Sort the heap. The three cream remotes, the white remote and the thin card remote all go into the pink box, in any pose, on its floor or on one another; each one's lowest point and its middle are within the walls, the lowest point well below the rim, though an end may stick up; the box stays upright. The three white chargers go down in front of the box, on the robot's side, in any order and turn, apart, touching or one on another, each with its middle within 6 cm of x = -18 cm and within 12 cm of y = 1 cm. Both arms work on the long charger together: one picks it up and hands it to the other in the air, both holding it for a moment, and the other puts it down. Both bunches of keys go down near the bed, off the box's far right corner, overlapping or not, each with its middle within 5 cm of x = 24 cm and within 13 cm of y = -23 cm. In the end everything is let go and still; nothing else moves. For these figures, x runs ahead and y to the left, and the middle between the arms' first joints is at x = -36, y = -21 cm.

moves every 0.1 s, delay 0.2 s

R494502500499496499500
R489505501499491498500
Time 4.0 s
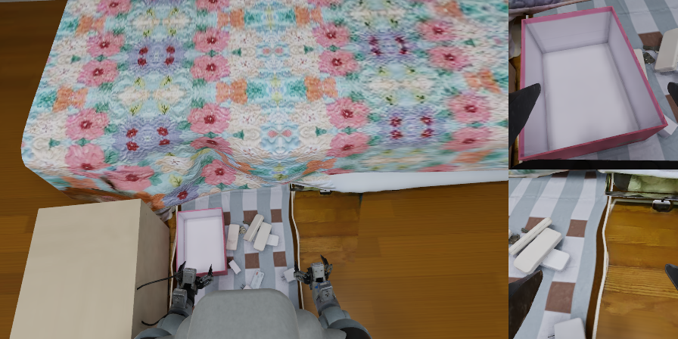C563 R552817313486558580598498518102e583739172 L445818309511559580599499487102e422739165

R482507503499486497500
R478510502498483497500
R476510503498481497500
R476510503498481496500
R476510503498481496500
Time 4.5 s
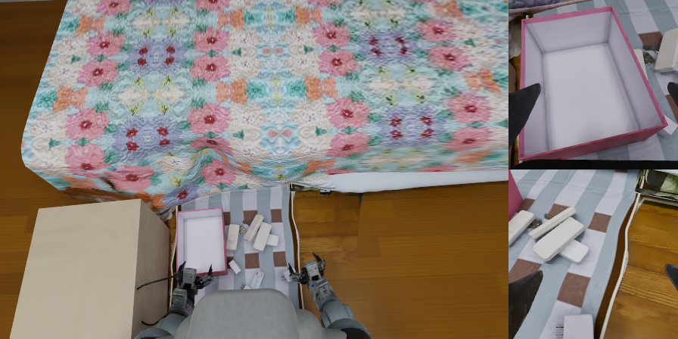C563 R544820313472561574592495539102e591740178 L445818309511559580599499487102e422739165

R475510503498481496500
R477511503499481496500
R476511503499481496500
R477513503498481496500
R476512504498481496500
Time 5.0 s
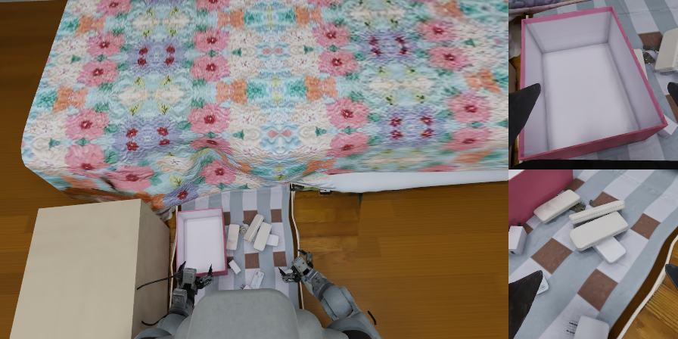C563 R531825313453566558573491568102e604745194 L445818309511559580599499487102e422739165

R477513504498481496500
R476513504498481496500
R477514504498481496500
R477514504498481496500
R478515505499481496500
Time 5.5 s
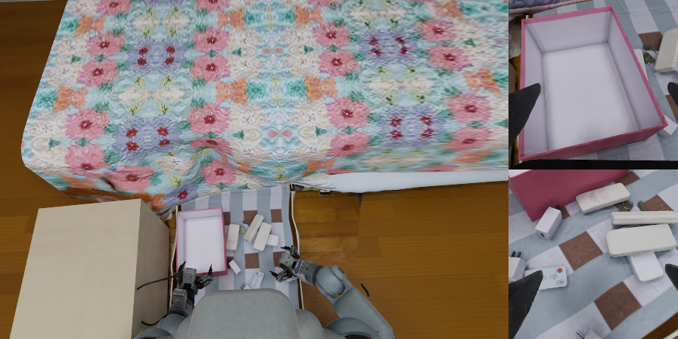C563 R518832314441572537544491589102e609751214 L445818309511559580599499487102e422739165

R477514505499481496500
R476515504498482496500
R475515505498481497500
R476516505498481497500
R478518505498481496500
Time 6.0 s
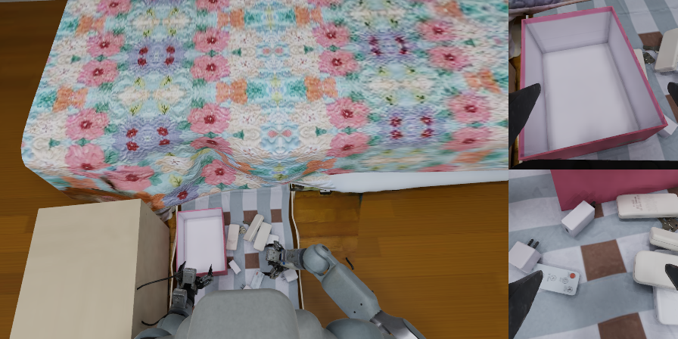C563 R506839314437577512510492599102e606758236 L445818309511559580599499487102e422739165

R477518504498481496500
R477518505498482496500
R478518505498482496500
R480518504499483496500
R488512504499489497500
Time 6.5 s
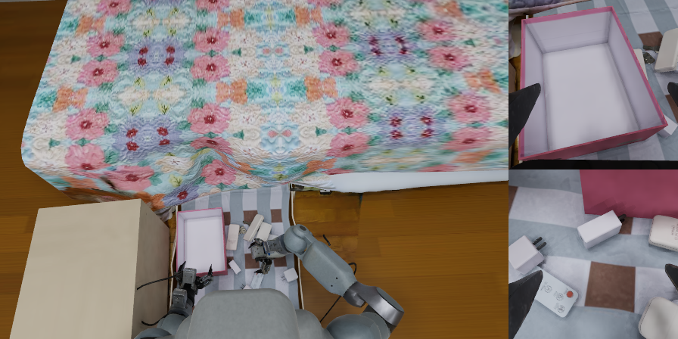C563 R493848315442580488475497597102e594763257 L445818309511559580599499487102e422739165

R491510502499491497500
R491511502499490497500
R488509502499491498500
R492508503499493498500
R497506501499495498500
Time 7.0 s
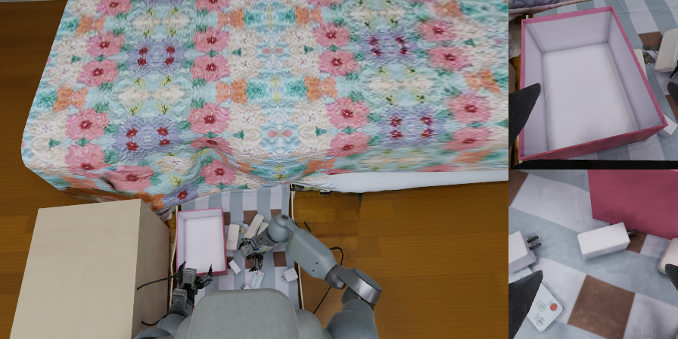C563 R486853315449583475455500589102e582764271 L445818309511559580599499487102e422739165

R497504501500496499500
R496505501500496499500e495494515
R495505501499495499500e493493518
R496505502500495498500
R495505501500495498500
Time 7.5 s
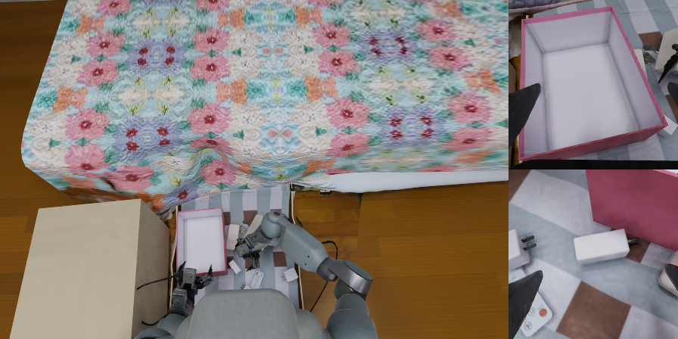C563 R483856316453583470448502585102e576763277 L445818309511559580599499487102e422739165

R497503500500497499500
hold
R502501501e502496505
R502501501e502496505
R503501501
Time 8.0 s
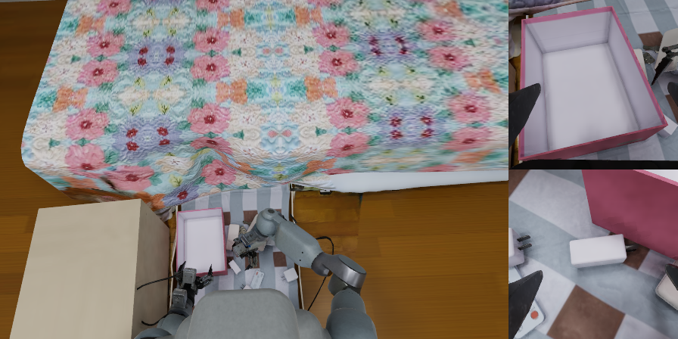C563 R480857316456584467444502582102e572761281 L445818309511559580599499487102e422739165

hold
hold
hold
hold
hold
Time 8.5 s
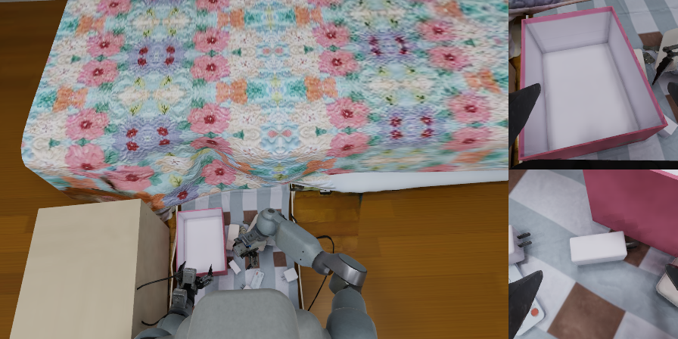C563 R481858316456584467443503582102e573761282 L445818309511559580599499487102e422739165

hold
hold
R496508498
R492517494
R489523490499499501500
R489525487
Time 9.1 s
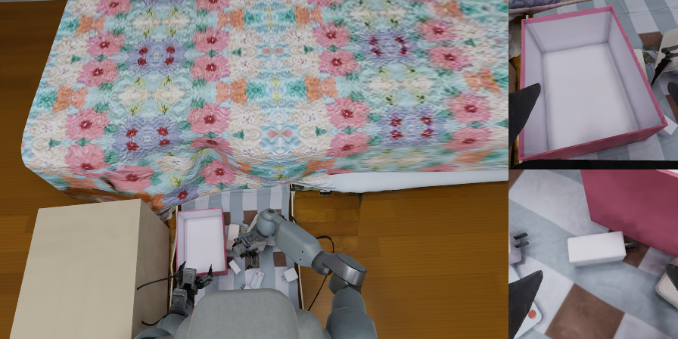C563 R480859316456584468444502583102e572761282 L445818309511559580599499487102e422739165

R493523489
R493519490
R496511494500499499460e495499504
R499504496500499499460e500497505
R501501500500500500460
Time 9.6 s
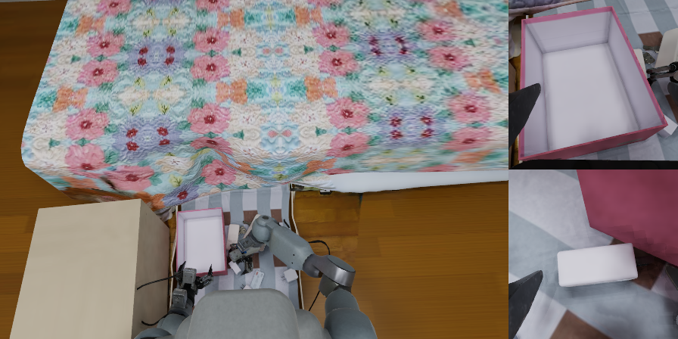C563 R475869312455583467443502582097e565763281 L445818309511559580599499487102e422739165

R501501501500500500460
R501501500500500500460
R501500500500500500460
R504488500
R507476500
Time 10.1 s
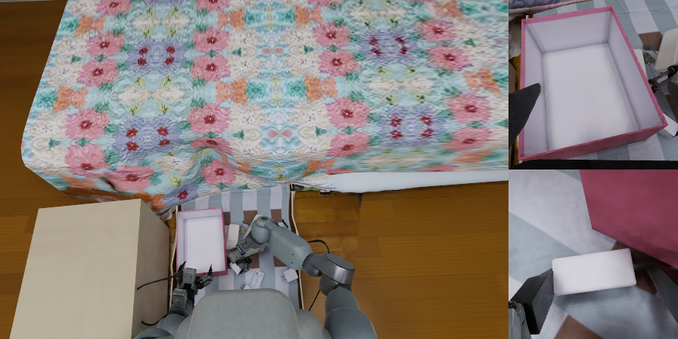C563 R475869311456583467443502582076e566762282 L445818309511559580599499487102e422739165

R507461501
R506451501e532488504
R502467502e521490505
R498487502
R497498497
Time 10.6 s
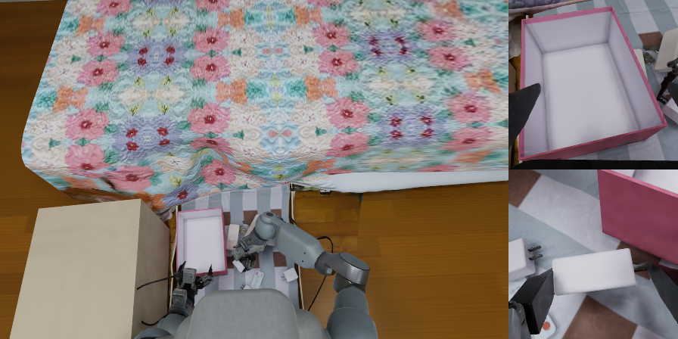C563 R480855312456584467443503582076e576759282 L445818309511559580599499487102e422739165

R498499499
R498499499
R498499499
R498499499
hold
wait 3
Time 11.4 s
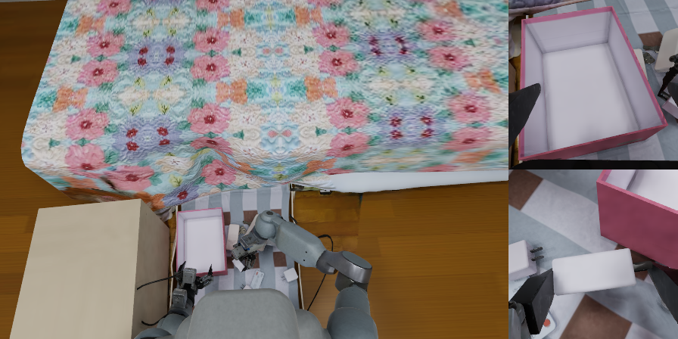C563 R479853312456583467443502582076e578758283 L445818309511559580599499487102e422739165

R503492501500502503490 L500497500499498497460
R507484503499504506490 L501494500497496494460
R513475506498507510490 L501489501496494490469
R514469507498509512490 L501486502495492488488e499500500
R511480505499506508490 L499489502497495493500e492499502
R510479505500505508490 L501489503497496493500
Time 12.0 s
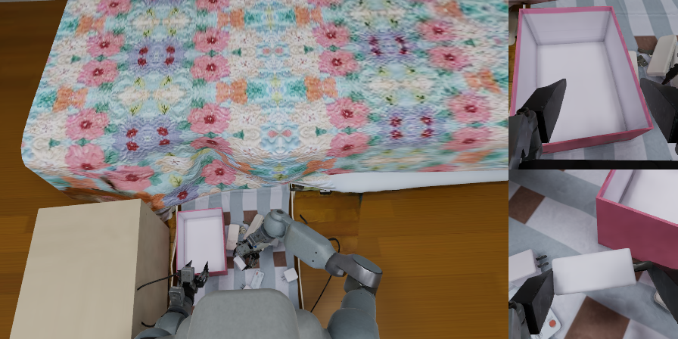C563 R482845313445577468449498586076e585757279 L446816308512561578599487495062e424739165

R511471505499508512490 L501488501495493489500
R514480506499507508490 L499488504497494492500e494500502
R513481505498506509490 L499488504497494492500e488500504
R512471506498508513490 L502486502495493489500
R515483507499507507490 L501488502497495492500
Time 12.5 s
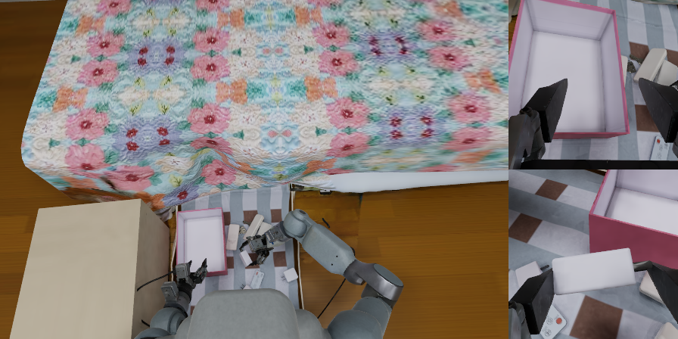C563 R487833315429565473459493591076e597755271 L446811309515565575595471507061e423740165

R513484505499506508490 L502487504497496492500e489502506
R511475505498508513490 L505488503494494488500e486504509
R521476509498510513490 L511484506493497487500
R520477508498510514490 L517484506493499485500
R518478508498510514490 L523485509493502486500e489519522
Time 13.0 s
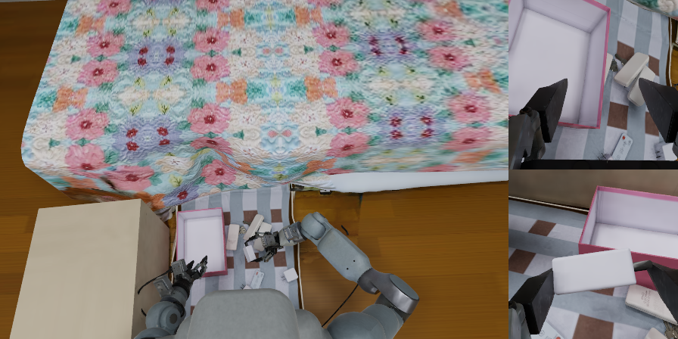C563 R493821319414548482474490596076e605753263 L450806309522569569586453520061e420742168

R520480507497511513490 L528488510493505487500e462514533
R517485506498509510490 L533492509494510490500
R514490504499506508490 L534497507495513492500
R508494503499504505490 L523499506497509495500e461501534
R506500502 L522502506498510497500e466501536
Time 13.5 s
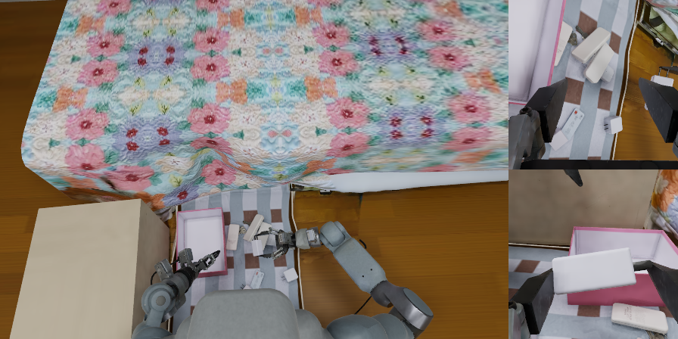C563 R500809322403526495492489599076e610752254 L465800312545569557574436520061e410749181

R503501501 L532503504497514496500
R502501501 L524502505498510497500
R502501501 L524502506499510497500e475499540
R502501501 L531503504498514496500e468495552
Re497503497 L522504504498511498500
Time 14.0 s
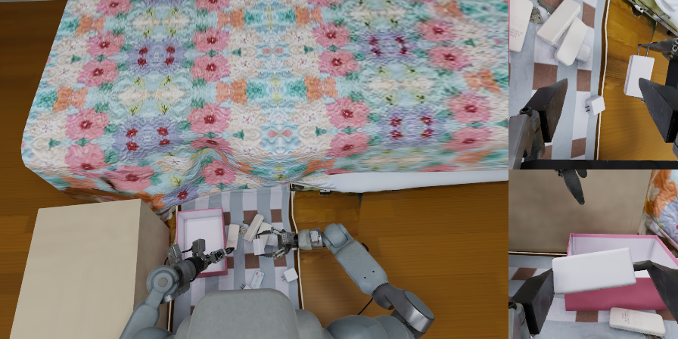C563 R501808322403523497495490599076e611752252 L478800315560567544571431509061e395751200

Re497504497 L519503504499509498500
L521502503499509497500e485495538
L518503504498508498500e485493538
L514503503499507499500
L509502502500504499500
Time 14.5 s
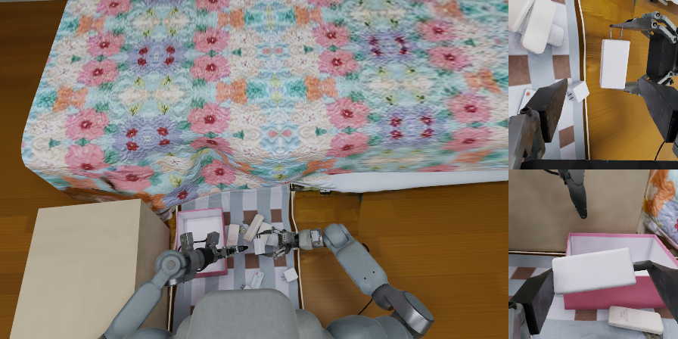C563 R502808323403523498495490599076e610753251 L490800316571564530568426498061e385750219

L508502502499503499500e491492521
L508501501499504499500e488489524
L506502502500504500500
L507502501499503500500
L508501501499503499500e494492519
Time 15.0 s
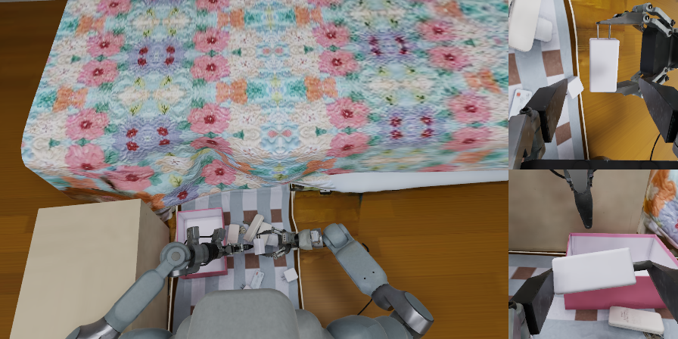C563 R502808323403523497495490599076e610753251 L495801318574563523566425494061e381747230

L508500501500503499500e491488522
L503503500
L502501500
Le497496506
Le497496505
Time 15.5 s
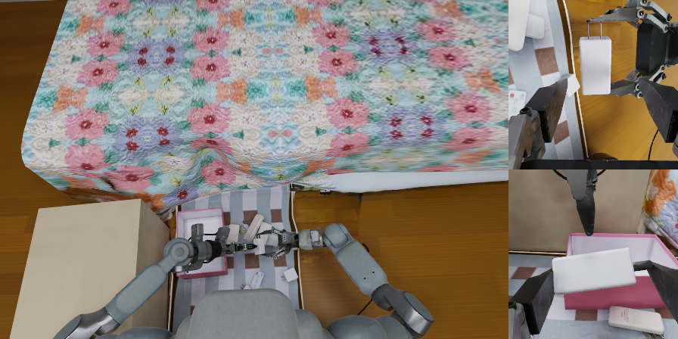C563 R502808323403523497495490599076e610753251 L498801318575563520565424492061e380745237

hold
hold
hold
L505507501500501500500
L510513503
L508510502e499496515
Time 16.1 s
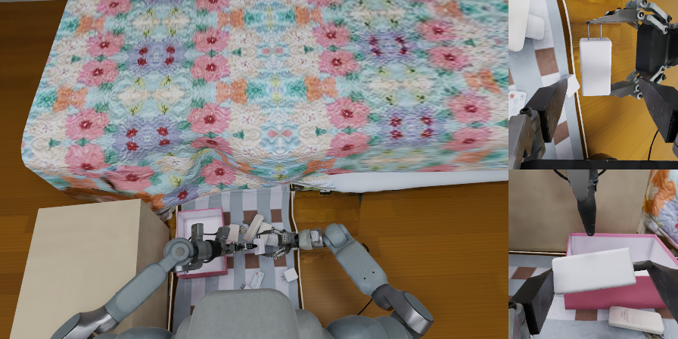C563 R502808323403523497495490599076e610753251 L498802318575563520565424491061e379744238

L507508502e495491518
L506510502
L508509500
L506507501e498495514
L505505502e496491517
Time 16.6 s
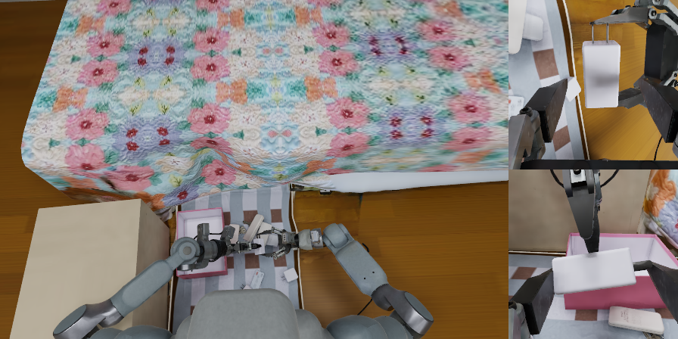C563 R502808323403523497495490599076e610753251 L502807319576563519565424491061e380744244

L504506501
L505505501
L506505502e500496512
L504504502e498493514
L501503500499501500460
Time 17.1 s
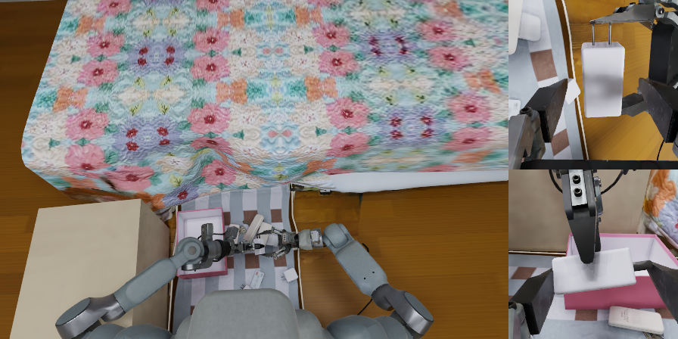C563 R502808323403523497495490599076e610753251 L505809320576562519565424491061e380744248

L500501500499500500460
L499500501500500500460
L500499500500500500470
L501499500500500500469
L501499500500500500469
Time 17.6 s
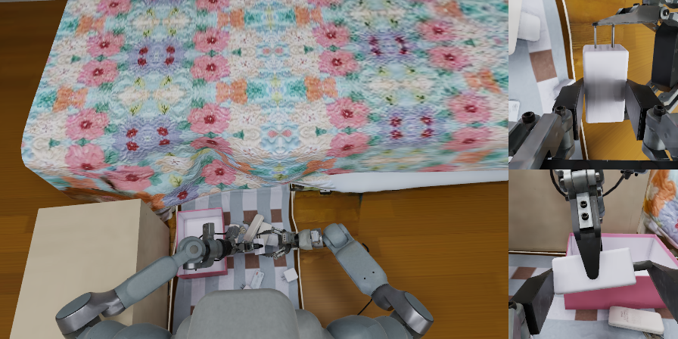C563 R502808323403523497495490599076e610753251 L506810320576563518565424492032e380742251

hold
hold
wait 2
R500500500500500500522
R500500500500500500522
R500500500500500500519
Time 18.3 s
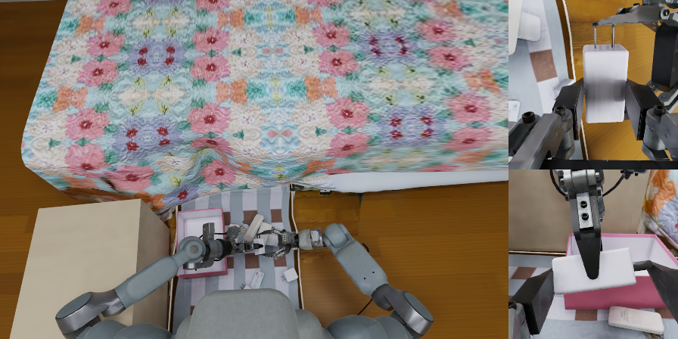C563 R502808323403523497495490599076e610753251 L506810320576563518565424492032e380742252

R501499500500500500506 Le496491508
R508498500 L498504499501502503490e496490513
R515496500 L495509497502505507490
R524495501 L496512494502507511490
R528494501 L497513494503509514490
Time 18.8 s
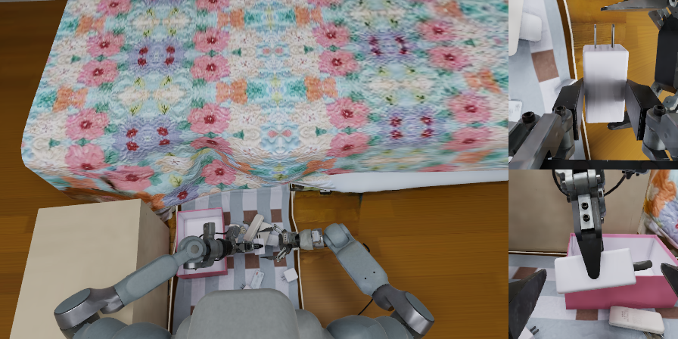C563 R504808323403523497495490599097e611752251 L505811320574565518567426490032e379740255

R528508496501498493500 L498512494503510513490e506493527
R526522491501495487500 L497513494503510513490e506490530
R515515493501496491500 L497510496502506509490
R509509496501498494470 L497508494502506509490
R509512495501497494470 L492512492502509514490e508491526
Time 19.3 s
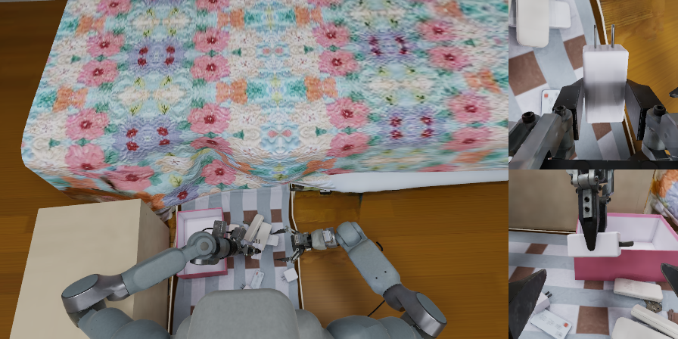C563 R516812321406533494490490599097e616747250 L503818317560580510579444476032e382738265

R512513494501497493479 L492508488502511515490e509486532
R513514495501497492495 L488506487502511515490
R512514495501497492500 L484502483501511515490
R511513495501497493500 L483499481500511515490e507483526
R511513495501497493500 L480494478500511514490e506476528
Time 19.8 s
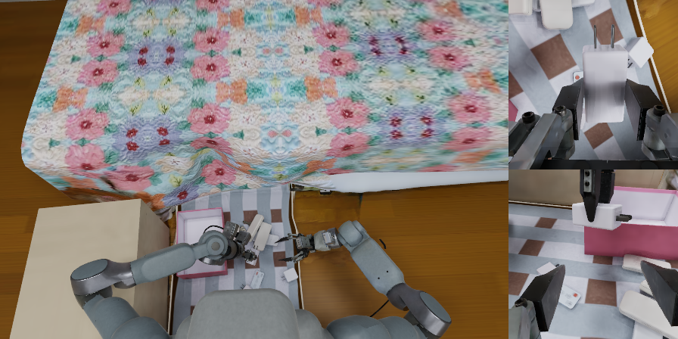C563 R522819318411545490484490598067e618745251 L497822312539592504586466461032e386734276

R512514495501498493500 L475491477500511515490
R511514495501498493500 L474489475499510514490
R511514495500497493500 L477488475498510513490
R507509497500498496500 L483492482499507509490e507474523
R507509498501499496500 L482495483499507509490e507470524
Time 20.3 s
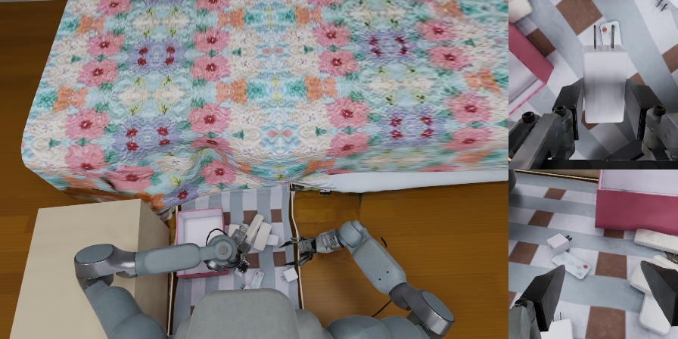C563 R527826315418556486478491597067e619743251 L486819300514599497583487446032e389727286

R509514496501498494500 L471497480499508512490
R508511496500498495500 L476498482499507509490
R507510497500498496500 L477506482499507507490e502483510
R508511497501498495500 L473514483500508506490e501483509
R508512496501498495500 L469517481500508507490
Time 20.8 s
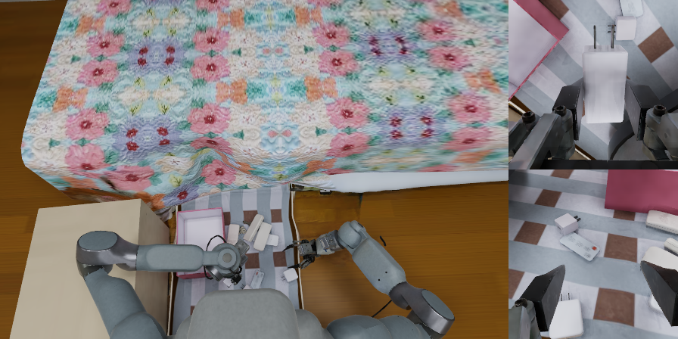C563 R531832313423562484474492596067e619743252 L476816290498600494576498435032e391719293

R507511497500498495500 L471522483499506504490
R508513497500498495500 L475527487499506501490e492496495
R508513497501498495500 L473530486499504501490e494493498
R508513496501498495500 L473531491500504501490
R507512497500499496500 L475532492500503500490
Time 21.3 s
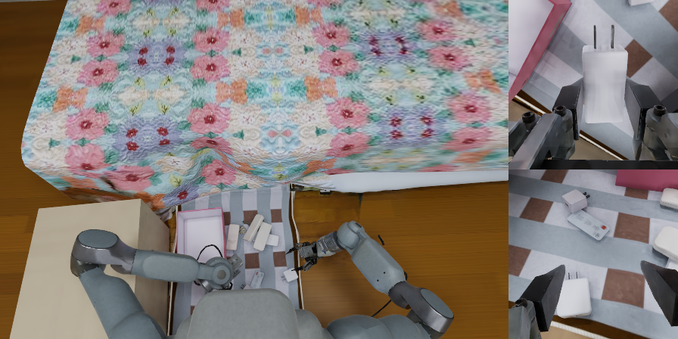C563 R535838311430569482470494595067e619743252 L465827283492600496567502426032e389715293

R507512497500499496500e497504498 L476533491499503500490
R505508499501499497500 L483520492e503491507
R504507498500499497500 L482520493499501500490e506488511
R506510497500499496500 L481526498501504499490
R506513497501498496500 L473533494500503500490
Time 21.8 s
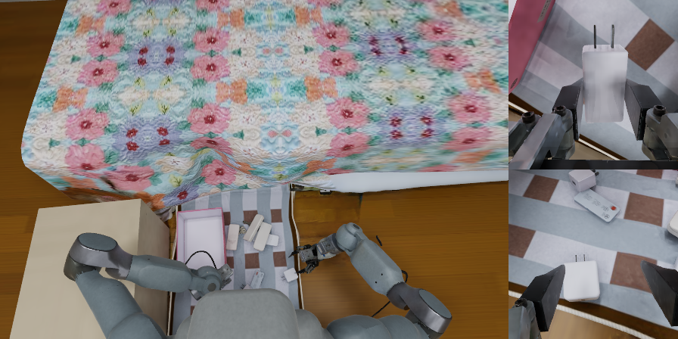C563 R539844309436574481467495594067e618744252 L457840280494600497562501421032e387715291

R504508499501499497500 L482521494
R504507498500499497500 L481521494500501500490e509494511
R506509498500498496500 L482527495501503498490e512495513
R506512497500498496500 L473532495500505500490
R504507499 L480520497
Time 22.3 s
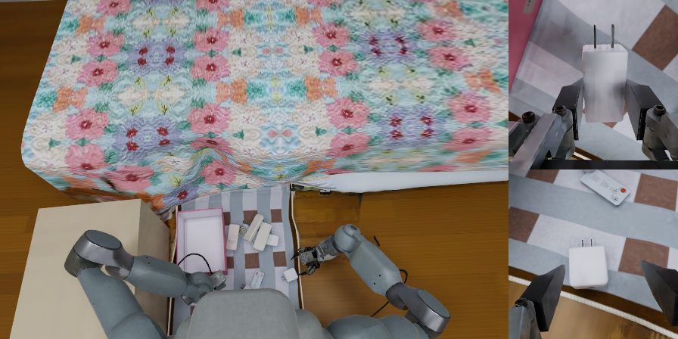C563 R542849308441578480464497593067e618744252 L451852278498600498557500418032e389715293

R504506499501499498500 L482520496500501500490
R505509499501499497500 L482527496501503498490
R504507498 L480523494e505506502
R504508498500499497500 L483516496500501500490e506503503
R507511498501499496500 L488514498
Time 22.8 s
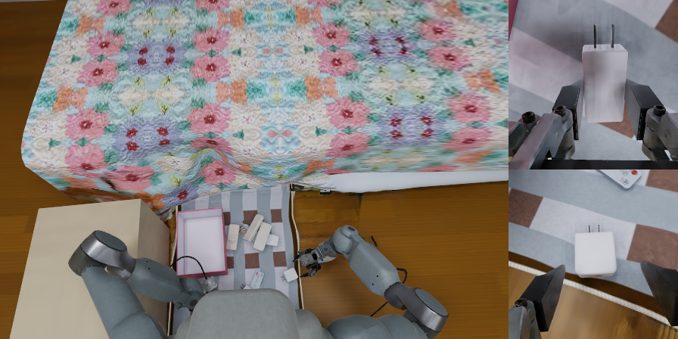C563 R544853306446581479462498592067e617745253 L443865276501600499552499415032e390717293

R503507499 L488509499500501501517
R501502500 L493503498500500501517
L496500500500500500514
L496500500500500500505
L496487500
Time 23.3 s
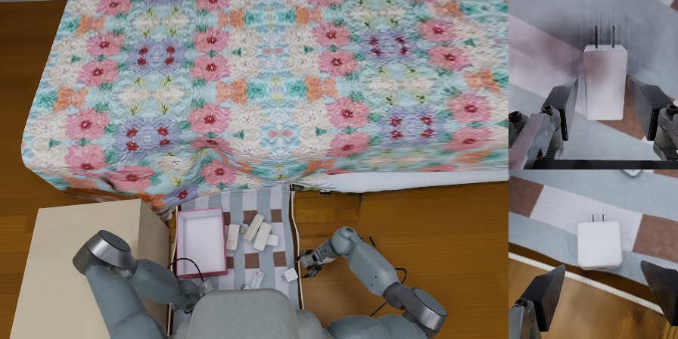C563 R546856306449583480461499592067e617745253 L440869275501600499550499414045e392718294

L496477501
L498481500
L499484499
L497484498
L498485500
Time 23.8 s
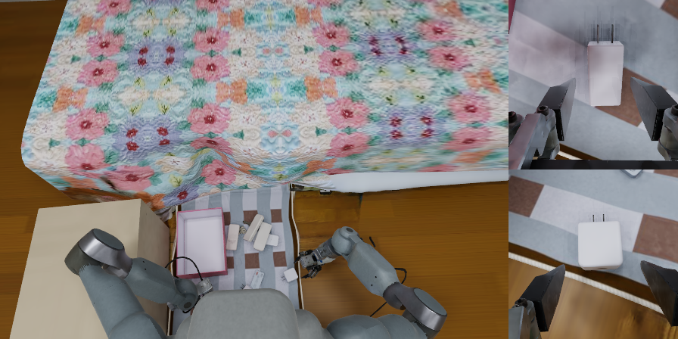C563 R546856306449583480461499592067e617745253 L440862275501600500550499414047e389714293

L498488499
L497491499
L497492499e502491505
L497492500e503491506
L498492501
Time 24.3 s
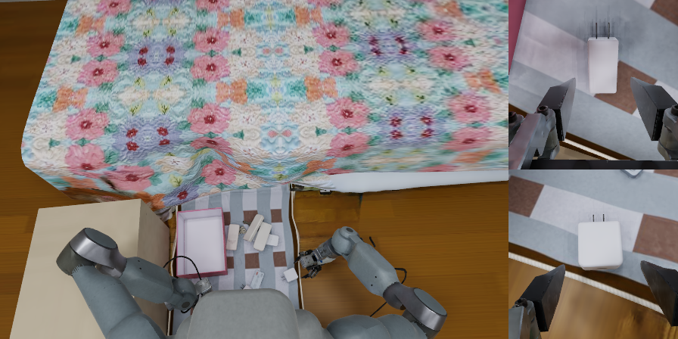C563 R546856306449583480461499592067e617745253 L440856275501600499551499414047e387709293

L498493500
L497495499
L497498499
L497500499e503497504
L497500499e503498504
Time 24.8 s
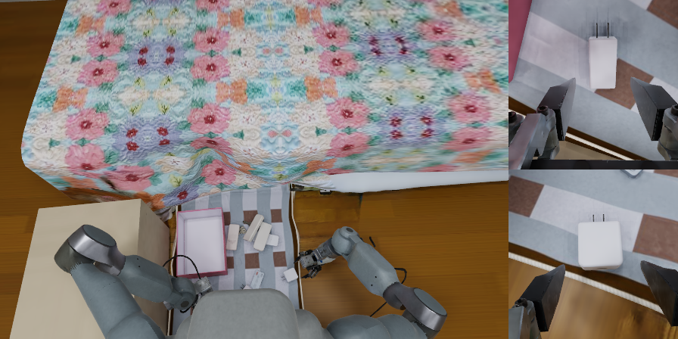C563 R546856306449583480461499592067e617745253 L440853275502600500550499414047e387706294

L498500500
L498500500
hold
hold
hold
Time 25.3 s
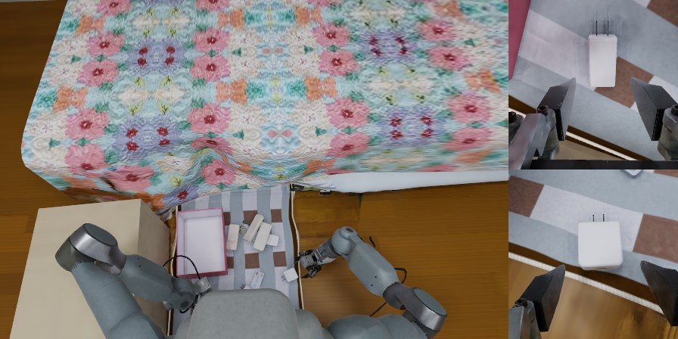C563 R546856306449583480461499592067e617745253 L440853275501600499550499414047e388706295

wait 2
R495508498
R490515495
R486520492499500500500
R487522492
R489520493
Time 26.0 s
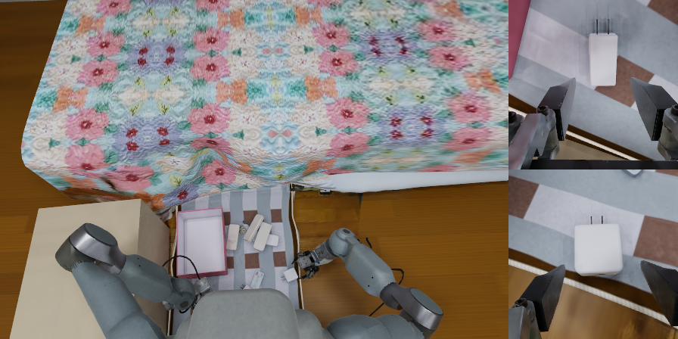C563 R543860305449584480461498592067e615747253 L440853275501600499551499414047e388706295

R492517494
R496509496499500499460
R499503498499500499460
R500500499500500500460
R500499500500500500460
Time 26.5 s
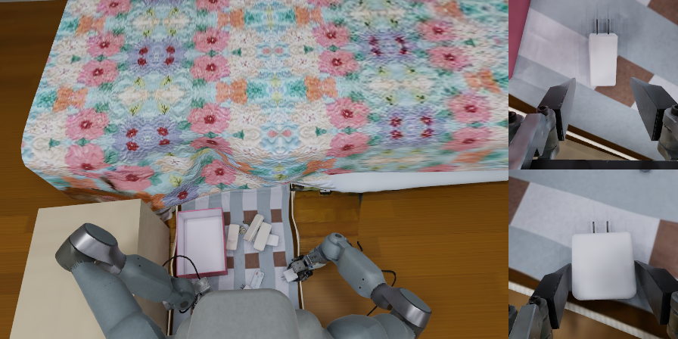C563 R538868303450584479461500592052e610752254 L440853275501600499551499414047e388706295

R500499500500500500460
R500499500500500500460
R500487500
R500475500
R499461502
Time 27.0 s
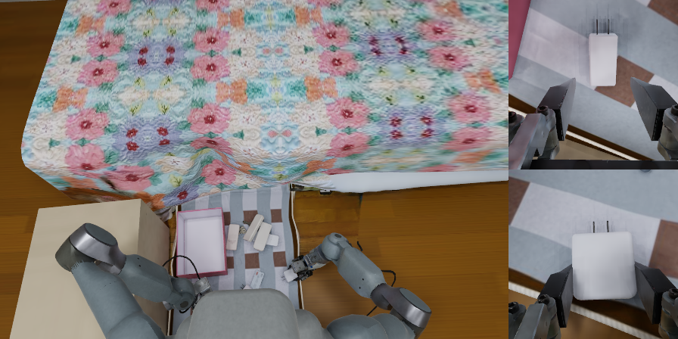C563 R538867302450584479461500592048e611751254 L440853275501600499551499414047e388706295

R498452501
R498469501
R497489501
R498499499
hold
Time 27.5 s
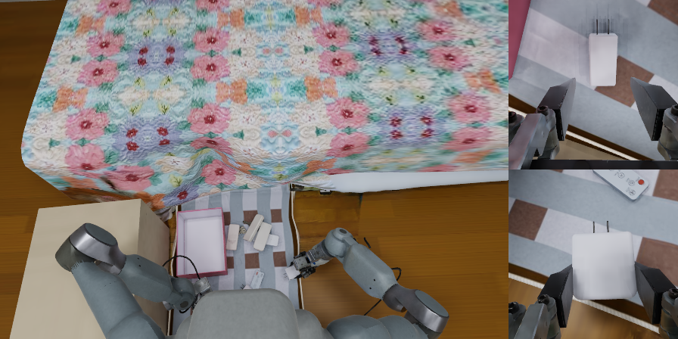C563 R539852303450584479461500592048e618745252 L440853275501600499551499414047e387705295

hold
R489500495 L500493505500499500500
R478500491 L500486510500497500500
R468499487 L500482513501497499500
R465499485 L502482513501497499500
R467499486 L501483511500497499500
R467499486 L502482513501497499500e498480500
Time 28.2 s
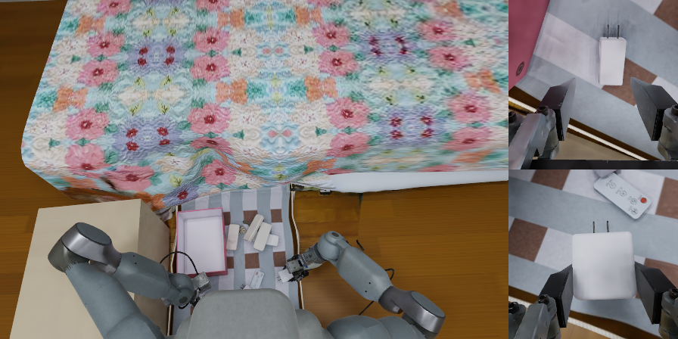C563 R530852299450584479462500592048e616747251 L439848278501600500554499416047e385700294

R466499486 L501480515501497499500e498478501
R465499485 L501479515501497499500
R465499485 L500480517501496499500
R466500486 L501481518501495499500
R465499486 L501482520501495499500e499480499
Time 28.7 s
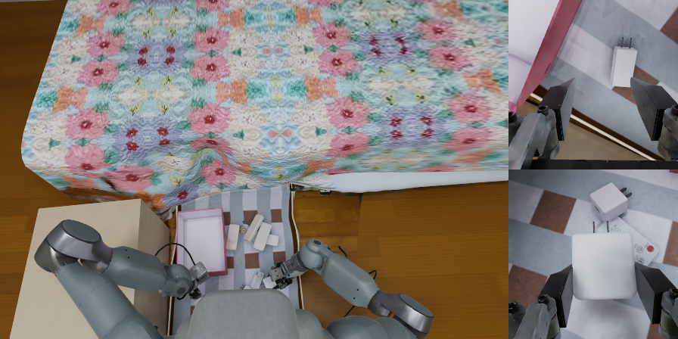C563 R514851292450584479462500592048e610753250 L439838285503600501559499419047e383691293

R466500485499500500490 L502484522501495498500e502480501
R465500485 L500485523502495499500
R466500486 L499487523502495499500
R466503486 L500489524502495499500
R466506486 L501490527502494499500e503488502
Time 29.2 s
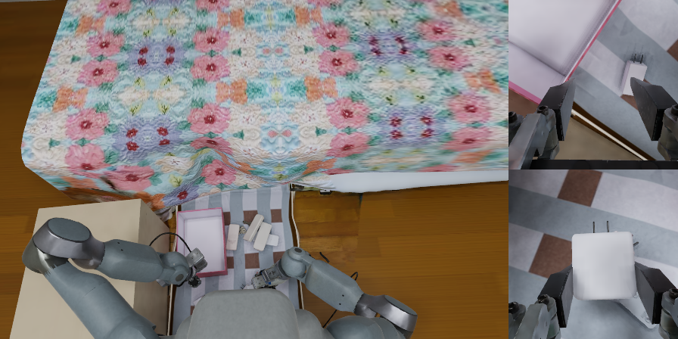C563 R497852285450584479462501593048e602759250 L440830295505600503566499425047e382683291

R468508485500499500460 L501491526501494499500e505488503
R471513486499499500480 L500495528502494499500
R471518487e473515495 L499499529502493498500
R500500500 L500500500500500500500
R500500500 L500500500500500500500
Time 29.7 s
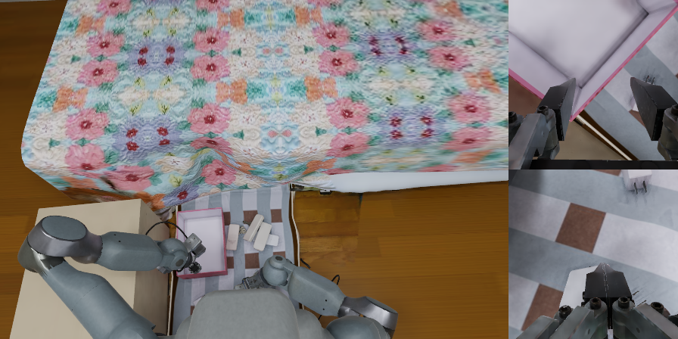C563 R480855278450584478461501592000e592765250 L440827307506600506574499433047e382678291

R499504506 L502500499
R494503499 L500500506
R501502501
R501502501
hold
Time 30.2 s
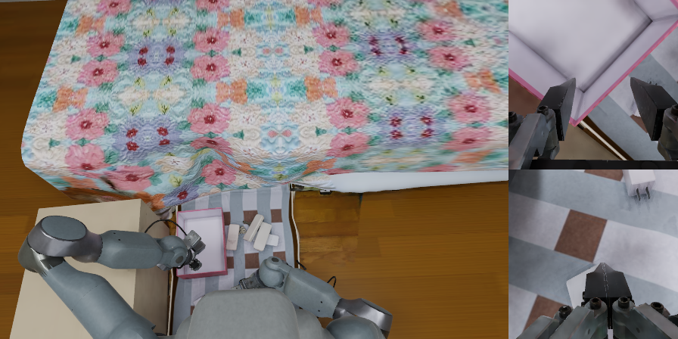C563 R478856277450583477461502592000e589767249 L439827309507600507575499434047e382678291

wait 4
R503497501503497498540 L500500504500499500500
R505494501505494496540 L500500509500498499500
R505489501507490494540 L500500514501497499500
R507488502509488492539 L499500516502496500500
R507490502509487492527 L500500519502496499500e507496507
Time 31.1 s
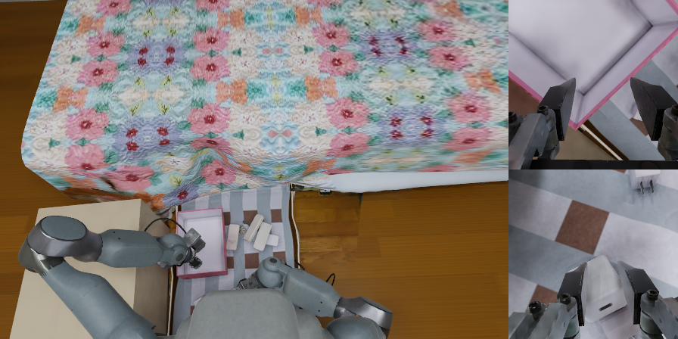C563 R480855277455587479456499590034e590766251 L440827311508599507576499436047e383679291

R507494501508488492514 L501500520501496499500e508495508
R504496501506492495500 L498499515
R501499500505493496500 L499499513501498500500
R504503500505492495500e494502504 L500500512501497499500
R503503500505492495500e494502503 L500500512501497499500
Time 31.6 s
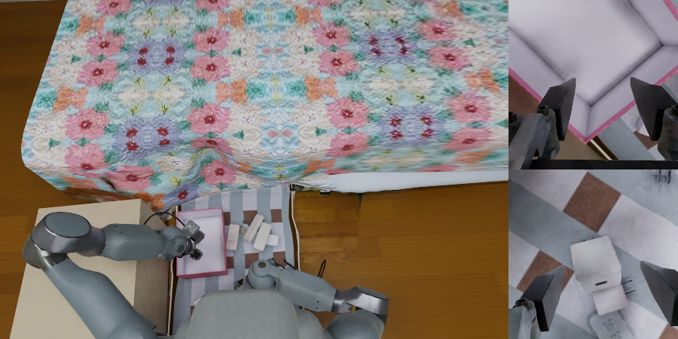C563 R484853278471594485439494579067e589765259 L440827319508599509581499441047e385678293

R502502499503495497500 L501500507
R502502499502497498500 L501500507501499500500e506496505
R502502501503497498500 L501500507e506496505
R502502500503496498500 L499500508501499500500
R502502500502496497500 L499500508501498500500
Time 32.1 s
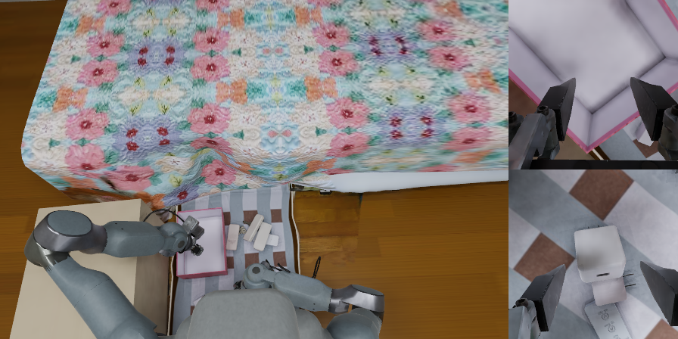C563 R486855279478597490431492572067e587765261 L440827323509599510583498444047e386678294

R501501500501497498500 L500499507
L500499504
hold
hold
hold
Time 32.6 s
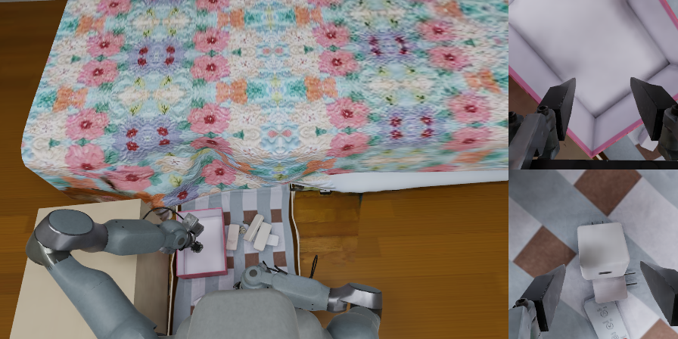C563 R487855278481598491428493569067e586765262 L439827325509599511584499445047e386678295

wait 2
R498508499
R496517499500498500500
R495523497
R495525495500498500500
R497522495
R498519495
R499511497499500499460
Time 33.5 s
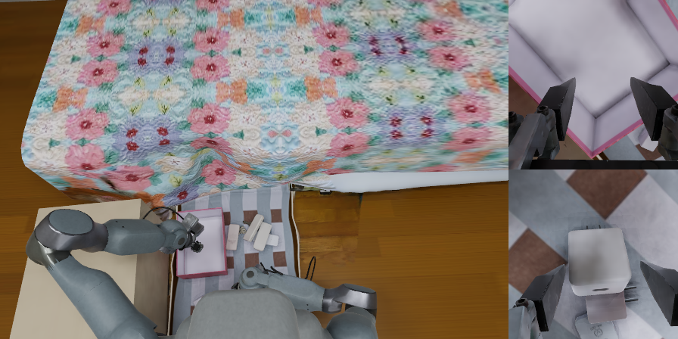C563 R484864279481598492426492567067e582767262 L440826326509599511584499445047e386677295

R500504497499500500460
R500500498500500500460
R500500499500501500460
R500500498500501500460
R499499498499500500460
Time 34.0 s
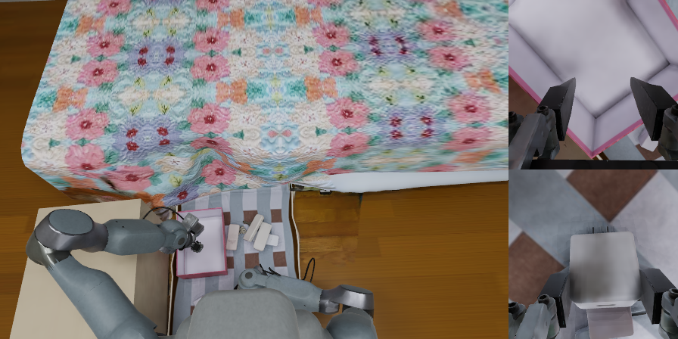C563 R484868278482598491426492566048e580768261 L440826326509599511584499445047e386677295

R500487498
R500475500
R497461503
R497452504
R497468504
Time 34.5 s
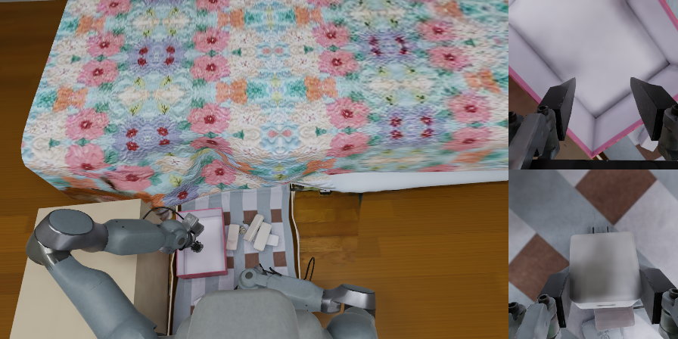C563 R485861276483598490426494567048e582767262 L440826326509599511584499445047e386677295

R497488504
R500499502
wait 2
R496501500498502503490
R493502498496505505490
R490506496493508507490
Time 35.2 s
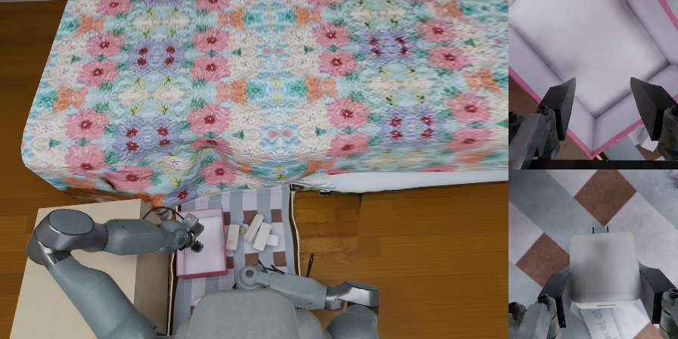C563 R483851277481598490426492567048e584766263 L440826326509599511584499445047e386677295

R486509494491509510490
R486511496491510510490
R487513495490510510490
R485516495490510511490
R485519495490511510490
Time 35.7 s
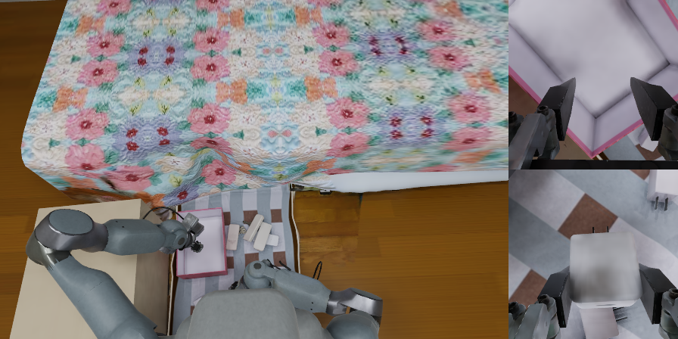C563 R476854276464591481437491577048e585767257 L440826326509599511584499445047e386677295

R485523494490511510490
R485524494490511511490
R488524494490509509490
R490523495491508507490
R492517497494506505490
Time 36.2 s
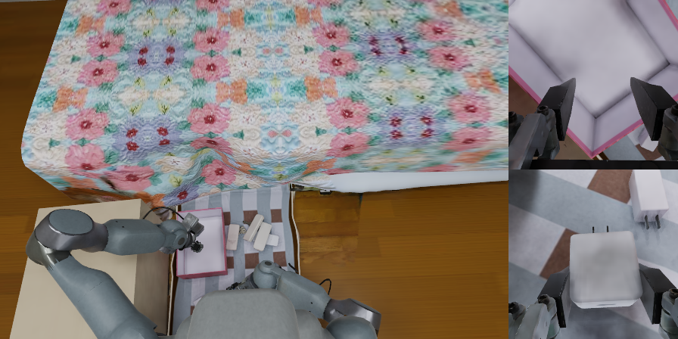C563 R468863273443578474454495588048e582770249 L440826326509599511584499445047e386677295

R496513497496505504490
R497506498498503502517
R499502498499501500517
R498499499499500500514
R498498499
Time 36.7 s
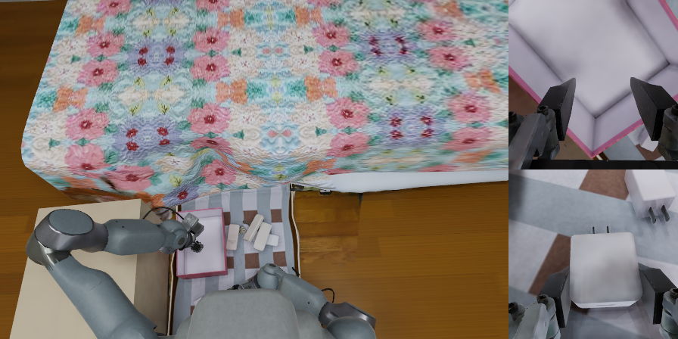C563 R465870272435572474461499592054e578772247 L440826326509599511584499445047e386677295

R508488504
R518478508
R529468514
R533461515
R534459516
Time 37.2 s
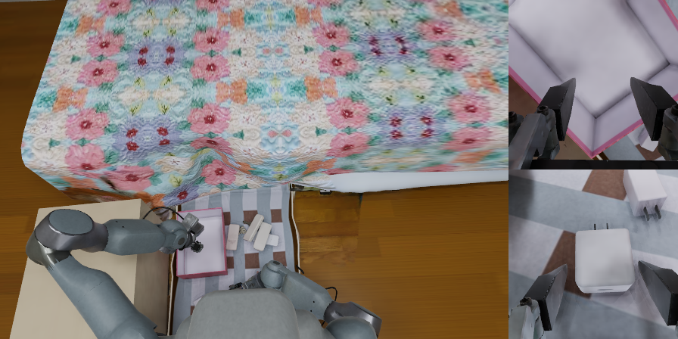C563 R471864274436572473461500592063e583770247 L440826326509599511584499445047e386677295

R532460515
R517476509
R504492504
R498498499
hold
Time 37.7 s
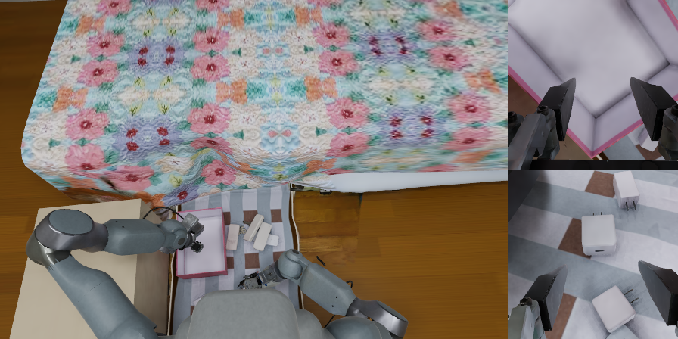C563 R485848281436572473461499592063e598763246 L440826326509599511584499445047e386677295

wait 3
R507498503500503500500 L502500498500504499500
R514496508500506500500 L504500497500508499500
R525495513500508500500 L506501494501512500500
R528492516500510500500 L508501492501516500500
R532492517500511499500 L510501489500517500500
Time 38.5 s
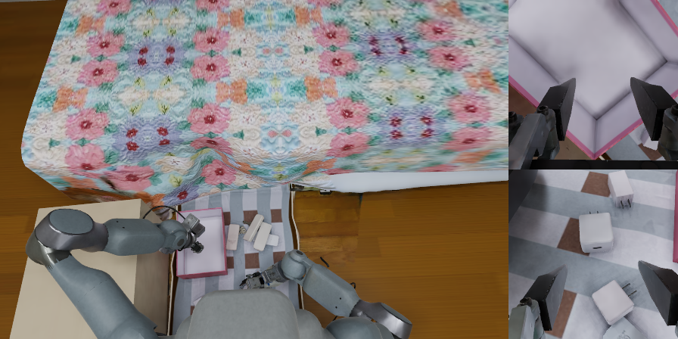C563 R488847282434571476466500594063e600761244 L441826325510599511579499438047e387677295

R532491517500512499500 L509500491501517500500
R522494512501508499500 L506500493500511500500
R522494511501507500500 L508500491500510500519
R526492514500510500500 L512500489501514500519
R525496513500508499500 L511500489500511499513
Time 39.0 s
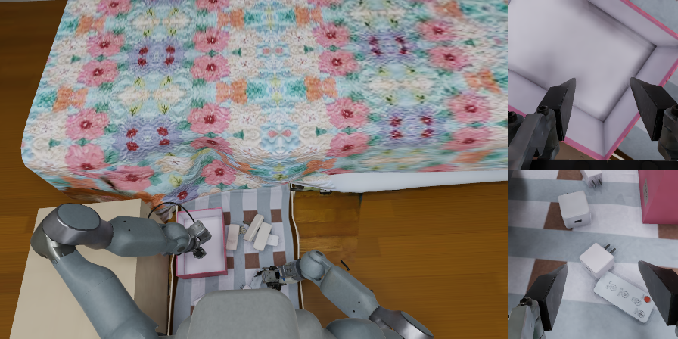C563 R501843290431571488483500599063e610755238 L446827321513599509559500419050e391675298

R523495512500508499500 L513500487500511500500
R527493515500510500500 L517500485501514500500
R525495512500508499500 L515500486500511499500
R524495512500508499500 L516501483500511500500
R527493515500510500500 L521501479500515500500
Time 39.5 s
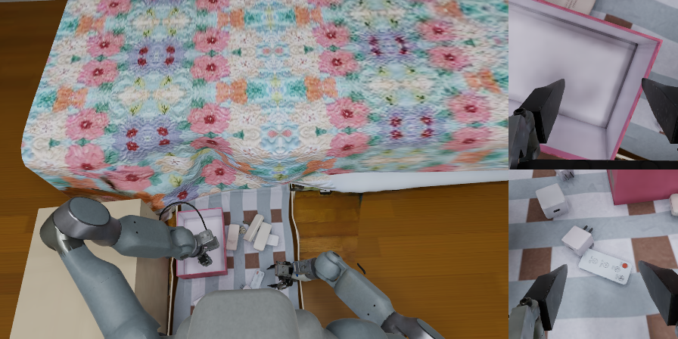C563 R514840297430572499500501600063e616748233 L453826316516598508539501408066e396674302

R525497513501508499500 L519501481499512500500
R523497512500508499500 L519501483500510500500
R526495513500510500500 L525501479501514499500
R526497513501508499500 L523500480500512499500
R526497512500508499500 L521502481500512500500
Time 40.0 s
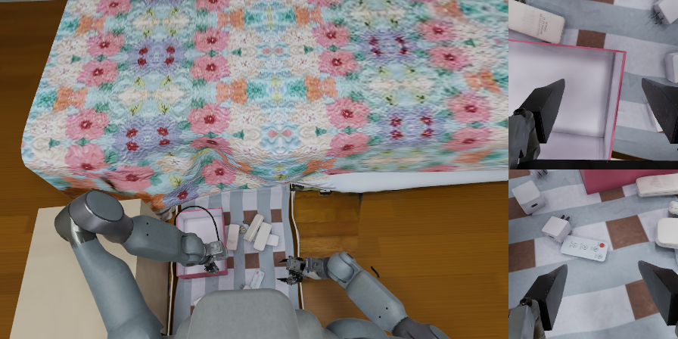C563 R525837304431572510516501599063e620743229 L463827308517598505517502402066e403674307

R529496516500511499500 L524504480501515500500
R525498513500508499500 L520503482500511499500
R524498511500508499500 L517507484500511499500
R530497515500511499500 L519511484501514500500
R525499512500508499500 L515510486500511500500
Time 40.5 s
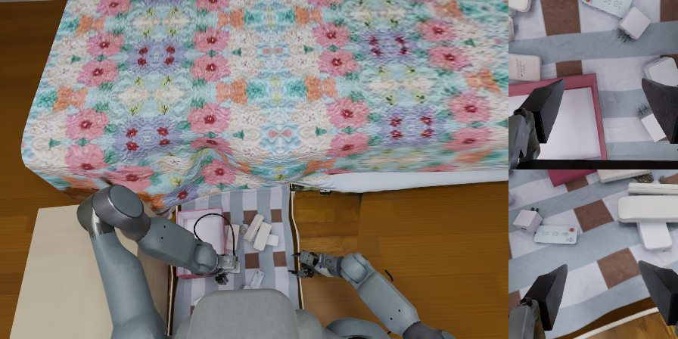C563 R537835311434572521531501595063e624737225 L474828299519598502495503400066e413677312

R525499512500508499500e500497492 L513514489500511500500
R531499515500511499500 L514520489501514500500e514523506
R525499513500509499500 L511516490500511500500e506521503
R525500512500508499500 L509520492500510499500
R530499515500510500500 L510527494501514499500
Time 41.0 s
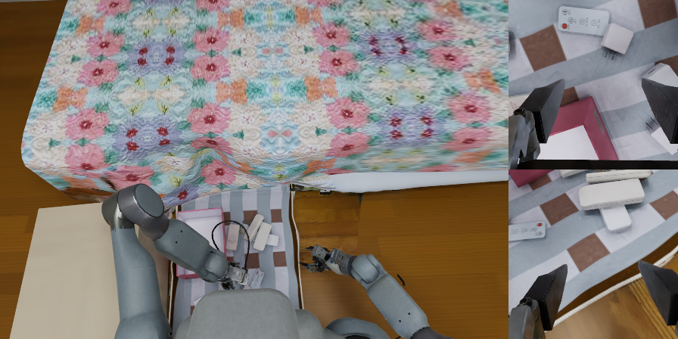C563 R550834318439573532547501588063e625735221 L481835293519598498471504404066e423685317

R527500512500508499500 L505523493500511500500
R523500510500507499500 L503522496500509501500e499525499
R520500510500507499500 L503523497501510501500e495528497
R520501510500507499500 L506521496500508500500
R516500508500505499500 L505517497500506499500
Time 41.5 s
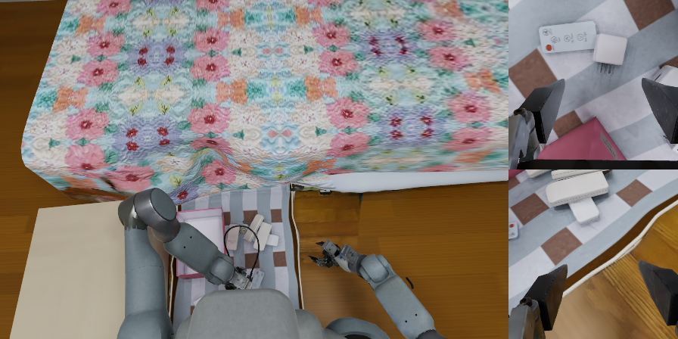C563 R561834324444573540559501581063e626733219 L485845290519598495452505413066e428694318

R510500504 L502510500500503500500e493513497
R508500504500503500500 L499508499500503501500e489514496
R510500504500503500500 L503508499500503499500
R510500505500503499500 L503508498500503499500
R509500504500503499500 L501508499500502500500
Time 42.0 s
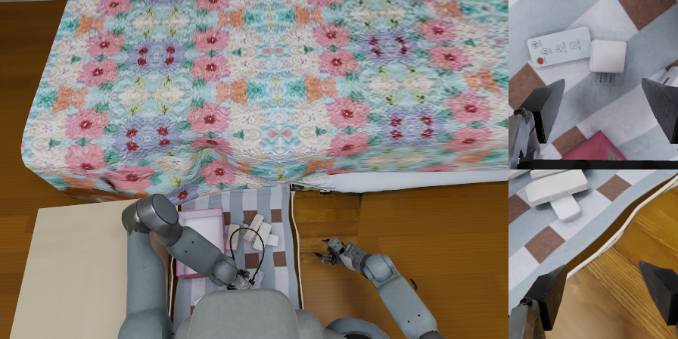C563 R567833327448573544564500576063e626733219 L487852289518598494443505418066e427703317

R508499504500503500500 L500507499500503500500e494511496
R508500504 L500507498500503500500e491513496
R508500504500502500500 L501507499500501500500
R505500503 L502504500
R503499503 L501502501
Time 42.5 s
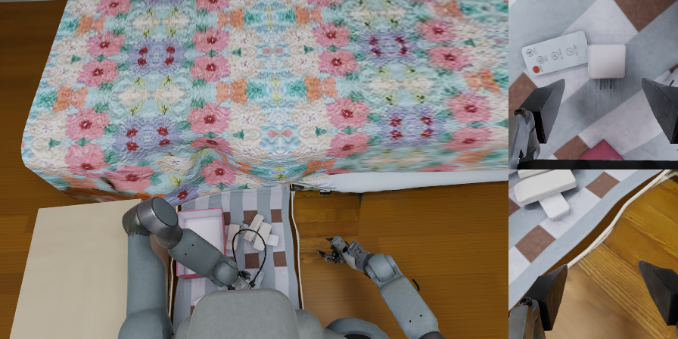C563 R570834328450574545568501574063e626732218 L487855288519598493439506421066e427707316

R502500501
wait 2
L501510497
L502519495
L503525495
L503527497501500501500e497530490
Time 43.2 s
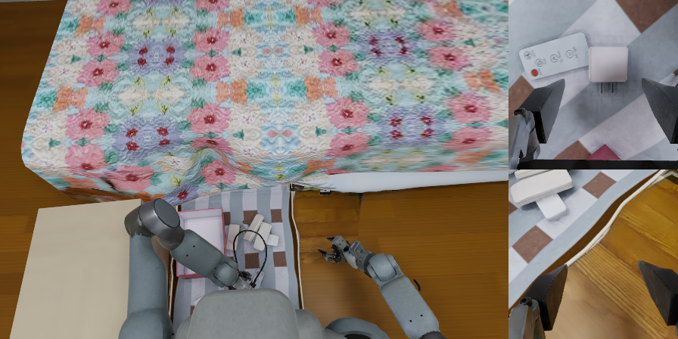C563 R571833329450574546568500573063e626733218 L488858288519598493439506421066e427710315

L502524499e493529489
L503520498
L502511501500499500460
L500504500500499500460
L500501501500500500460e491505496
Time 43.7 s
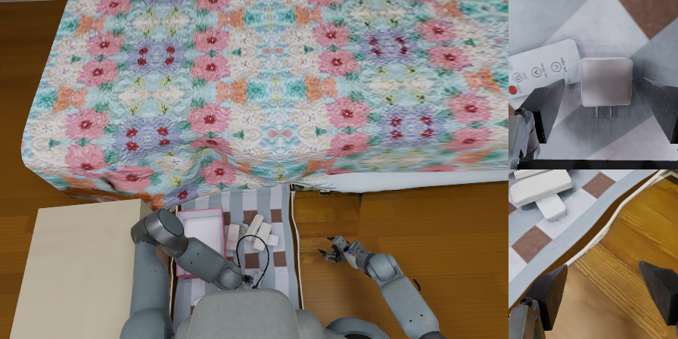C563 R571833329450574546568500573063e626733218 L490869286518598494439506421060e427721312

L500500500500500500460e490506495
L500500500500499500460
L500500500500499500460
L499488501
L499476501
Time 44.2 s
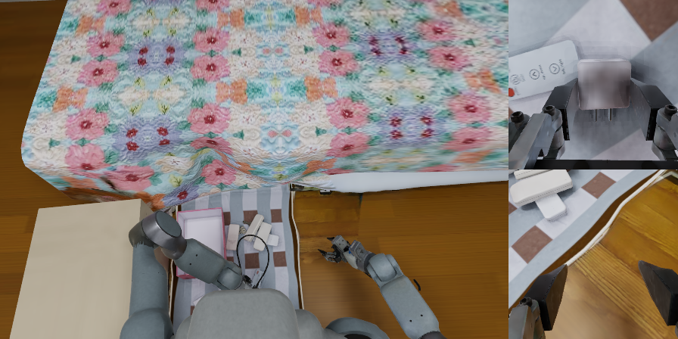C563 R571833329450574546568500573063e626733218 L490869286518598494439506421041e425722311

L501461501e480478503
L502452500e477472503
L504468499
L504488499
hold
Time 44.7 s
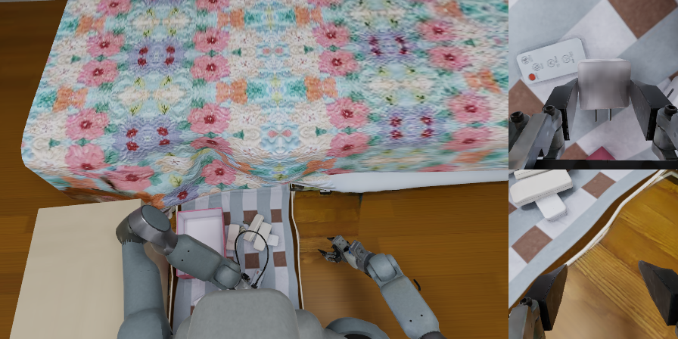C563 R571833329450574546568500573063e626733218 L489855286518598494439506421041e420714312

hold
hold
hold
hold
hold
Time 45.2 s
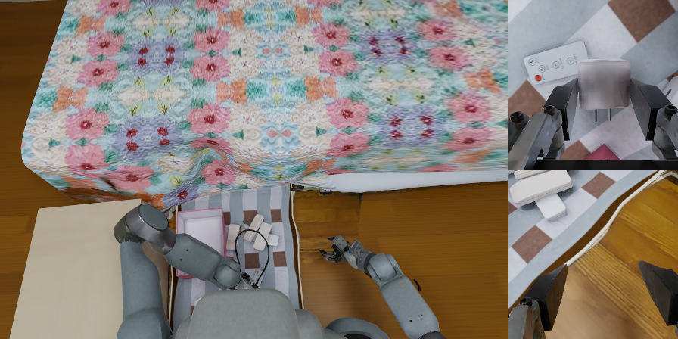C563 R571833329450574546568500573063e626733218 L490853286518598494439506421041e418713312

hold
L498499500500496500490
L496499500500491501490
L494498499499486501490
L494497498499483500490
L493496498499481500490e482505490
L493496496499481499490e485504492
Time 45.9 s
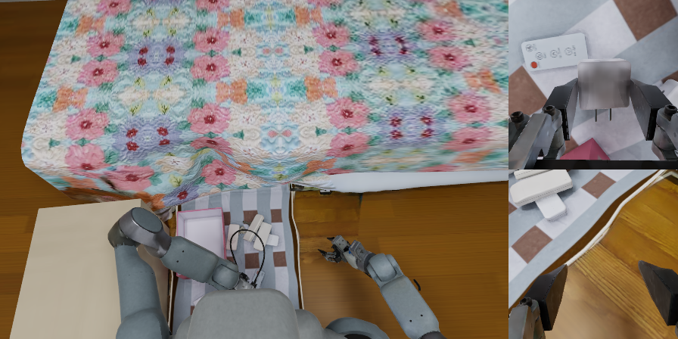C563 R571833329450574546568500573063e626733218 L488853286518598496452505412041e413715309

L493496498500482500490
L490497497499481501490
L494496496499481500490
L493497497499481500490e487504490
L494496497499481499490e492501494
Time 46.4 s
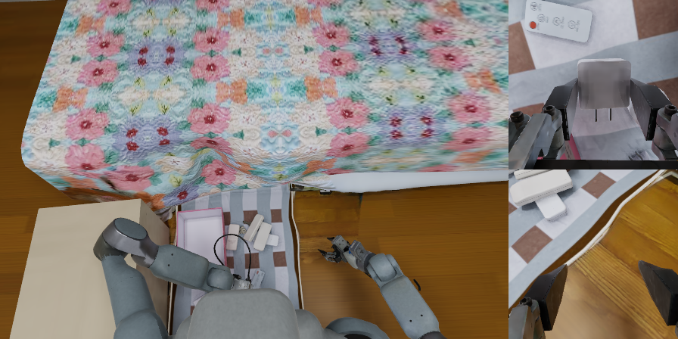C563 R571833329450574546568500573063e626733218 L483851286517599502486504401041e403719302

L492496500500482500490
L489496499499481501490
L491495498498481501490
L489494500496481501490e492494497
L487493501495481501490e495487502
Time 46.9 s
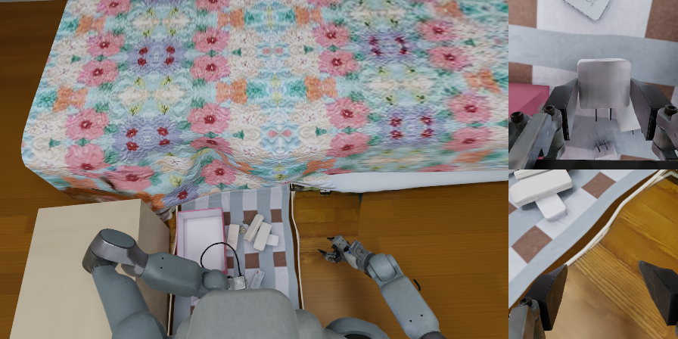C563 R571833329450574546568500573063e626733218 L478849285515599506521502402041e395721295

L482491508496483502490
L480490506494483502490
L481495509495482501490e490484498
L482500510496482501490e494484501
L480513509500482501490
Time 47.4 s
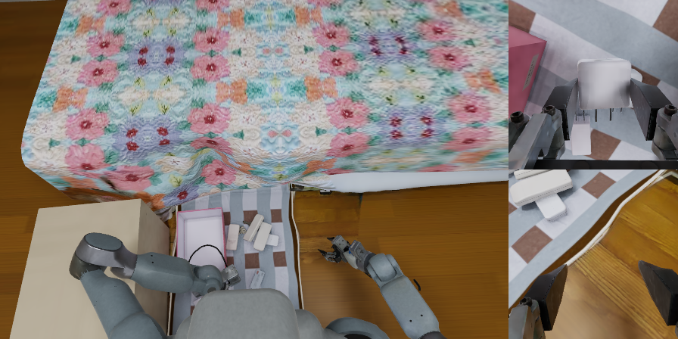C563 R571833329450574546568500573063e626733218 L470846284512599499553493415041e389718291

L482523509503481499490
L485531501504482498490
L488535502506484498490e499523486
L492525500504490499490e501517492
L492525500505491500490
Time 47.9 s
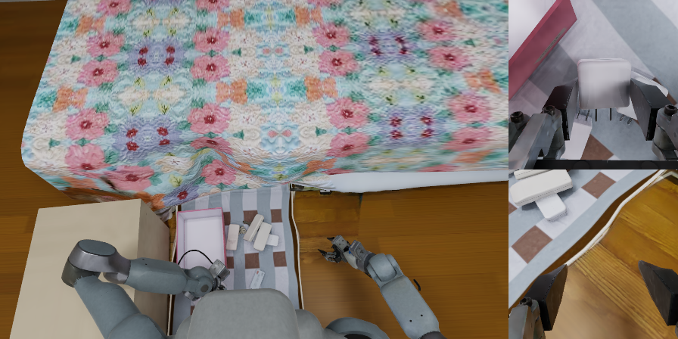C563 R571833329450574546568500573063e626733218 L463855288514599506577493437041e385720286

L495530503507488499490
L494527498504490499490
L495519499503494499490
L498508502502497500517
L499503500501499500517
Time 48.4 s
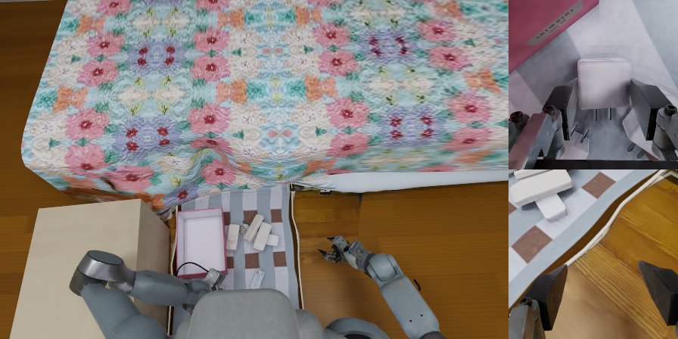C563 R571833329450574546568500573063e626733218 L460867288514597518587497451041e387729282

L500500502501500500515e498502496
L500499500500500500505
L499487500
L500474501
L501461502
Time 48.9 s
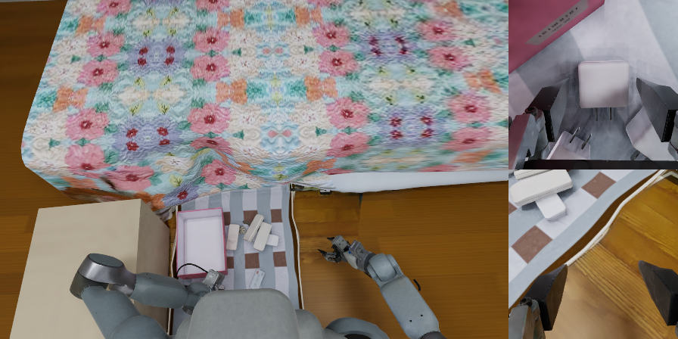C563 R571833329450574546568500573063e626733218 L460868288513597519588497452057e386730280

L503455501
L504471501e487488491
L504489501e495499494
hold
hold
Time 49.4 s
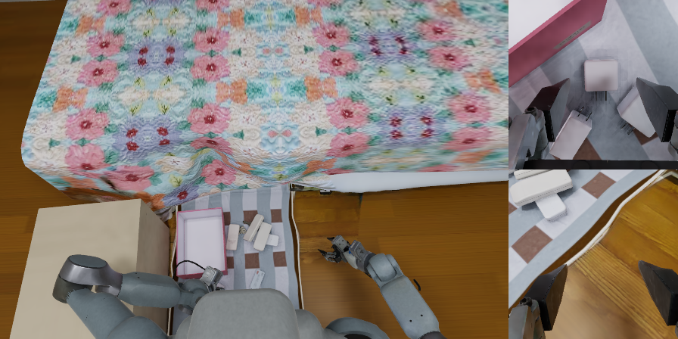C563 R571833329450574546568500573063e626733218 L460853289514597519588497452057e379722277

hold
L500489501500500499500
L501478502499500498500
L507465511499500495518
L512457520499500493518
L515465529500499494513
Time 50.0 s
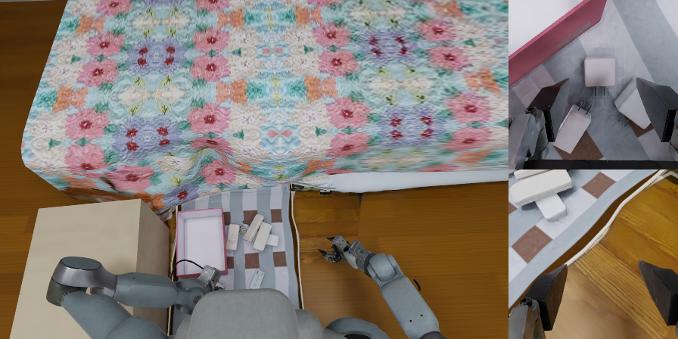C563 R571833329450574546568500573063e626733218 L460847289516597518588495453060e377719276

L517477533500500495500e498494500
L517483531500500495500e501498502
L515490534500499496500
L515496535499500497500
L516497537500500497500
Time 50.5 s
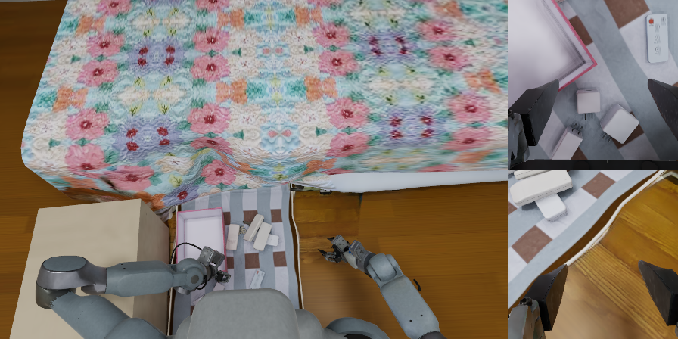C563 R571833329450574546568500573063e626733218 L467833301525596516587485453075e374713275

L515499537501499497500
L515501536500499497500
L515501535499500497500
L514503537500500496500
L514506537500499496500
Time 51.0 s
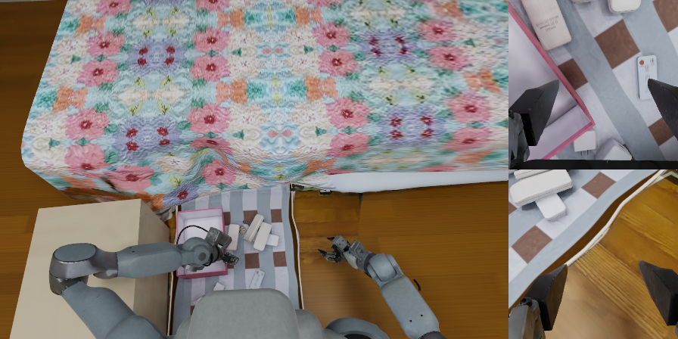C563 R571833329450574546568500573063e626733218 L476833317531594514586478453075e380714283

L512508535499499497500
L514510534499499496500
L513512535499499495500
L512514533499499496500e521504517
L511517532499499496500e522505517
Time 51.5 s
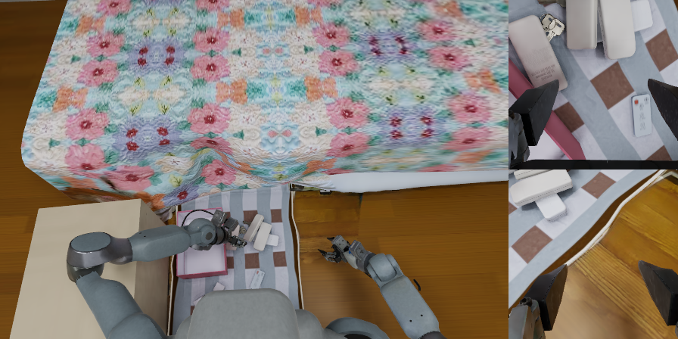C563 R571833329450574546568500573063e626733218 L484836334539591512583470454075e388717291

L511520531499499495500
L508521531499499495500
L507523528499499495500
L506521526499499495500
L504519522499499496500
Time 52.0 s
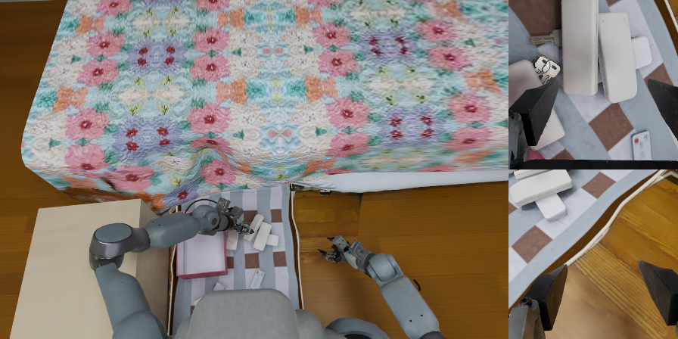C563 R571833329450574546568500573063e626733218 L492844348549587509580460455075e399722298

L503515519500499497500e521506509
L502510513e515501508
L499509510500500500500
L501507510499499499500
L501507508
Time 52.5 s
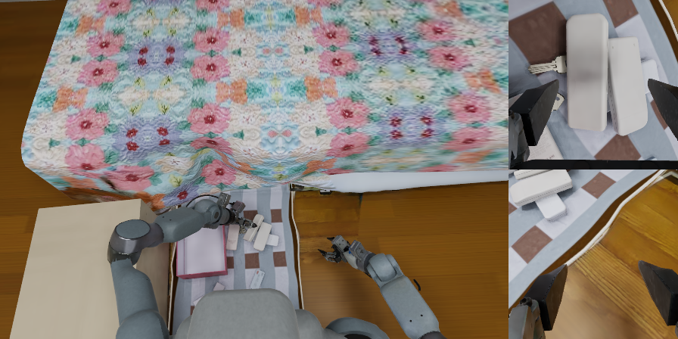C563 R571833329450574546568500573063e626733218 L495851356554583509577454456075e408726302

L501507506500500499500
L502506506
L501506506500500499500
L502506506500500498500
L500505505
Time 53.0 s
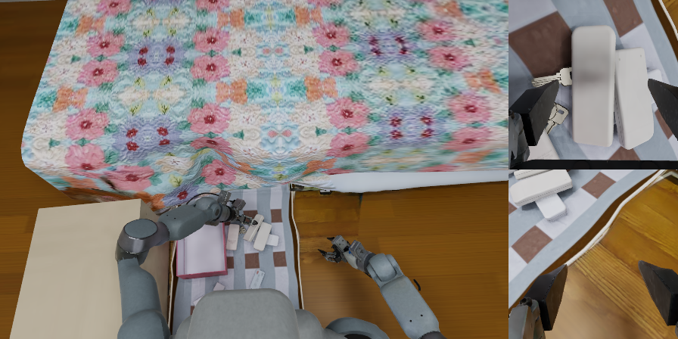C563 R571833329450574546568500573063e626733218 L496854359556582508576452456075e413729303

L499504503e506498504
Le504496504
hold
L499499502
L500499502
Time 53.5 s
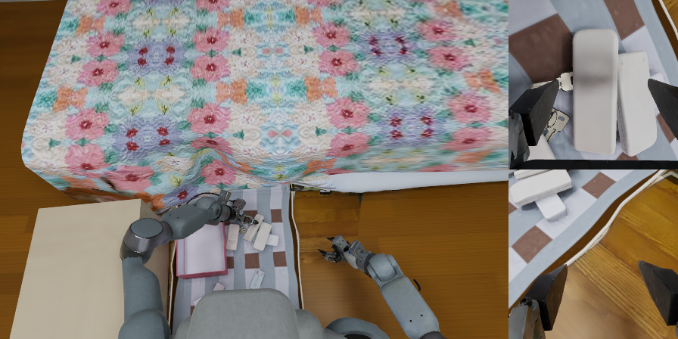C563 R571833329450574546568500573063e626733218 L497856360557582508576451457075e416729304

L500499502
hold
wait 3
L505507501499499500500
L510513503498499499500
L513519501497499499500
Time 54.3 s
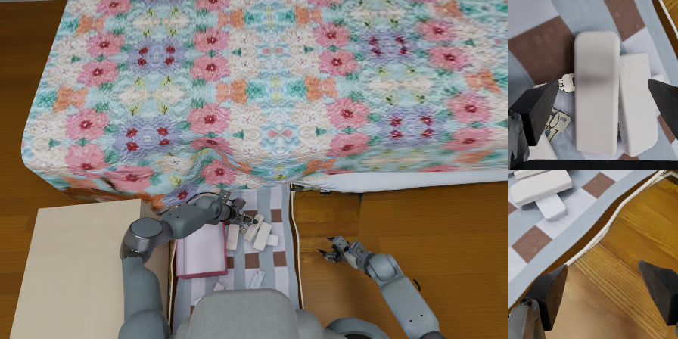C563 R571833329450574546568500573063e626733218 L497856361557582508576451457075e417730304

L510521503498498500500
L507519503
L506516501
L502510501499500500460
L499505499499500500460
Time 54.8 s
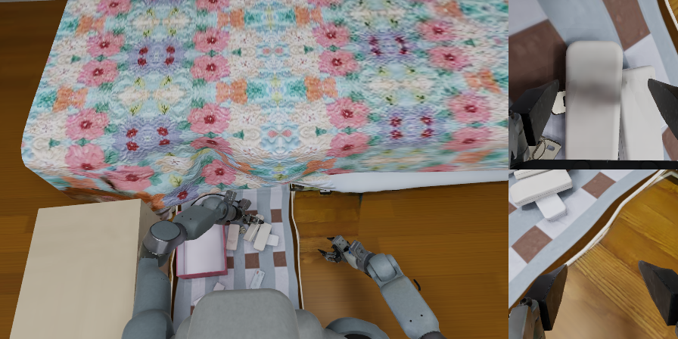C563 R571833329450574546568500573063e626733218 L503864363559581507575449459075e428736303

L497502500500499501460
L498501499500500501460
L500500499500500500460
L500500500500500500460
L500487500
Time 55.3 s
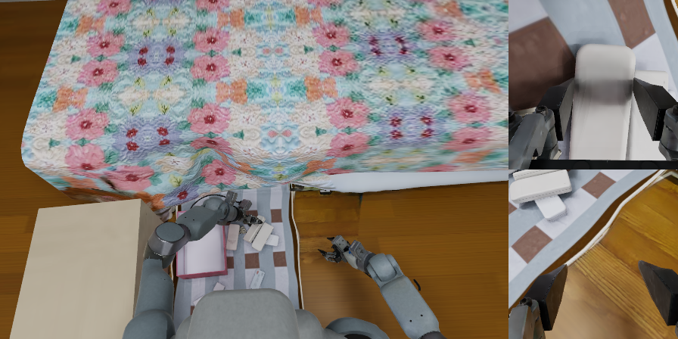C563 R571833329450574546568500573063e626733218 L504866363558581507576449459048e429738303

L500475500
L502459501
L505451499
L507467498
L507487498
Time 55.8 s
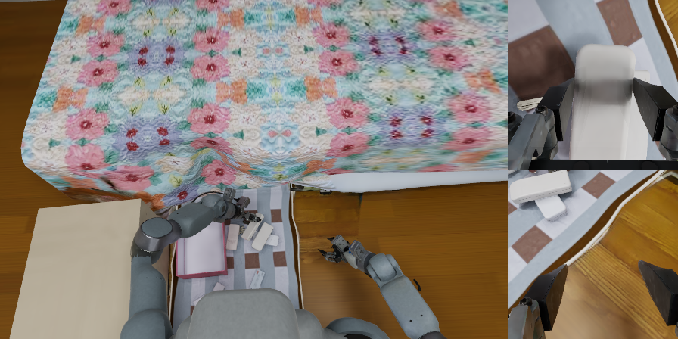C563 R571833329450574546568500573063e626733218 L502855363557582507577450460048e422731305

L504500496
L501501498
hold
hold
hold
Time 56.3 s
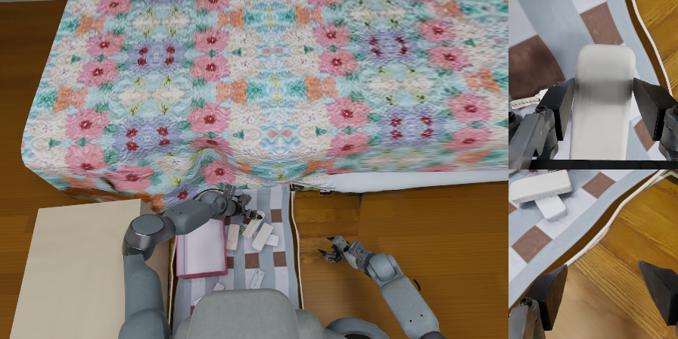C563 R571833329450574546568500573063e626733218 L503849363558581507576449459048e416726306

L495489499501500502490
L489479498502501505490
L479466499504502507490
L472459498506503509490
L470466496505502508490
L473475494504502506490
L471482493504502507490e481472497
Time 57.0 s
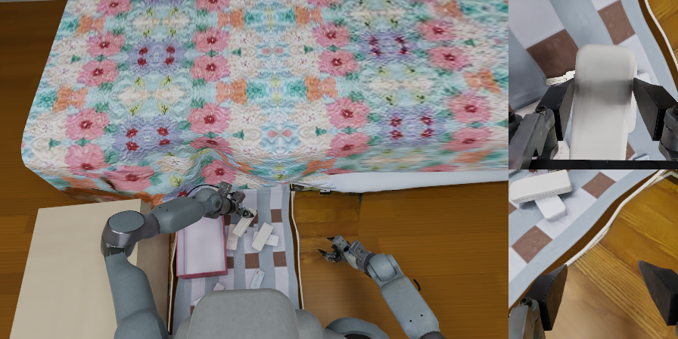C563 R571833329450574546568500573063e626733218 L492837362547587511581462456048e405715305

L467487495504502507490e483473496
L466490496504502506490
L463494496503501506490
L464497496503501506490
L465499496503502505490
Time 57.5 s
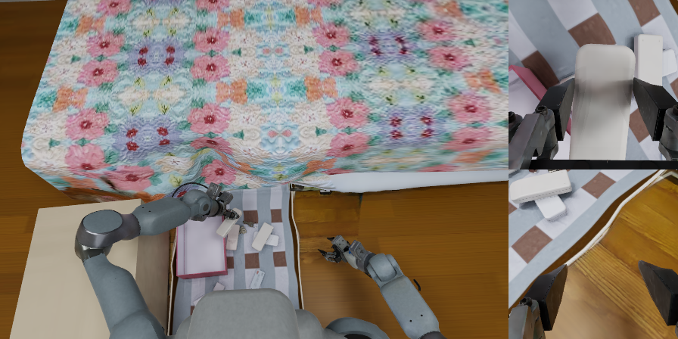C563 R571833329450574546568500573063e626733218 L476830359537592515584474451048e395704301

L464501496503501505490
L478500498502500503490e495487498
L480505498502501503490e498490500
L473510498503502505490
L464515497503500506490
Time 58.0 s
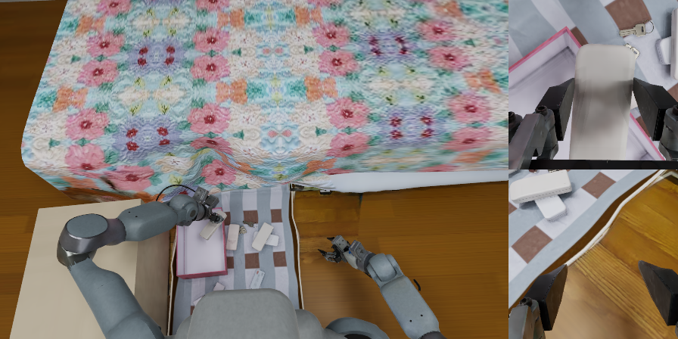C563 R571833329450574546568500573063e626733218 L460831357530594519584484449048e389699297

L472522497503500506490
L479529497503501505490
L482532497502501504490
L485535498502500504490
L492536500502500503490
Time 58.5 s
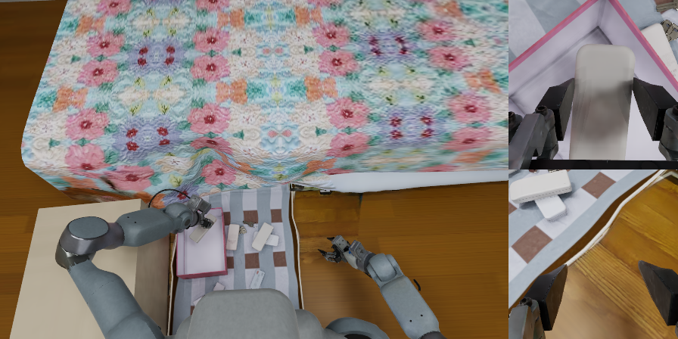C563 R571833329450574546568500573063e626733218 L447841355521595523584494447048e388701296

L496538499501501503490
L495523500
L496522501e506519498
L497529504502500502490e510526498
L499526501
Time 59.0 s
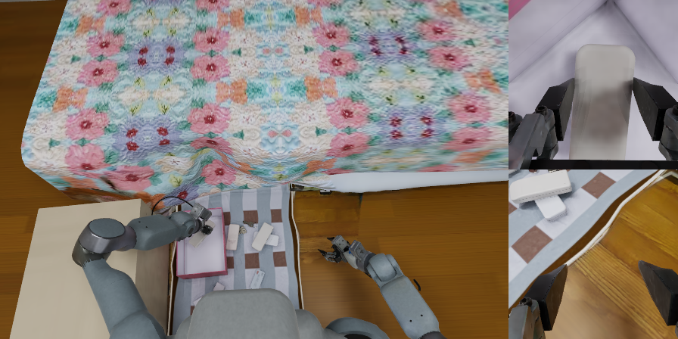C563 R571833329450574546568500573063e626733218 L444857354517595525584499446048e394711299

L500518500
L498514505
L499509503501500501514
L499502502501500501512
L499498503501500500510
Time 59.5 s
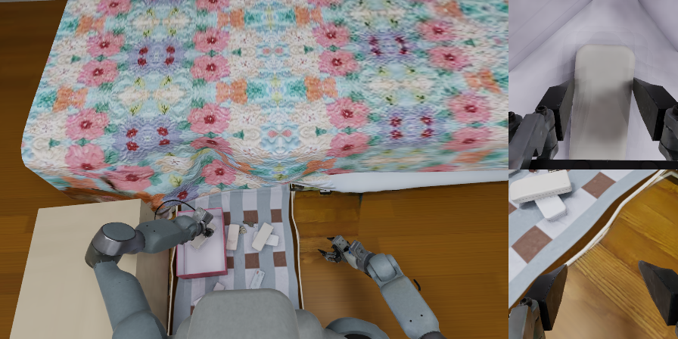C563 R571833329450574546568500573063e626733218 L444867354515595526584501446049e398719298

L500498502
L500484502
L500471502
L501456503
L502447502
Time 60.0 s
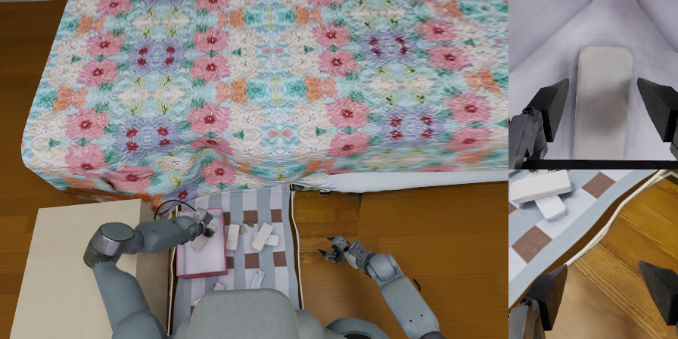C563 R571833329450574546568500573063e626733218 L444864354515595526584502446059e396717298

L504444502e473471486
L505447501e476475485
L506468501
L505488501
hold
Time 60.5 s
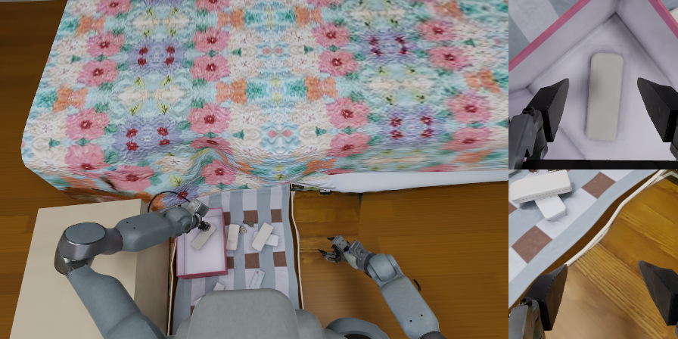C563 R571833329450574546568500573063e626733218 L443840355515595526584502446059e385704293

hold
L498501500
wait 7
L511500496499499500500
L522500492498499501500
L536499490499500500519
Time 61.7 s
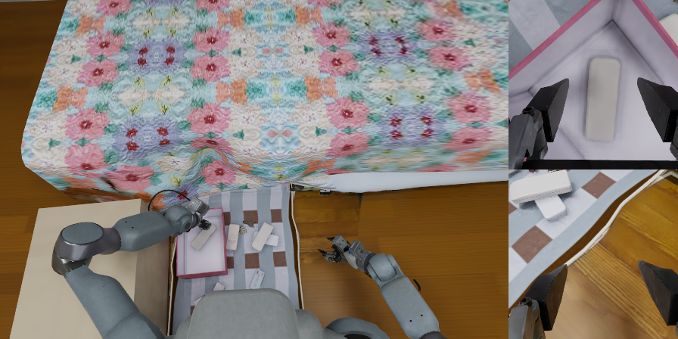C563 R571833329450574546568500573063e626733218 L444839355514595526584502446059e385703293

L539498490500500500519
L537499489499499500513
L538499489e519503514
L538498489e520503515
L536498489500501500500
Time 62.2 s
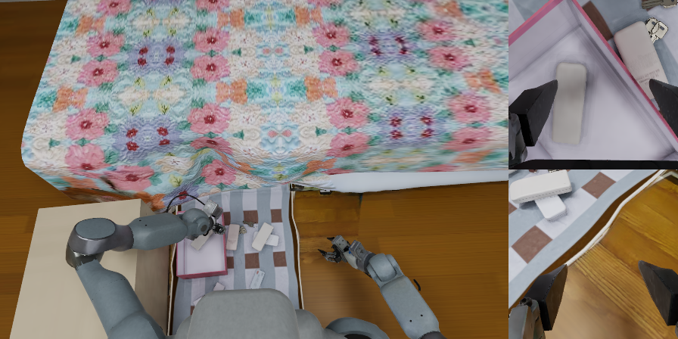C563 R571833329450574546568500573063e626733218 L459839350512596524586502449077e392706298

L536500489499500500500
L538501489
L538500490500500500500
L537504490
L538508489500499500500
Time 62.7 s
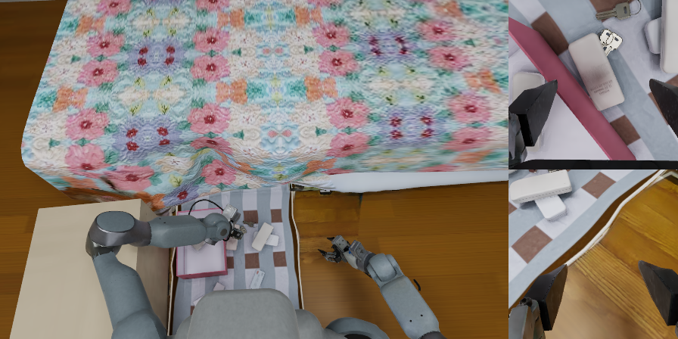C563 R571833329450574546568500573063e626733218 L477839345511597523586502449077e402710304

L534510489
L532514491499499500500
L526517494
L521515496
L516512497500499500500
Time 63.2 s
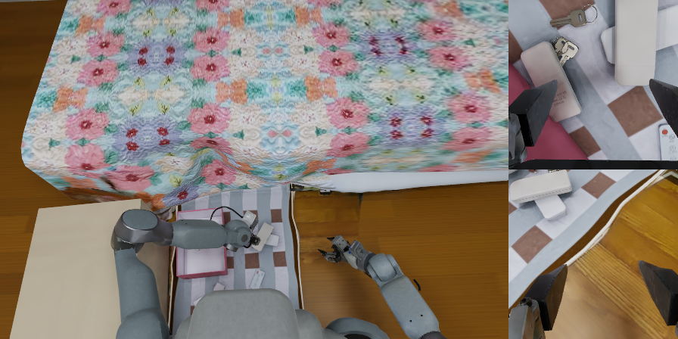C563 R571833329450574546568500573063e626733218 L494845339510597522586502450077e414718308

L511507498
L508507499
L507508500500499500500
L508507499
L507506500
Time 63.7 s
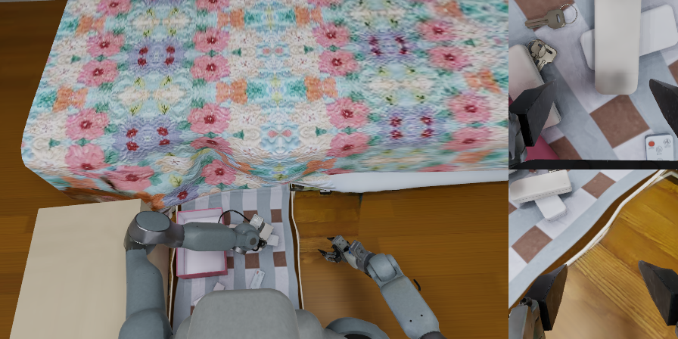C563 R571833329450574546568500573063e626733218 L500850338510597522587502451077e421723309

L506505500e504510496
L506505499500499500500e504511496
L506505498
L506504500
L504502501
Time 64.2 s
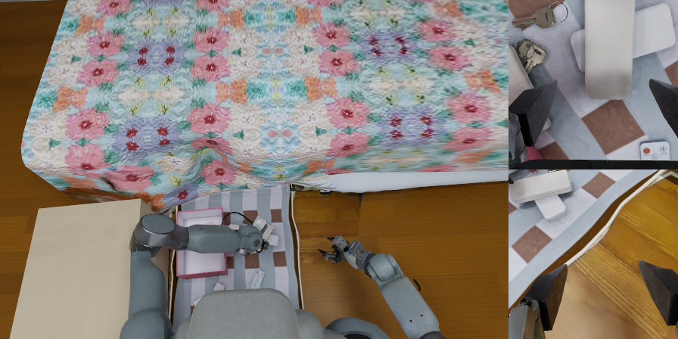C563 R571833329450574546568500573063e626733218 L502854337509597521587502451077e423727308

L502500501
L502499501
L502499501
L502499501
L502499501
L502499500
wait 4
L501508501
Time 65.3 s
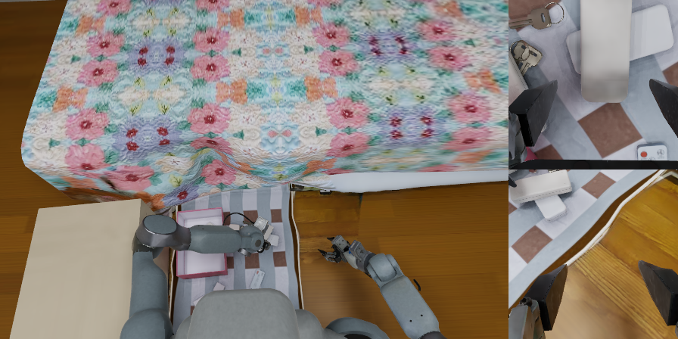C563 R571833329450574546568500573063e626733218 L503855337509597521587502452077e425728308

L502516503500501500500
L500521503
L498523504
L498521504e507516492
L498518504e505516492
L498510501500500501460
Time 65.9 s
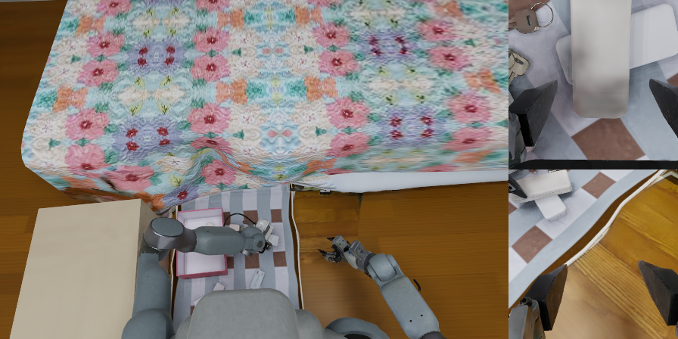C563 R571833329450574546568500573063e626733218 L505863339510597522587502450077e429732307

L499503501500500501460
L499500501500500500460
L498500501500500500460
L498500500500500500460
L498500500500500500460
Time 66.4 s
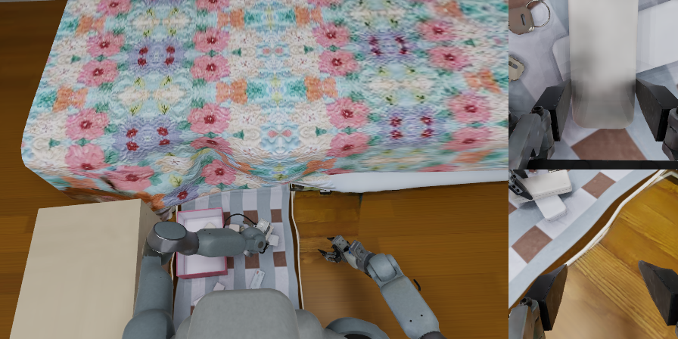C563 R571833329450574546568500573063e626733218 L505866339510597522587503450051e430735305

L498488500
L499476501
L502460502e482487503
L504452501e480484504
L505468500
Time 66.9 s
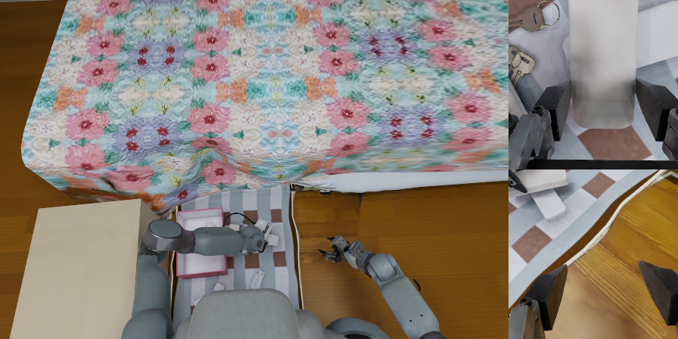C563 R571833329450574546568500573063e626733218 L503860339509597522587503450052e427733306

L506488500
L501499498
hold
hold
hold
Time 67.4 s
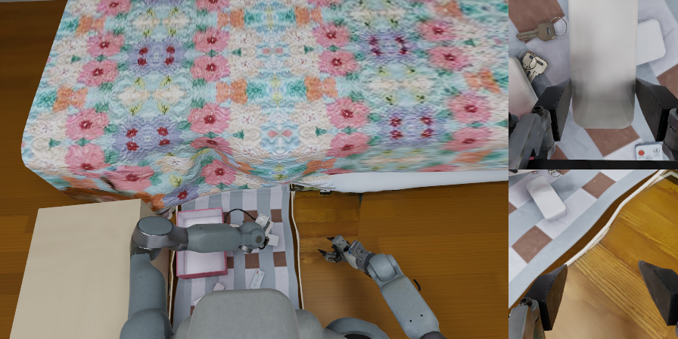C563 R571833329450574546568500573063e626733218 L504850339510597522587502450052e421728306

hold
L492491498499499501490
L485483496
L477470496500499500490
L471462493499498500490
L466460491
L465462491500499499490
L466472489499499499490e466471491
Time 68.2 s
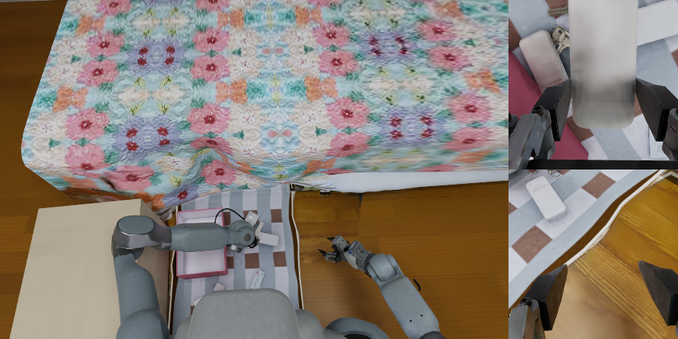C563 R571833329450574546568500573063e626733218 L492838336507598520588503453052e409721305

L470480491499499500490e473473492
L470484492
L468488491
L467492490500499500490
L467494490
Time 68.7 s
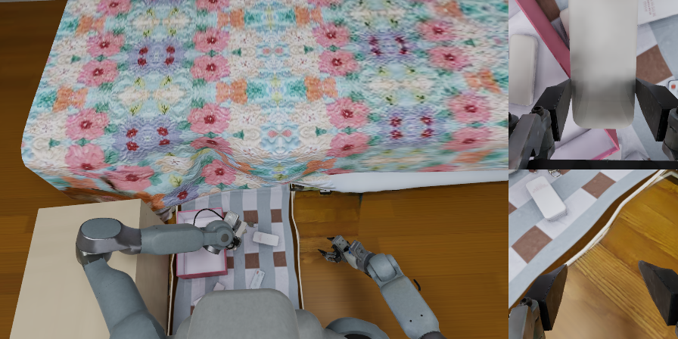C563 R571833329450574546568500573063e626733218 L474827331507598519589503455052e393709298

L467498491499499500490e479483484
L466503490e481484484
L465505491
L469513491499499500490
L473520492
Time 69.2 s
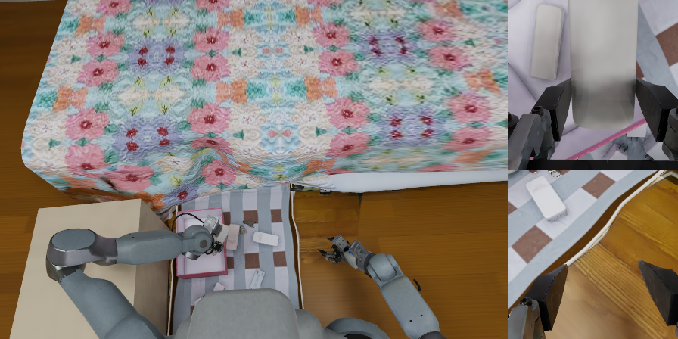C563 R571833329450574546568500573063e626733218 L457826326506598518590502456052e381702289

L474524493499498501490
L479530494e502506500
L488535497e507510506
L490537497
L492537498
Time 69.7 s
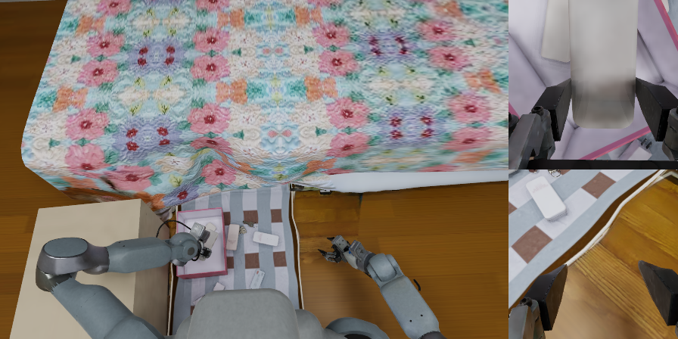C563 R571833329450574546568500573063e626733218 L445837322506598517591502458052e378704284

L495538499
L498538500
L497523500
L497523500500499501490
L499530502
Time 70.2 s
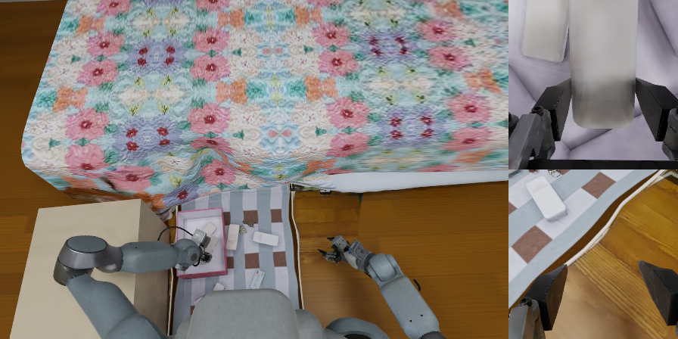C563 R571833329450574546568500573063e626733218 L443855321505598517591502458052e383713288

L500526500e508520499
L498518501e504515496
L500515502
L501509502500499500514
L501502502500500500512
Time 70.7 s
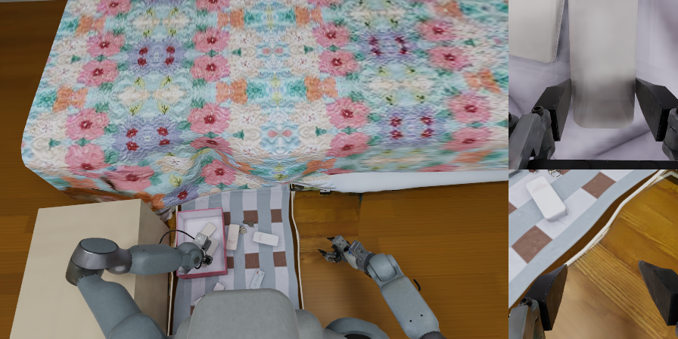C563 R571833329450574546568500573063e626733218 L442866321504598517591503459052e387720288

L501499503500500499510
L501499502
L499485502
L500471502
L503456503
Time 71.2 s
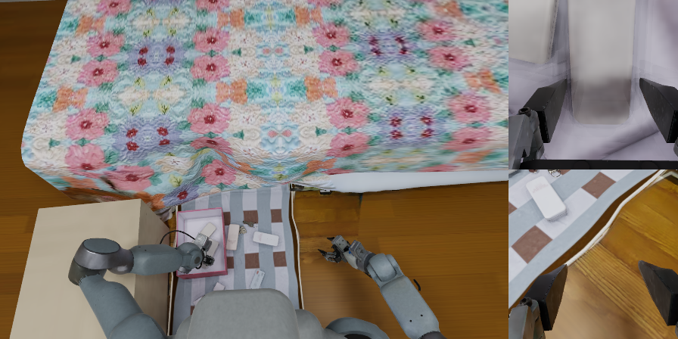C563 R571833329450574546568500573063e626733218 L442866321505599516591502459062e387720288

L505447502
L505444502e478474484
L506446501e480476483
L507468501
L506489502
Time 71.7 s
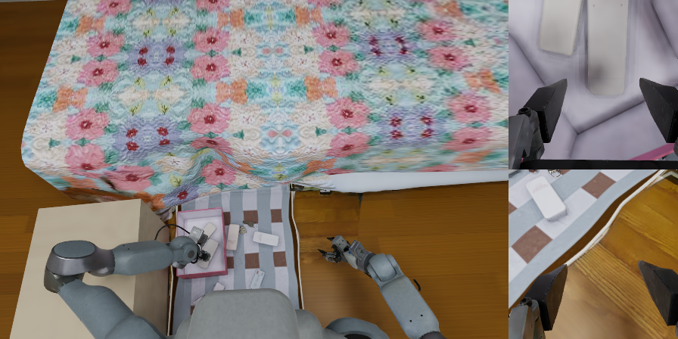C563 R571833329450574546568500573063e626733218 L441844321504599516591503459062e378709283

L502500499
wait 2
L507499501500504500500
L513497503501508500500
L522495508502513499500
L527494509501516499500
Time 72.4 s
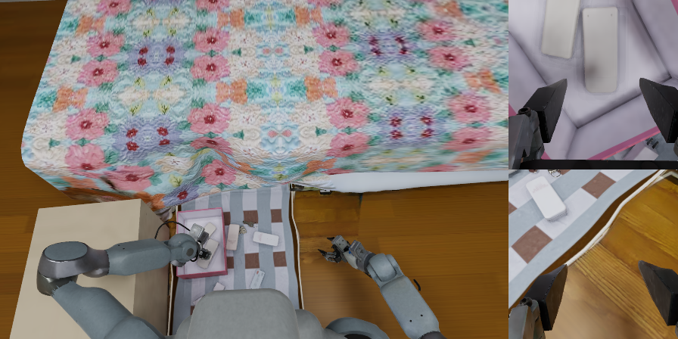C563 R571833329450574546568500573063e626733218 L444838322506598517590503456062e377706282

L529493511502518499500e518487525
L528493512502518499500e520483527
L526494511502518499508
L526495512502518499508
L526497511502518499506e525485524
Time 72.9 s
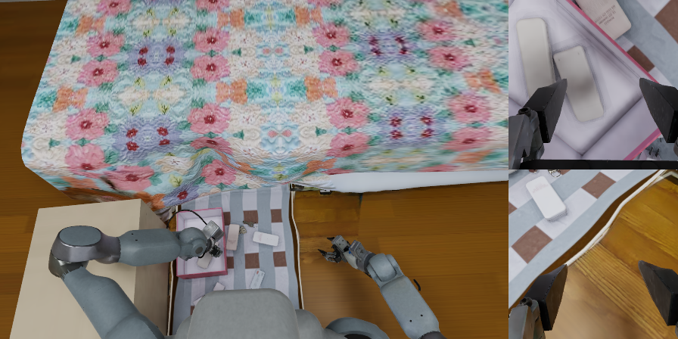C563 R571833329450574546568500573063e626733218 L459835327513598517572502430063e385702293

L527497512502518499500e529482526
L525498513503518500500
L526500513503517500500
L527506512502517499500
L528511513502518499500e536495521
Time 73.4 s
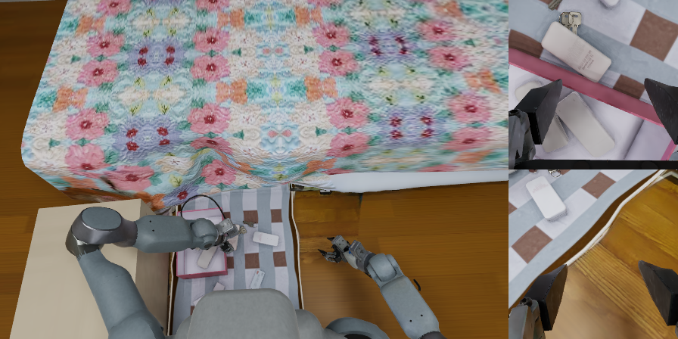C563 R571833329450574546568500573063e626733218 L473834332520597514545504411070e397696304

L525517513502517499500e539499520
L524520513502517500500
L512515509501510500500
L513517508501509500500
L517523509502513500500
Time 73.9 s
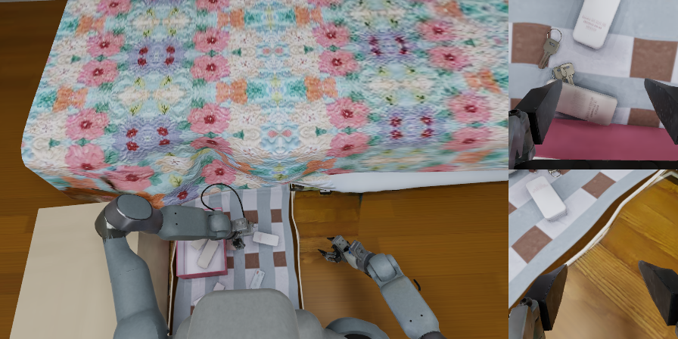C563 R571833329450574546568500573063e626733218 L488840337527596510515506401070e414697313

L518520506502511499500
L513520507501509500500e513521500
L512521507501509500500e511523499
L516518506501508499500
L512514505501507499500
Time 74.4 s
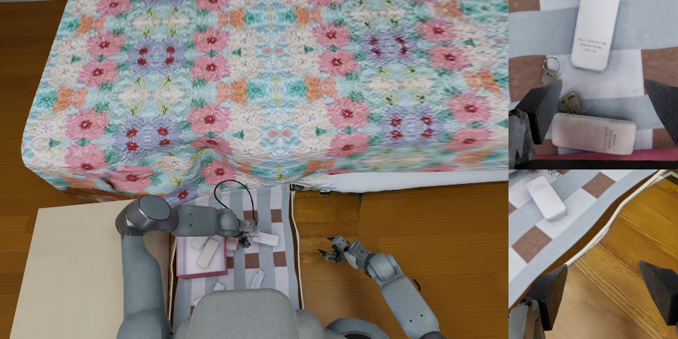C563 R571833329450574546568500573064e626733218 L495850341529596507496508400070e423704315

L506509505500504500500
L503508503500503500500e499513496
L505507503501504500500e497515495
L505507502
L506506503500502499500
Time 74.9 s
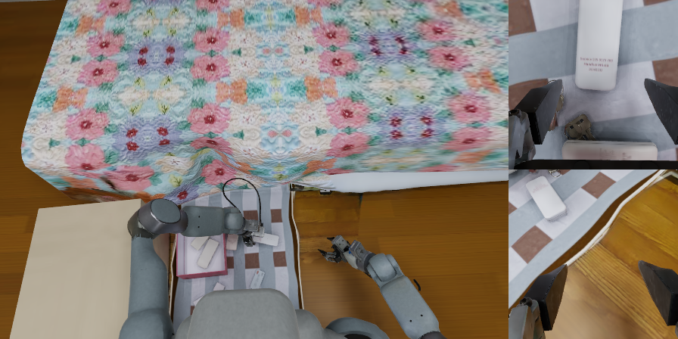C563 R571833329450574546568500573064e626733218 L500855343530595505485509402070e428711315

L505505502500503499500
L504506502500503500500
L503506502500503500500e499513496
L502504501e496511496
hold
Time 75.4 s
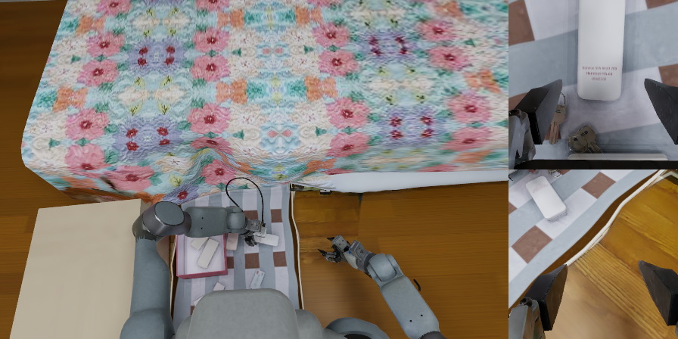C563 R571833329450574546568500573064e626733218 L503858344531595503480510402070e430715314

hold
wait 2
L502508501
L505516502501501500500
L507520501
L506522501e508525491
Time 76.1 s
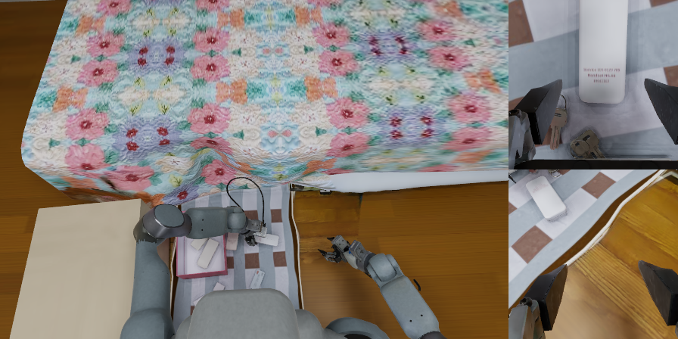C563 R571833329450574546568500573064e626733218 L504861344531595503480510403070e430719313

L504520502e505525489
L506517502
L505508501500500500460
L502502501500501500460
L500499501500501500460e495506496
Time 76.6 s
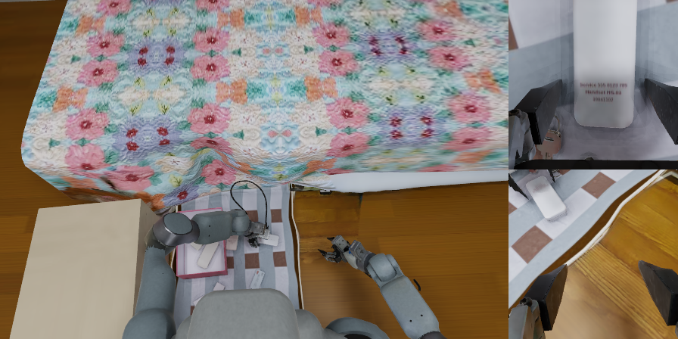C563 R571833329450574546568500573064e626733218 L507870345531595503479510403065e434729309

L500499501500500500460e493507495
L502499499500499499460
L502499499500500499460
L501487500
L500475501
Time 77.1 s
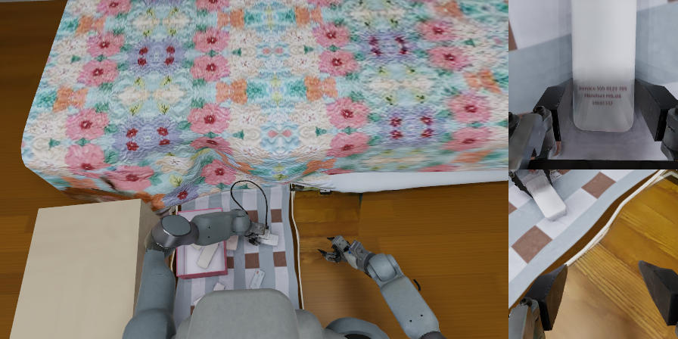C563 R571833329450574546568500573064e626733218 L507870345531595503478510403050e433730308

L502460502e474482504
L503452501e470480502
L506468500
L506487500
L501499499
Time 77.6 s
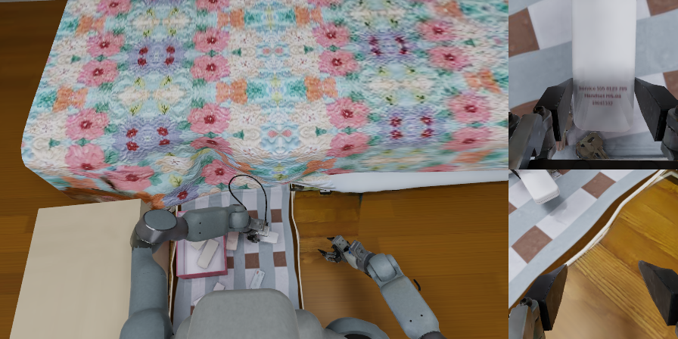C563 R571833329450574546568500573064e626733218 L506856345531595503479510403050e425723310

L500499501
hold
hold
hold
hold
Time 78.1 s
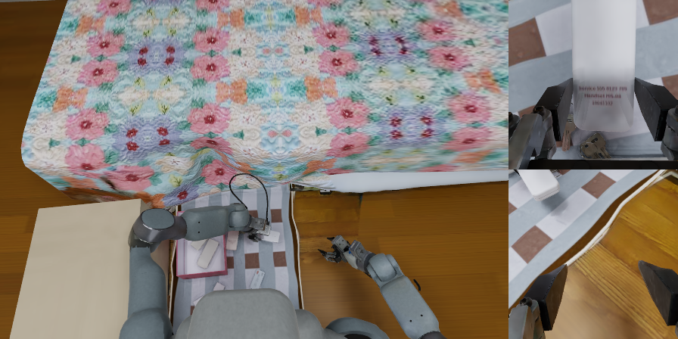C563 R571833329450574546568500573064e626733218 L507854345531595503478510403050e424722310

hold
hold
L496488499500496500490
L493476498500493501490
L491458498500489500490
L492447496500486499490
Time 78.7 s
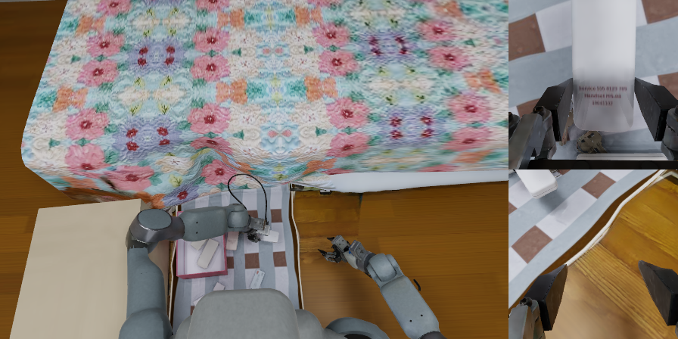C563 R571833329450574546568500573064e626733218 L505852344530595504482510402050e420721309

L485445494500484499490
L482448490500483499490
L474457488500483500490
L469465486500483500490e474454495
L463478488501486501490
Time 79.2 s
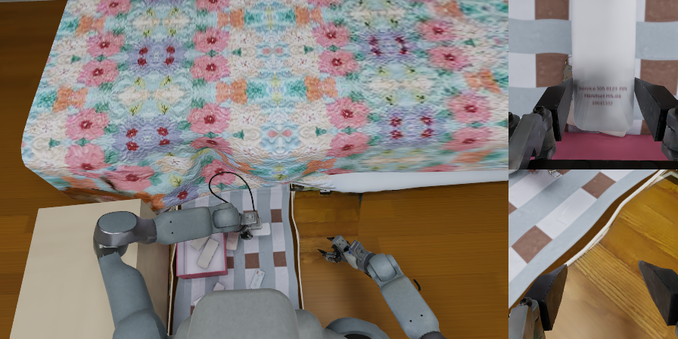C563 R571833329450574546568500573064e626733218 L495828341527596512513509401050e402711304

L463488488501488501490
L467493486499488501490e478485485
L469495488499489501490e481486486
L467498490500489500490
L465500489500488500490
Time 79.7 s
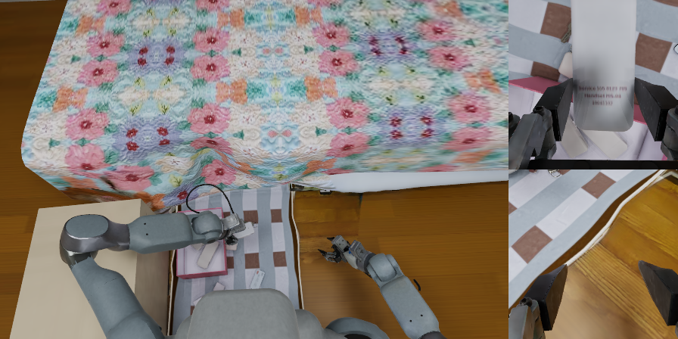C563 R571833329450574546568500573064e626733218 L478819335522596519538509408050e389699297

L478501491500492500490
L480502490500493500490e493487494
L473504490500490500490e491484492
L462505489500488502490
L477503492499492501490
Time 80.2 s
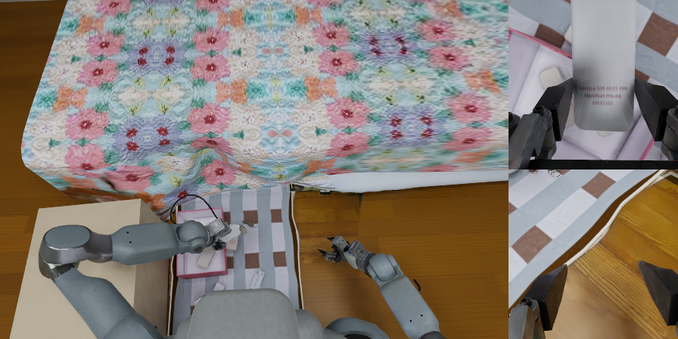C563 R571833329450574546568500573064e626733218 L464819331518596523554509416050e381695289

L483510493499493500490
L478518493500490500490e499498499
L469524490499487501490e498498498
L479515494500493502490
L488520498500495501490
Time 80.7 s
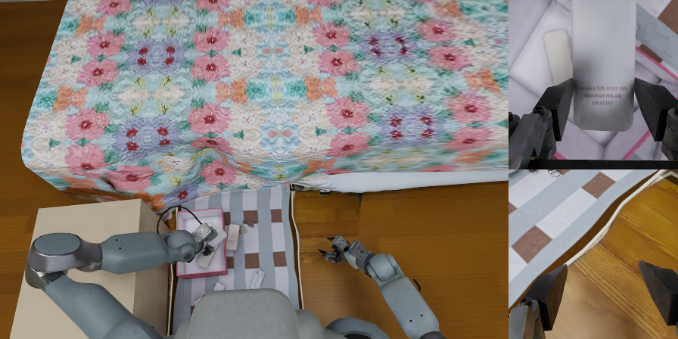C563 R571833329450574546568500573064e626733218 L451825326513596525569509428050e376694284

L491530498500494500490
L487537496500492501490
L491525497499495501490e507511507
L496525499499497500490e509513509
L498531503501496500490
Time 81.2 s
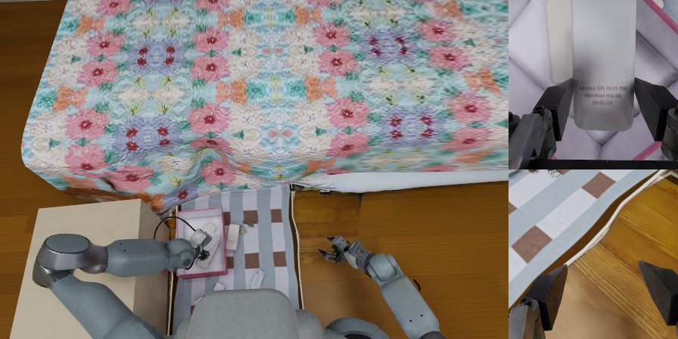C563 R571833329450574546568500573064e626733218 L445837324509596526576510436050e378700286

L497538499500495501490
L498525499500497501490
L498525502500497501490
L498532503500496500490
L498529501500497500490e508524499
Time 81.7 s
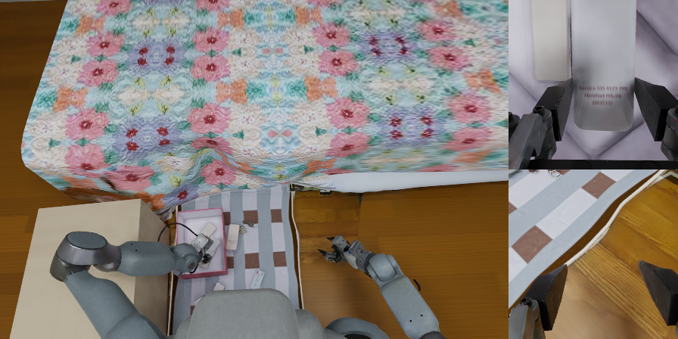C563 R571833329450574546568500573064e626733218 L444851324507596526580510441050e383709289

L496522500e504519496
L499518502500497500490
L500510502500498500514
L500503502500500500512
L499500502501500500510
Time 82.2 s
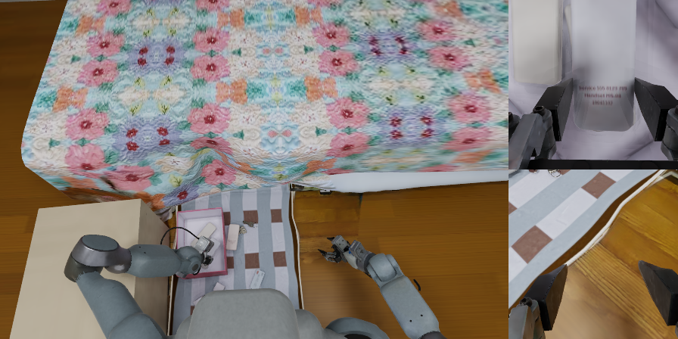C563 R571833329450574546568500573064e626733218 L444863324506596526583510445051e387717290

L499499502
L499488501
L500476500
L500462501
L502455500
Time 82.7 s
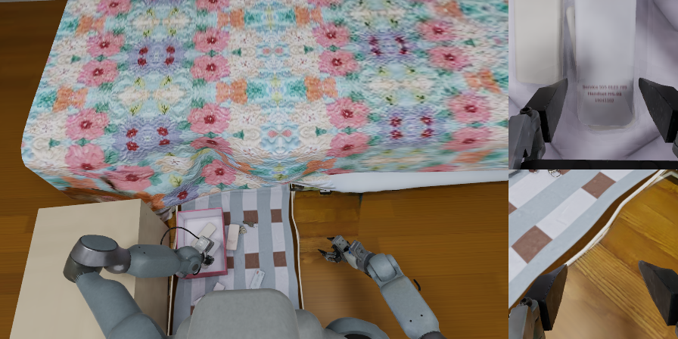C563 R571833329450574546568500573064e626733218 L444860324506596527583510445061e386716289

L503453500e479478484
L504454500e481480483
L504472502
L505489502
L501499500
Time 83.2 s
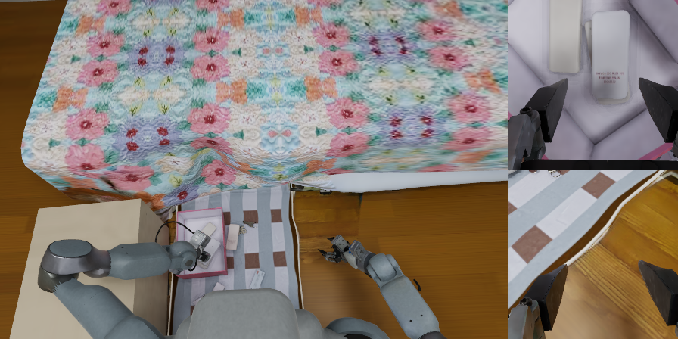C563 R571833329450574546568500573064e626733218 L443840324506596526583510445061e377705283

hold
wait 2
L510498495498498500500
L520495489497497500500
L531493486498498499500
L533493483497497499500
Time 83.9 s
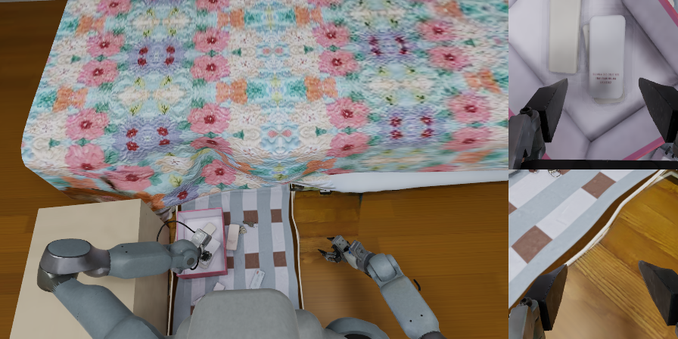C563 R571833329450574546568500573064e626733218 L446838323505597525584509447061e378705284

L534493483497497498500
L534494485498498498500
L533495483498498499500
L535495482498498499500
L535499482
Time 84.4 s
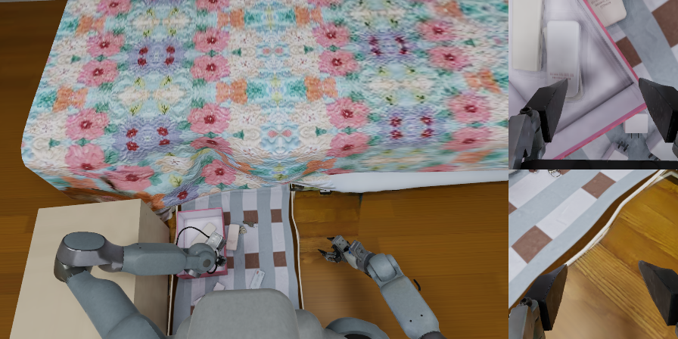C563 R571833329450574546568500573064e626733218 L462835316505598521587506451061e384710290

L534504482499499499500
L533506482
L529514485498499499500
L526521486498498499500e521530501
L522525487498497500500e521531498
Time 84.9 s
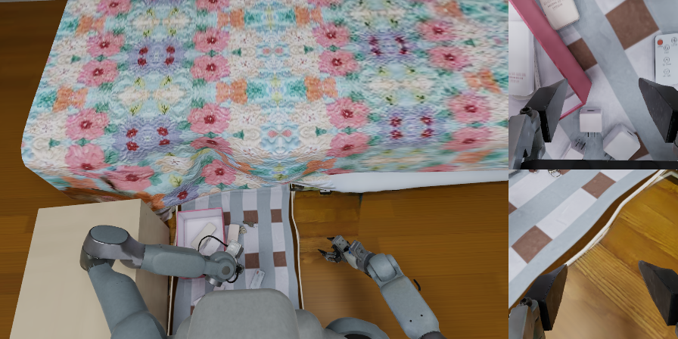C563 R571833329450574546568500573064e626733218 L479836307506598519588504453061e396719297

L522527487498497500500
L520529489498497500500
L518531490498497500500
L517531491498497500500
L515528492498497500500e516524491
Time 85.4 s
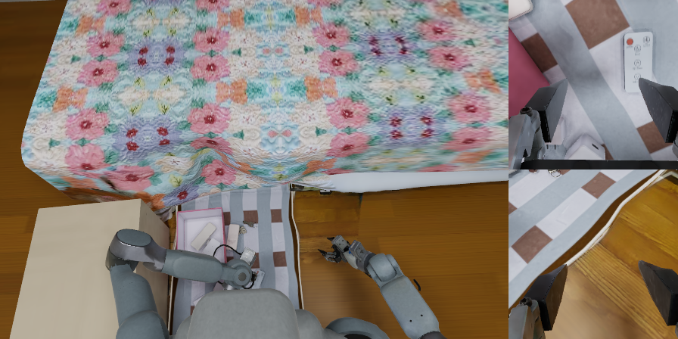C563 R571833329450574546568500573064e626733218 L490848301505599516590502456061e407732297

L512523493e512521490
L510519494499498499500
L507512496
L504510498
L506509498499499500500
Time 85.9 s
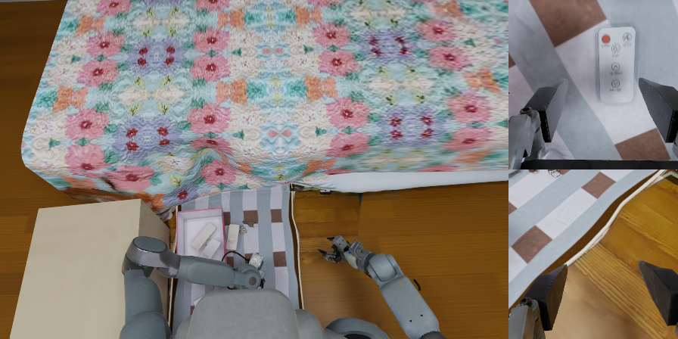C563 R571833329450574546568500573064e626733218 L497860298506599513591500459061e415741295

L506509497
L504508498
L503507497
L504507498499499500500
L504507498e502509493
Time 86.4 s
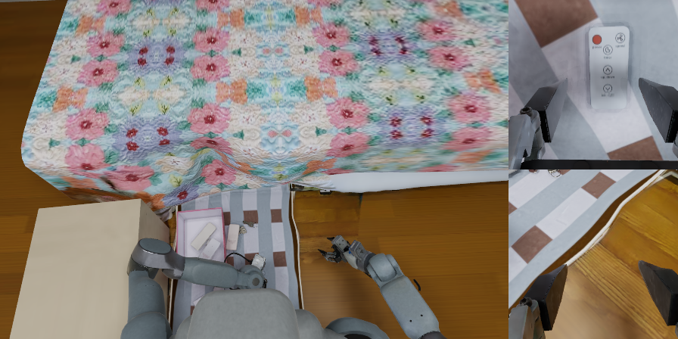C563 R571833329450574546568500573064e626733218 L500864297506599512592500460061e418744294

L503506498e501509492
L501504497
hold
hold
hold
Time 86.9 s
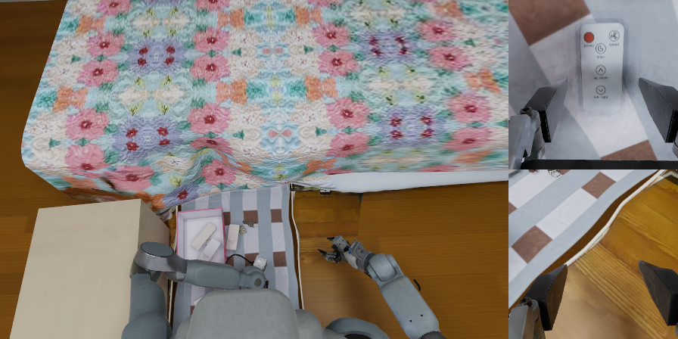C563 R571833329450574546568500573064e626733218 L501866296506599511592499461061e419747292

L500503501
L500506501
L501507501
L500505500
L500505500
L499507500500500499500e498506493
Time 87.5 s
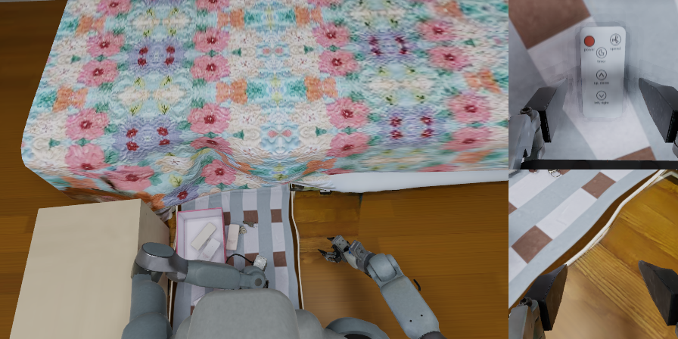C563 R571833329450574546568500573064e626733218 L501868297506599512592499461061e419747291

L500507499e498507493
L498506499
L500504500
L501503500
L501503499
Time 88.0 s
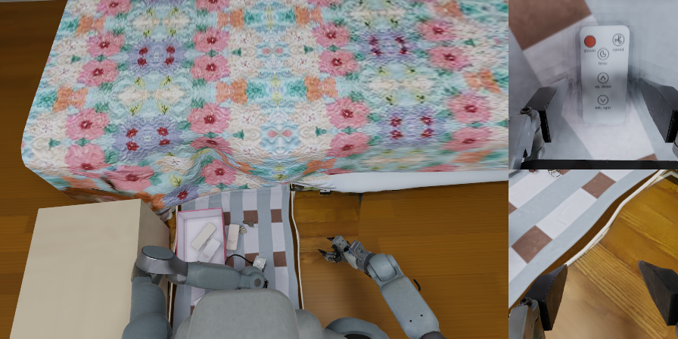C563 R571833329450574546568500573064e626733218 L501871297506599512592499461061e419749290

L500503500
L500503500
L500503499
L500504499e500506494
L500504499e500506493
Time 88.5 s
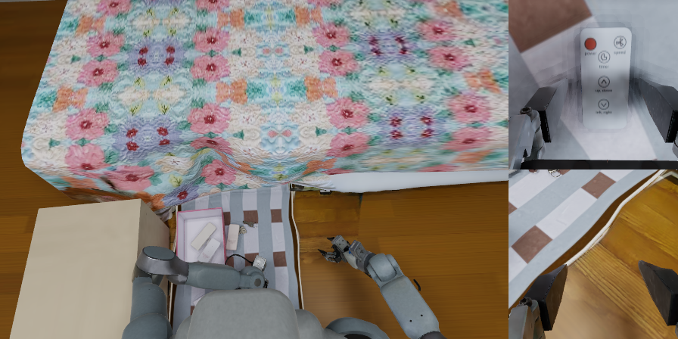C563 R571833329450574546568500573064e626733218 L501872297507599512592499461061e420750289

L500500500
L500500500
hold
hold
L499500500500500500460
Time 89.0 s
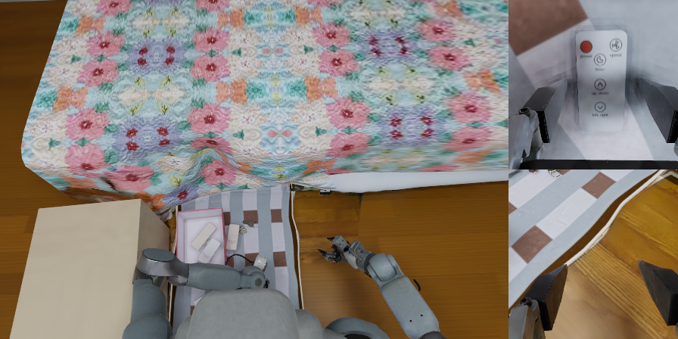C563 R571833329450574546568500573064e626733218 L502872297507599512592498461062e420751288

L499500500500500500460
L500501498500500500460
L500500499500500500462
L500499499500500500462
L500499499500500500462
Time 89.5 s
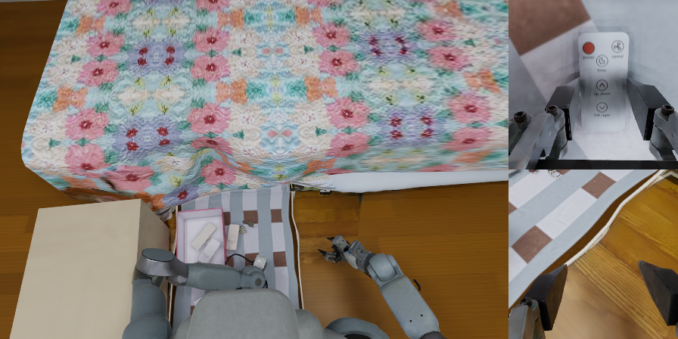C563 R571833329450574546568500573064e626733218 L502872297506599512592499461039e419751288

L500489499
L500479499
L502467501
L503459501
L504473501e489496499
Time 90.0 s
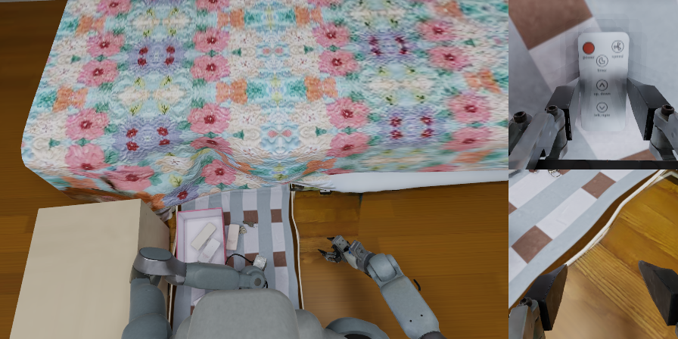C563 R571833329450574546568500573064e626733218 L501867297506599512592499462039e418749289

L505490501e495501496
L501500498
hold
hold
hold
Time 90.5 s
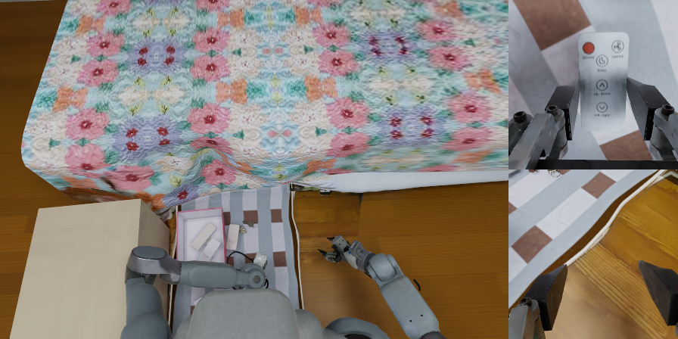C563 R571833329450574546568500573064e626733218 L502858297506599512592499461039e414747289

L493492505
L486485511
L478474522501498499490
L474467526
L470465530500498499490
L471465530
L473472529501498499490
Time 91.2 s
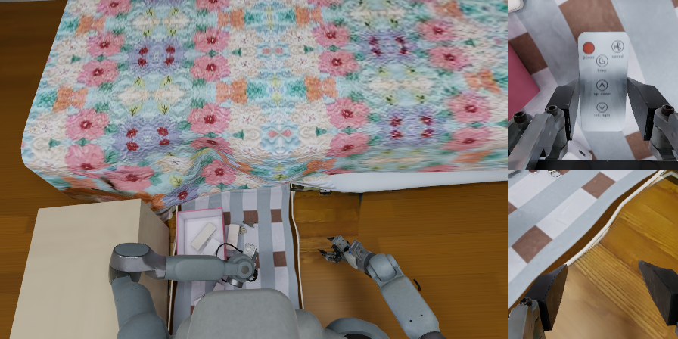C563 R571833329450574546568500573064e626733218 L491848305506599511593498463039e403739289

L476479525e477479496
L477483522
L476486524501499499490
L475489525
L473491525e486476501
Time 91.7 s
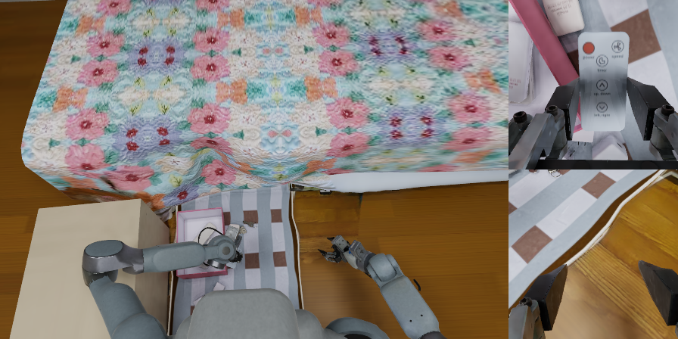C563 R571833329450574546568500573064e626733218 L477837317507599512594497465039e391727288

L473494527501498500490e489476503
L470497527
L469499524
L470504525
L472508525e498484505
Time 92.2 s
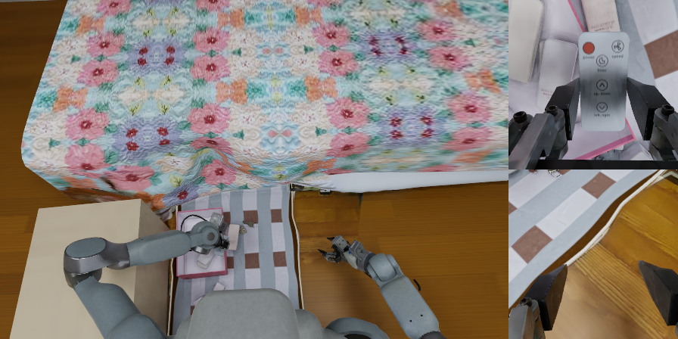C563 R571833329450574546568500573064e626733218 L464834329508599512594496466039e385718287

L471510524500498500490e500483508
L471515524
L473521522
L475524518499498501490
L479528515e512499513
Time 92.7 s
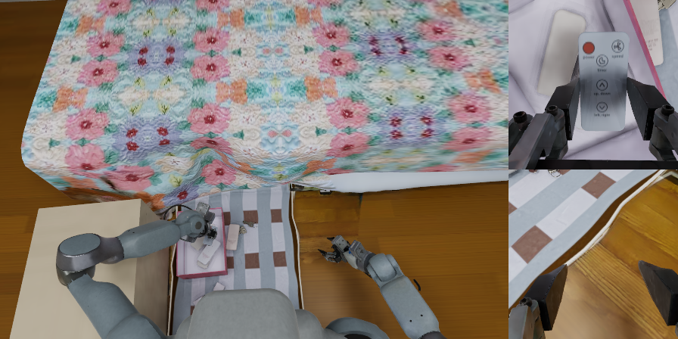C563 R571833329450574546568500573064e626733218 L450838340509599513594496467039e383713288

L481531514e515500515
L480531513
L481532513501498501490
L485535510
L490524505e514507509
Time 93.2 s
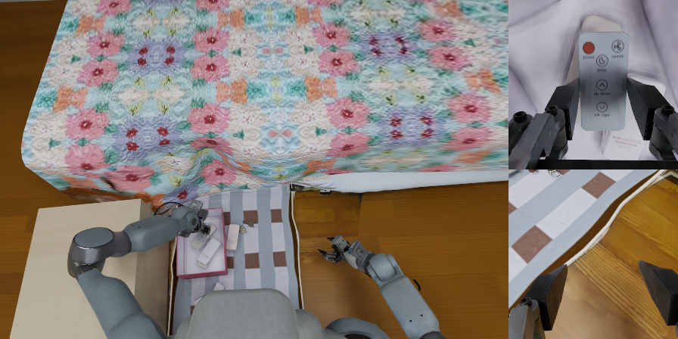C563 R571833329450574546568500573064e626733218 L442853348509599512595495469039e389715293

L492516504e512502509
L493513506
L495508504500499500514
L497503500500499500512
L499500500500500500510
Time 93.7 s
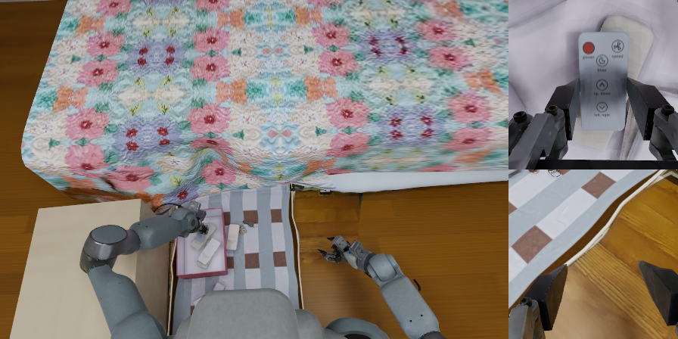C563 R571833329450574546568500573064e626733218 L438863350509599513595495470039e394719296

Le505493507
L499488500e500484507
L499476502
L500463502
L502456499
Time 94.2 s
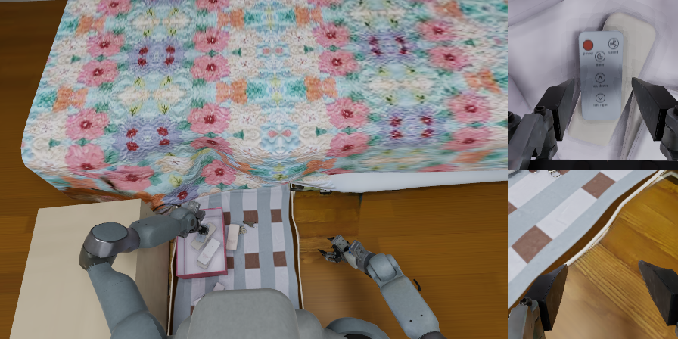C563 R571833329450574546568500573064e626733218 L437860350508599513596496471049e394715297

L503453500
L505454500
L504473500
L504491500e501489503
L502500498e504494505
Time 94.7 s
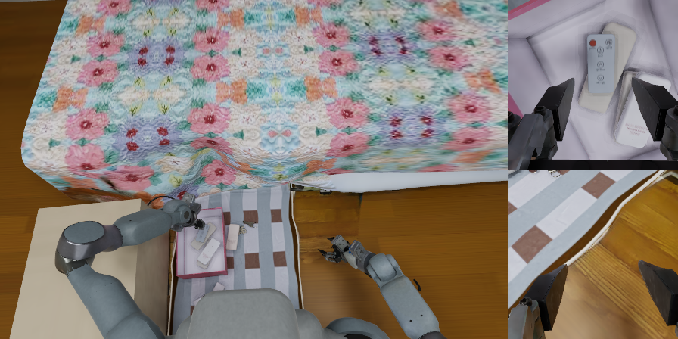C563 R571833329450574546568500573064e626733218 L437840350508599513596496471049e386703294

hold
hold
hold
hold
hold
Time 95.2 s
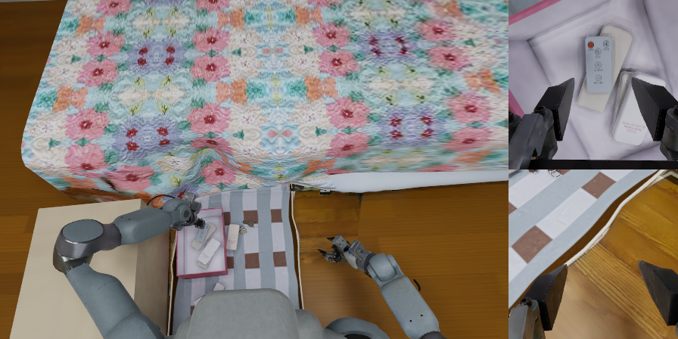C563 R571833329450574546568500573064e626733218 L437839350508599513595496471049e386701294

hold
L505494500501500504500
L509488500502501509500
L526487501502502511460
L535490503503502512460e539495530
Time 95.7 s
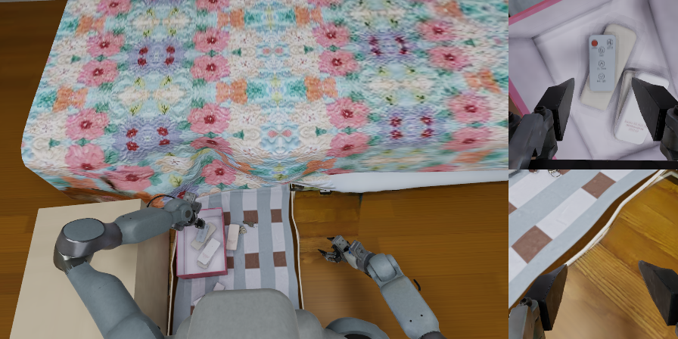C563 R571833329450574546568500573064e626733218 L437838350503599513596501471049e388701296

L534493503503502510462e539495529
L529498502502502511481
L529502503502502512495
L537504503502502511500
L523503503502501506500
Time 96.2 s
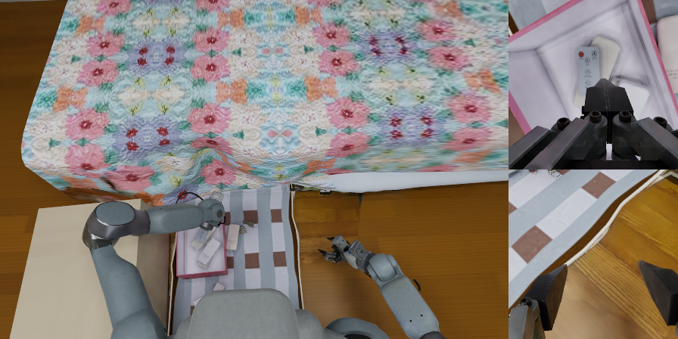C563 R571833329450574546568500573064e626733218 L452834352483597517593522469000e405700308

L518513503502501506500
L515523503502500509500
L526529499501501509500
L512518501501500506500
L503521502501499504500
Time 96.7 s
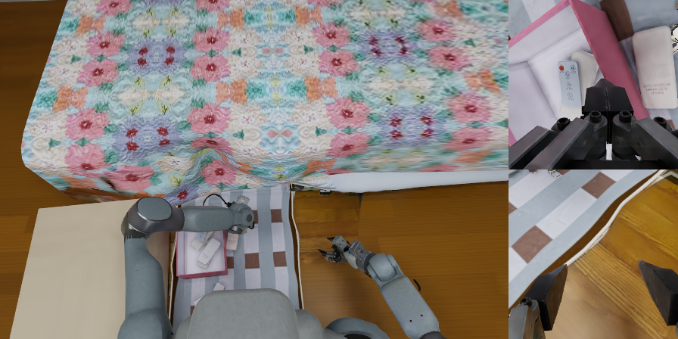C563 R571833329450574546568500573064e626733218 L466840353469593521587536468000e425709315

L498527503501499504500e514531492
L502530499501500504500e515534489
L503525498500499503500
L502514499
L499511501
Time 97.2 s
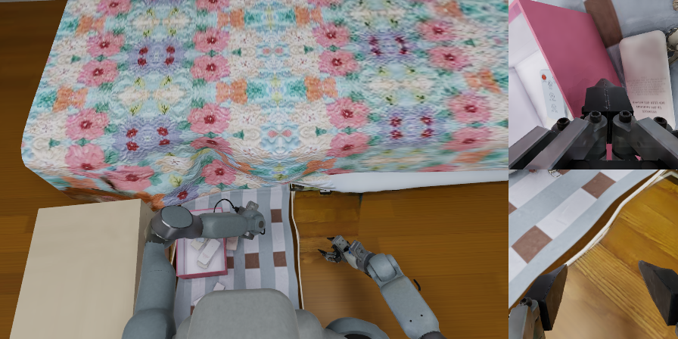C563 R571833329450574546568500573064e626733218 L469852353462590522584543468000e436722313

L497512501500500502500
L499512499e503516492
L500510499e499515492
L498509498
L498508500
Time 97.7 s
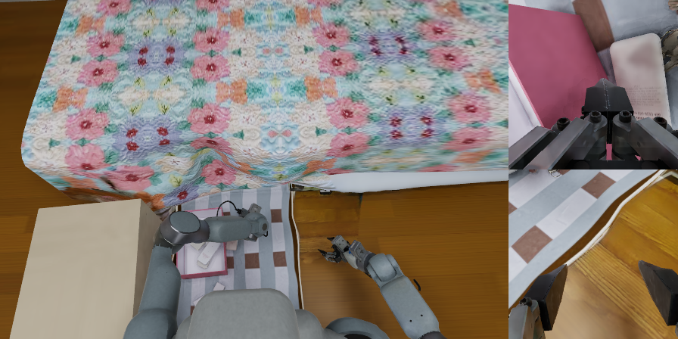C563 R571833329450574546568500573064e626733218 L469858353460589523583545468000e440728311

L499508500501500501500
L500508500
L499505499
L498501500
hold
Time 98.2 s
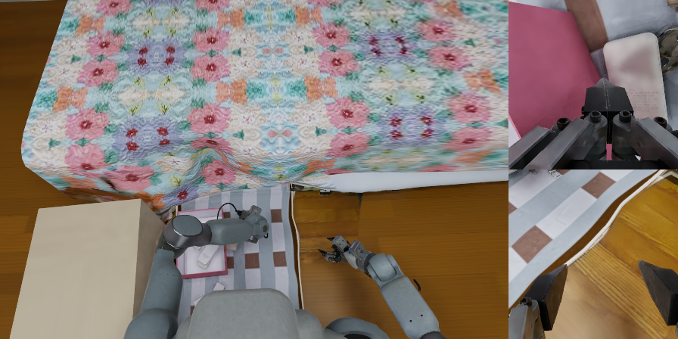C563 R571833329450574546568500573064e626733218 L469862353460589523583546469000e442732309

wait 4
L496506502
L493512504
L491515503
L491515503
L494513503
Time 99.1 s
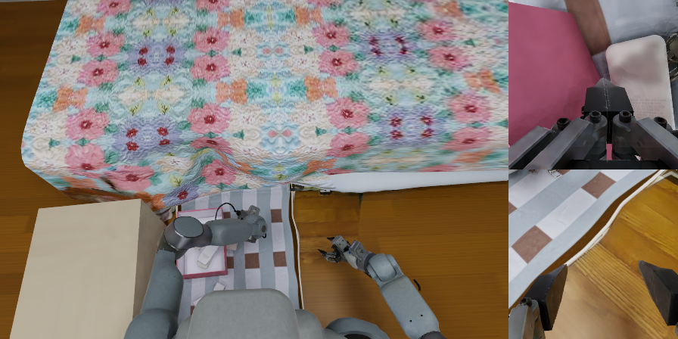C563 R571833329450574546568500573064e626733218 L467865354460589523583546469000e442733308

L496511503499500499500
L503506502499500496500e493505497
L505502502499500495500e489502498
L509501499498500493500
L511500499498500493500
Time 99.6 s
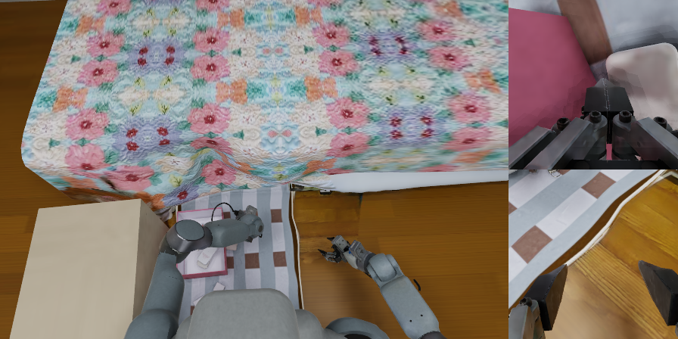C563 R571833329450574546568500573064e626733218 L466870356462590523584543468000e442736306

L510499501498500494500
L511499502499500494500
L511499501499500493500
L510499501499500493500
L509499502498500494500
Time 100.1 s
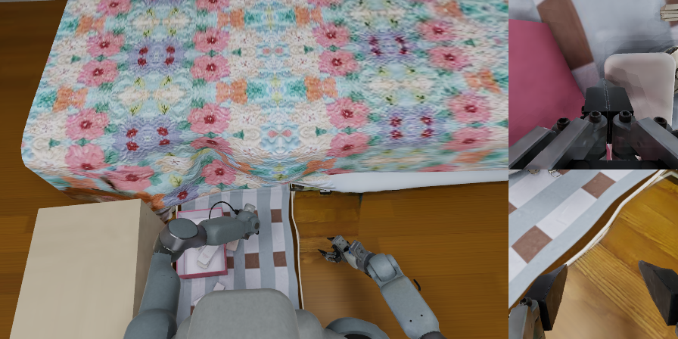C563 R571833329450574546568500573064e626733218 L471870356473594520589532467000e438735307

L511499501498500494500
L509495502499500494500
L507491502499500494500
L510478497499502494540
L514466492499504493540
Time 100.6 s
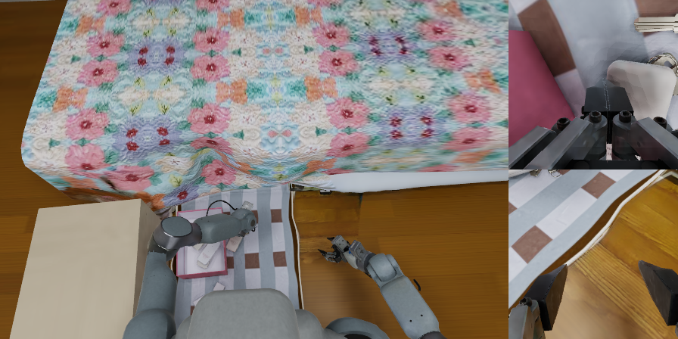C563 R571833329450574546568500573064e626733218 L475869356484597518592522466000e434732307

L515474491499504493540
L513488493500503495540
L509496493500502496528
L507497494499502496515
L505496496499502497500
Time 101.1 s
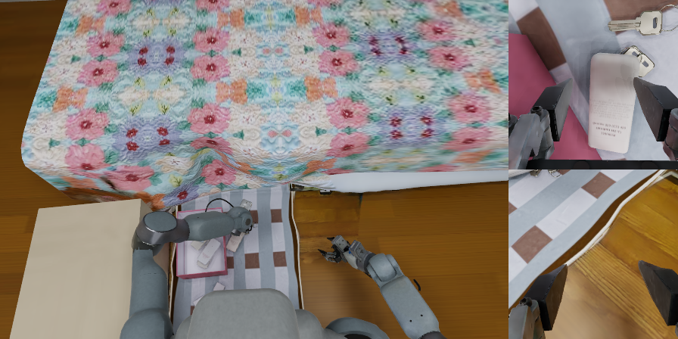C563 R571833329450574546568500573064e626733218 L480860353494598518592513462059e425725309

L506496496500502497500
L506497496
L503498498e502493504
L502499500e504494504
hold
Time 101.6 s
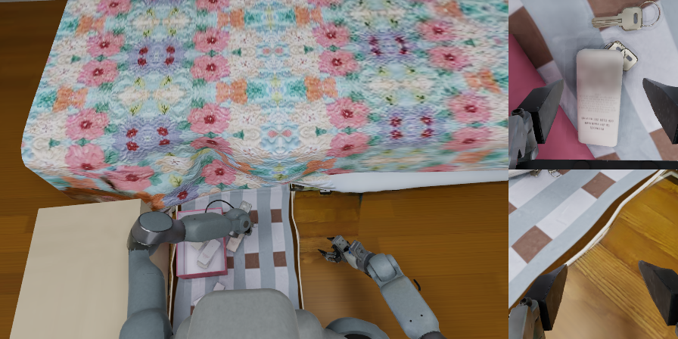C563 R571833329450574546568500573064e626733218 L482858351499599517591508459067e422724309

hold
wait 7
L498505497497502500507
L497511494494504501507
L495520497495503502505
L496527499497502501500
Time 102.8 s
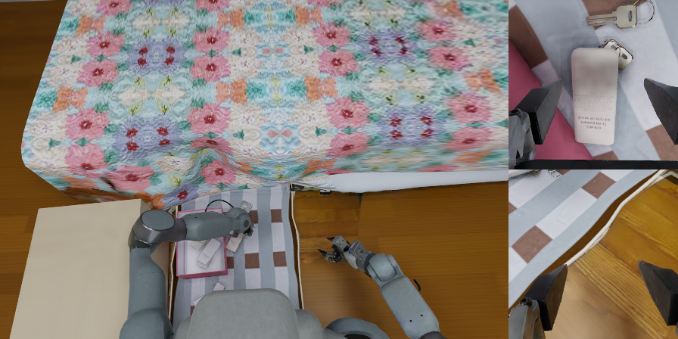C563 R571833329450574546568500573064e626733218 L483859350500599514590506457071e424723310

L495526499
L494522501
L496512501500499501460
L497505499499499501460
L499501499499500500460e504496503
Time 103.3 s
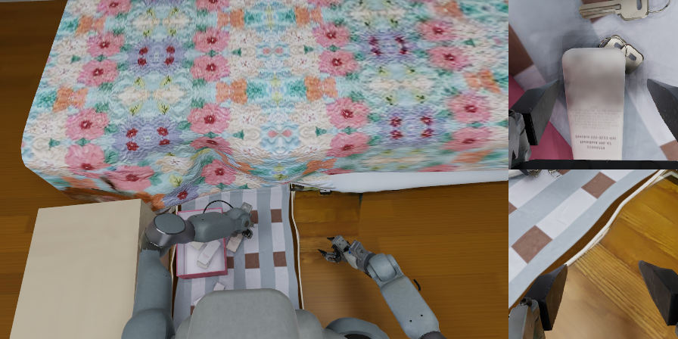C563 R571833329450574546568500573064e626733218 L482870350499599510589505455069e430729309

L500500499500500500460e504495503
L499500499500501500460
L500501498500501500460
L503488499
L506476500
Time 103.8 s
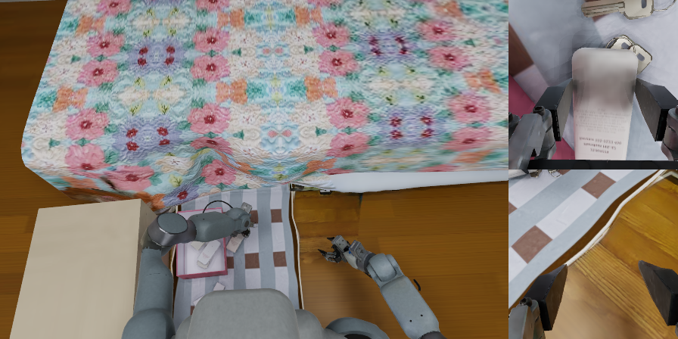C563 R571833329450574546568500573064e626733218 L481870350499599510589505455051e431727309

L512460503
L514452503
L511469502
L506489501
L499500498
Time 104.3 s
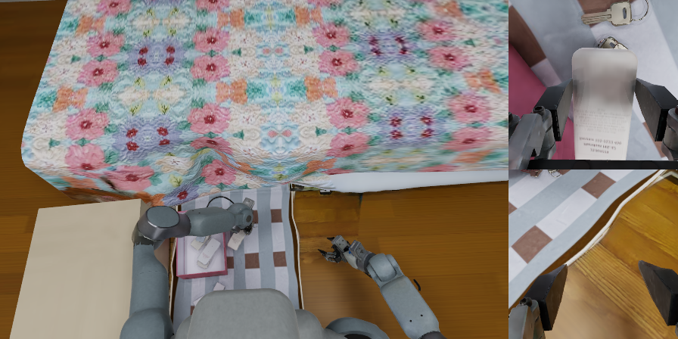C563 R571833329450574546568500573064e626733218 L485856351499599510589506455051e427720312

L498500499
hold
hold
hold
hold
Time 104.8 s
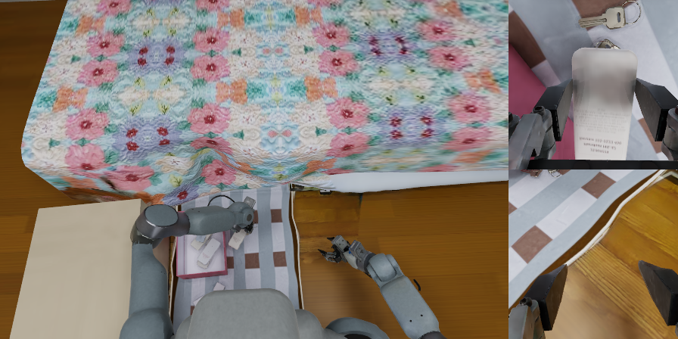C563 R571833329450574546568500573064e626733218 L485854350499599510589505454051e426718312

hold
L500489500
L500477500
L496462502500499499490
L493453502
L480454504499499499490e474460501
L472459503e472459498
L462475505499499500490
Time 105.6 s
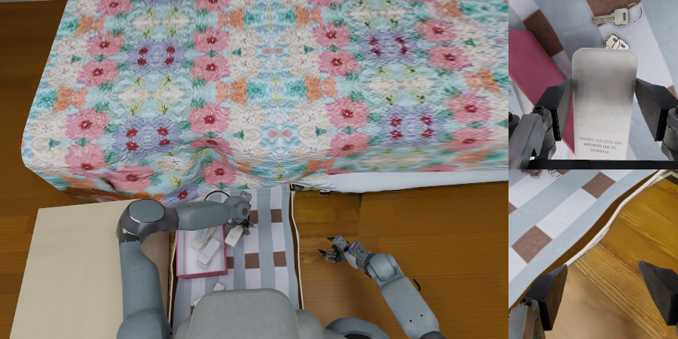C563 R571833329450574546568500573064e626733218 L482839350500600509590504456051e418708313

L463488503
L465495502499499499490
L466501502e488482496
L465507503499498500490e494483498
L463509504
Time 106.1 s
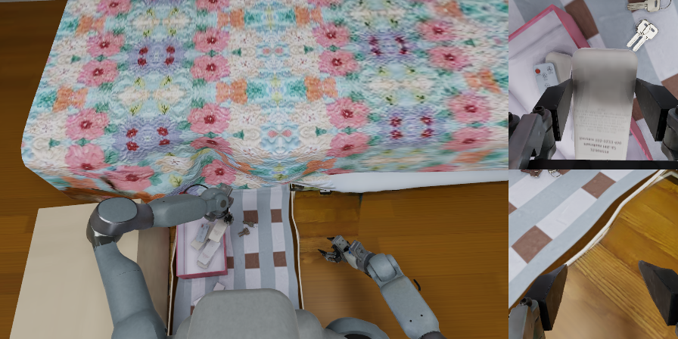C563 R571833329450574546568500573064e626733218 L465830352502600507591501458051e405697309

L466516505499498500490
L470523504
L472526502e507503503
L478530501499498500490e513506506
L480532503
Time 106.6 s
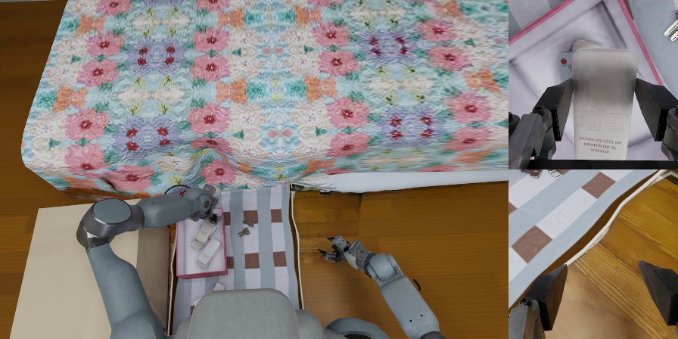C563 R571833329450574546568500573064e626733218 L450837353503600506592499460051e402696308

L483534503499499500490
L486536500
L489536501
L493524500e515514504
L494516501499499501490e514507505
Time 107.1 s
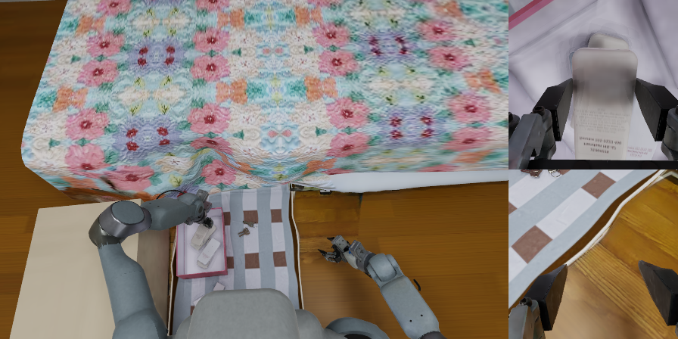C563 R571833329450574546568500573064e626733218 L442853354504600504592498461051e407703309

L494513503
L495508502500499500514
L497504498500500500512
L499500501500500500510e506496504
Le508494505
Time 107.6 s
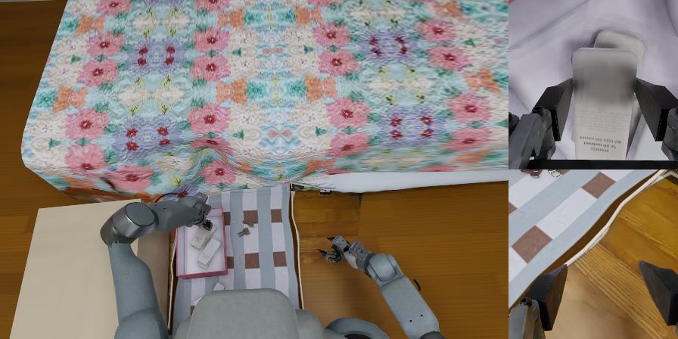C563 R571833329450574546568500573064e626733218 L441860354504600504593498462055e412708310

L498488501
L498477501
L501464501
L503457499
L502453499
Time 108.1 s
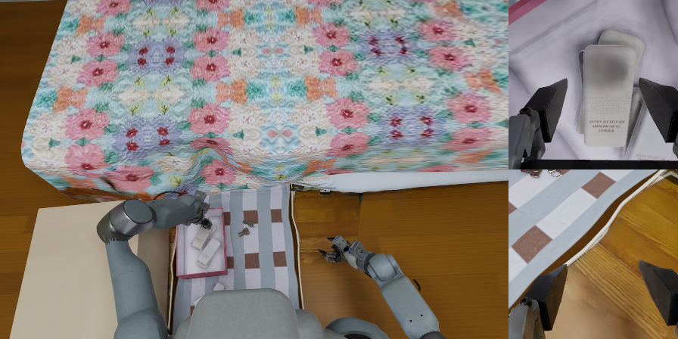C563 R571833329450574546568500573064e626733218 L440854354504600504593498462061e411702311

L502452498
L502454498e494458496
L501456498e498459496
L499475498
L499492498
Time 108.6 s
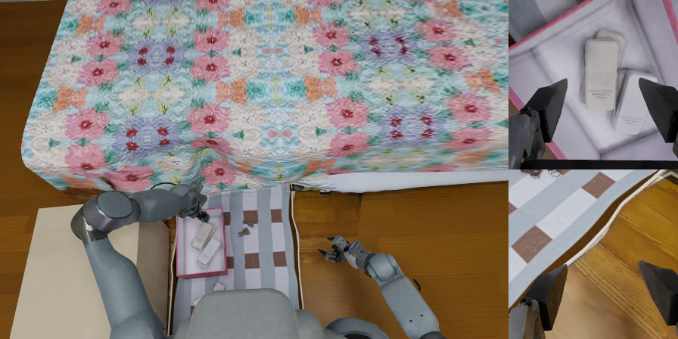C563 R571833329450574546568500573064e626733218 L441831354504600504593497463061e405684309

L498502495
L498501497
L498501498
L498501498
hold
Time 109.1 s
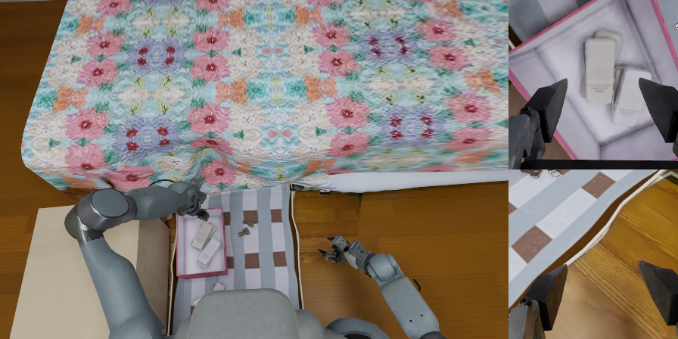C563 R571833329450574546568500573064e626733218 L441827354504600504592498462061e404679308

hold
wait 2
R490503505499498498500
R480506509498496497500
R470506515498494497500
R467507516498493497500
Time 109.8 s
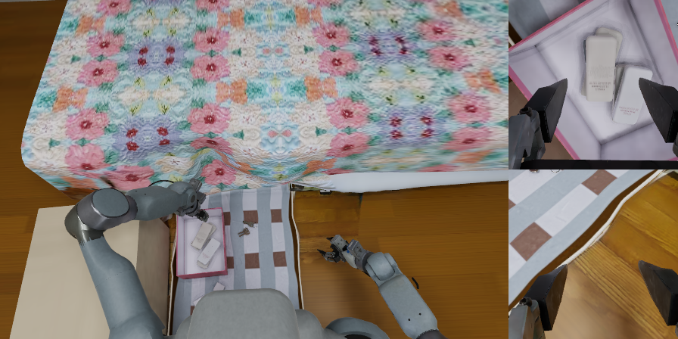C563 R570835330452576544567500574064e625734220 L440827354504600503593498462061e405678309

R469506516499494497500
R470507515498494497477
R468509516498494497477
R468508517499495497484
R468509516499496498500
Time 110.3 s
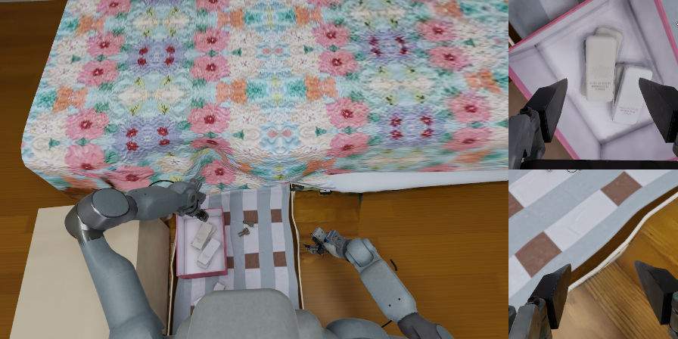C563 R554839336452580536559499581051e620744231 L440827354504600503593498462061e405678309

R468510516499496498500
R469511515499496498500
R469512515499497499500
R470513515
R471513514
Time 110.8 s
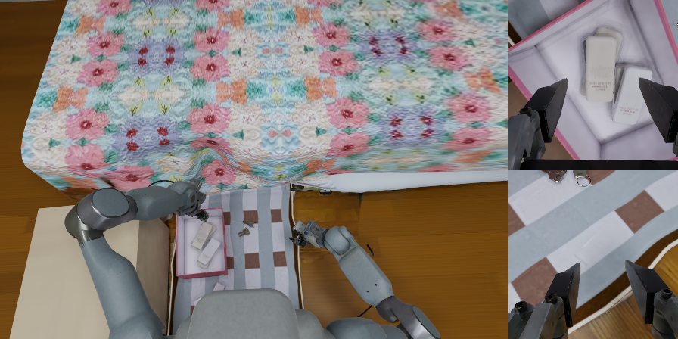C563 R538844343453583531553498585041e610753243 L440827354504600503593498462061e405678309

R472514514499498498500
R471515515498497497500
R471514515499496498500
R472515514499496498500
R472517514498495497500
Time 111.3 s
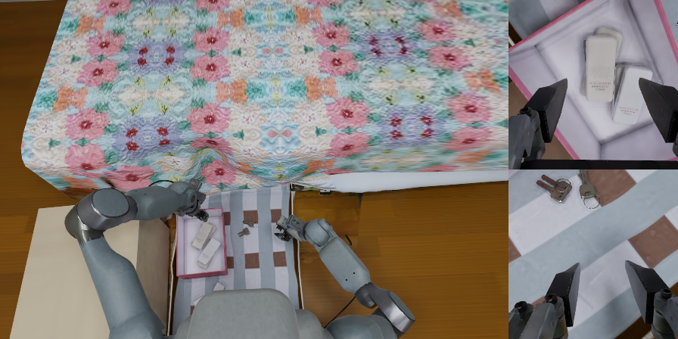C563 R523851350454585528549498587041e599760254 L440827354504600503593498462061e405678309

R472516514498495497500
R474516514498495496500
R478515512497495496500
R480512511498495497500
R486510510499496497500
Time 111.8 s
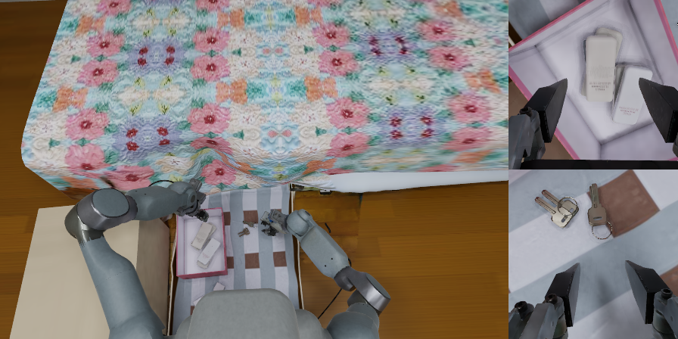C563 R509860356457588521541499591041e586763267 L440827354504600503593498462061e405678309

R492507505
R493505505499498499500
R493506504
R492504505499498499500
R494504503
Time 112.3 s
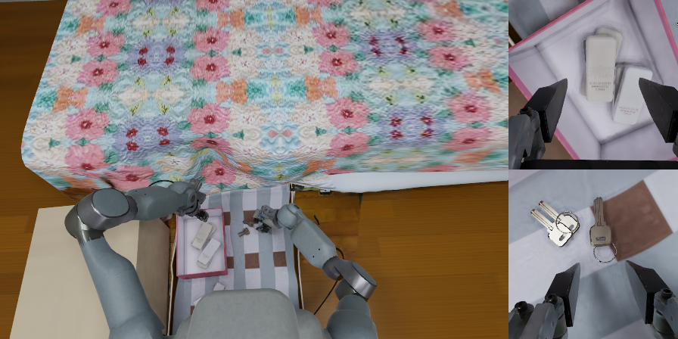C563 R502864359459589517537500593041e578763276 L440827354504600503593498462061e405678309

R495503504500499498500
R494504503500498498500
R493504504
R496502503
R499501501
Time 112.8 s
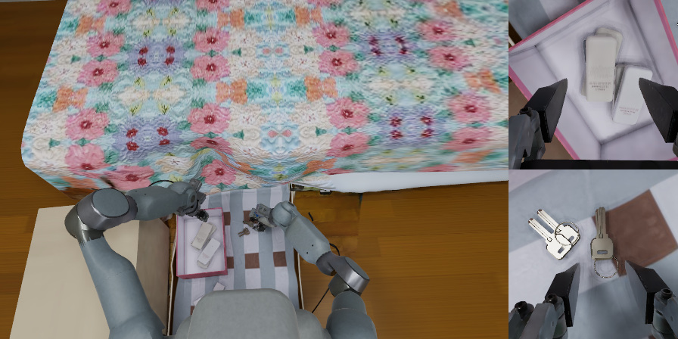C563 R499866361460590515534500594041e573762279 L440827354504600503593498462061e405678309

Re501497505
Re501497505
R502500502
hold
hold
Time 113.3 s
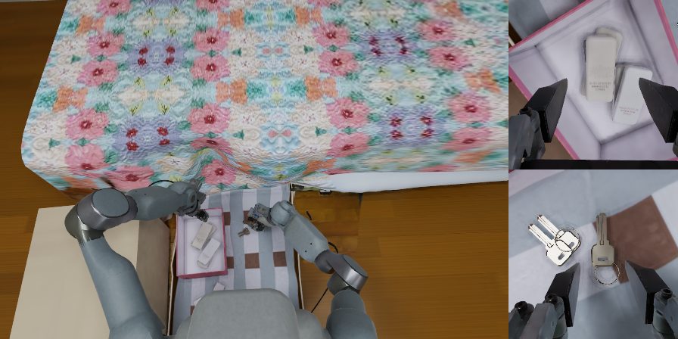C563 R498866361460591514533500594041e572762281 L440827354504600503593498462061e405678309

hold
hold
hold
hold
R498503500
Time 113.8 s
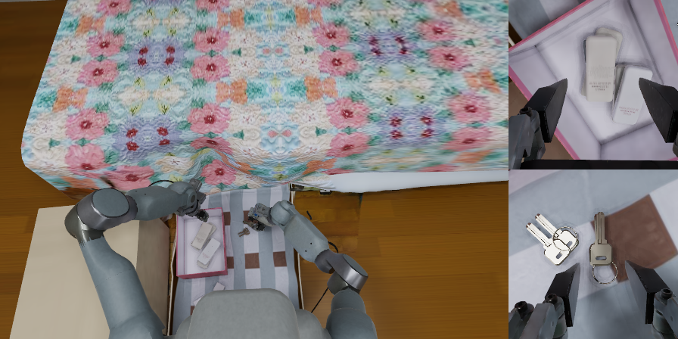C563 R498866362460591515534500594041e572761281 L440827354504600503593498462061e405678309

R497506500
R495506500499501500500
R495504500
R495504501
R495505501
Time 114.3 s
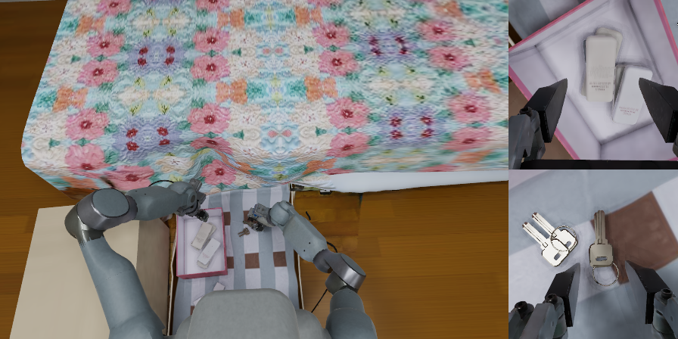C563 R497868362461591514534500594041e570762281 L440827354504600503593498462061e405678309

R495506501500501500500
R496504500
R497502499
R498502499e503497503
R498502499e503497504
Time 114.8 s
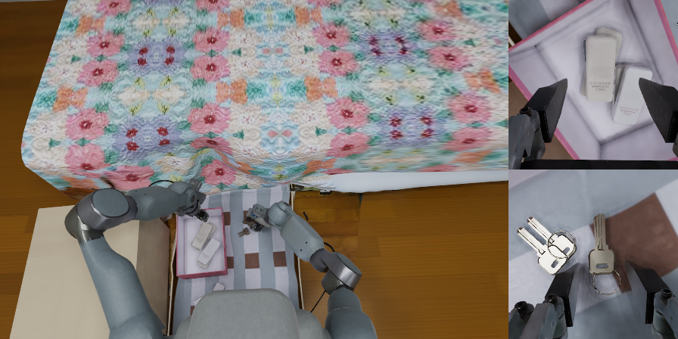C563 R496870362461591515535500594041e568762282 L440827354504600503593498462061e405678309

R501502500
R501503500
R500503500
R500500500
R500500500
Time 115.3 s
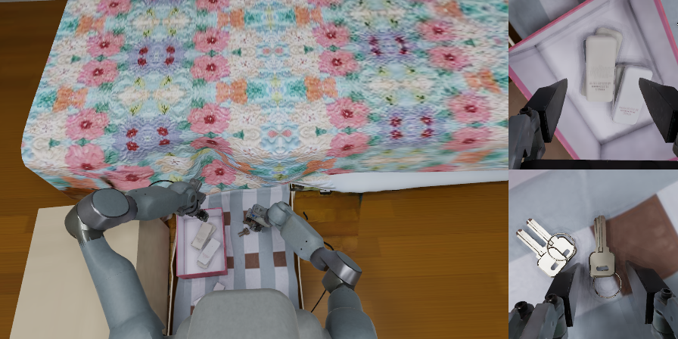C563 R495871362461591515535500594041e568761283 L440827354504600503593498462061e405678309

hold
hold
R499500499500500500460
R499500499500500500460
R499500499500500500472
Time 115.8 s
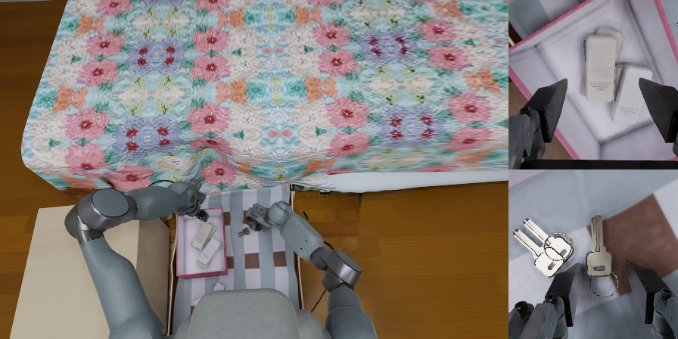C563 R496871363461591515535500593034e568761284 L440827354504600503593498462061e405678309

R499500499500500500478
R499501499500500500478
R499501499500500500478
R499490499
R500480499
R499467502
R498459502
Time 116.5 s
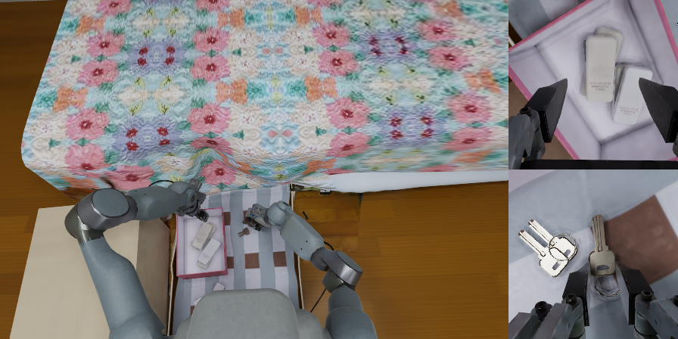C563 R496868362461591515536500593023e569761283 L440827354504600503593498462061e405678309

R497472503
R497488503
R500497501
hold
hold
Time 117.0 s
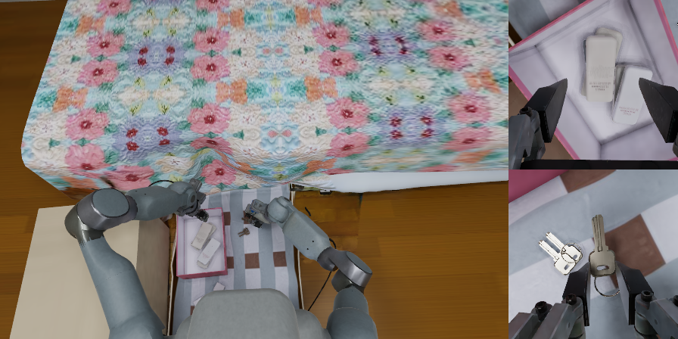C563 R495857362461591515535500594023e575759283 L440827354504600503593498462061e405678309

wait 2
R503500506500503501490
R506501511500507502490
R511505517501512502490
R513508519501515502490
R514515521500516503490
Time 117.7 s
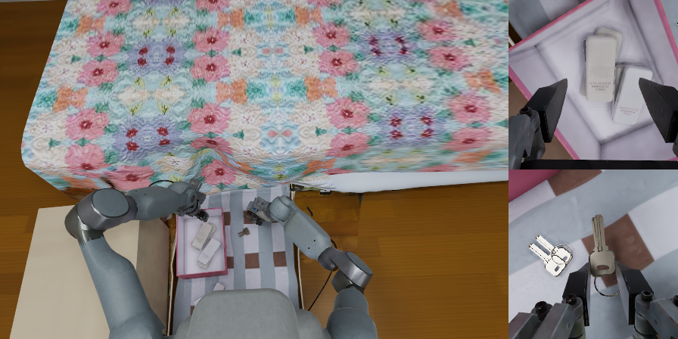C563 R497857366461590518542500591023e575760282 L440827354504600503593498462061e405678309

R515521522500516503490
R514525518499515502490
R513525514499513502490
R509519510500509501490e490498507
R507514508500506500490e495496508
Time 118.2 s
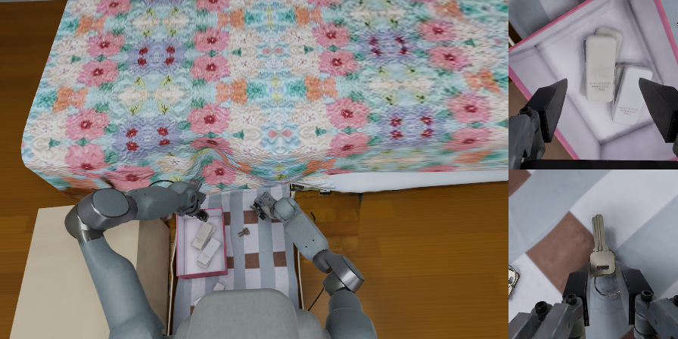C563 R504865377463588530564501576023e569763280 L440827354504600503593498462061e405678309

R504506505500502499517
R501501502500501500517
R499499501500500500514
hold
R499486500
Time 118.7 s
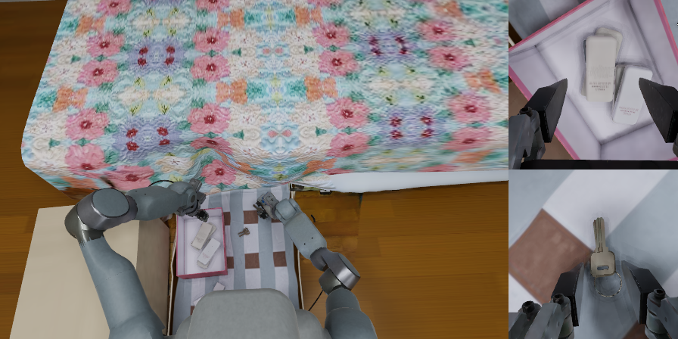C563 R506870380465588532570502571036e567762282 L440827354504600503593498462061e405678309

R499474500
R498460502e526495496
R498455501e529492499
R498471502
R496488502
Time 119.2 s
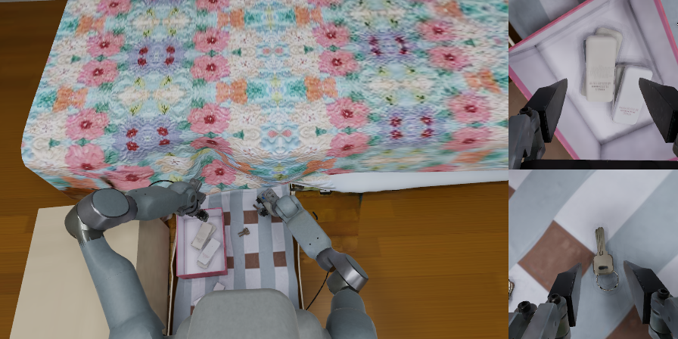C563 R507859379465588531571503570038e572761281 L440827354504600503593498462061e405678309

R499500498
hold
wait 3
R509496492501500501500 L503495500502504499500
R518491485502500502500 L506490500503507498500
R526490480503500502500 L514490497503509497500
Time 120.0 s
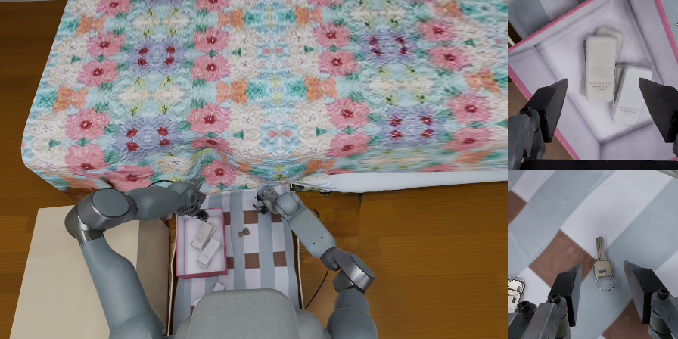C563 R506853379464588532570502571038e578760280 L440826354504600504592498461061e405678309

R524487479503499503500 L521492497504510496500e509486502
R524486478503499503500 L525493496504510496500e512486504
R514490487 L513495496502507499500
R514491486502500502500e525490488 L518500496501506498500
R518488482503500502500e531486484 L528502497503508497500
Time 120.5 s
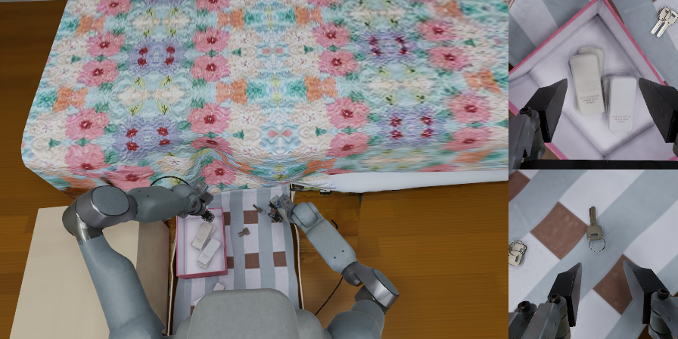C563 R519848370461585536570502572038e593759268 L449822354511599510585496447061e407673309

R530490477502499500500 L537502495503510496500
R514493483 L525502495501507498500
R515492485501499501500 L522509496502506498500
R520489482502500502500 L525516498503508497500
R529490478 L530521495503510496500
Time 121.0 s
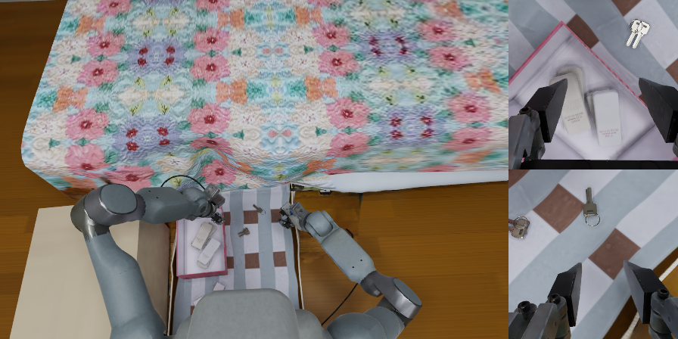C563 R529843362459583538569501572038e606753261 L461823354516598513577496436061e411674311

R517493485e521482490 L520514498502506498500
R516493485501499501500e521480491 L515518497502506498500
R521492481 L516525500503508497500
R528494477501500500500 L517532496502508497500e504533503
R517495484 L510522497501505499500e499525500
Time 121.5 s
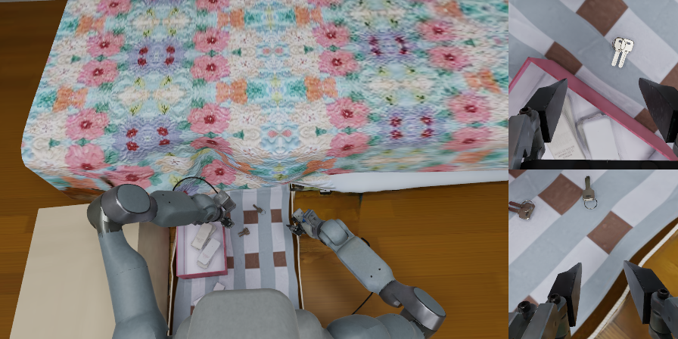C563 R540839354458581540569501572038e617745253 L472832354523596516567496425061e416682314

R517496484501500501500 L510522498501504498500
R522494482502500502500 L512527501503506497500
R530495477502500501500e520470484 L511535498503507497500
R519497484e514478491 L505525497501505499500e501526498
R518498483501499501500 L504524499501505499500e499527496
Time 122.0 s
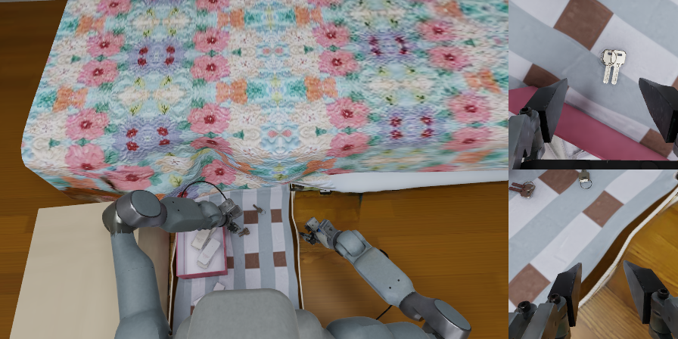C563 R552836345456579542569500572038e626735244 L479845353529594517557497418061e419695315

R520497480502499503500 L510526502503505497500
R526499479502500501500 L510528499502505498500
R520499483 L508524497501505499500
R509499491500500501500 L502513501e497517495
R508498494501500501500 L500510500501501500500e493515494
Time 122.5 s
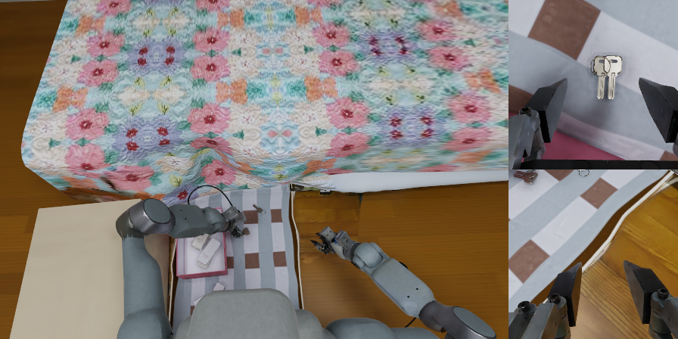C563 R563835336454577544569500573038e632723239 L484858352534593516548498412061e422708314

R510498493502500501500 L503510500501501498500
R512500492 L505510499
R509500494500500501500 L503509500500501500500
R508499495 L503507500501502500500
R508499495501500500500 L502506500e496510495
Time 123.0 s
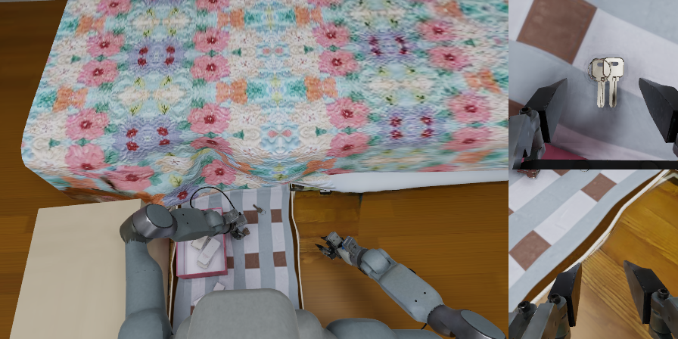C563 R568834332452575545569500573038e635718237 L485863353536592517545499411061e422715312

R506499496 L500507499500501499500e494511494
R506499496 L502507499
R505499497501500501500 L501505500500501500500
R503499499 L502502500
R502501500 L501501500
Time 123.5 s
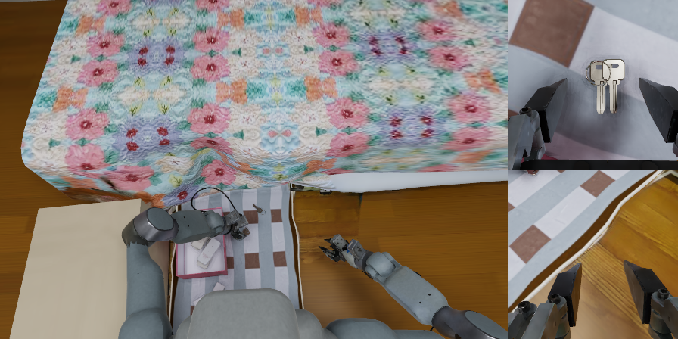C563 R571833330452575546568500573038e636715236 L486866353537592517543499410061e422719311

Le496503498
hold
hold
hold
hold
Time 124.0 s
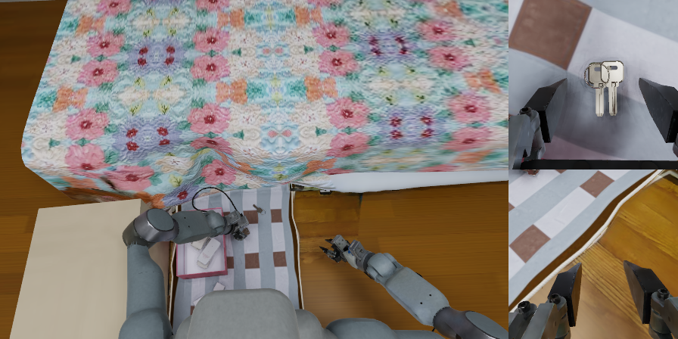C563 R572833329452574546569500573038e636714236 L486867353537592516542499409061e422720311

L501503500
L502505501
L503507501
L503504501
L504504501501500499500e497509495
L504505502e497511494
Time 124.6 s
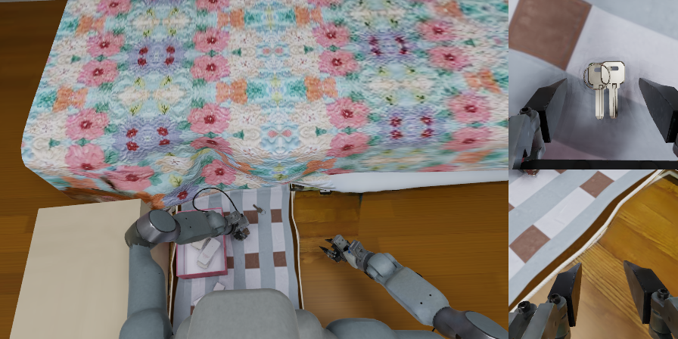C563 R572833329451574546569500573038e636715236 L487869353537592516542499409061e423722310

L503507501
L502505502
L502503501
L501502500
L500502500
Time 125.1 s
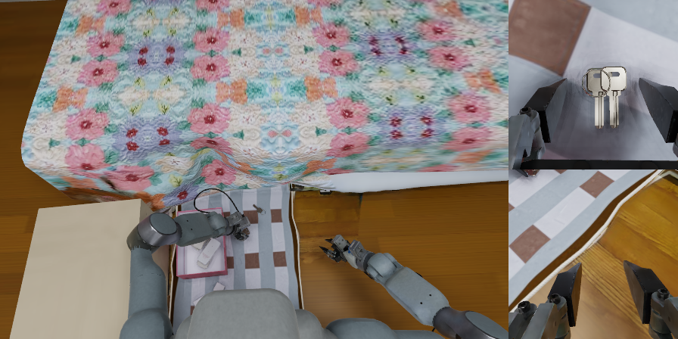C563 R572833329451574546569500573038e636715236 L488871353537591517542500409061e423725308

L501502500e496507496
L501502500e495507495
L501502500
L500502501
L500502501
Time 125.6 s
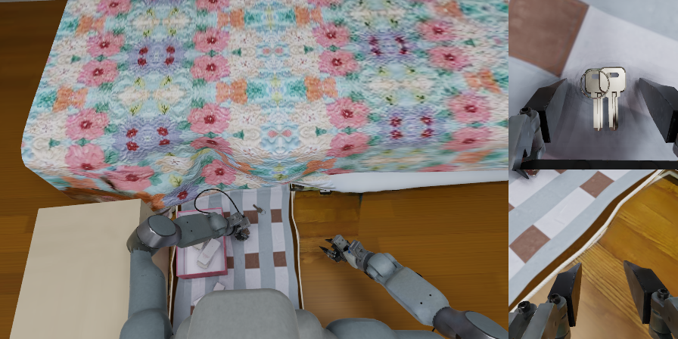C563 R572833329451574546569500573038e636715236 L488872353537591517542500409061e423727307

L501502500
L501502500
L500503499
L500504499e497508495
L500505498e496508494
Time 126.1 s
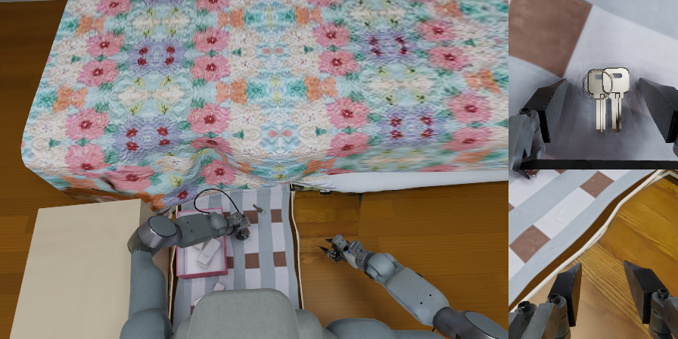C563 R572833329451574546569500573038e636715236 L488873354538591517542500409062e423728307

L499505497
L500500500500500500500
L500500500
hold
hold
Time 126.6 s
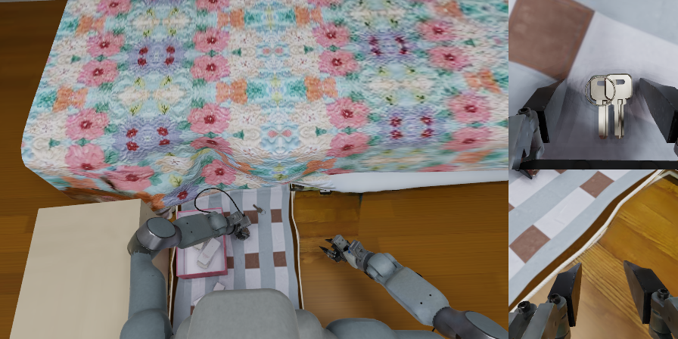C563 R572833329451574546569500573038e636715236 L489873355538591518542500409062e422730306

L500501499500500500460
L499501499500500500460
L498501500500500501460
L497502500500500501467
L497502500500500501467
L497502500500500500467
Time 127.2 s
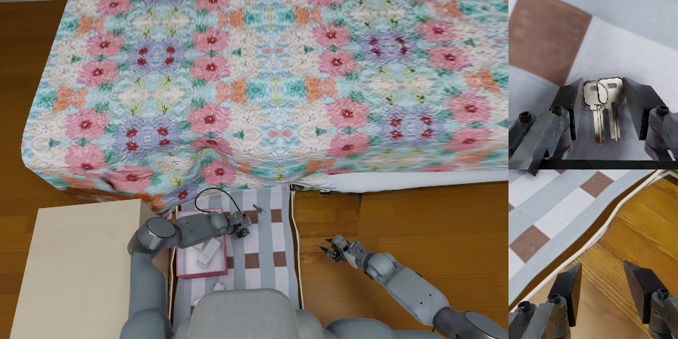C563 R572833329451574546569500573038e636715236 L490872355539591517542499409034e422729306

L498492500
L499481500
L504466501
L508457501
L508471501
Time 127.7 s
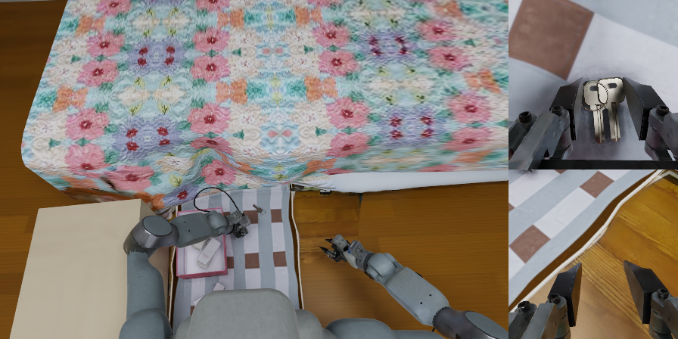C563 R572833329451574546569500573038e636715236 L488868354538591517542500409034e420727307

L507489501e493498498
L503499498e496504497
L502499499
L502498501
L502498501
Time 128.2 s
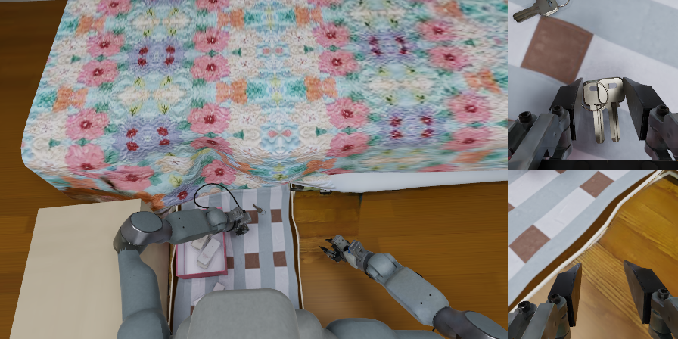C563 R572833329451574546569500573038e636715236 L490860354538591517542500409034e415721307

L502498501
L502498501
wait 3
L499500513501495500490
L499501526502491500490
L499505534503489500490
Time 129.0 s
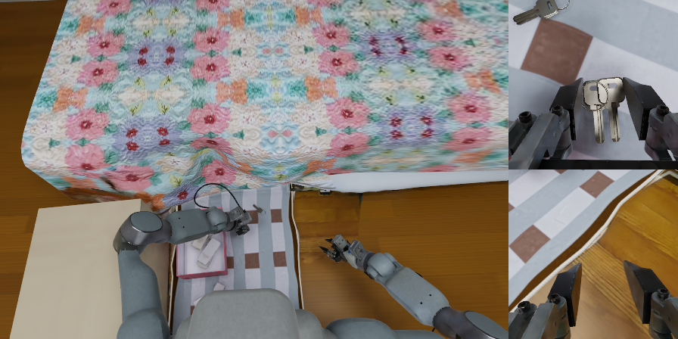C563 R572833329451574546569500573038e636715236 L491859355538591518543500410034e415721307

L499509535503489499490
L498511535503488499490
L497508523502492500490e507517494
L498512521501493500490e511520492
L498518525501490499490
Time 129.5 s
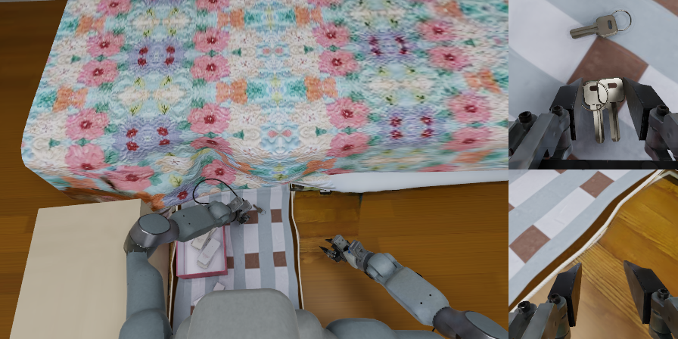C563 R572833329451574546569500573038e636715236 L490861371535589529559503419034e421727307

L497518524502491500490
L497514518502494500490
L496512516501494500490
L497508510500496500517
L498503503500499500517
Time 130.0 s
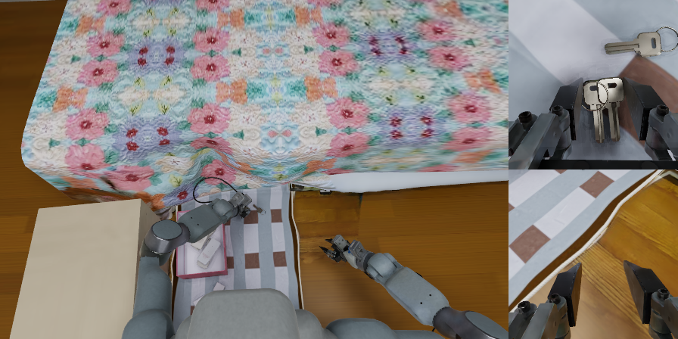C563 R572833329451574546569500573038e636715236 L490868382532588535568504427034e429736304

L498501501500500500514
L499500500500500500505
L499489500e486497499
L500477499e476490501
L503461500
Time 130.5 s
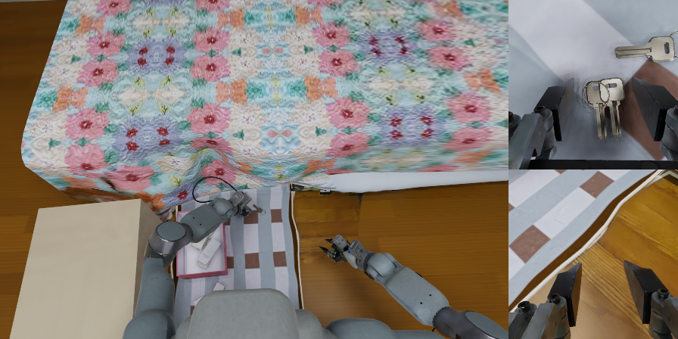C563 R572833329451574546569500573038e636715236 L489869383532588536569505428050e430736304

L505453500
L507451499
L506453498
L506472498
L505490499
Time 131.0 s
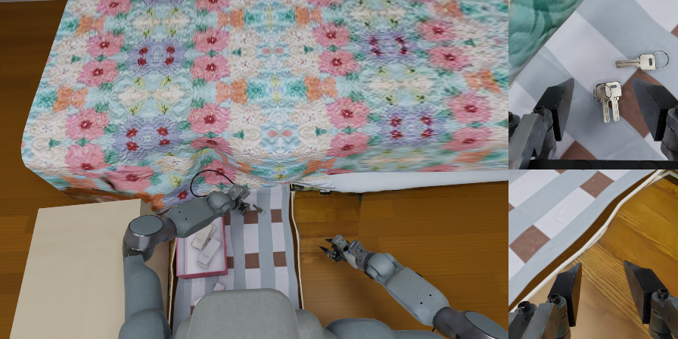C563 R572833329451574546569500573038e636715236 L488849384531588536570505429050e417727305

L501501497e499504497
L499502498e499504497
L500502498
hold
hold
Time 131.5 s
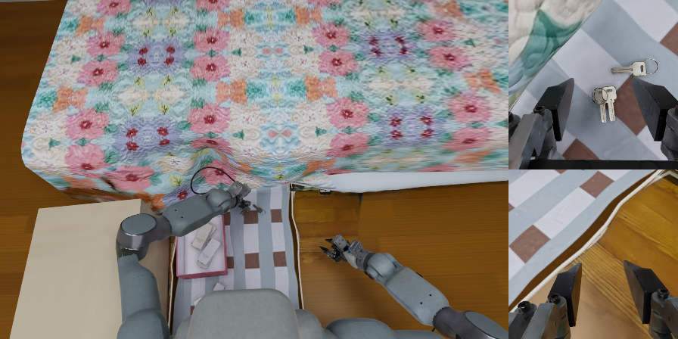C563 R572833329451574546569500573038e636715236 L490844383532587536570504428050e413724305

hold
hold
hold
hold
hold
hold
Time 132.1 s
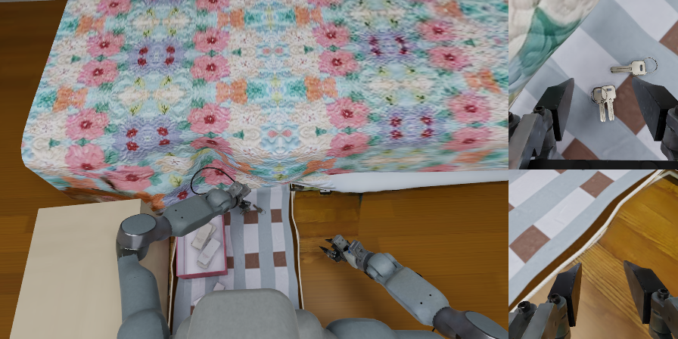C563 R572833329451574546569500573038e636715236 L490845383532588536570504428050e413725305

hold
hold
hold
hold
hold
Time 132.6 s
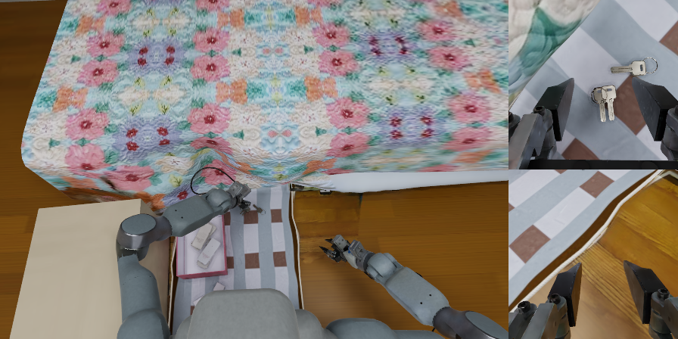C563 R572833329451574546569500573038e636715236 L490845383532588536570504428050e413725305

done
